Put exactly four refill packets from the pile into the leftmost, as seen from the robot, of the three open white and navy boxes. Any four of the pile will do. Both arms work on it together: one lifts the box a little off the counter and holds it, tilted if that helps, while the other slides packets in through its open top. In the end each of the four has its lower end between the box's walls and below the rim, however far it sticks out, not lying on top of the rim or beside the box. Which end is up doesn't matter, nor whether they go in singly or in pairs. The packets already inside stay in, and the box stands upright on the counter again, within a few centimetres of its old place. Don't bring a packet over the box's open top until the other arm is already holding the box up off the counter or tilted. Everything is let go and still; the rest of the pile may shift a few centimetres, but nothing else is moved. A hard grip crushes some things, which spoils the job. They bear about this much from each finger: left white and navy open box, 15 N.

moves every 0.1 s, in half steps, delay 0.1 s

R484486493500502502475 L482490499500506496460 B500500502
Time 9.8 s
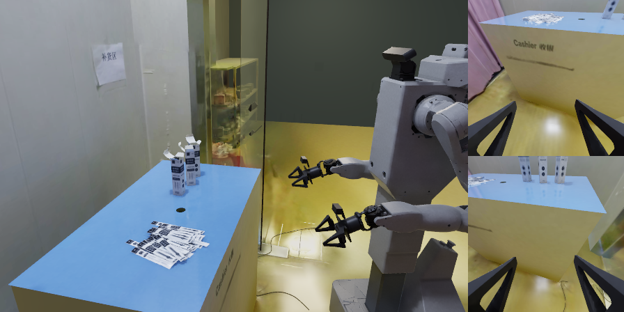C521 R571684646406534494494499600089e730676651 L581688524408538492491501600089e738676541 E500531

R469470482500504502475 L466480500500512494460
R446448468500508506487 L436458494497522492460
R431434457497512508500 L419448488495526490478
R423426455497512510500e408528468 L407438486495530488494
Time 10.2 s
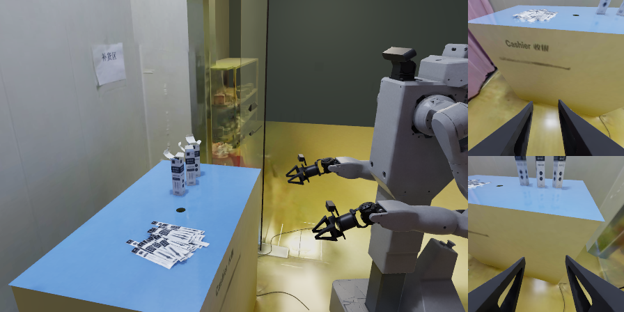C521 R565679644406533500499498600063e723679648 L574684524410544500501501600035e729679534 E500531

R421424456497512510500e401526477 L401436485495532486500e360512374
R421424458499510508500 L399434487495534484500e349498363
R420424462499512508500 L393430485493536483500e338480353
R421424454499512510500 L385424484493538481500e328432286
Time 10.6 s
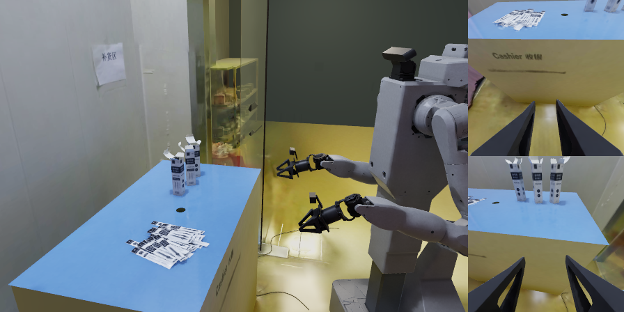C521 R550666637405528509509498600063e706683641 L559675522416552514518503598032e708681515 E500531

R423424451497512508500e394506471 L379420482493540479500e317382241
R425428457497512508500e391502484 L371418475492544475500e304342226
R423424457499510508500 L360412462490546471500e286308229
R451450477500506506500 L379420456490538475500e314316263
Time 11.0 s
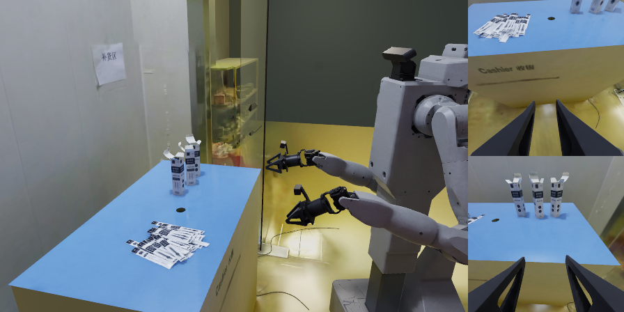C521 R536654629405524518519499598063e687684634 L548669525422556527534501594032e691675495 E500531

R468462476498504504500e448498504 L381416446490534477500e320310285
R472470476500504502500e451498517 L386418436488532475500e331308310
R475478486 L408432436489524479500e364334346
R486478495 L428442439491518481500e394360378
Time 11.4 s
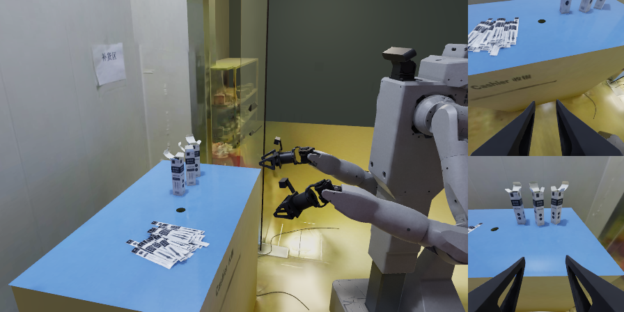C521 R529648625405522523523499597063e677684633 L537663526429561536546501589032e675663478 E500531

R498492496 L444450440493512485500e422386404
R500498496 L460460445495506492500e449416432
R500498494 L475470456496502496500e471446458
R500498494 L488482475
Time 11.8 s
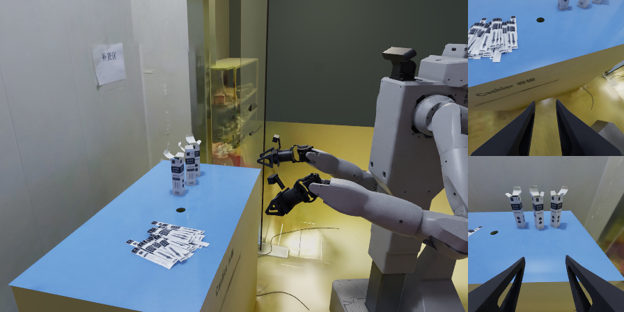C521 R528646625405521523523499597063e674683633 L530657520436566538551501586032e665650466 E500531

hold
L505512510
L503506508
L504504506
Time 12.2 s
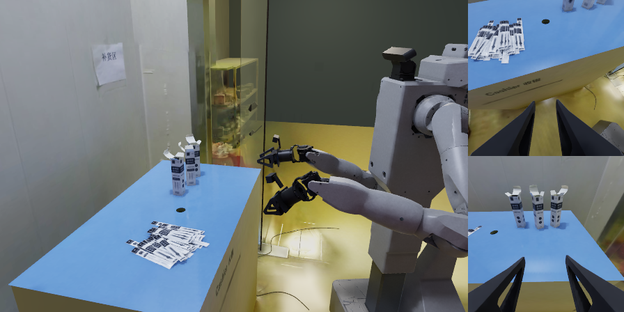C521 R528646625405521523523499597063e674683633 L529656518435566537551502586032e664647464 E500531

L502504504
L502504504
hold
hold
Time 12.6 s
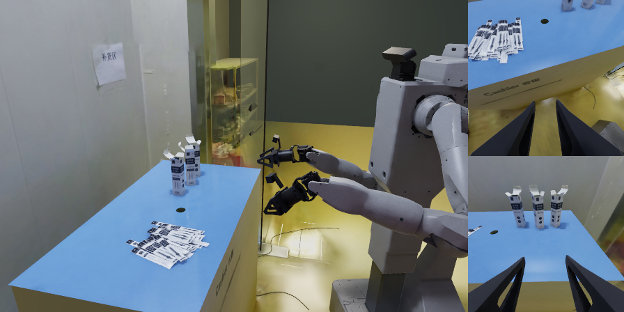C521 R528646625405521523523499597063e674683633 L529656518435566538551501586032e663647464 E500531

hold
B504502499
B509504499
B513506499
B516508499
B517509499
B518509499
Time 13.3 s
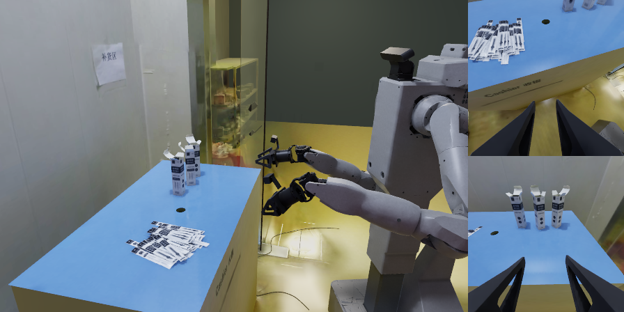C521 R525646624405521523523499597063e671683632 L526656517436566538551501586032e661647463 E500531

B518509498
B518509498
B518509499
B518509498
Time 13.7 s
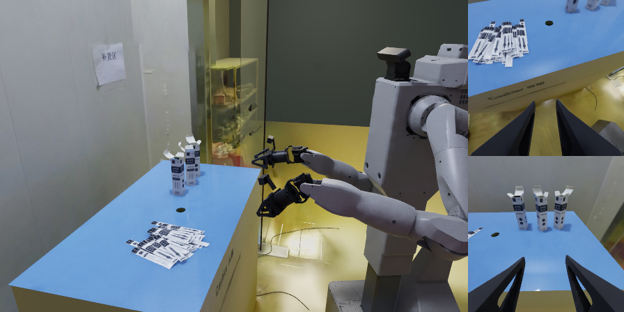C521 R521646621405521523523499597063e667683629 L522656515436566538551501586032e656647460 E500531

B518509498
B518509498
B518510498
B518510498
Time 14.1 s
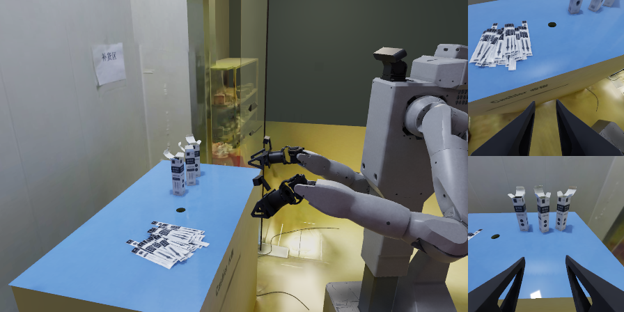C521 R516646620405521523524499597063e663683627 L517656513436566538552501586032e651647458 E500531

B518509498
B518509498
B518509498
B518509498
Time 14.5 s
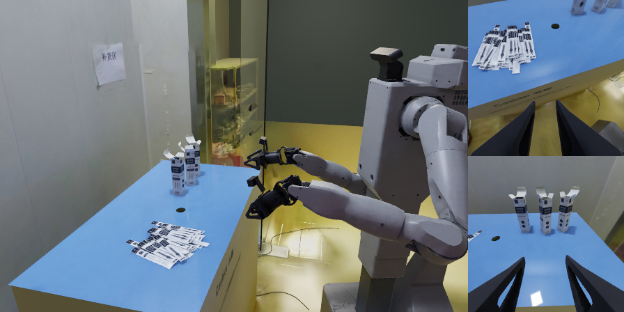C521 R512646618405521524524499597063e658683625 L512656511436566538552501585032e646647456 E500531

B518509498
B518509499
B518509499
B518509498
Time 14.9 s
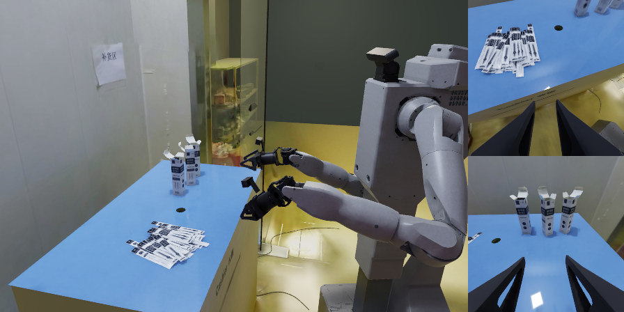C521 R507646616405521524524499597063e654683623 L507656510436566539552501585032e641647454 E500531

B518509498
B518509498
B518509498
B518509498
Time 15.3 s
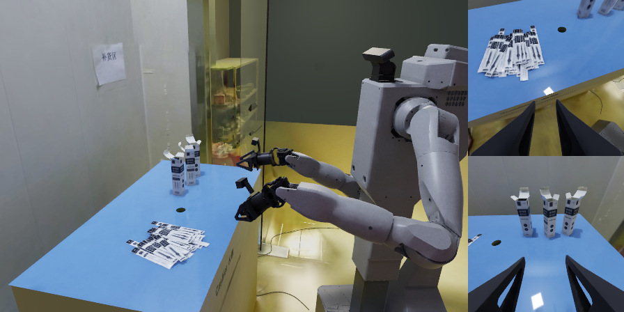C521 R503646614405521524525499597063e649683620 L503656508436566539553501585032e636647451 E500531

B518509498
B517509498
B517509498
B517509498
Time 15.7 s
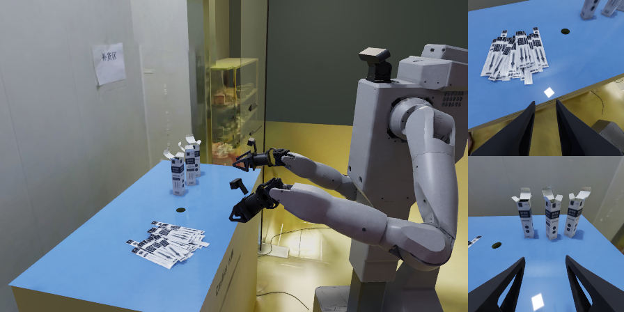C521 R498646613405521525525499597063e645683618 L498656506436566539553501585032e631647449 E500531

B518509498
B518510498
B518510498
B518510499
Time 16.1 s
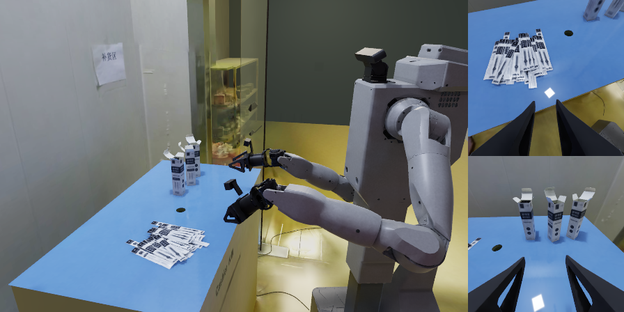C521 R494646611405521525525499597063e641683616 L493656505436566539553501585032e626647447 E500531

B518509499
B518509498
B518509498
B518509498
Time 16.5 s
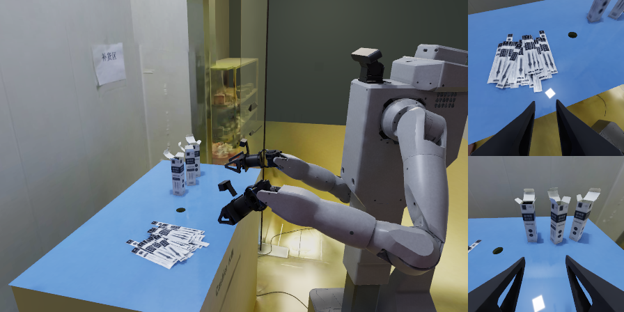C521 R490646609406521525526499597063e636683614 L488656503437566539554501584032e621647445 E500531

B518509498
B518509498
B518509498
B518509498
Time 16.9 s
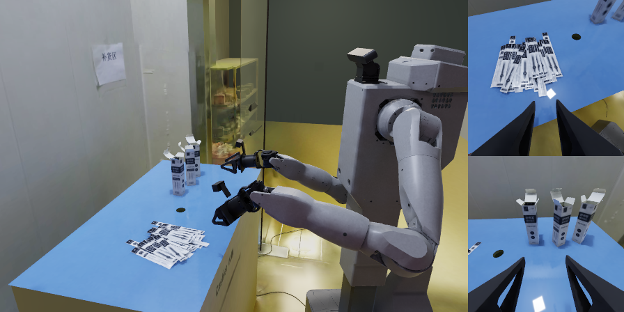C521 R485646607406521526526499597063e632683611 L483656501437566540554501584032e616647443 E500531

B518509498
B518509498
B518509498
B518509498
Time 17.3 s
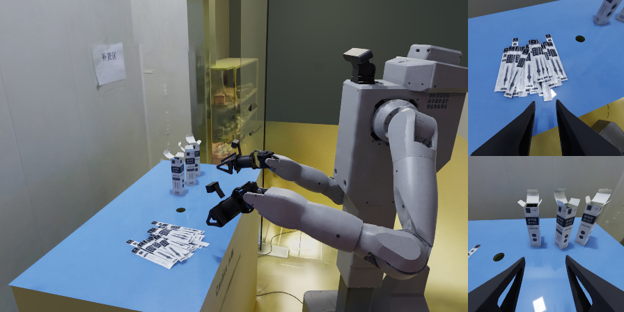C521 R481646606406521526527499596063e627683609 L478656500437566540554501584032e611647441 E500531

B518509498
B517509498
B517509498
B517509498
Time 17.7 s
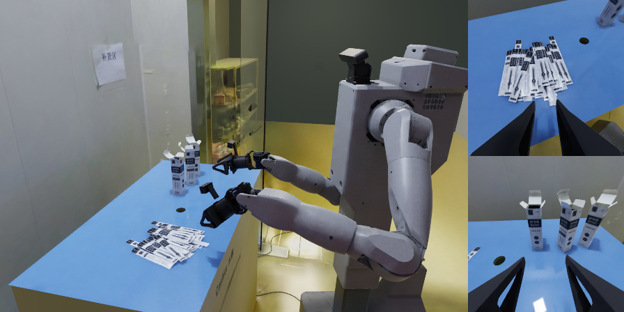C521 R476646604406521526527499596063e623683607 L474656498437566540555501584032e606647439 E500531

B518509498
B518509499
B518510498
B518510498
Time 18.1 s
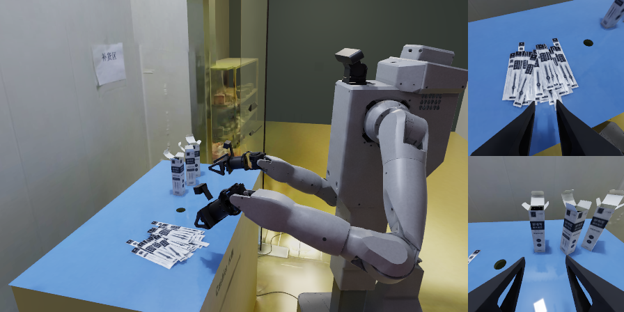C521 R472646603406521527527499596063e619683605 L469656496437566540555501584032e601647436 E500531

B518509498
B518509498
B518509498
B518509499
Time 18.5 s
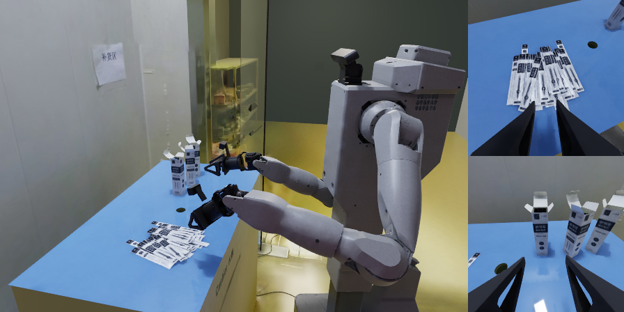C521 R467646601406521527528499596063e614683603 L464656495437566541555501583032e596647434 E500531

B518509498
B518509498
B518509498
B518509498
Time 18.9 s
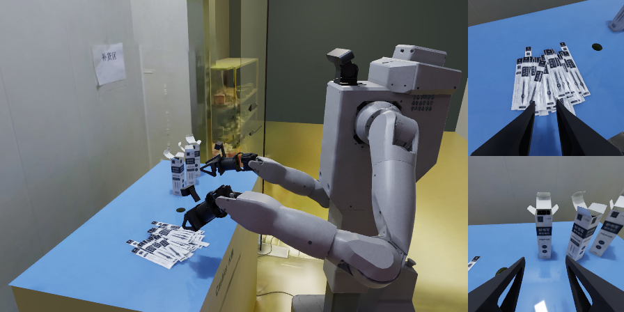C521 R463646599406521527528499596063e610683601 L459656493437566541555501583032e591647432 E500531

B518509498
B513507499
B509505499
B504503500
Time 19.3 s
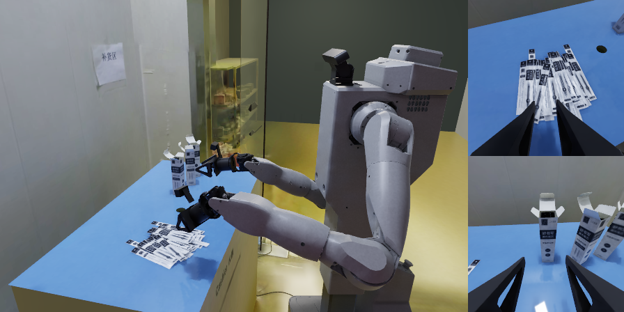C521 R459646598406521528528499596063e606683599 L455656492438566541556501583032e587647431 E500531

hold
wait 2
R484506508 L498510494500506500500
R466510515500498500500 L496522490500512502500
R446516523e453498545 L490538476498518502500
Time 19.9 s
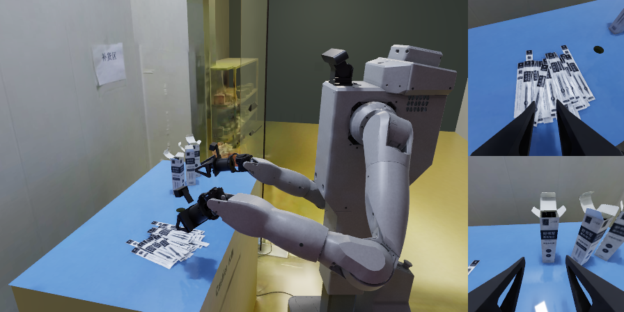C521 R457647598406522527528499596063e604683599 L455658493439566545559500581032e586646429 E500531

R438510527500498504500e447496553 L487538466498518504500e495448460
R447506529 L485524466498514504500e493454466
R462504521 L489520470498508504500
R472504510500498500500 L486522478500506504500
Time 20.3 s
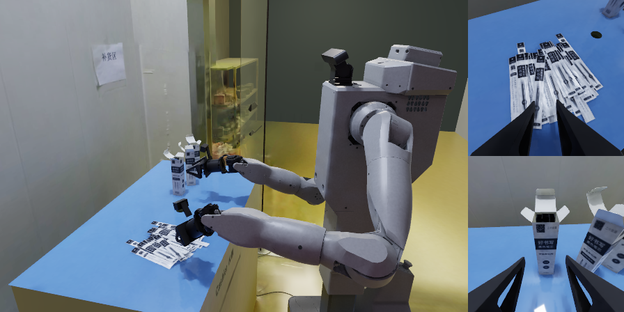C521 R447650604406521527527499596063e596682606 L454667490445565552569500573032e585640424 E500531

R476506506e480496528 L494530492500506502500
R480502510e481496530 L498532494498504500500
R486498512 L498516498
R494498506 L498512498
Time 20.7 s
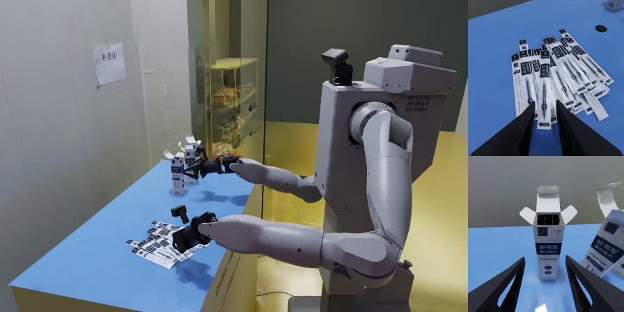C521 R443651604406521525525499597063e592682609 L452671487445565553571502570032e585639424 E500531

L498512500
L500518500
L502518502
Re498500516 L500518500e498496498
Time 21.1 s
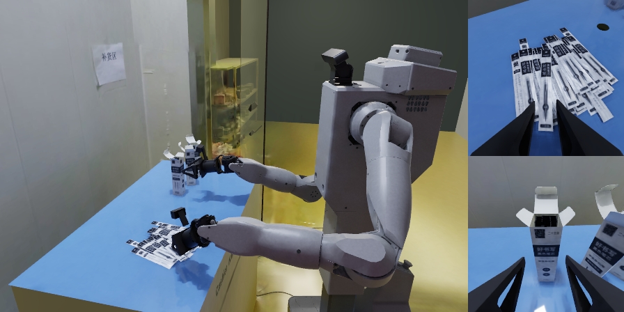C521 R442651604406521525526499597063e592682610 L452673487445564554571502570032e585640424 E500531

Re498500518 L502520500e498496498
L500512498
R500498504 L496496492
L494494492
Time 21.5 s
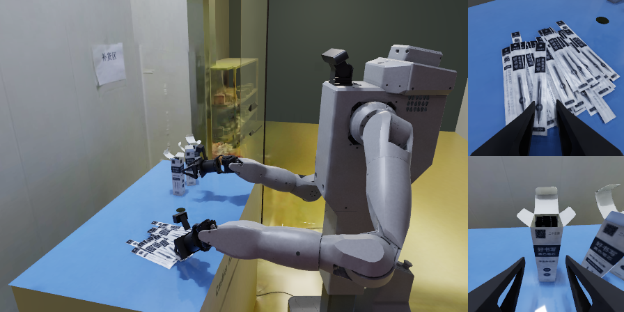C521 R442651604406521525526499597063e591682611 L453677489447565555572501569032e585640424 E500531

L496496494
L498496494
L498496494
L498498496
hold
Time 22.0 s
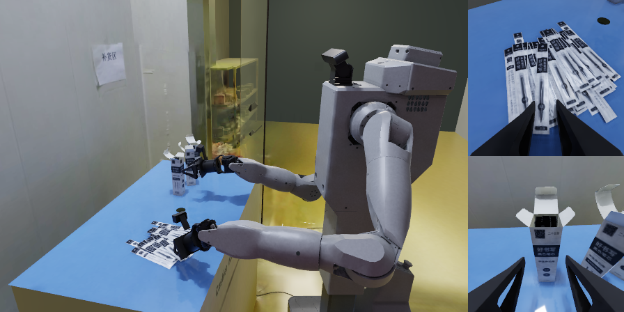C521 R442651604406521525526499597063e591681612 L453677488446565554572501570032e585640424 E500531

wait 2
R486502506
R472504512
R462506513 L498506496
R466504513 L496510492
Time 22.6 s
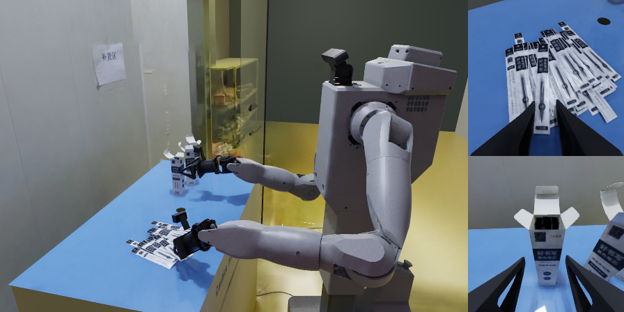C521 R439652605406521525526499597063e589681612 L453677488446565554572502570032e585640424 E500531

R472504510 L496512494
R478504506 L498510496
R482506506 L498510500
R484506506 L500512502
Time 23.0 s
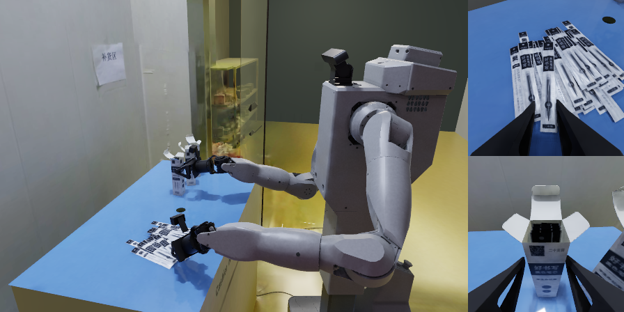C521 R434652607406521526526499597063e585680613 L451678485445564553571502571032e585640424 E500531

R486504506 L502514504
R484504506 L504514508
R484504506 L504516508
R488502504 L504514506
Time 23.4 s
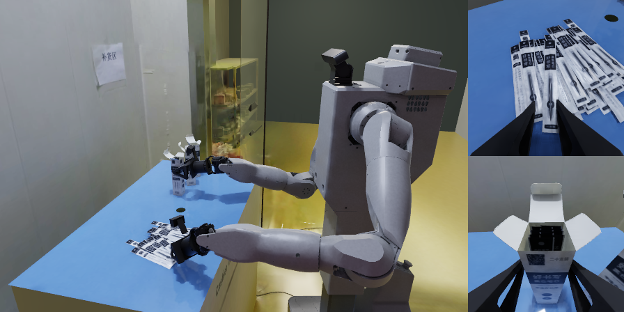C521 R431653607406521525526499597063e583679613 L451679485445564553571503571032e585640424 E500531

R496502502 L504512506
L504508506
R500502500500498500495 L504508506500500500495
R500502500500498500495 L504508506500500500495
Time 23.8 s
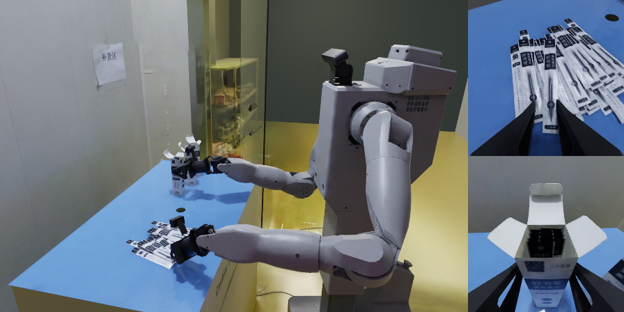C521 R430653608405521525526499597062e582678613 L450679485444564553571503571031e585640425 E500531

R500502502500500500495 L506508506500500498495
R500504500500500500495 L504506504500500498495
R500502500500500500495 L504506502500500498495
R500502500500500500495 L502504502500500500495
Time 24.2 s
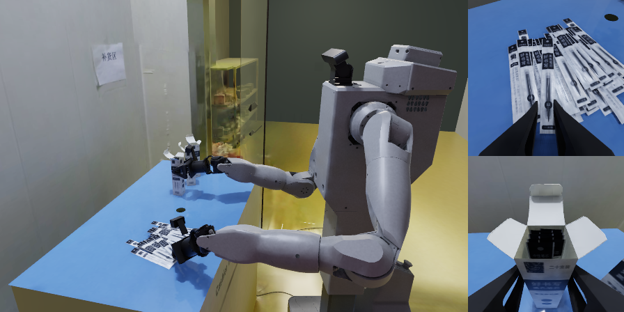C521 R430653608405520525525499597054e582678613 L451680486445564554571502570022e585641425 E500531

R500502500500500500495 L502504500500500500495
R500500502500500500495
R500500500500500500495
hold
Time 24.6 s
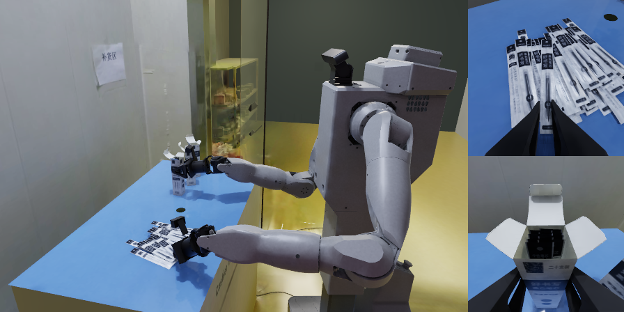C521 R430653608405520525526499597047e582678613 L451680486445564554571502570017e585641425 E500531

hold
hold
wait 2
R500500500500500500495
R500500500500500500495
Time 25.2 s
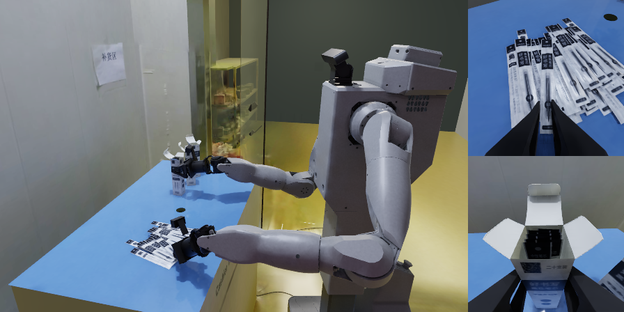C521 R430653608405520525526499597044e582678613 L451680486445564554571502570017e585641425 E500531

R500500500500500500495
R500500500500500500495
R500500500500500500495
R500500500500500500508
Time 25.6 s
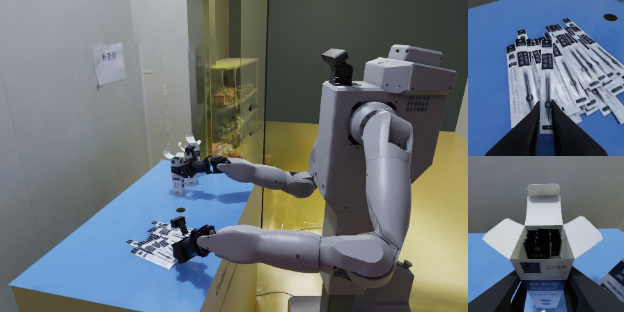C521 R430653608405520525526499597044e582678613 L451680486445564554571502570017e585641425 E500531

hold
hold
hold
R500476500
R500452500
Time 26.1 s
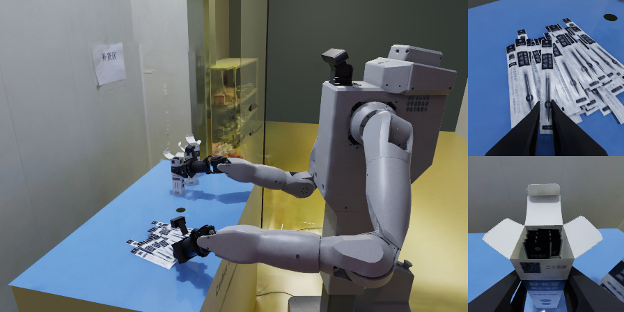C521 R430653608405520525526499597044e581678614 L451680486445564554571502570017e585641425 E500531

R490454484514492502500
R481458470526486506500
R477484468534484507500
R476504478536488507500
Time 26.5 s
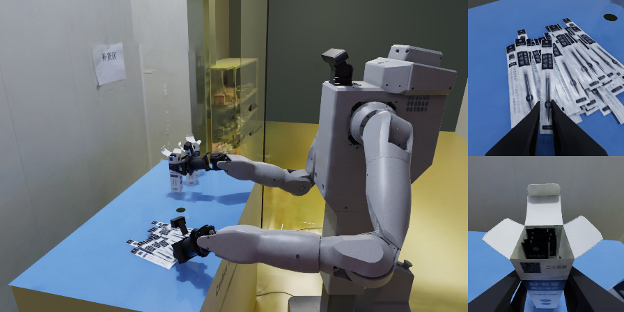C521 R428646602403517520518489598044e578677618 L451680486445564554571502570017e585641425 E500531

R476510480536488507500
R476506474534486507500
R476502476534484507500
R476500478534486507500
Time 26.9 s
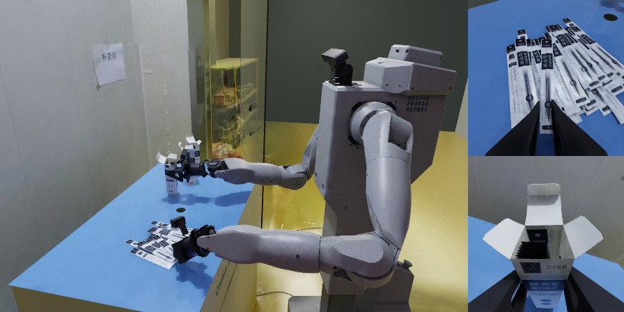C521 R424650595401509512508466594044e574674628 L451680486445564554571502570017e585641425 E500531

R476500482536486507500
R476500478534486509500
R476500476534486509500
R476502478534486507500
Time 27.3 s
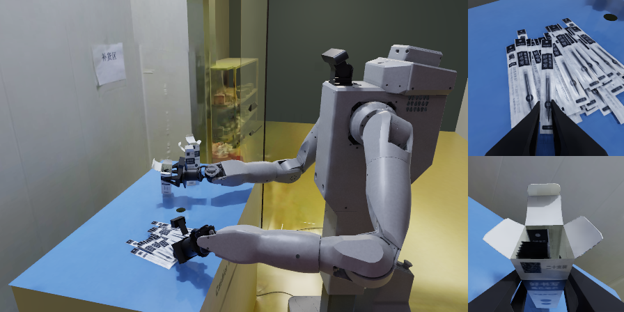C521 R420652588400504502500444583044e569670636 L451680486445564554571502570017e585641425 E500531

R474500476534486507500
R474496478534486509500
R474498476534486509500
R476498476534486509500
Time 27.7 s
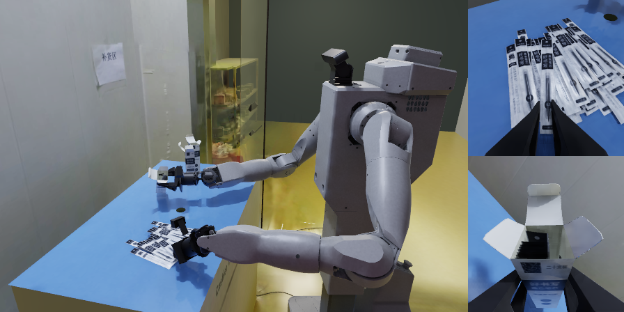C521 R416655581400501491493426567044e563664641 L451680486445564554571502570017e585641425 E500531

R474498476534486507500
R474498474534486507500
R472496474534486509500
R474496474530486509500
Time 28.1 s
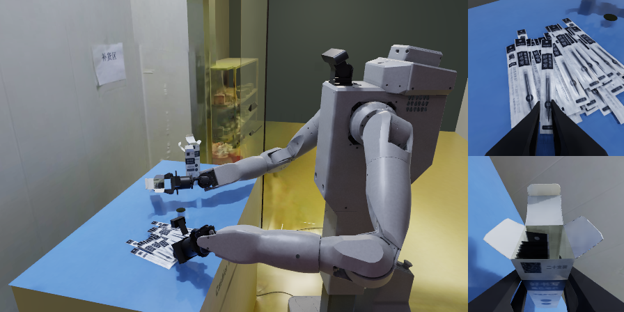C521 R412658574402501480490412546044e557659644 L451680486445564554571502570017e585641425 E500531

R480492486518492506500
R484492490516494504500
R486498486518492504500
R488496484516492504500
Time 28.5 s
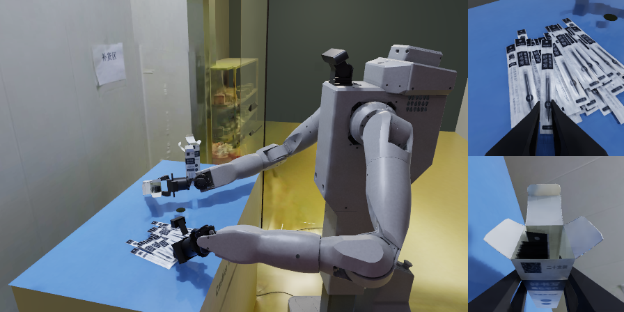C521 R409659569404502473489406531044e552655645 L451680486445564554571502570017e585641425 E500531

R488492492512496504500e488492494
R490492494508496504500e494496494
R492498492508496504500
R492498486510496502500
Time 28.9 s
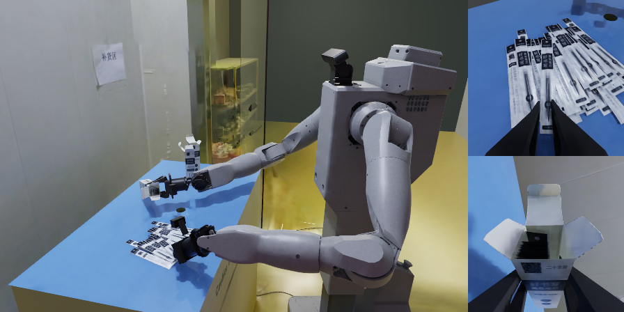C521 R407660569405503470490403522044e550653645 L451680486445564554571502570017e585641425 E500531

R492496482510494502500
R492490486506496504500
R494488494
R498492498
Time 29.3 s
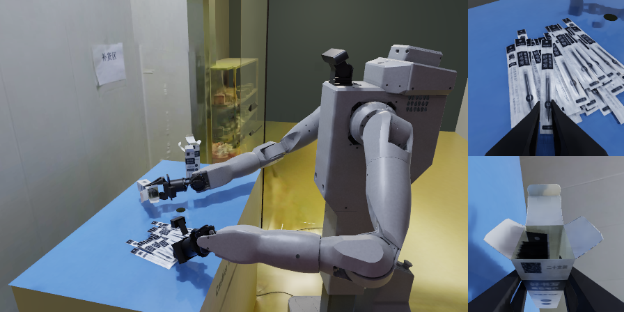C521 R406661566406504467490402517044e548651644 L451680486445564554571502570017e585641425 E500531

R498492498
R498492498
R498494498
R500496498
hold
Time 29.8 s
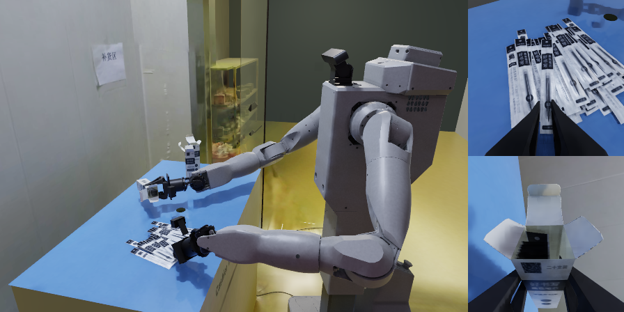C521 R406660566406503467491402516044e548651644 L451680486445564554571502570017e585641425 E500531

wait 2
L500488502
L500478500
L498470500500500500515
L496462498500500502515
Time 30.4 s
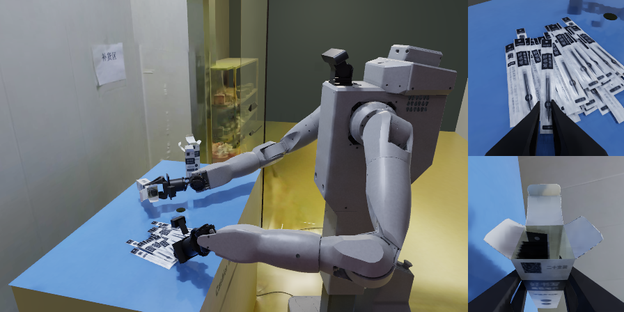C521 R406660566406503467491402516044e548651644 L452680486446565553571502570020e585641425 E500531

L496470500500498504509
L496482504498496506500
L496496502500496506500
L498504504
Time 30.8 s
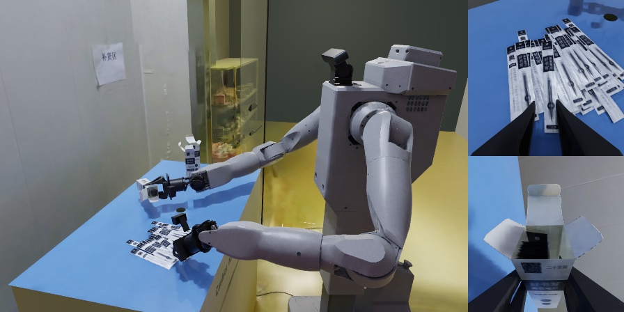C521 R406660566406503467491402516044e548651644 L452678487444565551570504571031e586640424 E500531

L496506500
L492498502
L492500500
L492504500
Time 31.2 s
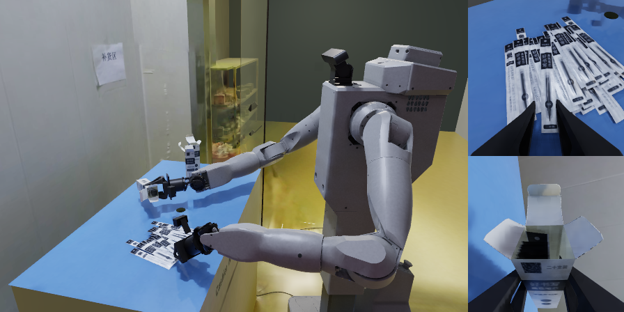C521 R406660566406503467491402516044e548651644 L453680487444565552570504571031e586641424 E500531

L494508500
L496508500
L498506498
L498506498
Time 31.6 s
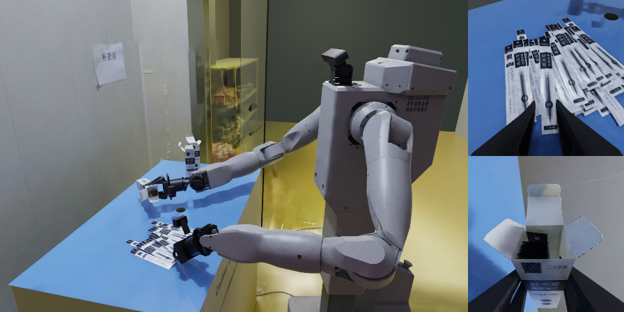C521 R406660566406503467491402516044e548651644 L452680487443563552570504571031e586642425 E500531

L498506498
L498506498
L498504498
L498504498
L500504498
L500504498
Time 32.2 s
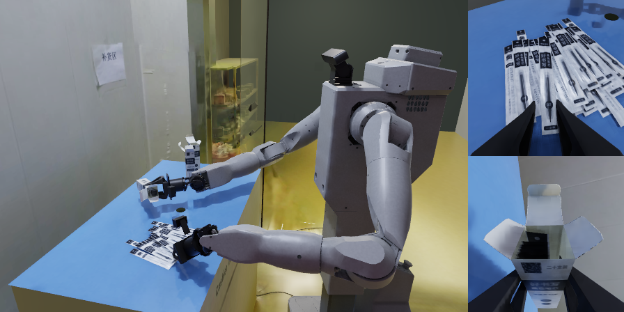C521 R406660566406503467491402516044e548651644 L452680487443563552570504571031e586642425 E500531

L500502496
L500502498
L500502498
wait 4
L500476498
L500450498
L502432504498496504500
L498416510496492512500
L498440518500496512500
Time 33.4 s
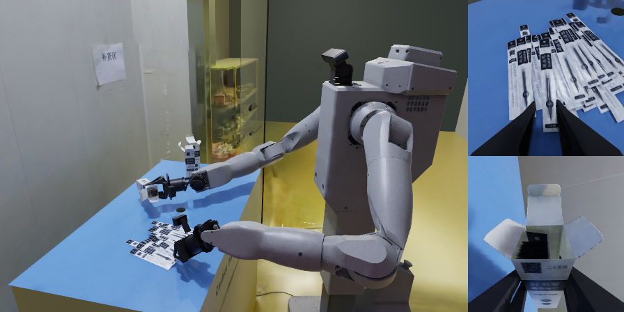C521 R406660566406503467491402516044e548651644 L453677485442567546566507574032e587641424 E500531

L502476518504500506500
L502498512
L500498512504502504500
L496490514504502506500
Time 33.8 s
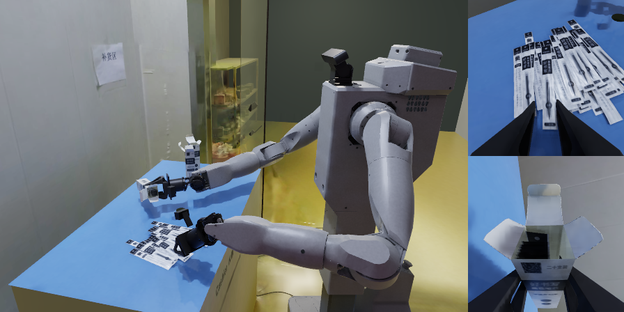C521 R406660566406503467491402516044e548651644 L453675486439566543564509576032e588641424 E500531

L494486514504502508500
L494486512504502506500
L496482512504502506500
L494476512506502506500
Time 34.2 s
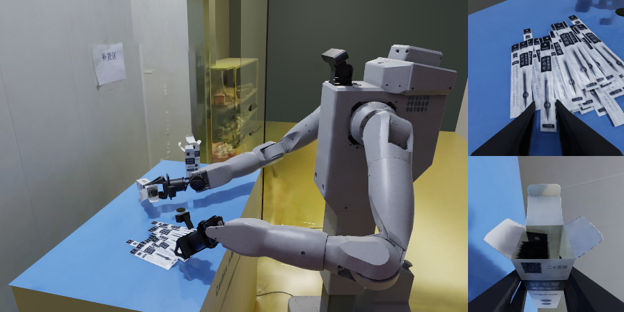C521 R406660566406503467491402516044e548651644 L453678486438566542564511576032e588642424 E500531

L494472512506502506500
L494472514506502504500e494490494
L494472512506504504500e494490494
L494470512506504506500
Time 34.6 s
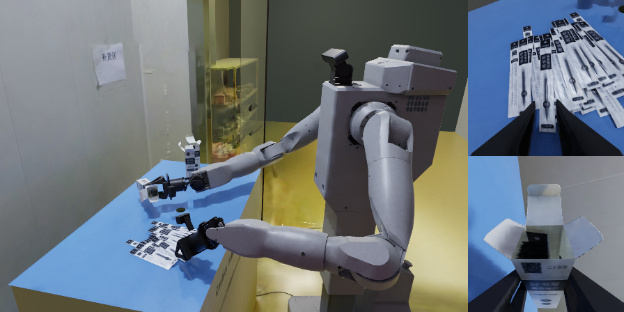C521 R406660566406503467491402516044e548651644 L454679487439566542564510577032e589642424 E500531

L490472502502500506500
L496488502
L500496504
hold
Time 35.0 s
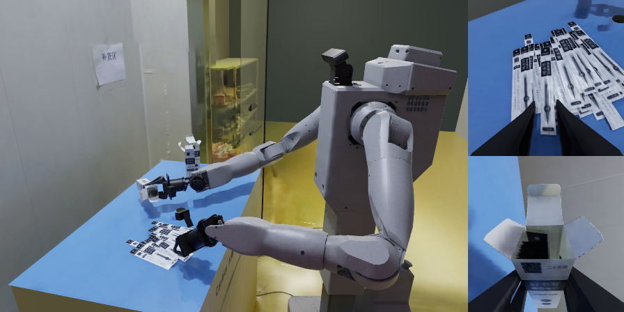C521 R406660566406503467491402516044e548651644 L453676487437564544564511576032e588641424 E500531

hold
hold
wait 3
L502504500504500498500
L504508498508498494500
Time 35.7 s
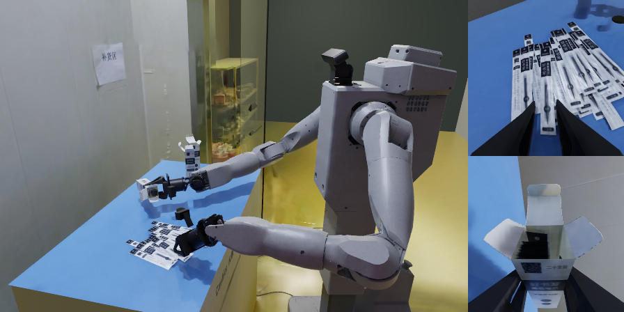C521 R406660566406503467491402516044e548651644 L453676488437564544564510576032e588641424 E500531

L504512494510496492500
L504514494510496492500
L502522496506496492500
L504524502506498494500
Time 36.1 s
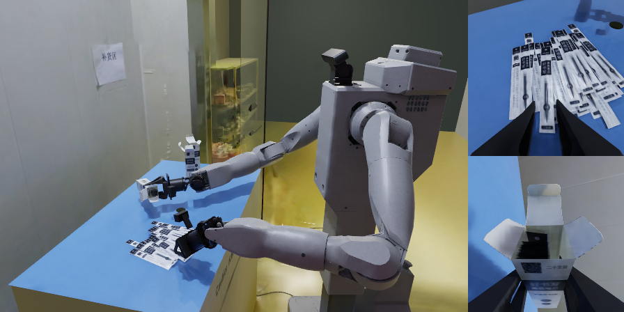C521 R406660566406503467491402516044e548651644 L453676487439564546563503578032e589642424 E500531

L504518504506498496500
L504520502
L500518500e498496498
L498520500e496496498
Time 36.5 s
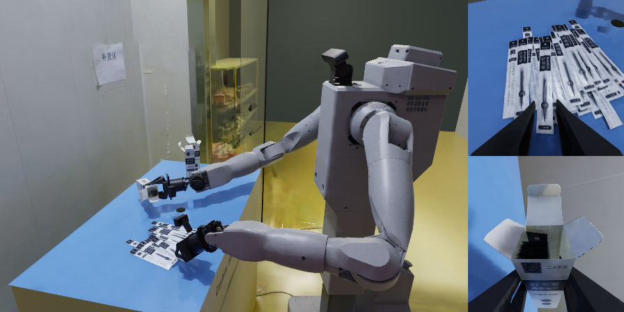C521 R406660566406503467491402516044e548651644 L454679487440564548562500579032e589643425 E500531

L500518500
L500510494
L500510496
L500508496498500498495
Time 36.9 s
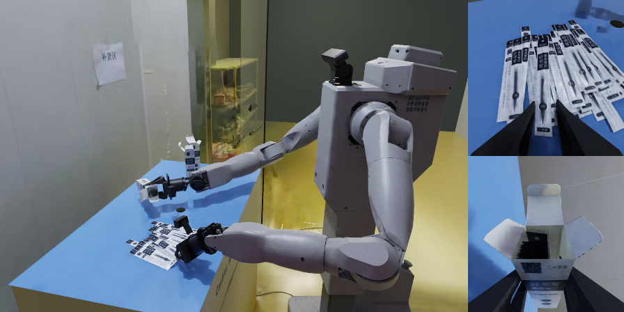C521 R406660566406503467491402516044e548651644 L453681488440563549562499578032e589642425 E500531

L500508496498500498495
L502508496498500498495
L502508496498498498495
L502506498498498498495
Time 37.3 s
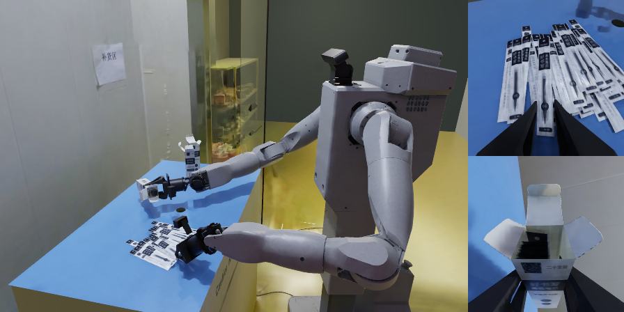C521 R406660566406503467491402516044e548651644 L453681488440563548562499578025e588642425 E500531

L502504500500500498495
L502504500500500500495
L502504498500500500495
L502506500
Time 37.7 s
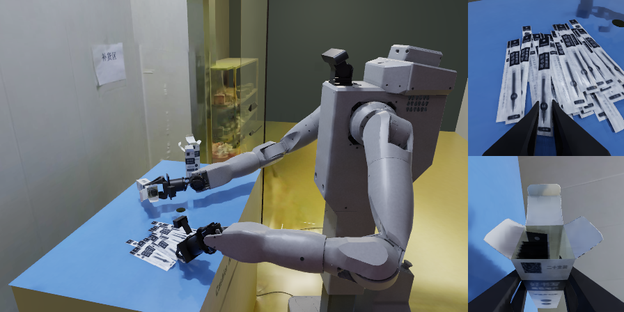C521 R406660566406503467491402516044e548651644 L453681487440564548562499579019e588642425 E500531

L502506500
L502504500
L502504498
L502504500
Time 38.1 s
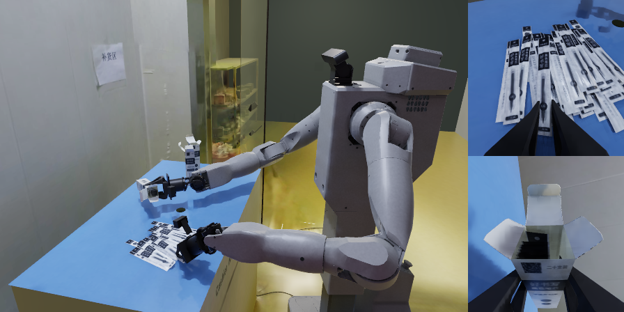C521 R406660566406503467491402516044e548651644 L453681487439563548562499579018e588642425 E500531

L502504500
hold
hold
hold
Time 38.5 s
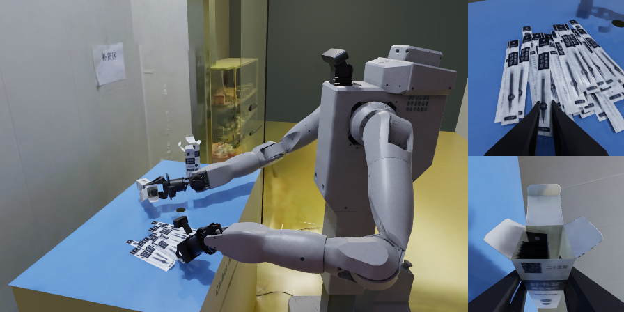C521 R406660566406503467491402516044e548651644 L453681487439563548562500578018e588642425 E500531

hold
hold
hold
hold
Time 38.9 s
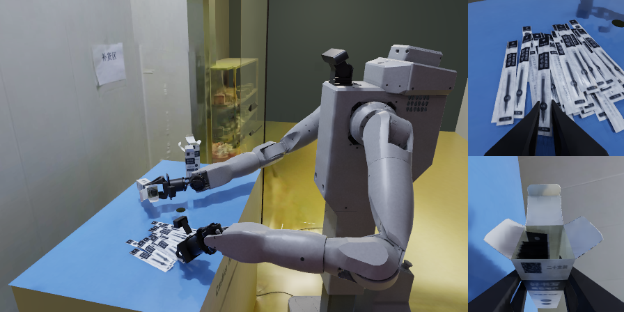C521 R406660566406503467491402516044e548651644 L453681487439563548562499578018e588642424 E500531

L500482500
L500462500
L498434502
L492408504
L487410534498492510516
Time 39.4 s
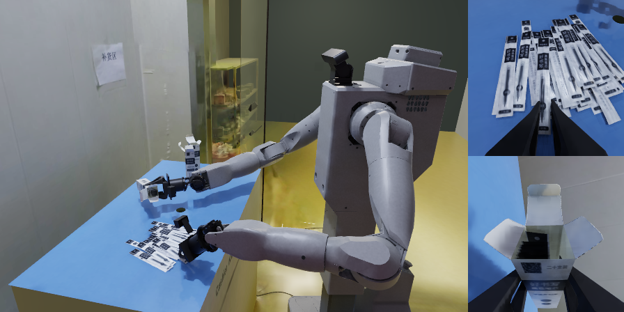C521 R406660566406503467491402516044e548651644 L456679487443567547561498579017e589641424 E500531

L481418558492484516516
L493450562498492512509
L501474580500492508500e482520526
L495480570494482510500e477526534
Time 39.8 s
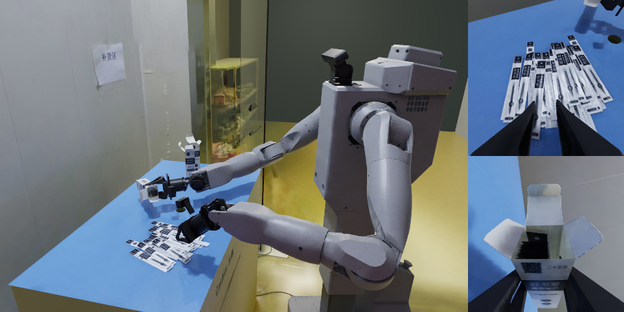C521 R406660566406503467491402516044e548651644 L454669494434566537553506584032e586644427 E500531

L491468568494486512500
L487468570502492514500
L489488552500492510500
L491498538500492508500e482502512
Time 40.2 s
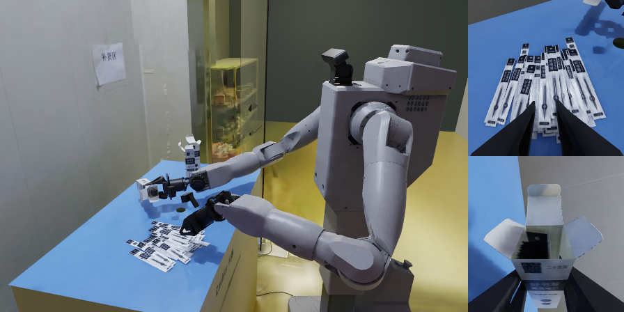C521 R406660566406503467491402516044e548651644 L454670505429565526544513589032e584650433 E500531

L493494530500494506500e480488498
L490484516502498506500
L476470494502498510500
L480478498504500508500e486476484
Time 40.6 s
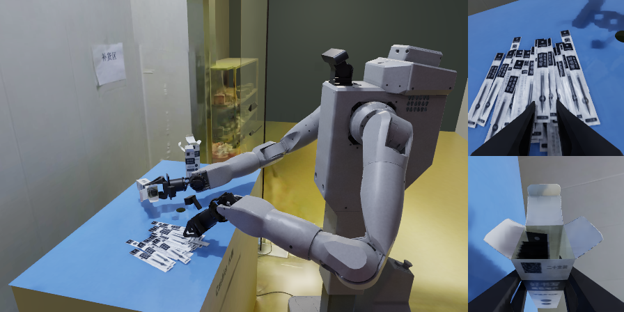C521 R406660566406503467491402516044e548651644 L456675510428566522541514590032e583651435 E500531

L484486496504498506500e486472480
L484484494502498506500
L482478494502498508500
L484478500502500508500
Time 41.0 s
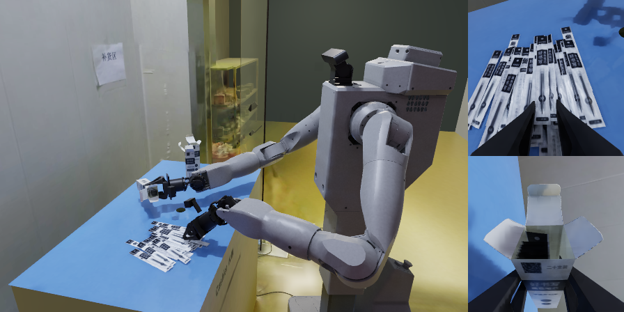C521 R406660566406503467491402516044e548651644 L456678510429566522541514590032e582648433 E500531

L486476500504500508500e488480488
L486474500504500506500e488480488
L484468494502498506500
L486472498
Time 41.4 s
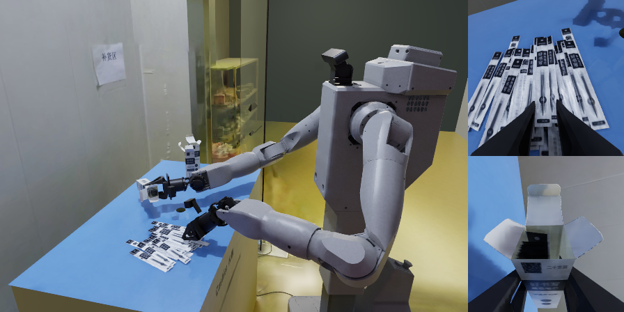C521 R406660566406503467491402516044e548651644 L455679510428565523542515590032e581646432 E500531

L488474502504500506500
L490482502
L494486502
L496490502
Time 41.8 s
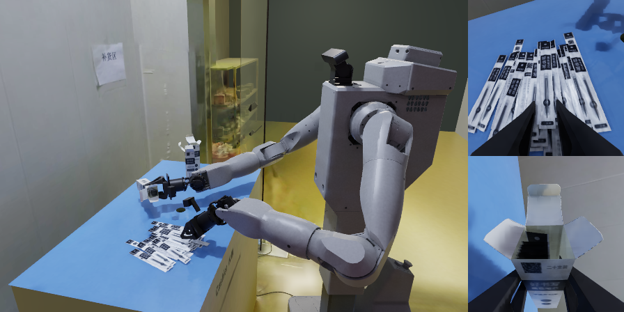C521 R406660566406503467491402516044e548651644 L454676509427564523541515590032e581646432 E500531

L498496500
hold
hold
hold
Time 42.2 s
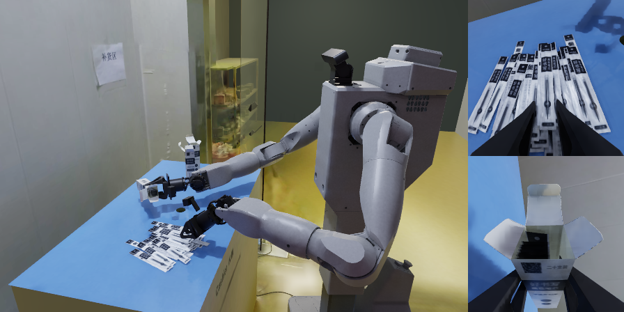C521 R406660566406503467491402516044e548651644 L453676509426563523541515590032e580646432 E500531

hold
L498508502500498500500
L496516502
L498520506498498500500
L498514506
L502514508e490488494
L502518506e490484490
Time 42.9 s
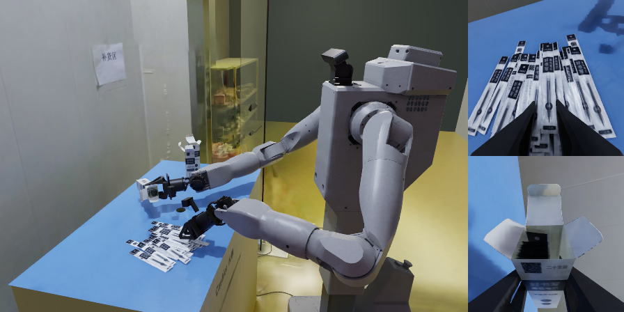C521 R406660566406503467491402516044e548651644 L453678510425563522539515591032e580646432 E500531

L498514496
L496514488
L500510496
L502506500
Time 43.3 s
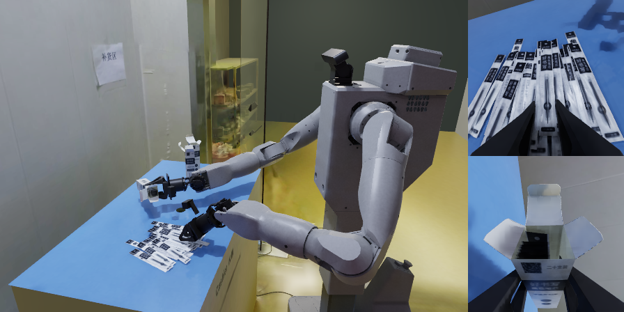C521 R406660566406503467491402516044e548651644 L452679510425563522539515591032e579645431 E500531

L502506500
L502506500
L502506500
L502506500
L502504500
L502504500
L502504502
L502504502
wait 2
L502502500500498500495
L502502500500498500495
L502502502500500498495
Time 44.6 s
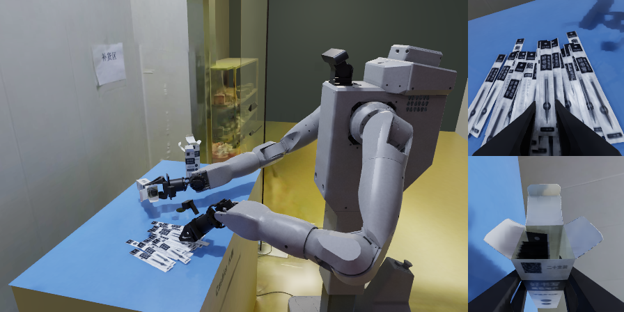C521 R406660566406503467491402516044e548651644 L452680509425562521538516591028e579645431 E500531

L500500502500502498495
L500500500500500500495
L500498500500500500495
L500498500500500500495
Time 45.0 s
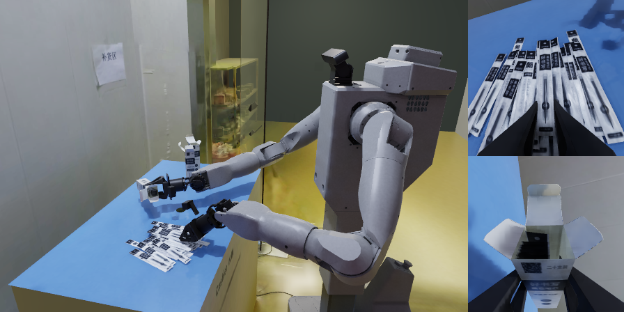C521 R406660566406503467491402516044e548651644 L452680509425563521539516591025e579645431 E500531

L500500500500500500495
L500500500500500500508
hold
hold
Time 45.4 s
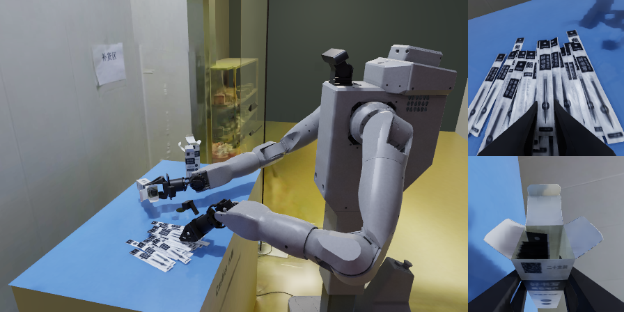C521 R406660566406503467491402516044e548651644 L452680509425563521539516591024e579645431 E500531

hold
L500476500
L500454500
L496420502500504500500
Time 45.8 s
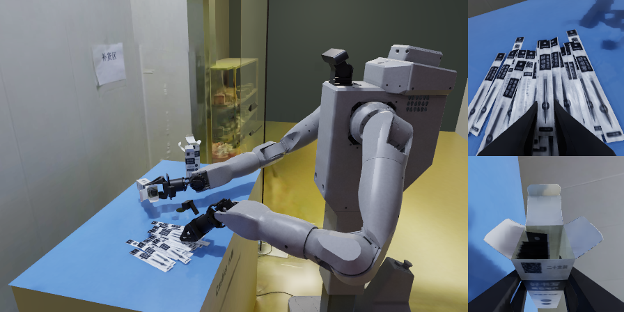C521 R406660566406503467491402516044e548651644 L453679510426564521539515591025e578644431 E500531

L488392500500506502500
L472376494496516500500e453426469
L468384495494528494500e441404465
L466394495490536490500e435390465
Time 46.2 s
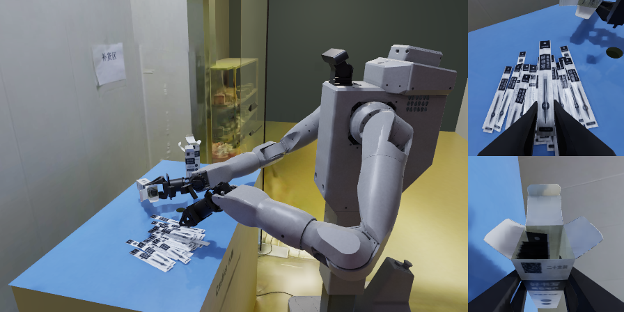C521 R406660566406503467491402516044e548651644 L453664511430567526546514588025e574638429 E500531

L460388489488538488500e431380469
L454380487488542488500e424368473
L452374487486546486500e420356479
L452370487486552484500e416346487
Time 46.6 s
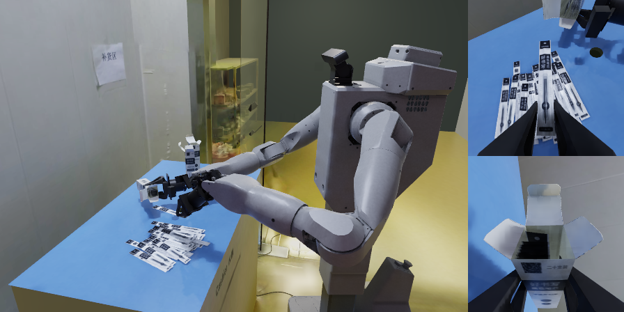C521 R406660566406503467491402516044e548651644 L450656513440572535561514578025e566626425 E500531

L450362485484556482500e410334494
L446360487482558480500e406328504
L444358489482560478500e400324516
L450372487484550482500e414340517
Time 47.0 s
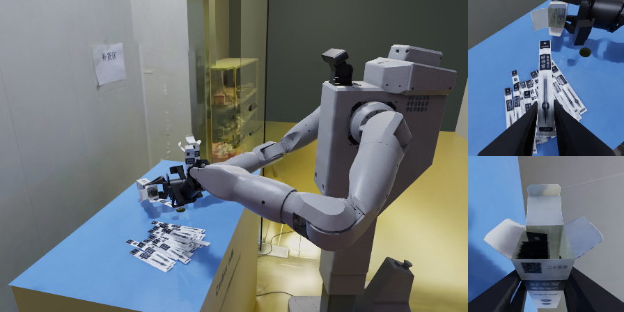C521 R406660566406503467491402516044e548651644 L447648514450576541573512567025e559615425 E500531

L448396499486544484500e418362527
L448418513488538488500e421384533
L450438519488530492500e429404537
L456452519490522496500e441422533
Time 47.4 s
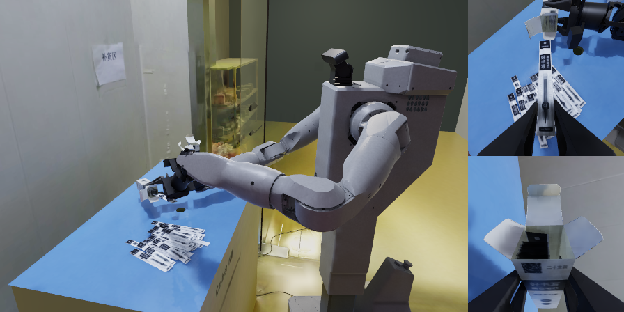C521 R406660566406503467491402516044e548651644 L443643515462581544583509555025e552604427 E500531

L462464519494514500500e455442529
L470472519498508504500e470464521
L480482518
L490498516
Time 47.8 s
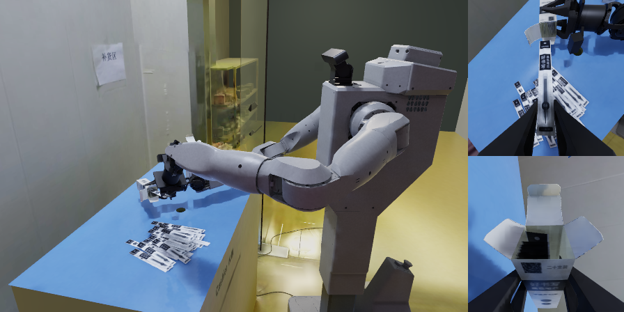C521 R406660566406503467491402516044e548651644 L438639517466583544587509548025e545595431 E500531

L492504514
L492506514e490488510
L492504514e490482508
L492492508
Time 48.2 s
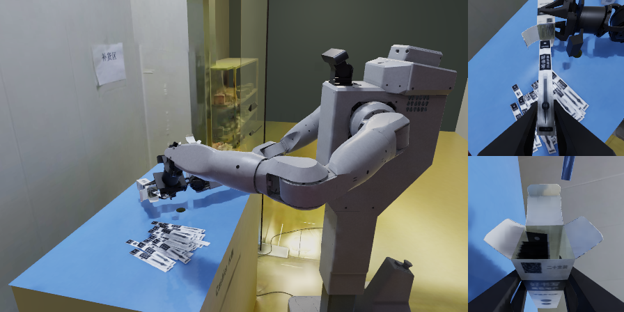C521 R406660566406503467491402516044e548651644 L438643519468584544587508548025e543595432 E500531

L486476506
L490478504
L494488504
L496490504
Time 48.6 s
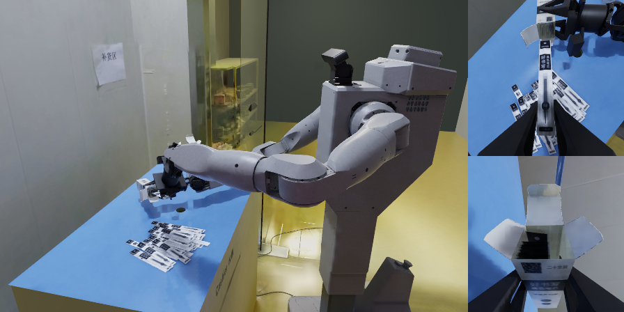C521 R406660566406503467491402516044e548651644 L437643520467584544587509548025e543594432 E500531

L496490504
L496492502
L496492502
L498496502
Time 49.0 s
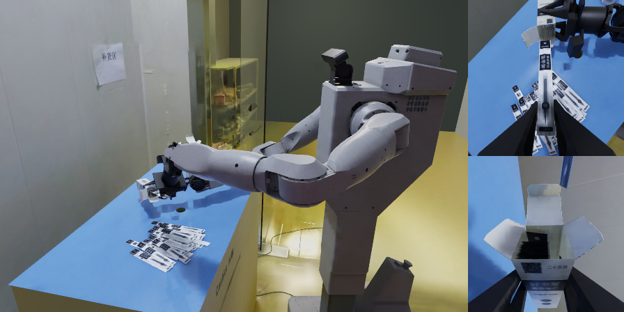C521 R406660566406503467491402516044e548651644 L437642520467583545587509548025e543594432 E500531

hold
hold
hold
L496506510
L492510520
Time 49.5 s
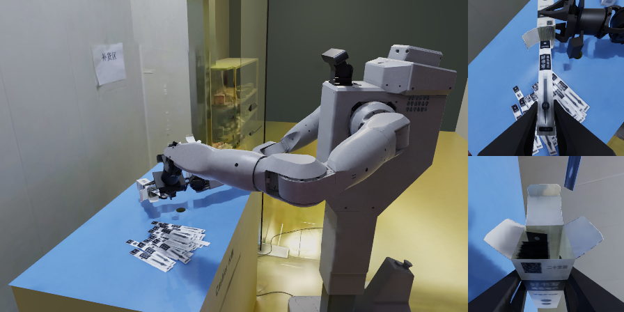C521 R406660566406503467491402516044e548651644 L436641520466583545587509548025e542593433 E500531

L492512524
L496512520
L496514512e490490510
L496512510e490488510
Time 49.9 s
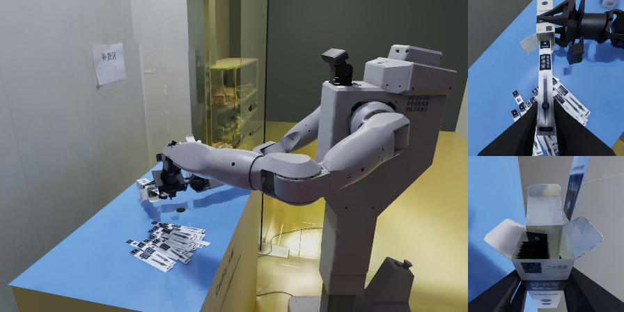C521 R406660566406503467491402516044e548651644 L435642524466583545587510548025e540594435 E500531

L494504510
L490496514
L492500512
L496504506
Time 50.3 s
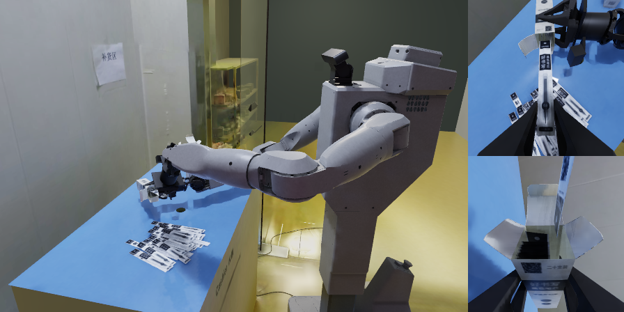C521 R406660566406503467491402516044e548651644 L434644527466583545587510548025e539593437 E500531

hold
hold
hold
L494504510
L488506520500500498500
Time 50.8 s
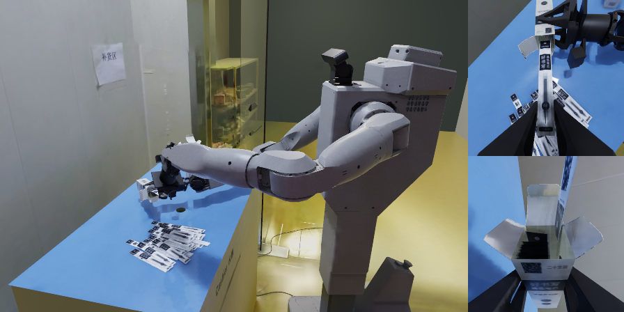C521 R406660566406503467491402516044e548651644 L433644527466583545587510548025e538593438 E500531

L483508534
L485510540
L479518552504500498500
L471526560506500500500
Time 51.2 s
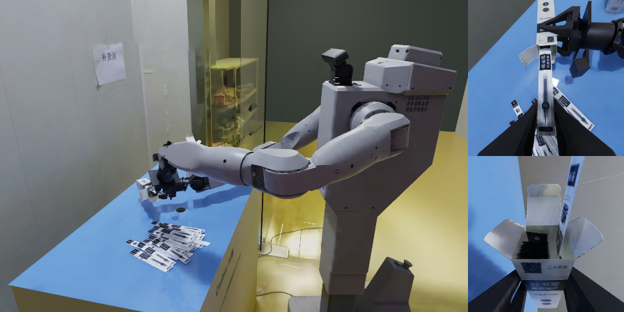C521 R406660566406503467491402516044e548651644 L429645533466583545587510548025e534594443 E500531

L481524546
L487522544
L481518538502500500500
L479516536
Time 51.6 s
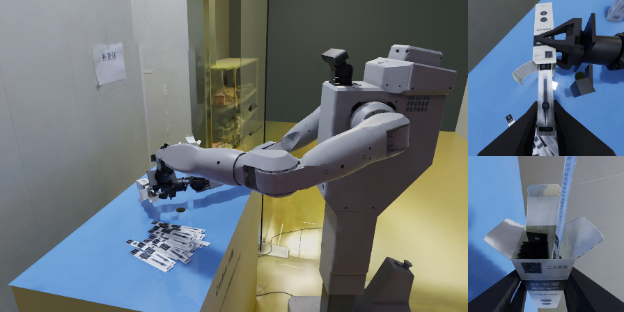C521 R406660566406503467491402516044e548651644 L424649542466582547587509548025e530597451 E500531

L489516538504502500500
L494512526
L494512516
L492510512
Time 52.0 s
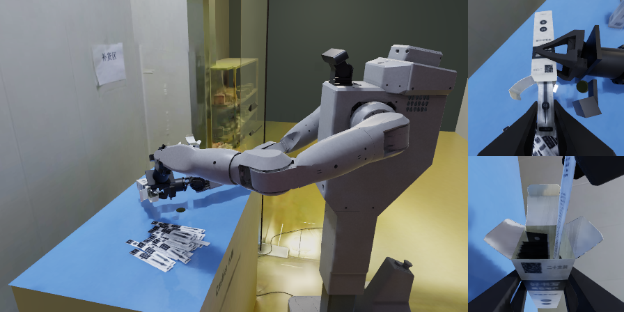C521 R406660566406503467491402516044e548651644 L422651548465580548588509548025e527598457 E500531

L492508514
L496508518
L498508518502500500500
L496510514
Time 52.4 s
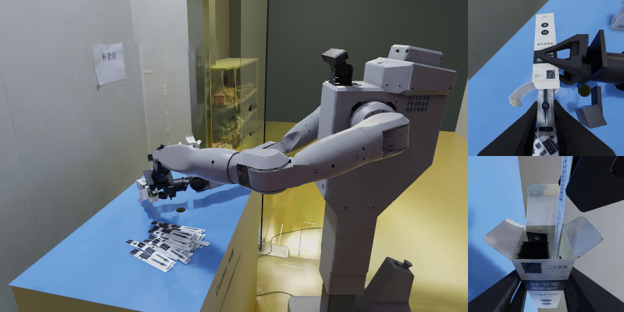C521 R406660566406503467491402516044e548651644 L420651550465580548587509548025e526599459 E500531

L496512510
L498508506
L502504504
hold
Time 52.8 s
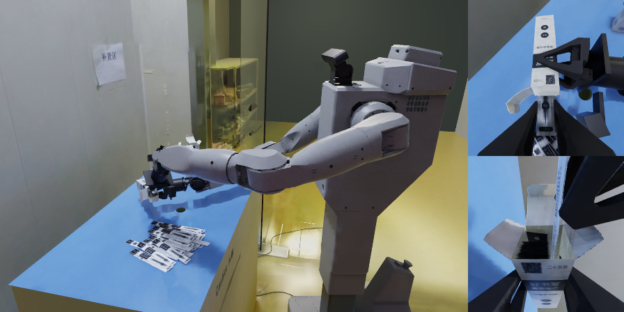C521 R406660566406503467491402516044e548651644 L419652552465580549587509548025e525600461 E500531

L502504500
L502504500
L502504500
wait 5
L500500500500500500514
L500500500500500502508
hold
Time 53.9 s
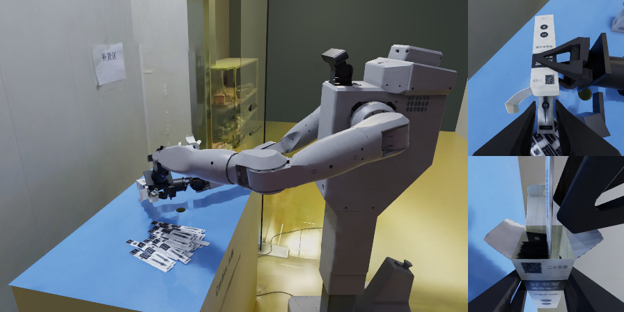C521 R406660566406503467491402516044e548651644 L419653552465580549587509548032e525600461 E500531

hold
hold
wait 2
L506478490
L512456478
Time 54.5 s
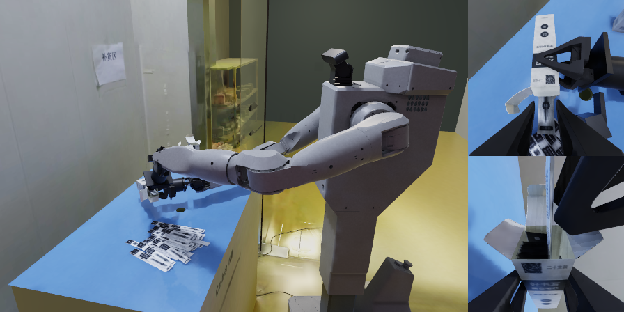C521 R406660566406503467491402516044e548651644 L419653552465580549587509548033e526600460 E500531

L523458452
L525462432
L533476425
L541496433500488502500
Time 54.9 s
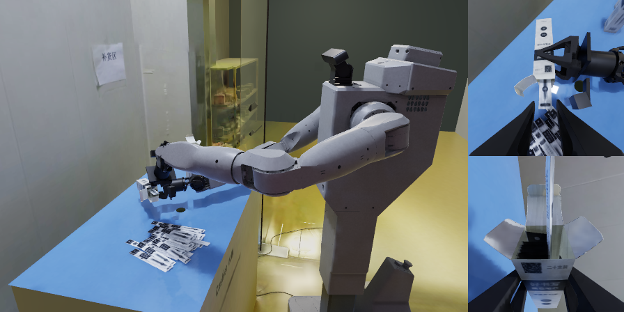C521 R406660566406503467491402516044e548651644 L424645544464579549587510548033e530598451 E500531

L551510445502482504500
L559524457502484502500
L561544465500476504500e553528445
L562550475502468508500e553538451
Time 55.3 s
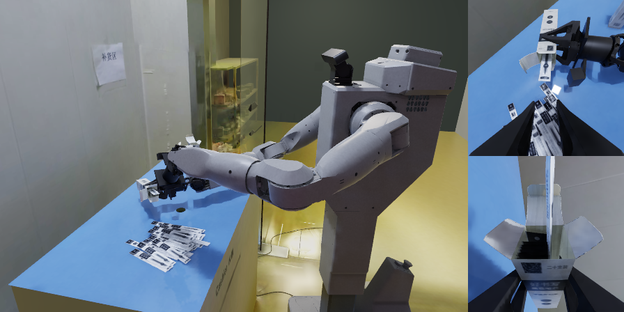C521 R406660566406503467491402516044e548651644 L432645534454576545580514559033e539601439 E500531

L550536491502482504500
L552542493502482502500
L546538483502470510500
L568546489504468510500e544540473
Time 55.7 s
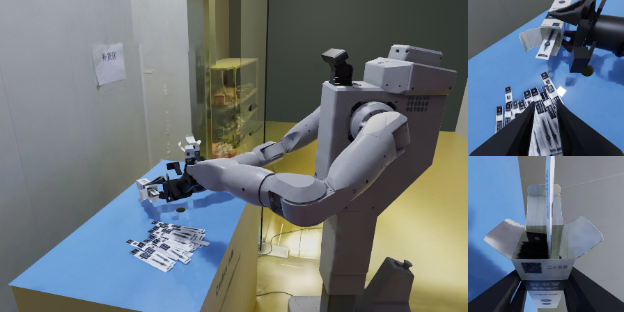C521 R406660566406503467491402516044e548651644 L440652531440572535565518573033e547608433 E500531

L576568487502468506500e542540477
L572562487502468506500
L562544491504468510500
L542532497504482504500
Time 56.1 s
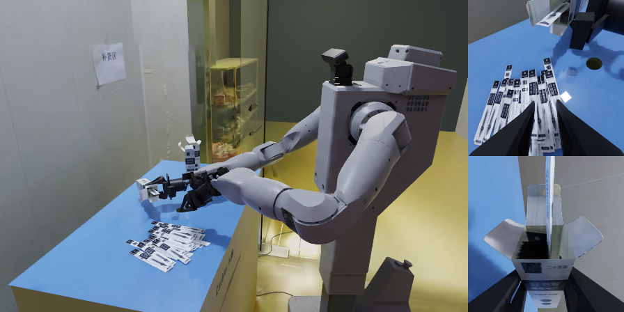C521 R406660566406503467491402516044e548651644 L453662528428566519543521588033e554616429 E500531

L534538501504490502500
L524534492502486504500
L522536490500486504500
L524534500500492502500
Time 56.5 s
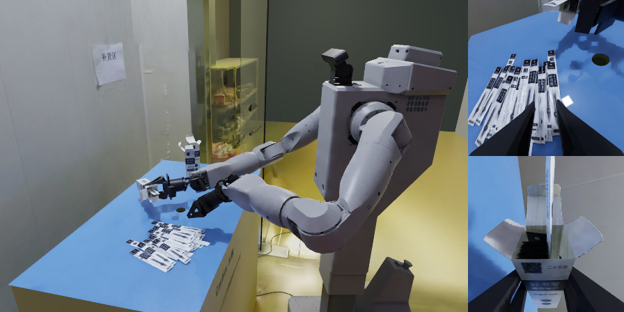C521 R406660566406503467491402516044e548651644 L458667526423563512532521592033e558622429 E500531

L514530502
L506524506
L502518506e508520506
L500516504e508520506
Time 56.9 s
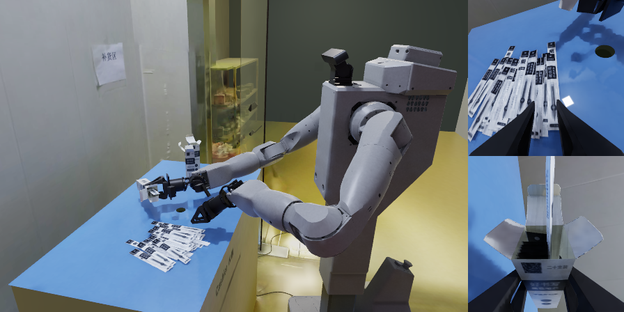C521 R406660566406503467491402516044e548651644 L461672526422562510529521593033e560625429 E500531

L506524504
L504522502
L502518502
L502514504
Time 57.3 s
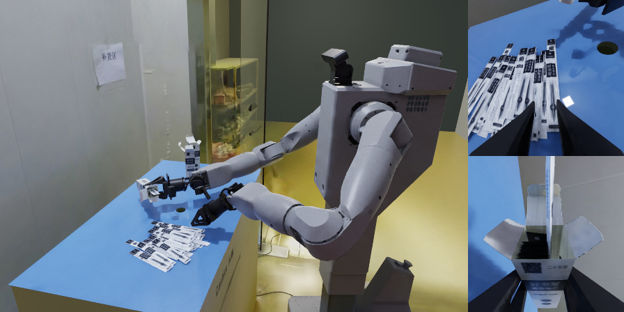C521 R406660566406503467491402516044e548651644 L461675526422562510529522593033e561627430 E500531

L502508504
L500502506
hold
L500502504
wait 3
L504510506500498500500
L504516510500496500500
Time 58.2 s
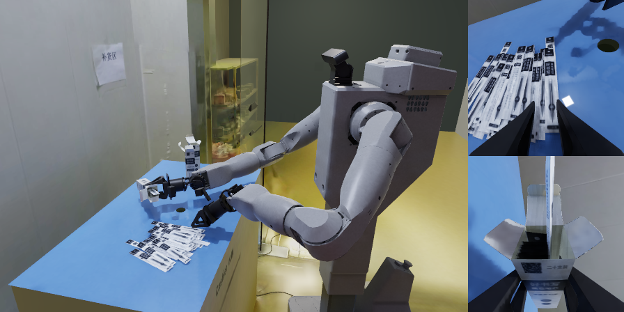C521 R406660566406503467491402516044e548651644 L461676527422562510529521593033e561628431 E500531

L506516512
L506516508
L502514502500496500500
L500516498e508522508
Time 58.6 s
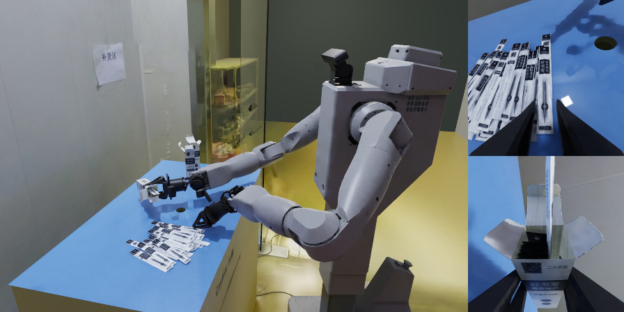C521 R406660566406503467491402516044e548651644 L462679529422562509528521594033e560630432 E500531

L502518502e510522508
L506522502
L504518498
L500508498
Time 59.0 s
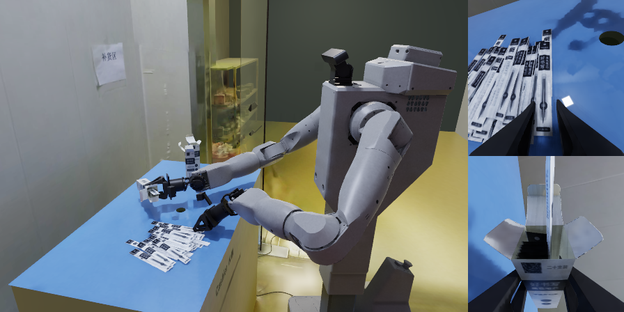C521 R406660566406503467491402516044e548651644 L462682529422562508526521594033e562633434 E500531

L502506498
L502506498500500498495
L502506498500500498495
L502506498500500500495
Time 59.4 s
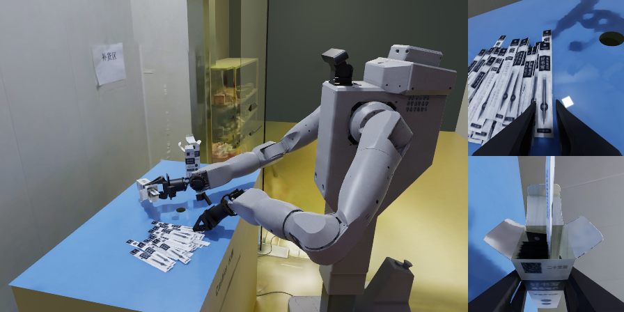C521 R406660566406503467491402516044e548651644 L461682529422562508526521594029e562633434 E500531

L502504498500500500495
L502506498500500498495
L502504500500500498495
L502504500500500498495
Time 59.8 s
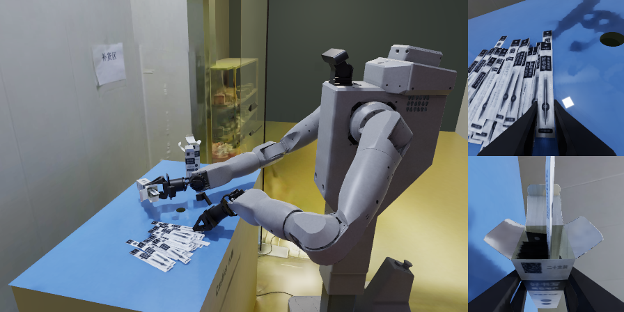C521 R406660566406503467491402516044e548651644 L461682529421561508526521594025e562633434 E500531

L502504500500500498495
L502504500500500498508
L502504500
L502504500
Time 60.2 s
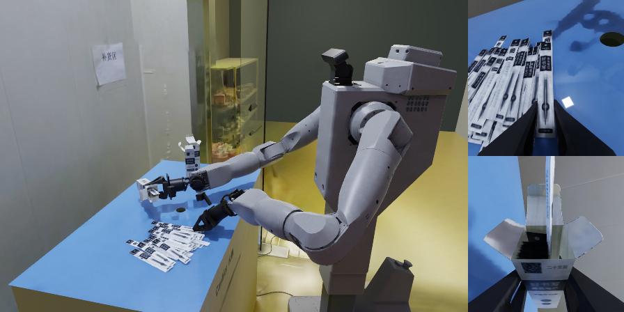C521 R406660566406503467491402516044e548651644 L461682529422562508526521594025e562633434 E500531

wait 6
L506480492
L510456486
L506420474498504500500
L495384464500506506500
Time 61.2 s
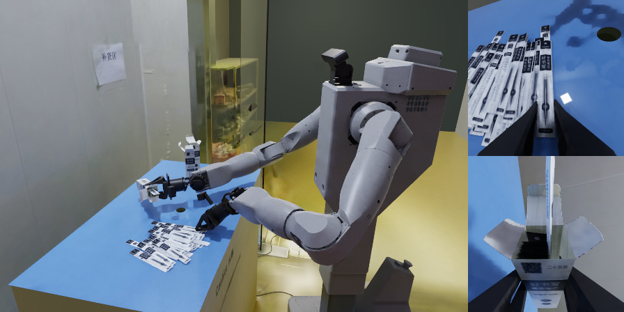C521 R406660566406503467491402516044e548651644 L465681528426566509529520594025e562631432 E500531

L467366457500516504500e513446456
L451372459500526500500e505436458
L449400461498530496500
L445414461498530496500
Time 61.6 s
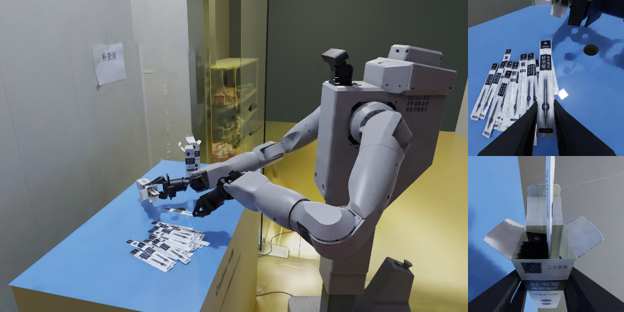C521 R406660566406503467491402516044e548651644 L462662524432570522546516588025e563621425 E500531

L439412461498530498500
L439410465498530500500
L439408465498530500500e470412489
L439408467498530498500e466408495
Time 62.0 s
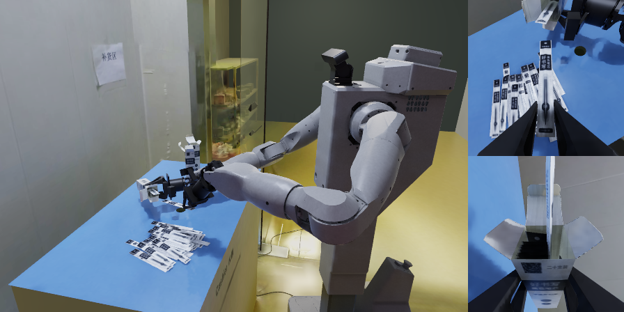C521 R406660566406503467491402516044e548651644 L455652519446576537566511574025e560609421 E500531

L439404469498538494500e460404503
L429390465498542494500e452400513
L420400481498540496500e442410529
L420416503498538498500e431426543
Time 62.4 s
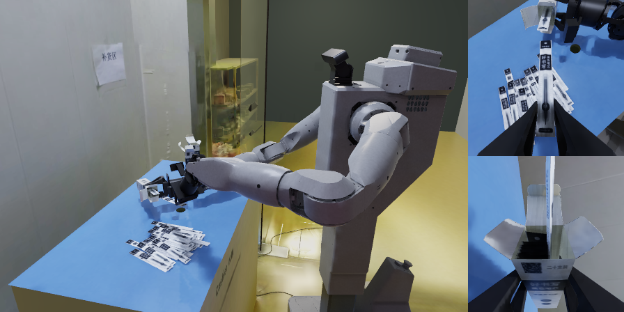C521 R406660566406503467491402516044e548651644 L449645514460580545579505561025e555598422 E500531

L428448523498526502500e437452547
L443476535498512508500e451480541
L469494541500506508500
L487506532500504506500
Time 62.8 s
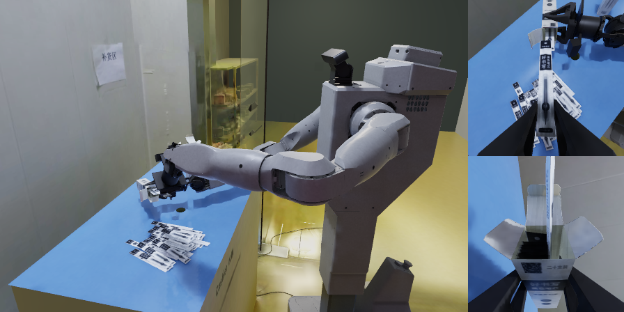C521 R406660566406503467491402516044e548651644 L438639517467581549586504551025e546591429 E500531

L486504520500502506500
L484500516500502506500
L484496514498502508500
L486496518498502508500
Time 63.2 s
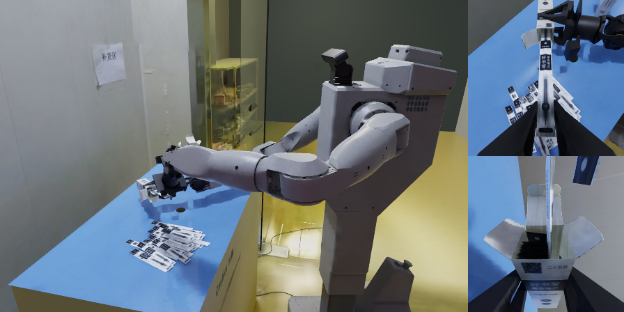C521 R406660566406503467491402516044e548651644 L437642521468581550586503550025e543592431 E500531

L488496518500502506500
L486496516500502506500
L486494512500502508500
L488490510500502508500
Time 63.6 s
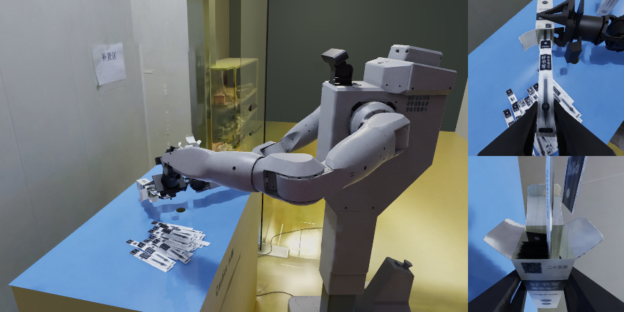C521 R406660566406503467491402516044e548651644 L436644523469581550586503550025e542593433 E500531

L492488506500502506500
L492486504500502506500
L492484504500502506500
L492486504500502508500
L492484504500502508500
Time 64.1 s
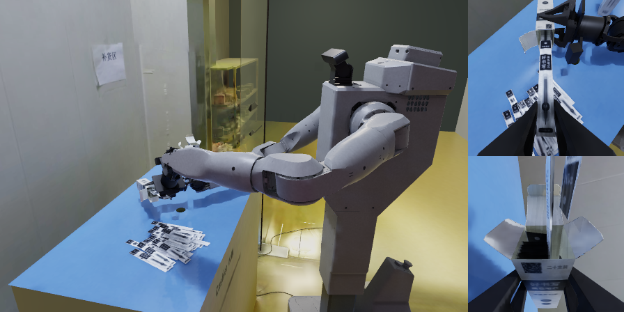C521 R406660566406503467491402516044e548651644 L436644524468581550586503550025e542593434 E500531

L494490502
L496494500
L498494500
L498494500
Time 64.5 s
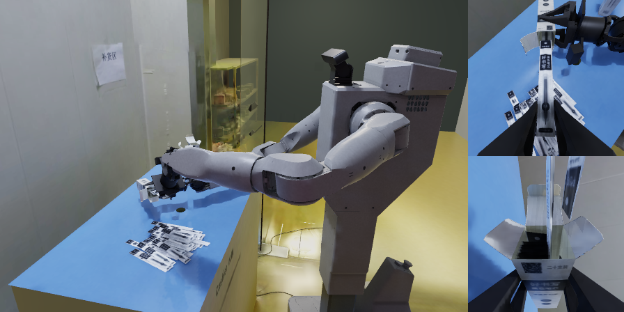C521 R406660566406503467491402516044e548651644 L435644524467580550587504550025e542593434 E500531

hold
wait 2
L496510508
L492520518498500498500
L488520528
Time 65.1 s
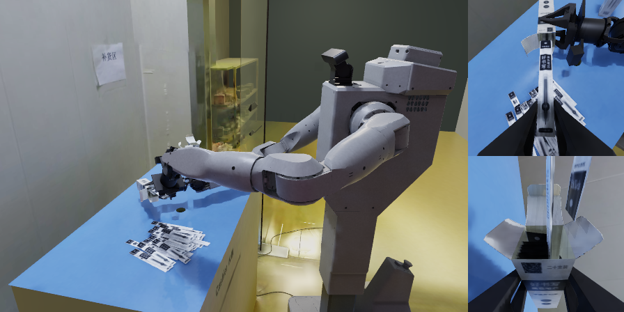C521 R406660566406503467491402516044e548651644 L435644524466580550587505550025e541593435 E500531

L485520534
L483516536
L483514534
L475516548
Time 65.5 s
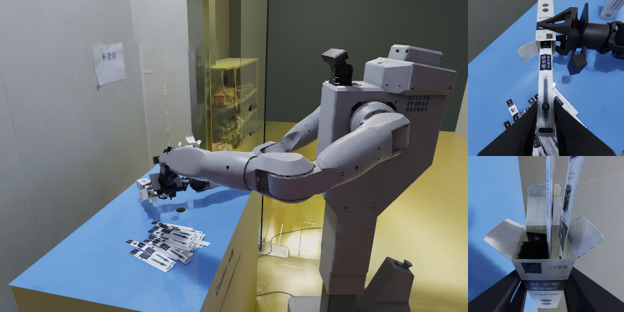C521 R406660566406503467491402516044e548651644 L431646530467580550587505549025e537595440 E500531

L469518561
L481514546
L485514546
L477514538
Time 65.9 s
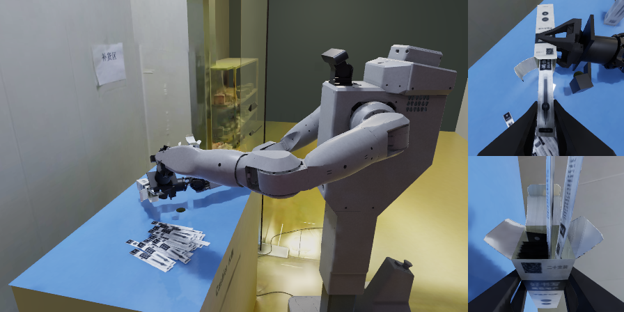C521 R406660566406503467491402516044e548651644 L426648540467580550587505549025e531596449 E500531

L475514540
L485512544
L494510528
L492508520
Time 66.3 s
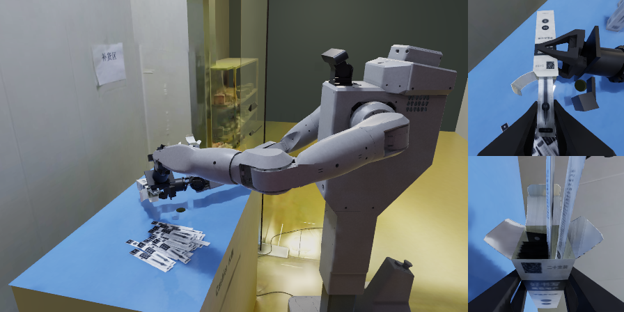C521 R406660566405503467491402516044e548651644 L422650547467580550587505549025e527597455 E500531

L490508514
L490508514502498500500
L496508518
L498512516
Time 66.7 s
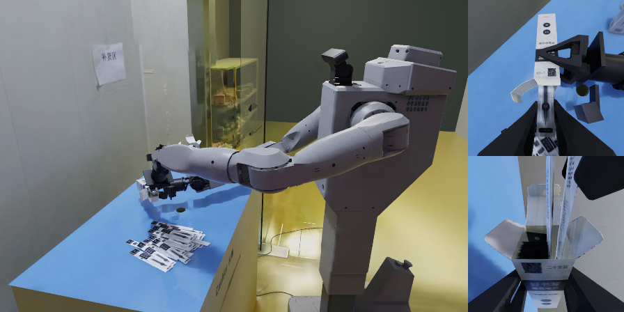C521 R406660566405503467491402516044e548651644 L420651549466580549587506550025e526598458 E500531

L494508516
L492504516
L496504512
L500504508
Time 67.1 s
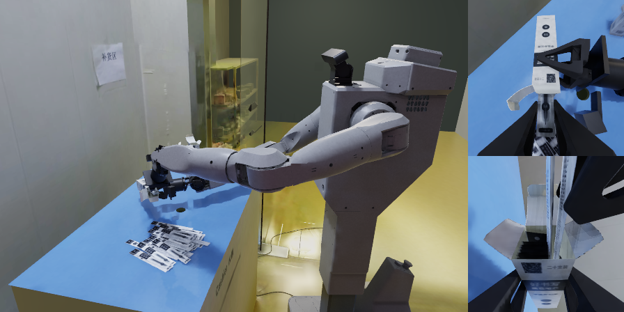C521 R406660566405503467491402516044e548651644 L419652552466580549586506550025e525599461 E500531

L500504502
L500504500
hold
hold
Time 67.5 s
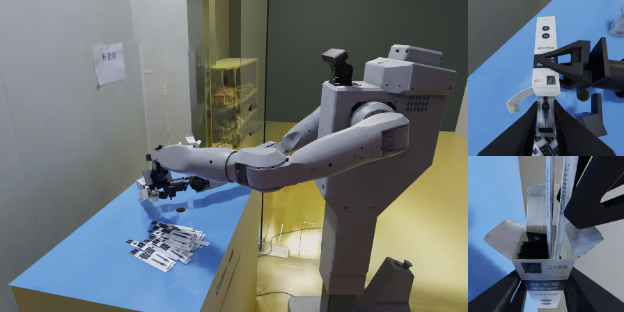C521 R406660566405503467491402516044e548651644 L419652552466580550586505550025e525599461 E500531

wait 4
L500500500500500500514
L500500500500500500507
hold
hold
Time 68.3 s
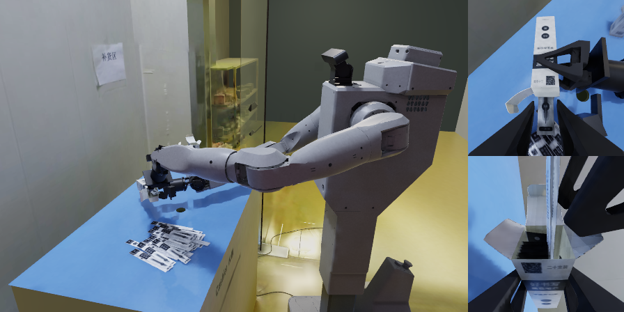C521 R406660566405503467491402516044e548651644 L419652552466580550586505550033e525599462 E500531

hold
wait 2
L508478488
L514456476
L523458450
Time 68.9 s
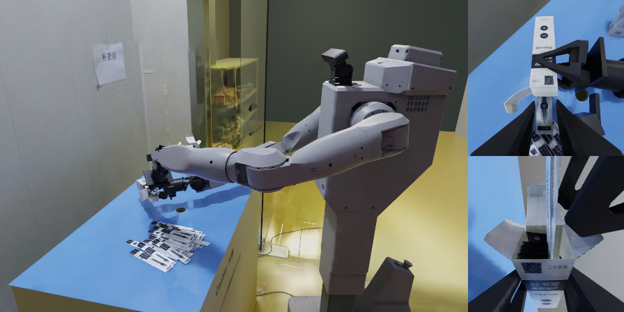C521 R406660566405503467491402516044e548651644 L420651552467580550587505550032e525598460 E500531

L525460430
L531476418
L521486442
L521498446500496502500
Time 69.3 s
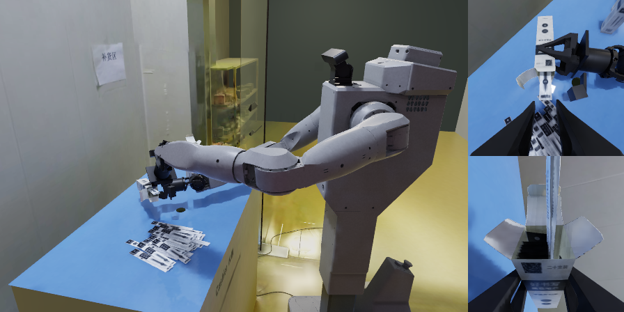C521 R406660566405503467491402516044e548651644 L425644541466580550586505550032e531595449 E500531

L531506446504494502500
L541512435504494500500
L525516438502494500500
L519518438502490504500
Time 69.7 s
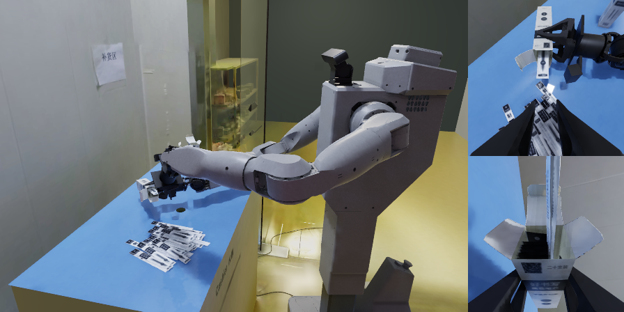C521 R406660566406503467491402516044e548651644 L432646532465579551585504552032e538597439 E500531

L527522444504488504500
L541530443508488502500
L525526446504490502500
L527530442504490500500e543500459
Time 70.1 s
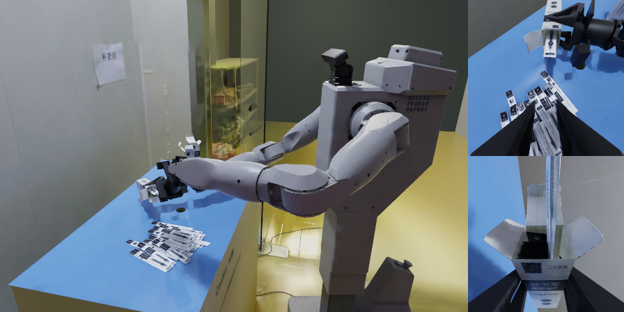C521 R406660566406503467491402516044e548651644 L437650522459576551581505559032e546600430 E500531

L529526442506488504500e549500457
L533520437506488504500
L521518442502490502500
L525524446504490502500
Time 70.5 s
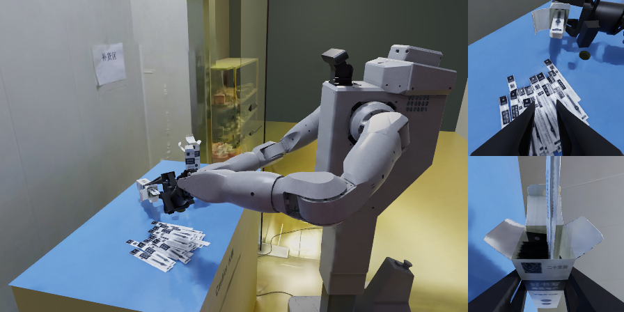C521 R406660566406503467491402516044e548651644 L442655512454573550576504565032e555601423 E500531

L529524446506488504500
L539530439508488502500
L527526444502490502500
L525526444502488502500
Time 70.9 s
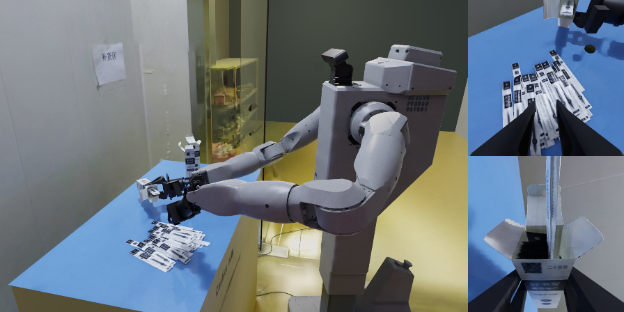C521 R406660566406503467491402516044e548651644 L447659502448570550571503570032e564602416 E500531

L529524444506488504500
L537528441508488502500
L527526444502490500500
L523530454502492502500e540512485
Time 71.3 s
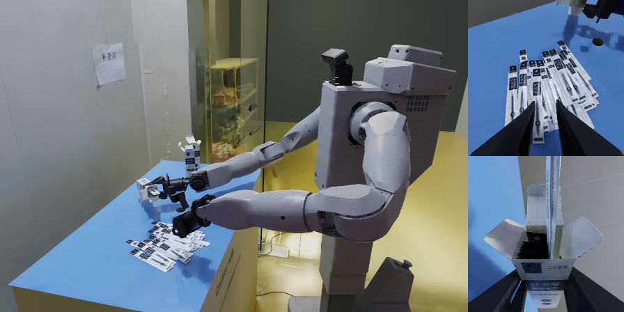C521 R406660566406503467491402516044e548651644 L452663493443567548566501575032e573603412 E500531

L519530462504492504500e534514487
L525540464502492502500
L525542464500494498500
L512520476
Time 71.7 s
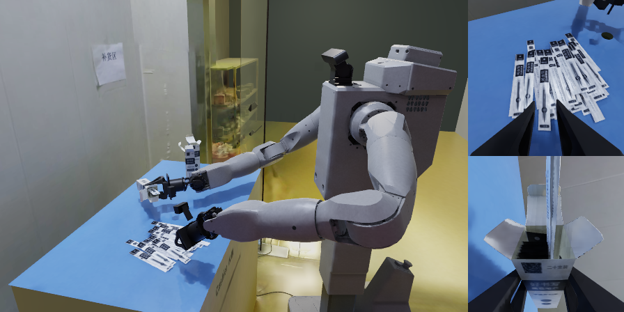C521 R406660566406503467491402516044e548651644 L455669486439564547562501579032e579605409 E500531

L504514490
L500514496
L500516496
L500518498
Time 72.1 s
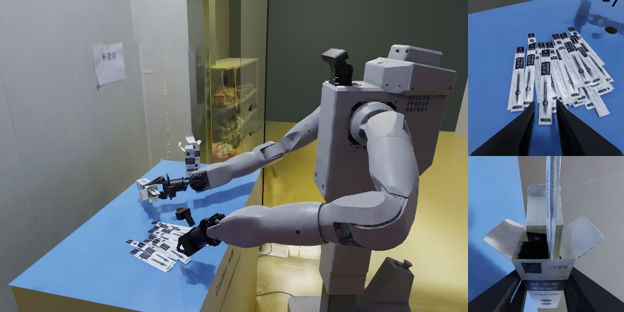C521 R406660566406503467491402516044e548651644 L456672484439564546561501579032e581605409 E500531

L502518500
L502518500
L502518500
L500512498
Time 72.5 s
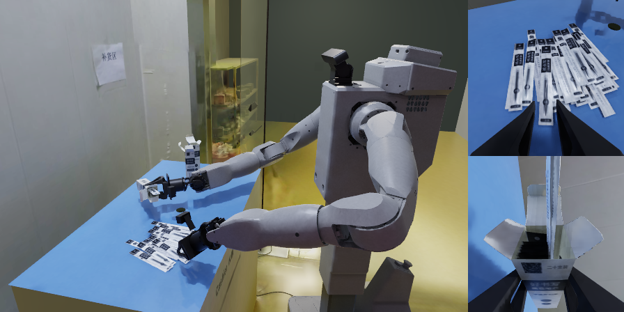C521 R406660566406503467491402516044e548651644 L456675484439564546561501579032e580606409 E500531

L500506500
hold
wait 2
L502510500500500500505
L502516500500500500505
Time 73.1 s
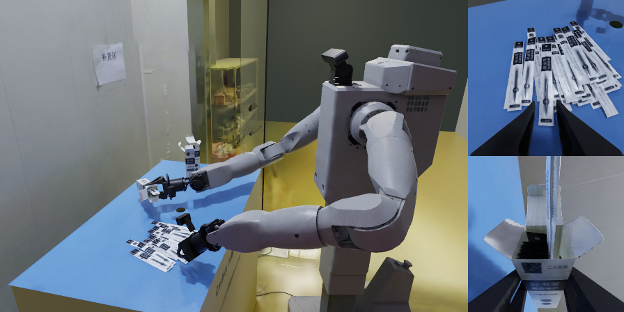C521 R406660566406503467491402516044e548651644 L456676484439564546561501579033e580607409 E500531

L504520500
L502514502
L500512502
L500514500
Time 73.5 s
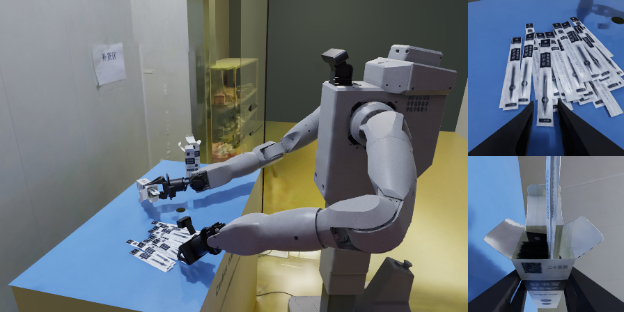C521 R406660566406503467491402516044e548651644 L456679484439564547561501579036e580608410 E500531

L502518500
L502514500
L500506500
hold
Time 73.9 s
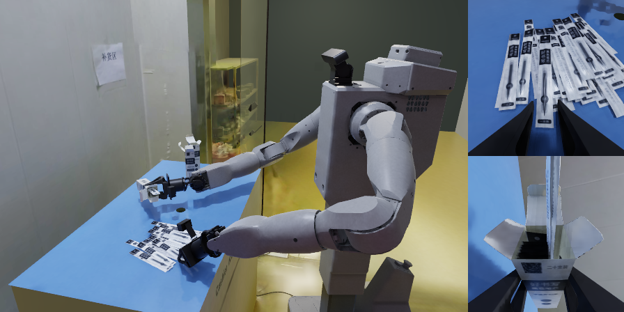C521 R406660566406503467491402516044e548651644 L457682484439564547561500579036e579608410 E500531

L500500500500500500495
L500500500500500500495
L500500500500500500495
L500500500500500500495
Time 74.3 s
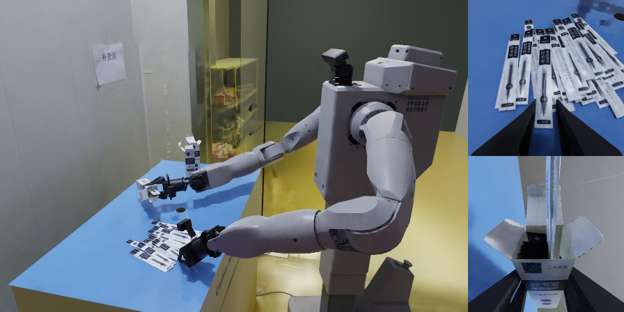C521 R406660566406503467491402516044e548651644 L456682484439564547561500579031e579608410 E500531

L500502500500500500495
L500500500500500500495
L500500500500500500495
L500500500500500500495
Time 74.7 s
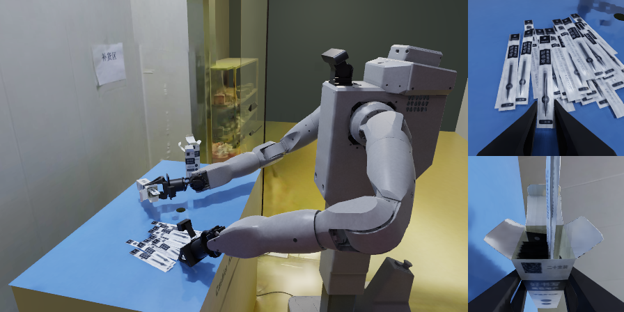C521 R406660566406503467491402516044e548651644 L456682484439564547561500579025e579609410 E500531

L500500498498500500495
L500500498498500500508
hold
hold
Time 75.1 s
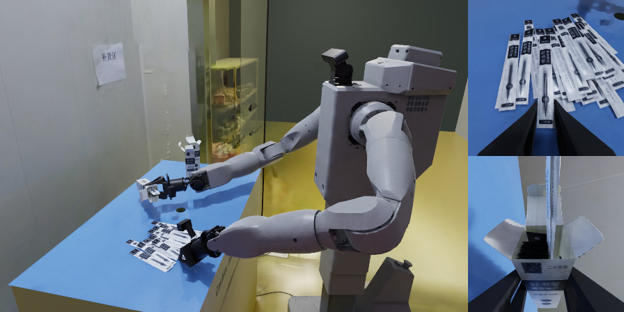C521 R406660566406503467491402516044e548651644 L456682484439564547561501579025e579609410 E500531

hold
L500474500
L500448500
L496412506498504500500
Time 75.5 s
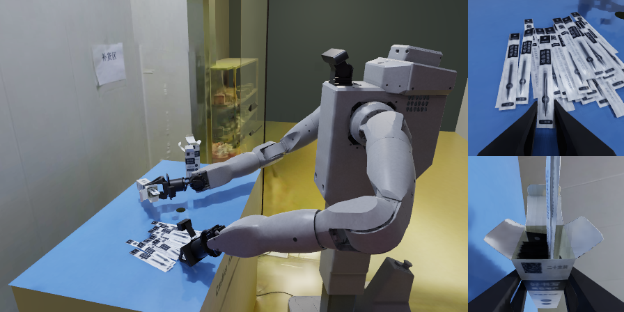C521 R406660566406503467491402516044e548651644 L457681484440565546561501579025e579608410 E500531

L486384510498506502500
L471374532492514500500
L467384551484522498500
L461394569480530498500e429486531
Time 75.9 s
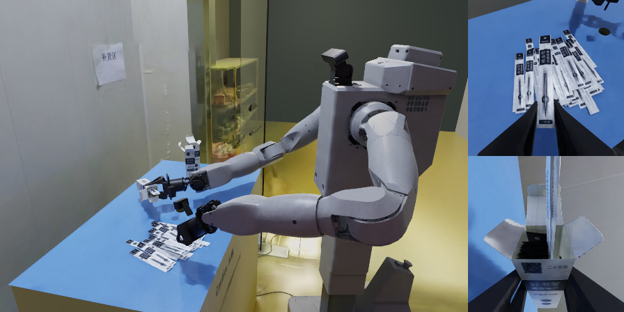C521 R406660566406503467491402516044e548651644 L455662487445570545566504575025e577602410 E500531

L457394583482532496500e415482543
L457402581482530494500
L459404575478532494500
L455420575482526498500
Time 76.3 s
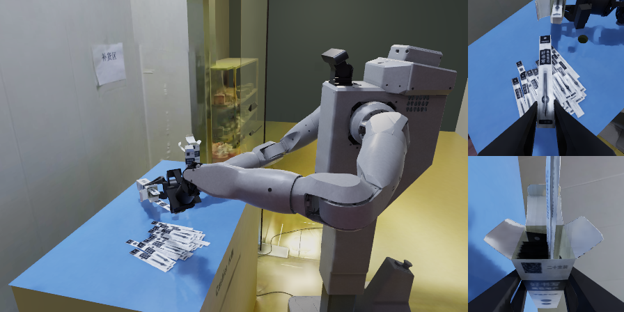C521 R406660566406503467491402516044e548651644 L449644501459579546581509558025e562597417 E500531

L453436575486520500500e419456557
L469464555494512500500
L481496542
L484522526
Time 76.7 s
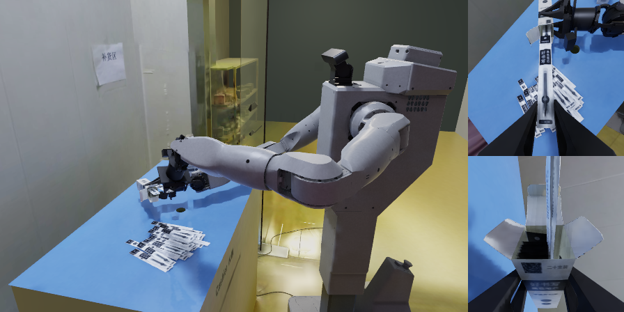C521 R406660566406503467491402516044e548651644 L442634514464582544588513546025e549591426 E500531

L484532526
L492524526e482496518
L494516526e484490514
L490504518
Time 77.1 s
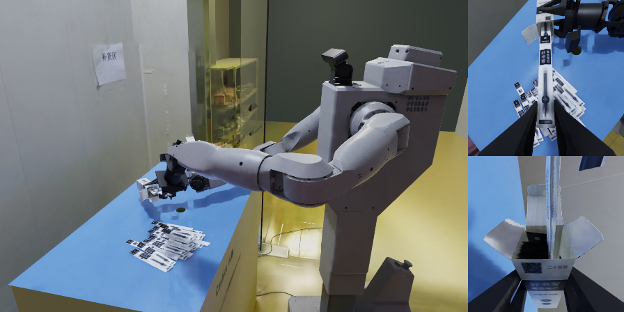C521 R406660566405503468491402516044e548651644 L440641518466584543588511547025e545592430 E500531

L484494514
L490498516
L492506514
L494506514
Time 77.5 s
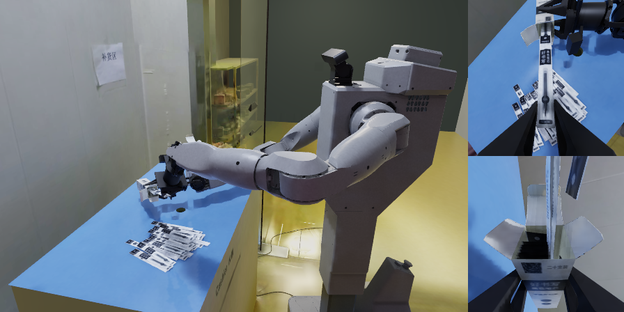C521 R406660566405503468491402516044e548651644 L438642520466584543588512547025e543592432 E500531

L494508514
L496506512
L498502508
L500500504
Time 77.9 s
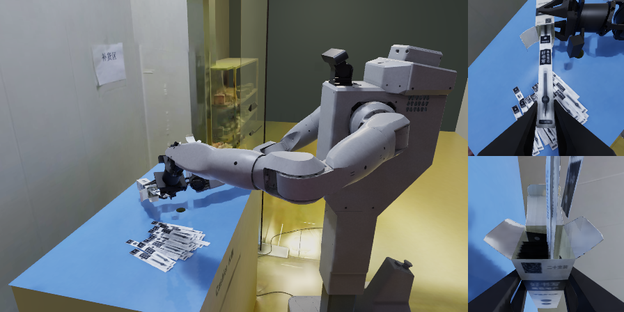C521 R406660566405503468491402516044e548651644 L437643522466583543588512547025e542592433 E500531

hold
hold
L494508512
L488516520
L486518532502500498500
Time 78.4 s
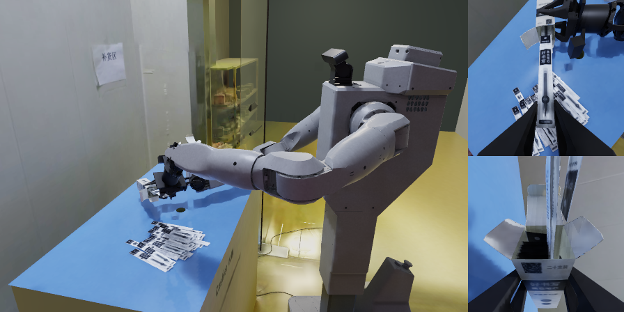C521 R406660566405503468491402516044e548651644 L436644522465583543587512547025e541593434 E500531

L485514538
L483510538
L481506538
L475512552
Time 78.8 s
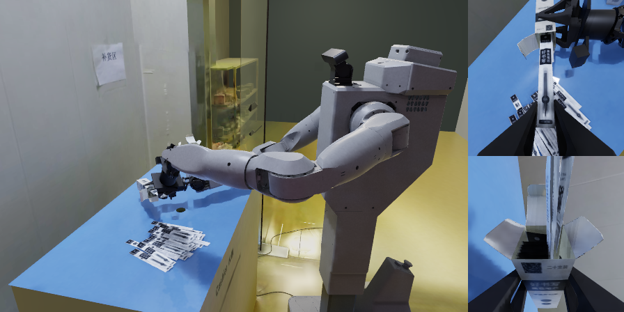C521 R406660566405503468491402516044e548651644 L432646529466583544587511547025e537594440 E500531

L467516564502500502500
L479512554
L485512554
L477512544504500500500
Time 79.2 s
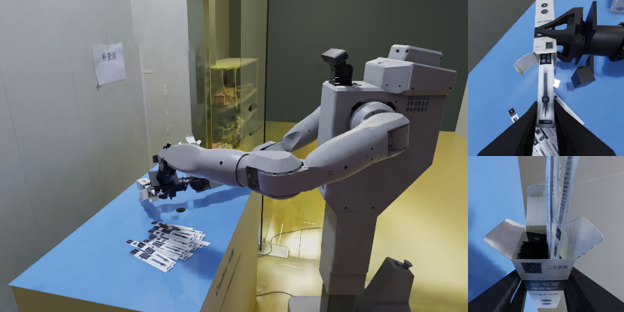C521 R406660566405503468491402516044e548651644 L427649539465583544587512547025e531596448 E500531

L473510540
L483510542
L492506528
L492504520
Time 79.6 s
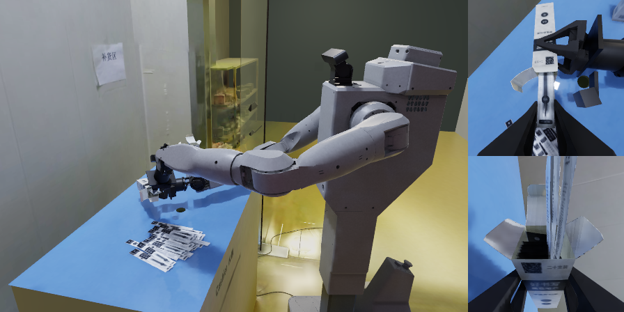C521 R406660566405503468491402516044e548651644 L423651546465582545587511548025e528598454 E500531

L492506518502500502500
L490506516
L496506518e492496514
L496504520e492492514
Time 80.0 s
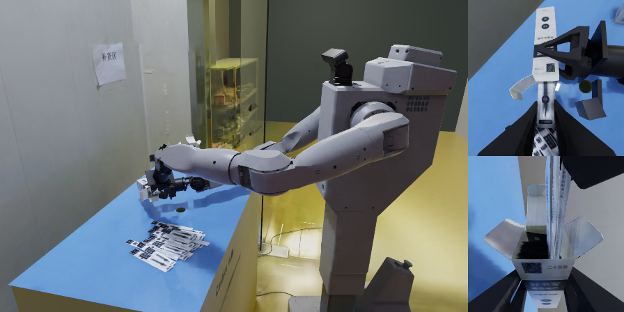C521 R406660566405503468491402516044e548651644 L421652548464581546587512548025e527599457 E500531

L492500516
L490496516
L494498510
L498498506
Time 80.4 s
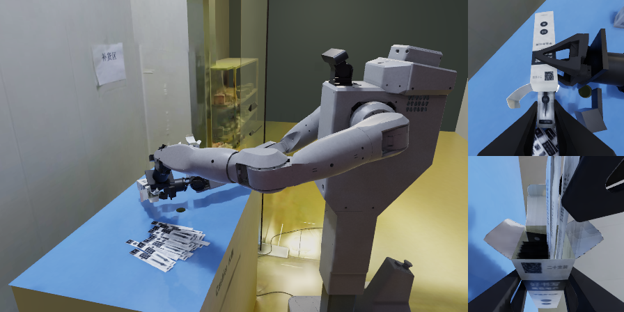C521 R406660566405504468491402516044e548651644 L420652551464581546587511548025e525598460 E500531

hold
hold
hold
hold
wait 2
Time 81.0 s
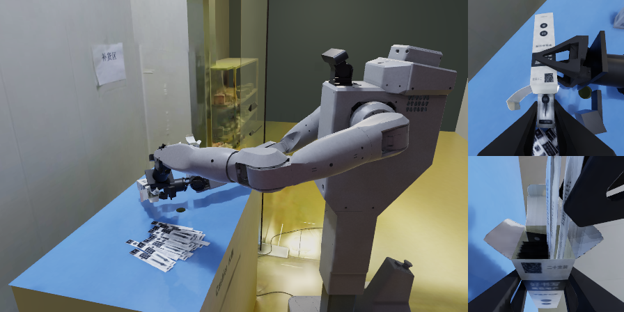C521 R406660566405504468491402516044e548651644 L420652552464581546587511548025e525598460 E500531

hold
L500500502500500500514
L500500500500500500507
hold
hold
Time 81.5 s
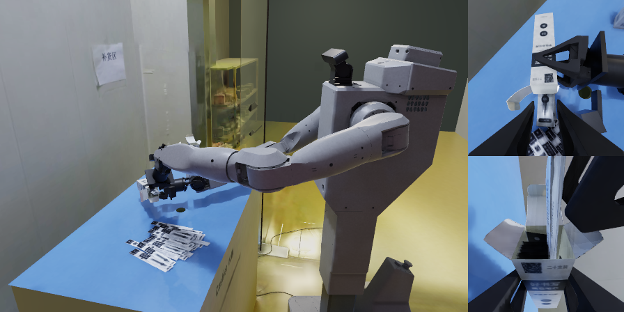C521 R406660566405504468491402516044e548651644 L420652552464581546587511548033e525598460 E500531

hold
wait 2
L506480490
L512460482
L521458456
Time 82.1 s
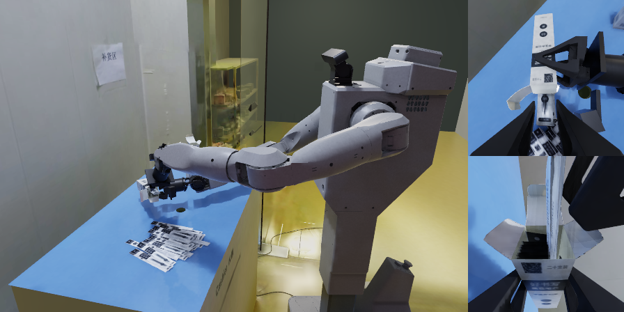C521 R406660566405504468491402516044e548651644 L421651551464581546587512547032e526598459 E500531

L527466434
L531478426
L535496426502492500500
L539508433504486502500
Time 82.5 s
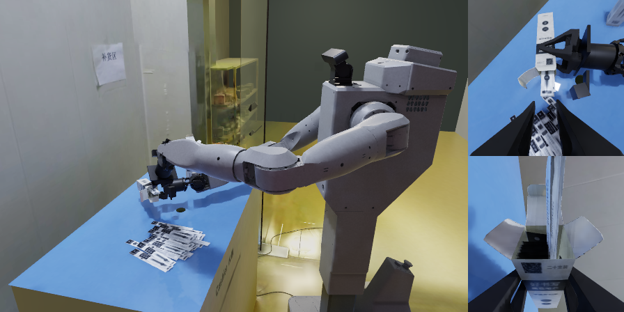C521 R406660566405504468491402516044e548651644 L426644541463581546587513548032e531595449 E500531

L543516435504484502500
L547538437504478502500
L545550441506472506500
L541548461506482502500e545522457
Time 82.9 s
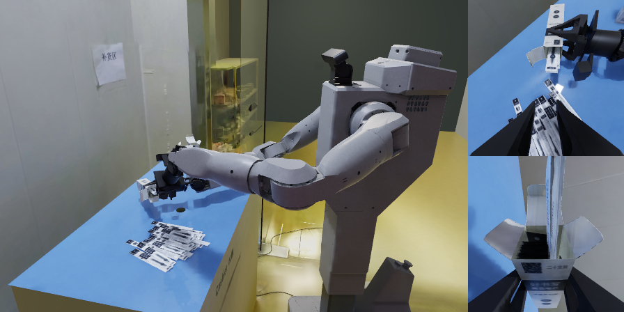C521 R406660566405504468491402516044e548651644 L432645530452577543578515560032e540599437 E500531

L541552463506480500500e543516461
L535536456506470508500
L526514472508482508500
L539544465506482502500
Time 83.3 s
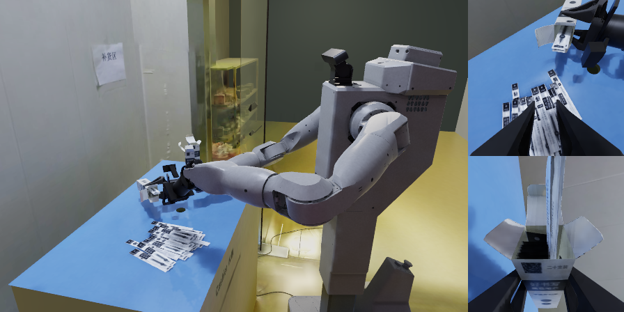C521 R406660566405504468491402516044e548651644 L438652524442572538567515573032e549605429 E500531

L537552453506472504500
L538542471506482500500e536516475
L536544467504480502500
L529530456506472510500
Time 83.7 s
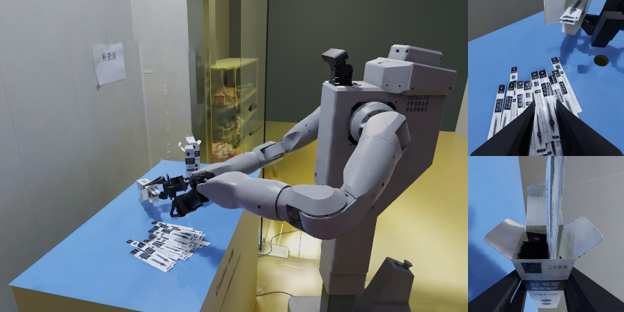C521 R406660566405504468491402516044e548651644 L445661517435569531554514583032e557610424 E500531

L528524472508482506500
L530546474504488498500
L520546476502488500500
L518542480502488502500
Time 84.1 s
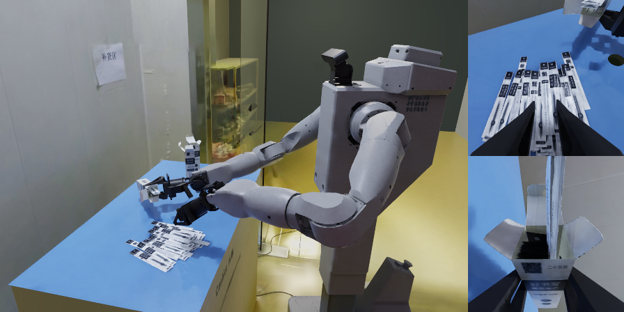C521 R406660566405504468491402516044e548651644 L448665511428564525542513590032e563613421 E500531

L518534484502490502500
L512530490
L508528494
L504522496
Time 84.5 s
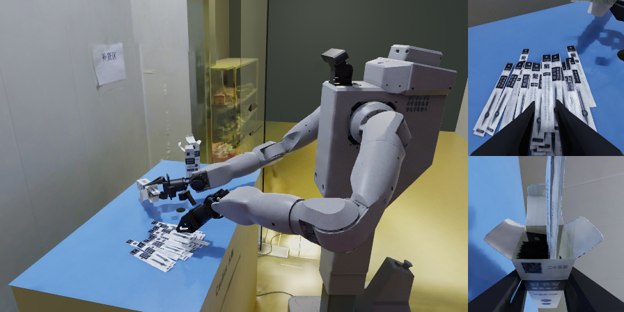C521 R406660566405504468491402516044e548651644 L451671510425563522537512592032e565615421 E500531

L502520498
L502520498
L502520500
L504520500
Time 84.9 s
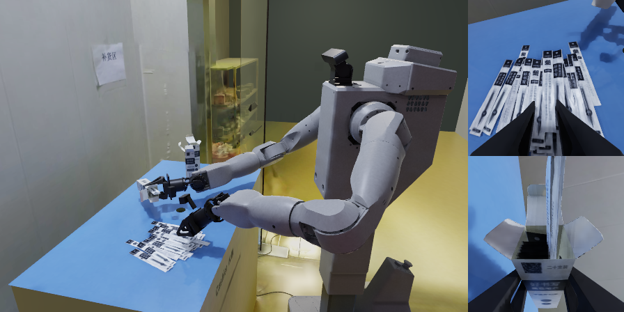C521 R406660566405504468491402516044e548651644 L451674509425563521537513592032e565616421 E500531

L502514500
L502508502
L502504502
L502504502
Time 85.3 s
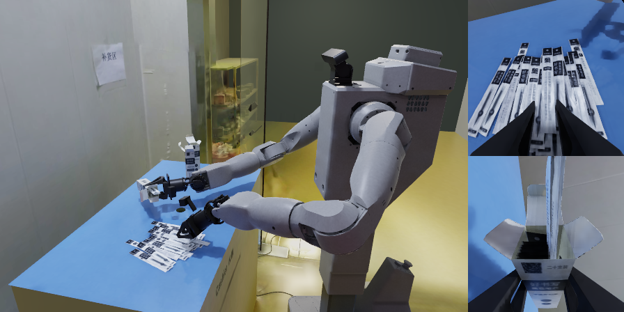C521 R406660566405504468491402516044e548651644 L451675509425563521537513592032e565617421 E500531

L502504500
L502504500
L502504500
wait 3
L500508500
L502514502502500498500
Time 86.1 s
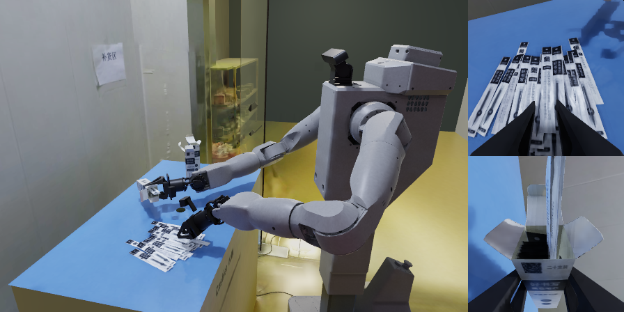C521 R406660566405504468491402516044e548651644 L451676509425563521537512592032e565617421 E500531

L502516502
L502512502
L502512500
L502514500
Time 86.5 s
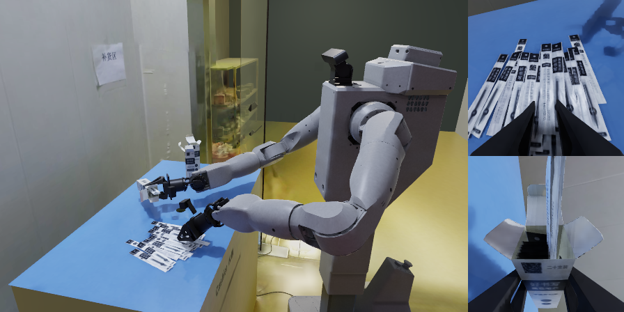C521 R406660566405504468491402516044e548651644 L451678509426563522537512592032e565618421 E500531

L502518500
L502512502
L502506502
L502504500
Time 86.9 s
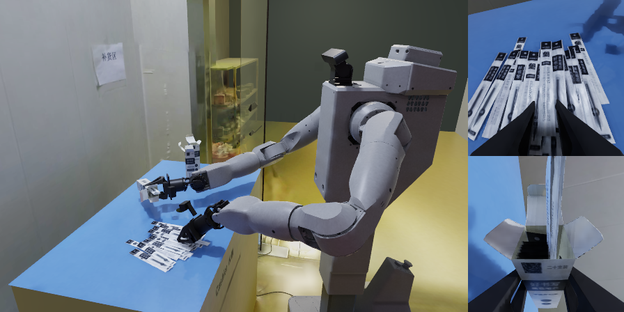C521 R406660566405504468491402516044e548651644 L451680509425563522537511592032e565618422 E500531

L502504500
L502504500
L502504500
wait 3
L502502500500500498495
L502502500500500498495
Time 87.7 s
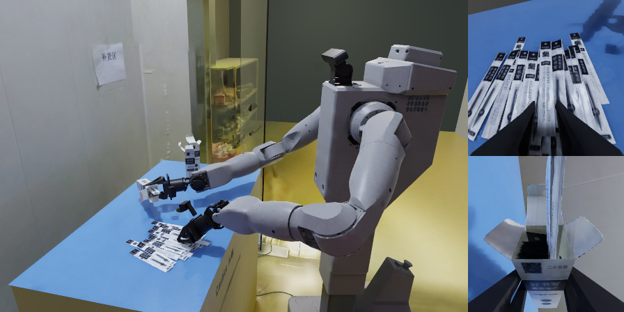C521 R406660566405504468491402516044e548651644 L451680509425563522537511592031e565619422 E500531

L500502498500500500495
L500500500502500500495
L500500500502500500495
L500500500502500500495
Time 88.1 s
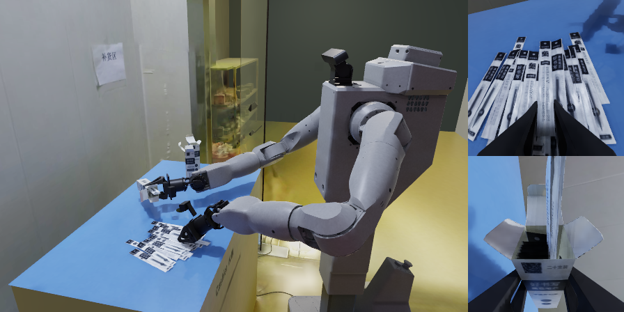C521 R406660566405504468491402516044e548651644 L451680509426563522537511592025e565619422 E500531

L500500498500498500495
L500500498500498500495
L502500500500500500508
hold
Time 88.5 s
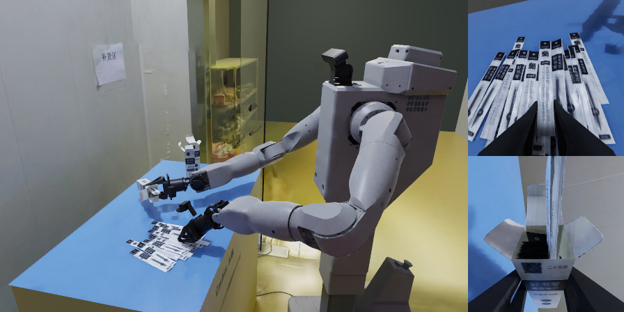C521 R406660566405504468491402516044e548651644 L451680509426563522537511592024e565619422 E500531

hold
hold
L500476500
L500450500
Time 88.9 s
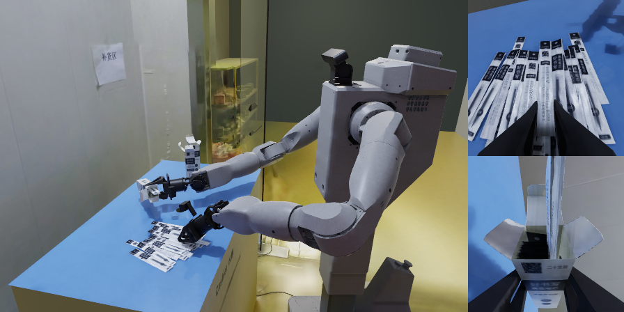C521 R406660566405504468491402516044e548651644 L451680509426563522537511592025e565618422 E500531

L494410500498506498500
L484380496498510500500
L466364498498522500500
L464378497494530496500e484452492
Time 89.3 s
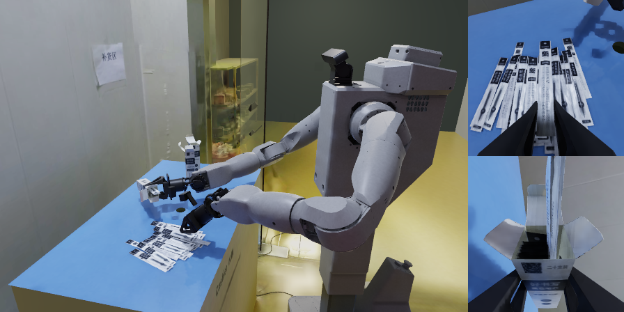C521 R406660566405504468491402516044e548651644 L453668510432568527544509589025e565613420 E500531

L464398495492532496500e478454500
L468416496492532494500
L468422496492534492500
L462412497492532494500
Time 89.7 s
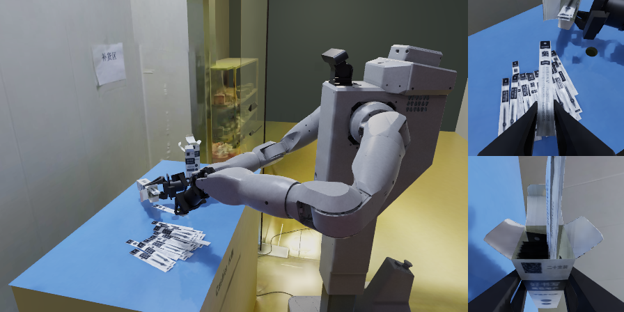C521 R406660566405504468491402516044e548651644 L450653511447575539566508575025e561603419 E500531

L460408503492532496500
L462408507494534496500
L460428517494530496500
L454444527494524500500e443446541
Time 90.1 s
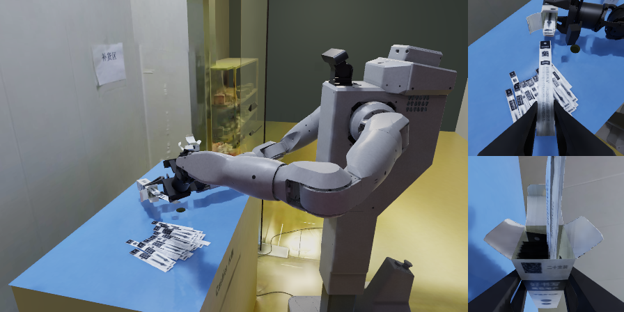C521 R406660566405504468491402516044e548651644 L445641511464581547583504556025e553594423 E500531

L459474543498514502500e451472541
L467494546500504504500
L477508538
L486510526
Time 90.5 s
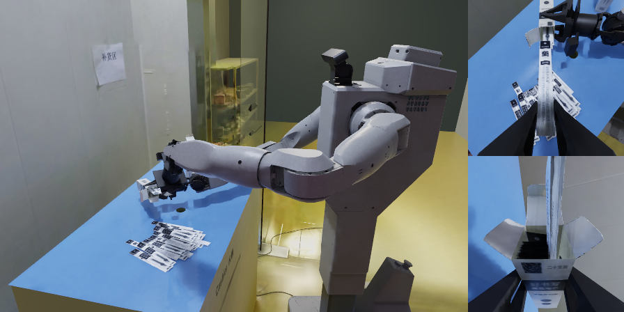C521 R406660566405504468491402516044e548651644 L439638517469582548587504549025e545589429 E500531

L486508518
L486502516
L486498516
L488498518
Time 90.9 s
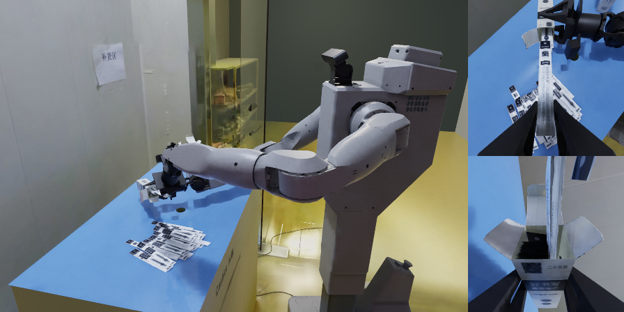C521 R406660566405504468491402516044e548651644 L437641521469582548587504549025e543591432 E500531

L488496516
L488498516
L488498514
L490494512
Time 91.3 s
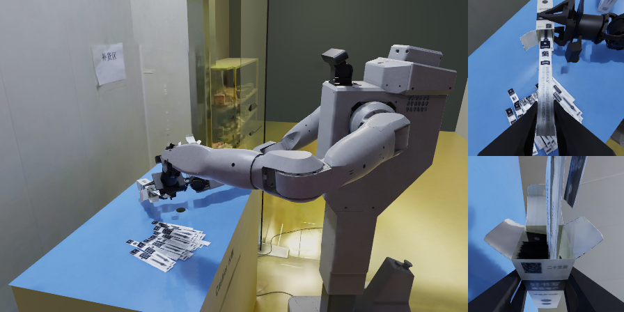C521 R406660566405504468491402516044e548651644 L436643523469582548587504549025e541591434 E500531

L492490506
L494488502
L494488502
L494488502
L494488502
L496492502
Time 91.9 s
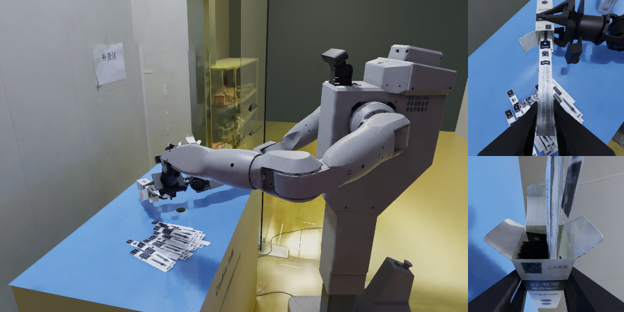C521 R406660566405504468491402516044e548651644 L436643524469582548587504549025e540592435 E500531

L496494500
L498496500
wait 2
L494506510
L490516518
L486518528
L488520534
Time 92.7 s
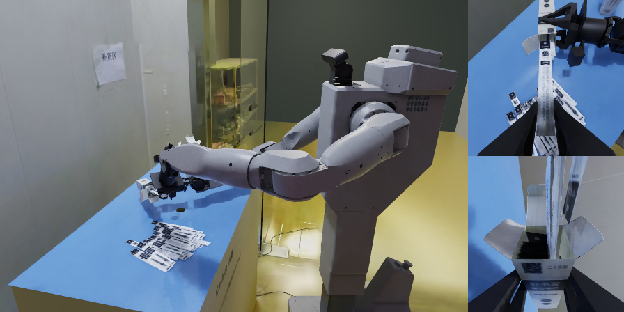C521 R406660566405504468491402516044e548651644 L434644526468582548587505549025e539592436 E500531

L483516536
L483514536
L477516546
L473520558502500500500
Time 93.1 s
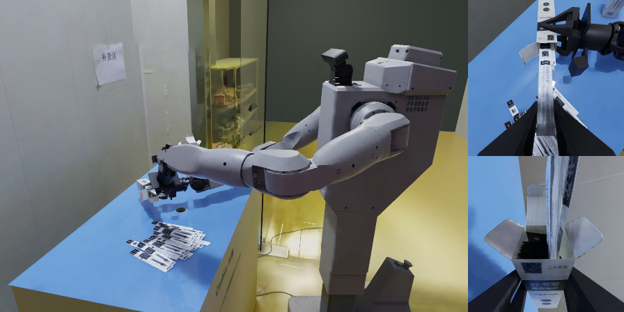C521 R406660566405504468491402516044e548651644 L430646532468582548587505549025e535594442 E500531

L471522566
L477520562504502500500
L481516550
L485514536
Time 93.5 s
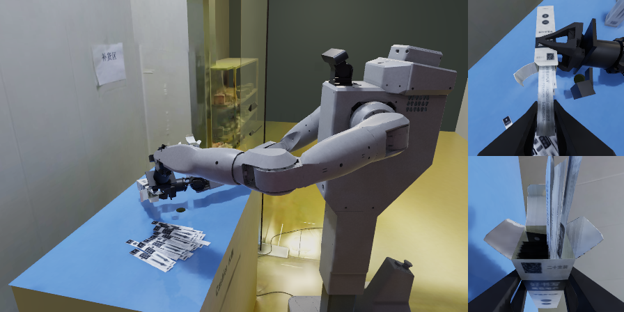C521 R406660566405504468491402516044e548651644 L424649543468581549587505549025e529596451 E500531

L490510520
L492508516
L492508516502500502500
L492508518
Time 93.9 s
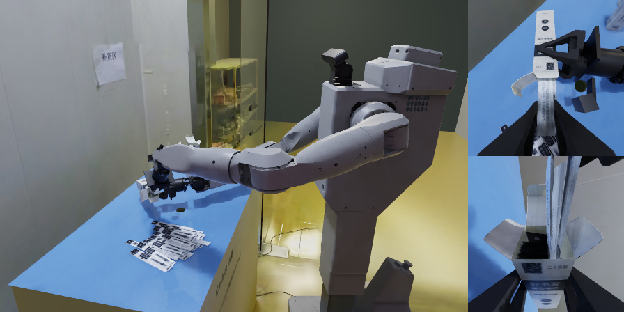C521 R406660566405504468491402516044e548651644 L422650547467580550587505549025e527597456 E500531

L496510518
L496508516
L494508516
L494508514
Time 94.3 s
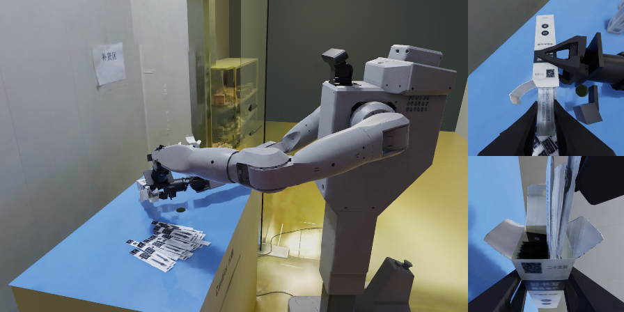C521 R406660566405504468491402516044e548651644 L420651550467580550587506549025e526598459 E500531

L498508510
L502506506
L502506500
L502506500
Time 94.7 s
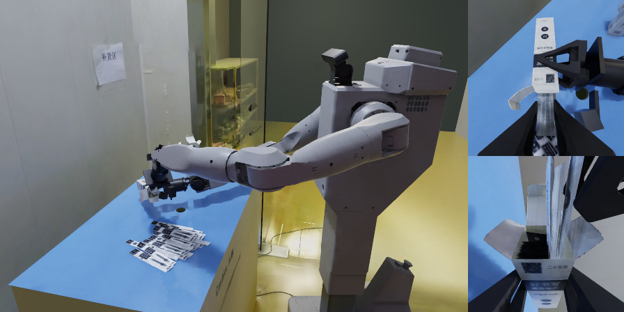C521 R406660566405504468491402516044e548651644 L419651551467580550587506549025e525598460 E500531

L502506500
L502506500
L500504500
hold
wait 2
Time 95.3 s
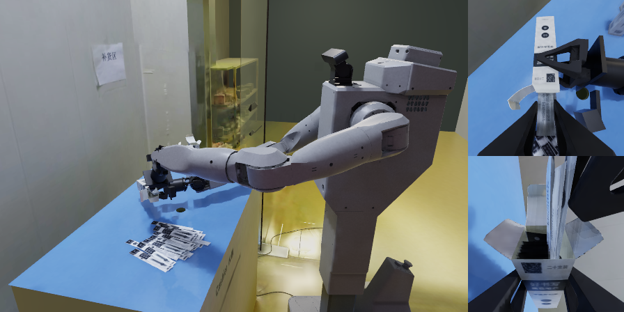C521 R406660566405504468491402516044e548651644 L419652551467580550587506549025e525598460 E500531

hold
L502500500502500500514
L500500500502500500508
hold
hold
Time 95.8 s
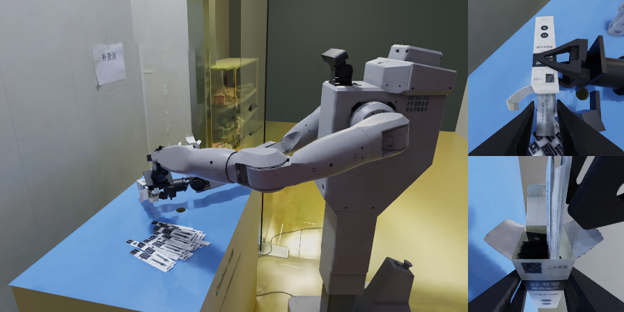C521 R406660566405504468491402516044e548651644 L419652552467580550587505549034e525598460 E500531

hold
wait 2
L506480492
L510464482
L521460456
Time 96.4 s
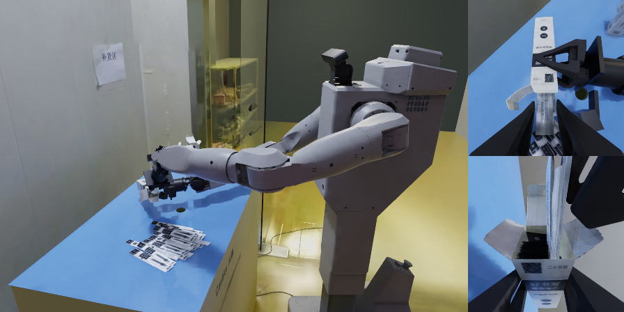C521 R406660566405504468491402516044e548651644 L420651551467580551587505549033e526598459 E500531

L525462438
L525474438
L527484434
L533486436
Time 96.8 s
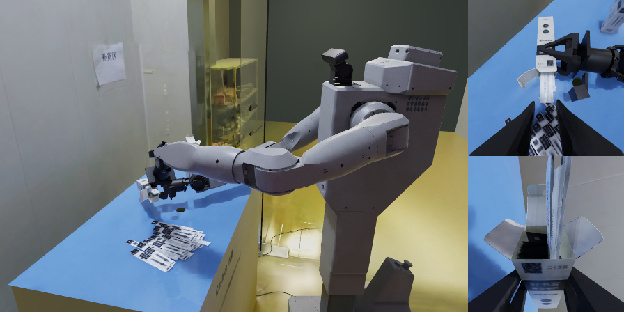C521 R406660566405504468491402516044e548651644 L425645542466579551587506549033e531595449 E500531

L535486440
R502496508494502498500 L533486432
R506494514490506498500 L535486430
R508494512490506500500 L531488438
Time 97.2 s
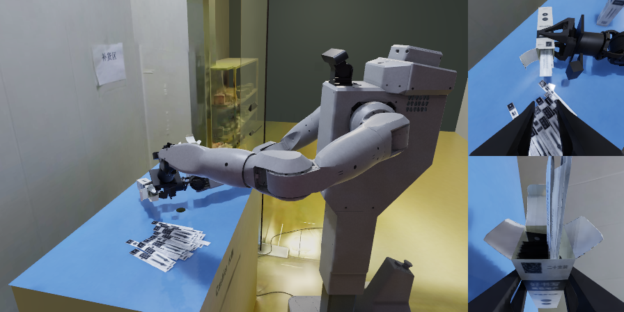C521 R406659567405503468491402519044e548652644 L432642531467579551587505549033e537593439 E500531

R516500518482508496500 L525488444
R522498530472512494500 L523488452
R523492536468514496500 L516494472
R526496532468514494500 L506498486
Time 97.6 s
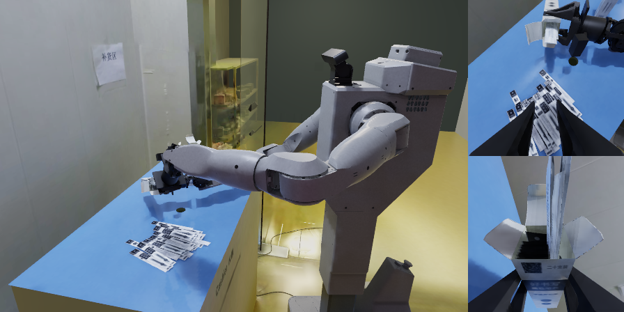C521 R408655572403500475492407535044e552655644 L437640521466579551587505550033e543592431 E500531

R526500530466516494500 L500500496
R526496530466514493500
R526498522466512493500
R526494524468514494500
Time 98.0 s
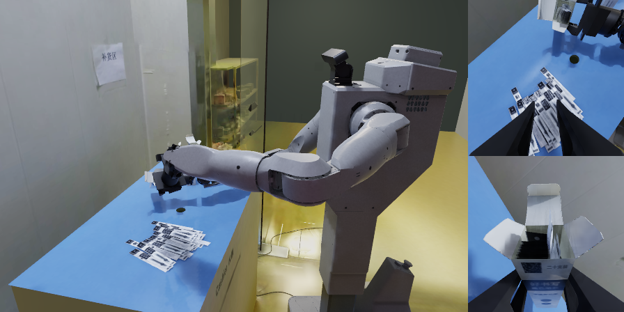C521 R412653581401498487494418557044e559661643 L437640520466579551586505550033e545592430 E500531

R524494526468514494500
R524494522466514495500
R524494524466514495500
R526498520466514493500
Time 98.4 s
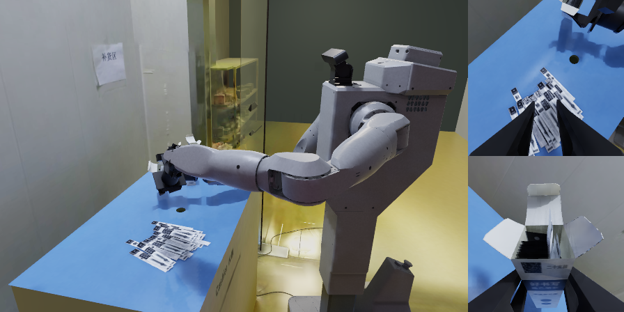C521 R416650588400499499499434575044e565667639 L437640520466579551587505550033e545592430 E500531

R526494520466514493500
R524492522466514493500
R524492522466512493500
R524492522466512495500
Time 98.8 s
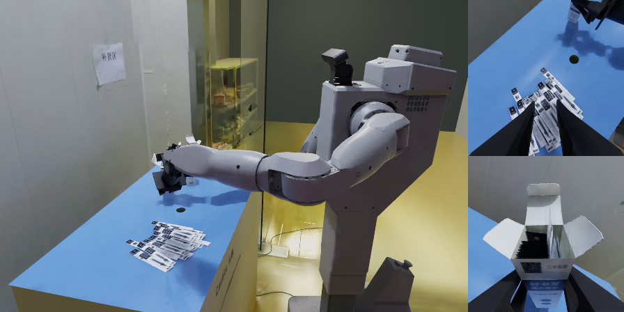C521 R420648595401504509506454588044e571672632 L437640520466579551587505550033e544592430 E500531

R524492524466514495500e527522442
R524494522466514493500e525520438
R524492518466514493500
R524490520466512495500
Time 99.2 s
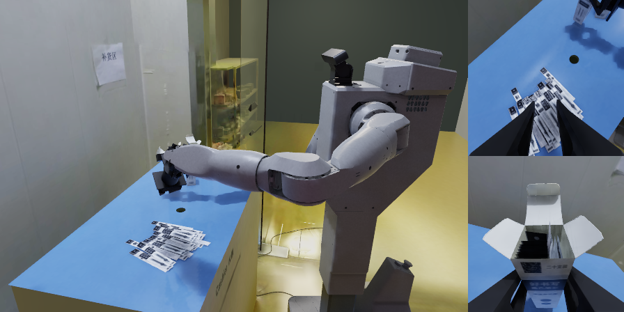C521 R424646603402511519516475596044e576675622 L437640520466579551587505550033e544592430 E500531

R522494522468512498500
R522500524470512496500
R514518508480506496500
R508524496490502500500
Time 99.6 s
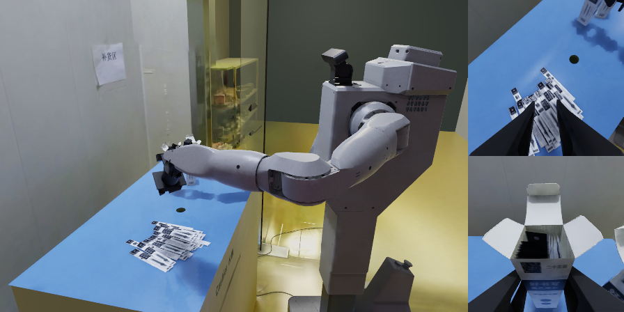C521 R428645609405518525525495597044e579677613 L437640520466579551587505550033e544592430 E500531

R504528494
R502526498496500498500
R502520500
R500514498
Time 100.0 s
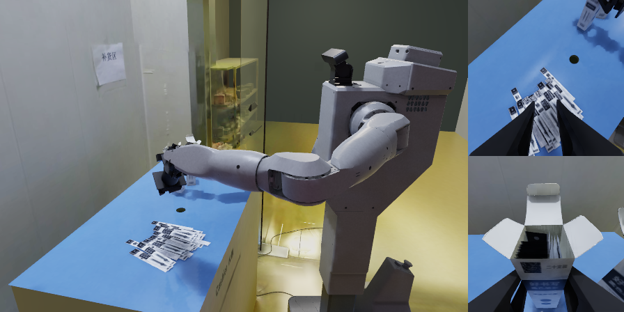C521 R429650609405520526526498597044e581678611 L437640520466579551587505550033e544592430 E500531

R500514498
R500516498
R500518496
R500510496
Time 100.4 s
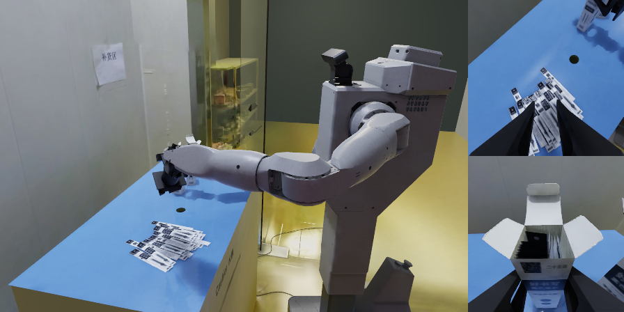C521 R429652609406520526526498596044e582678611 L437640520466579551587505550033e544592430 E500531

R500504498e500500512
R500502498498498500523e500500512
R498502496498498500523
R498502498500500500513
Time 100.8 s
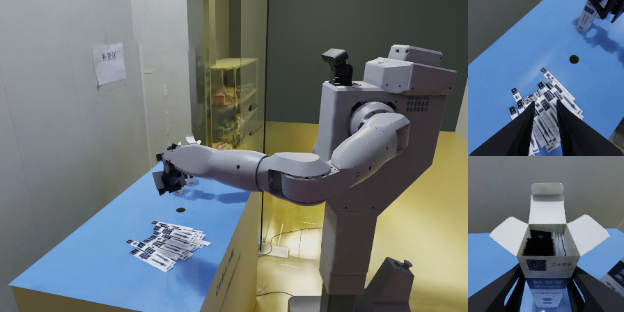C521 R429653609405520526526499597059e582679612 L437640520466579551587505550033e544592430 E500531

R500502496
hold
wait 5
R518496494
R536490491
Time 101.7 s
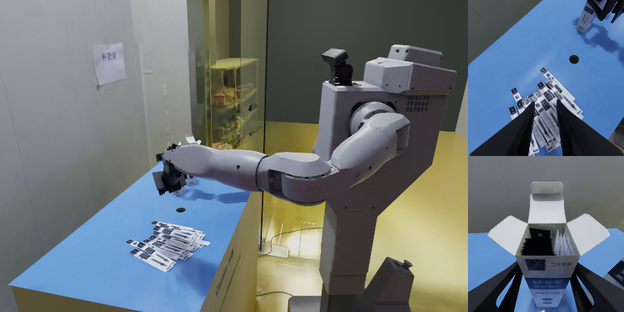C521 R430653609405520526526499597065e583679612 L437640520466579551587505550033e544592430 E500531

R556484485
R566482483
R556484487
R558474485
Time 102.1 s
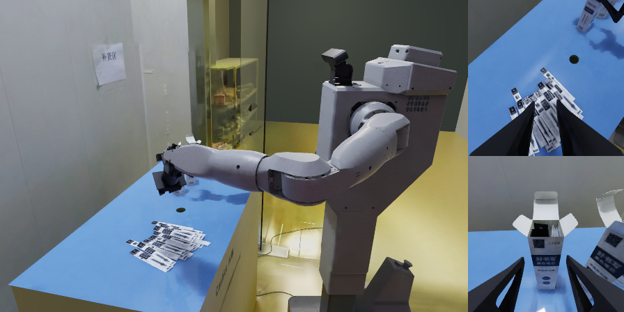C521 R440649606405520525526499597065e589681612 L437640520466579551587505550033e544592430 E500531

R568462483
R562458483
R548470485e526506508
R524488494e512502512
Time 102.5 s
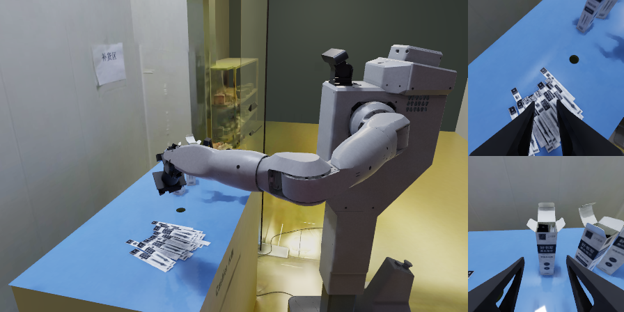C521 R451642603405520526526500597065e596683610 L437640520466579551587505550033e544592430 E500531

R508496498
R502500506
hold
hold
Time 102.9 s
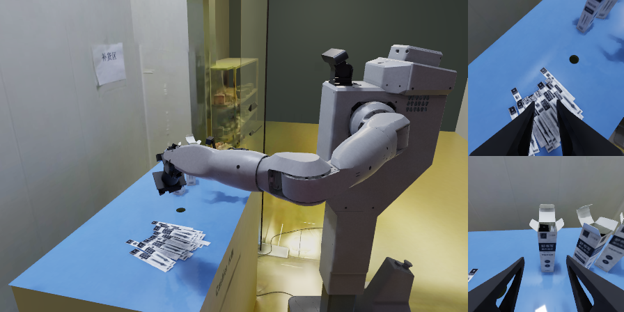C521 R453641602405520526526500597065e597683611 L437640520466579551587505550033e544592430 E500531

hold
hold
hold
hold
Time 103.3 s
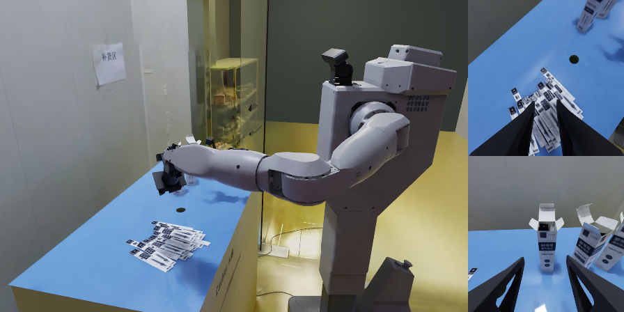C521 R453641602405520526526499597065e597683611 L437640520466579551587505550033e544592430 E500531

hold
hold
hold
hold
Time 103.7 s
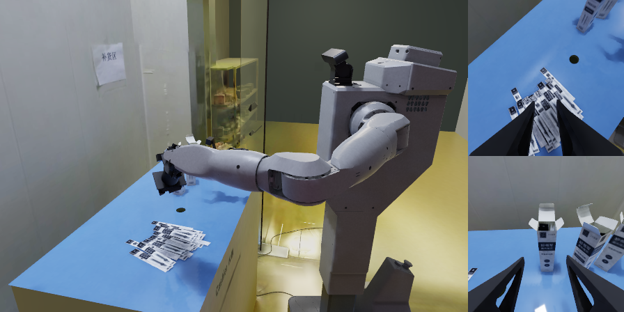C521 R453641602405520526526499597065e597683611 L437640520466579551587505550033e544592430 E500531

hold
hold
hold
hold
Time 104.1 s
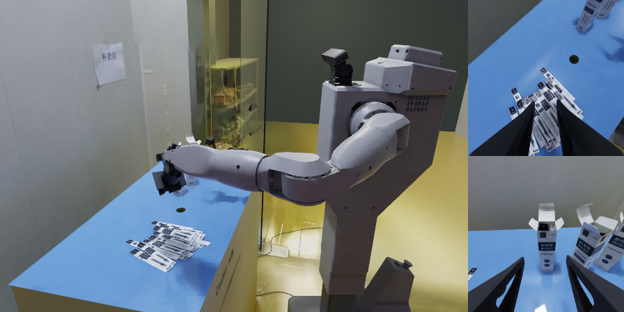C521 R453641602405520526526499597065e597683611 L437640520466579551587505550033e544592430 E500531

done
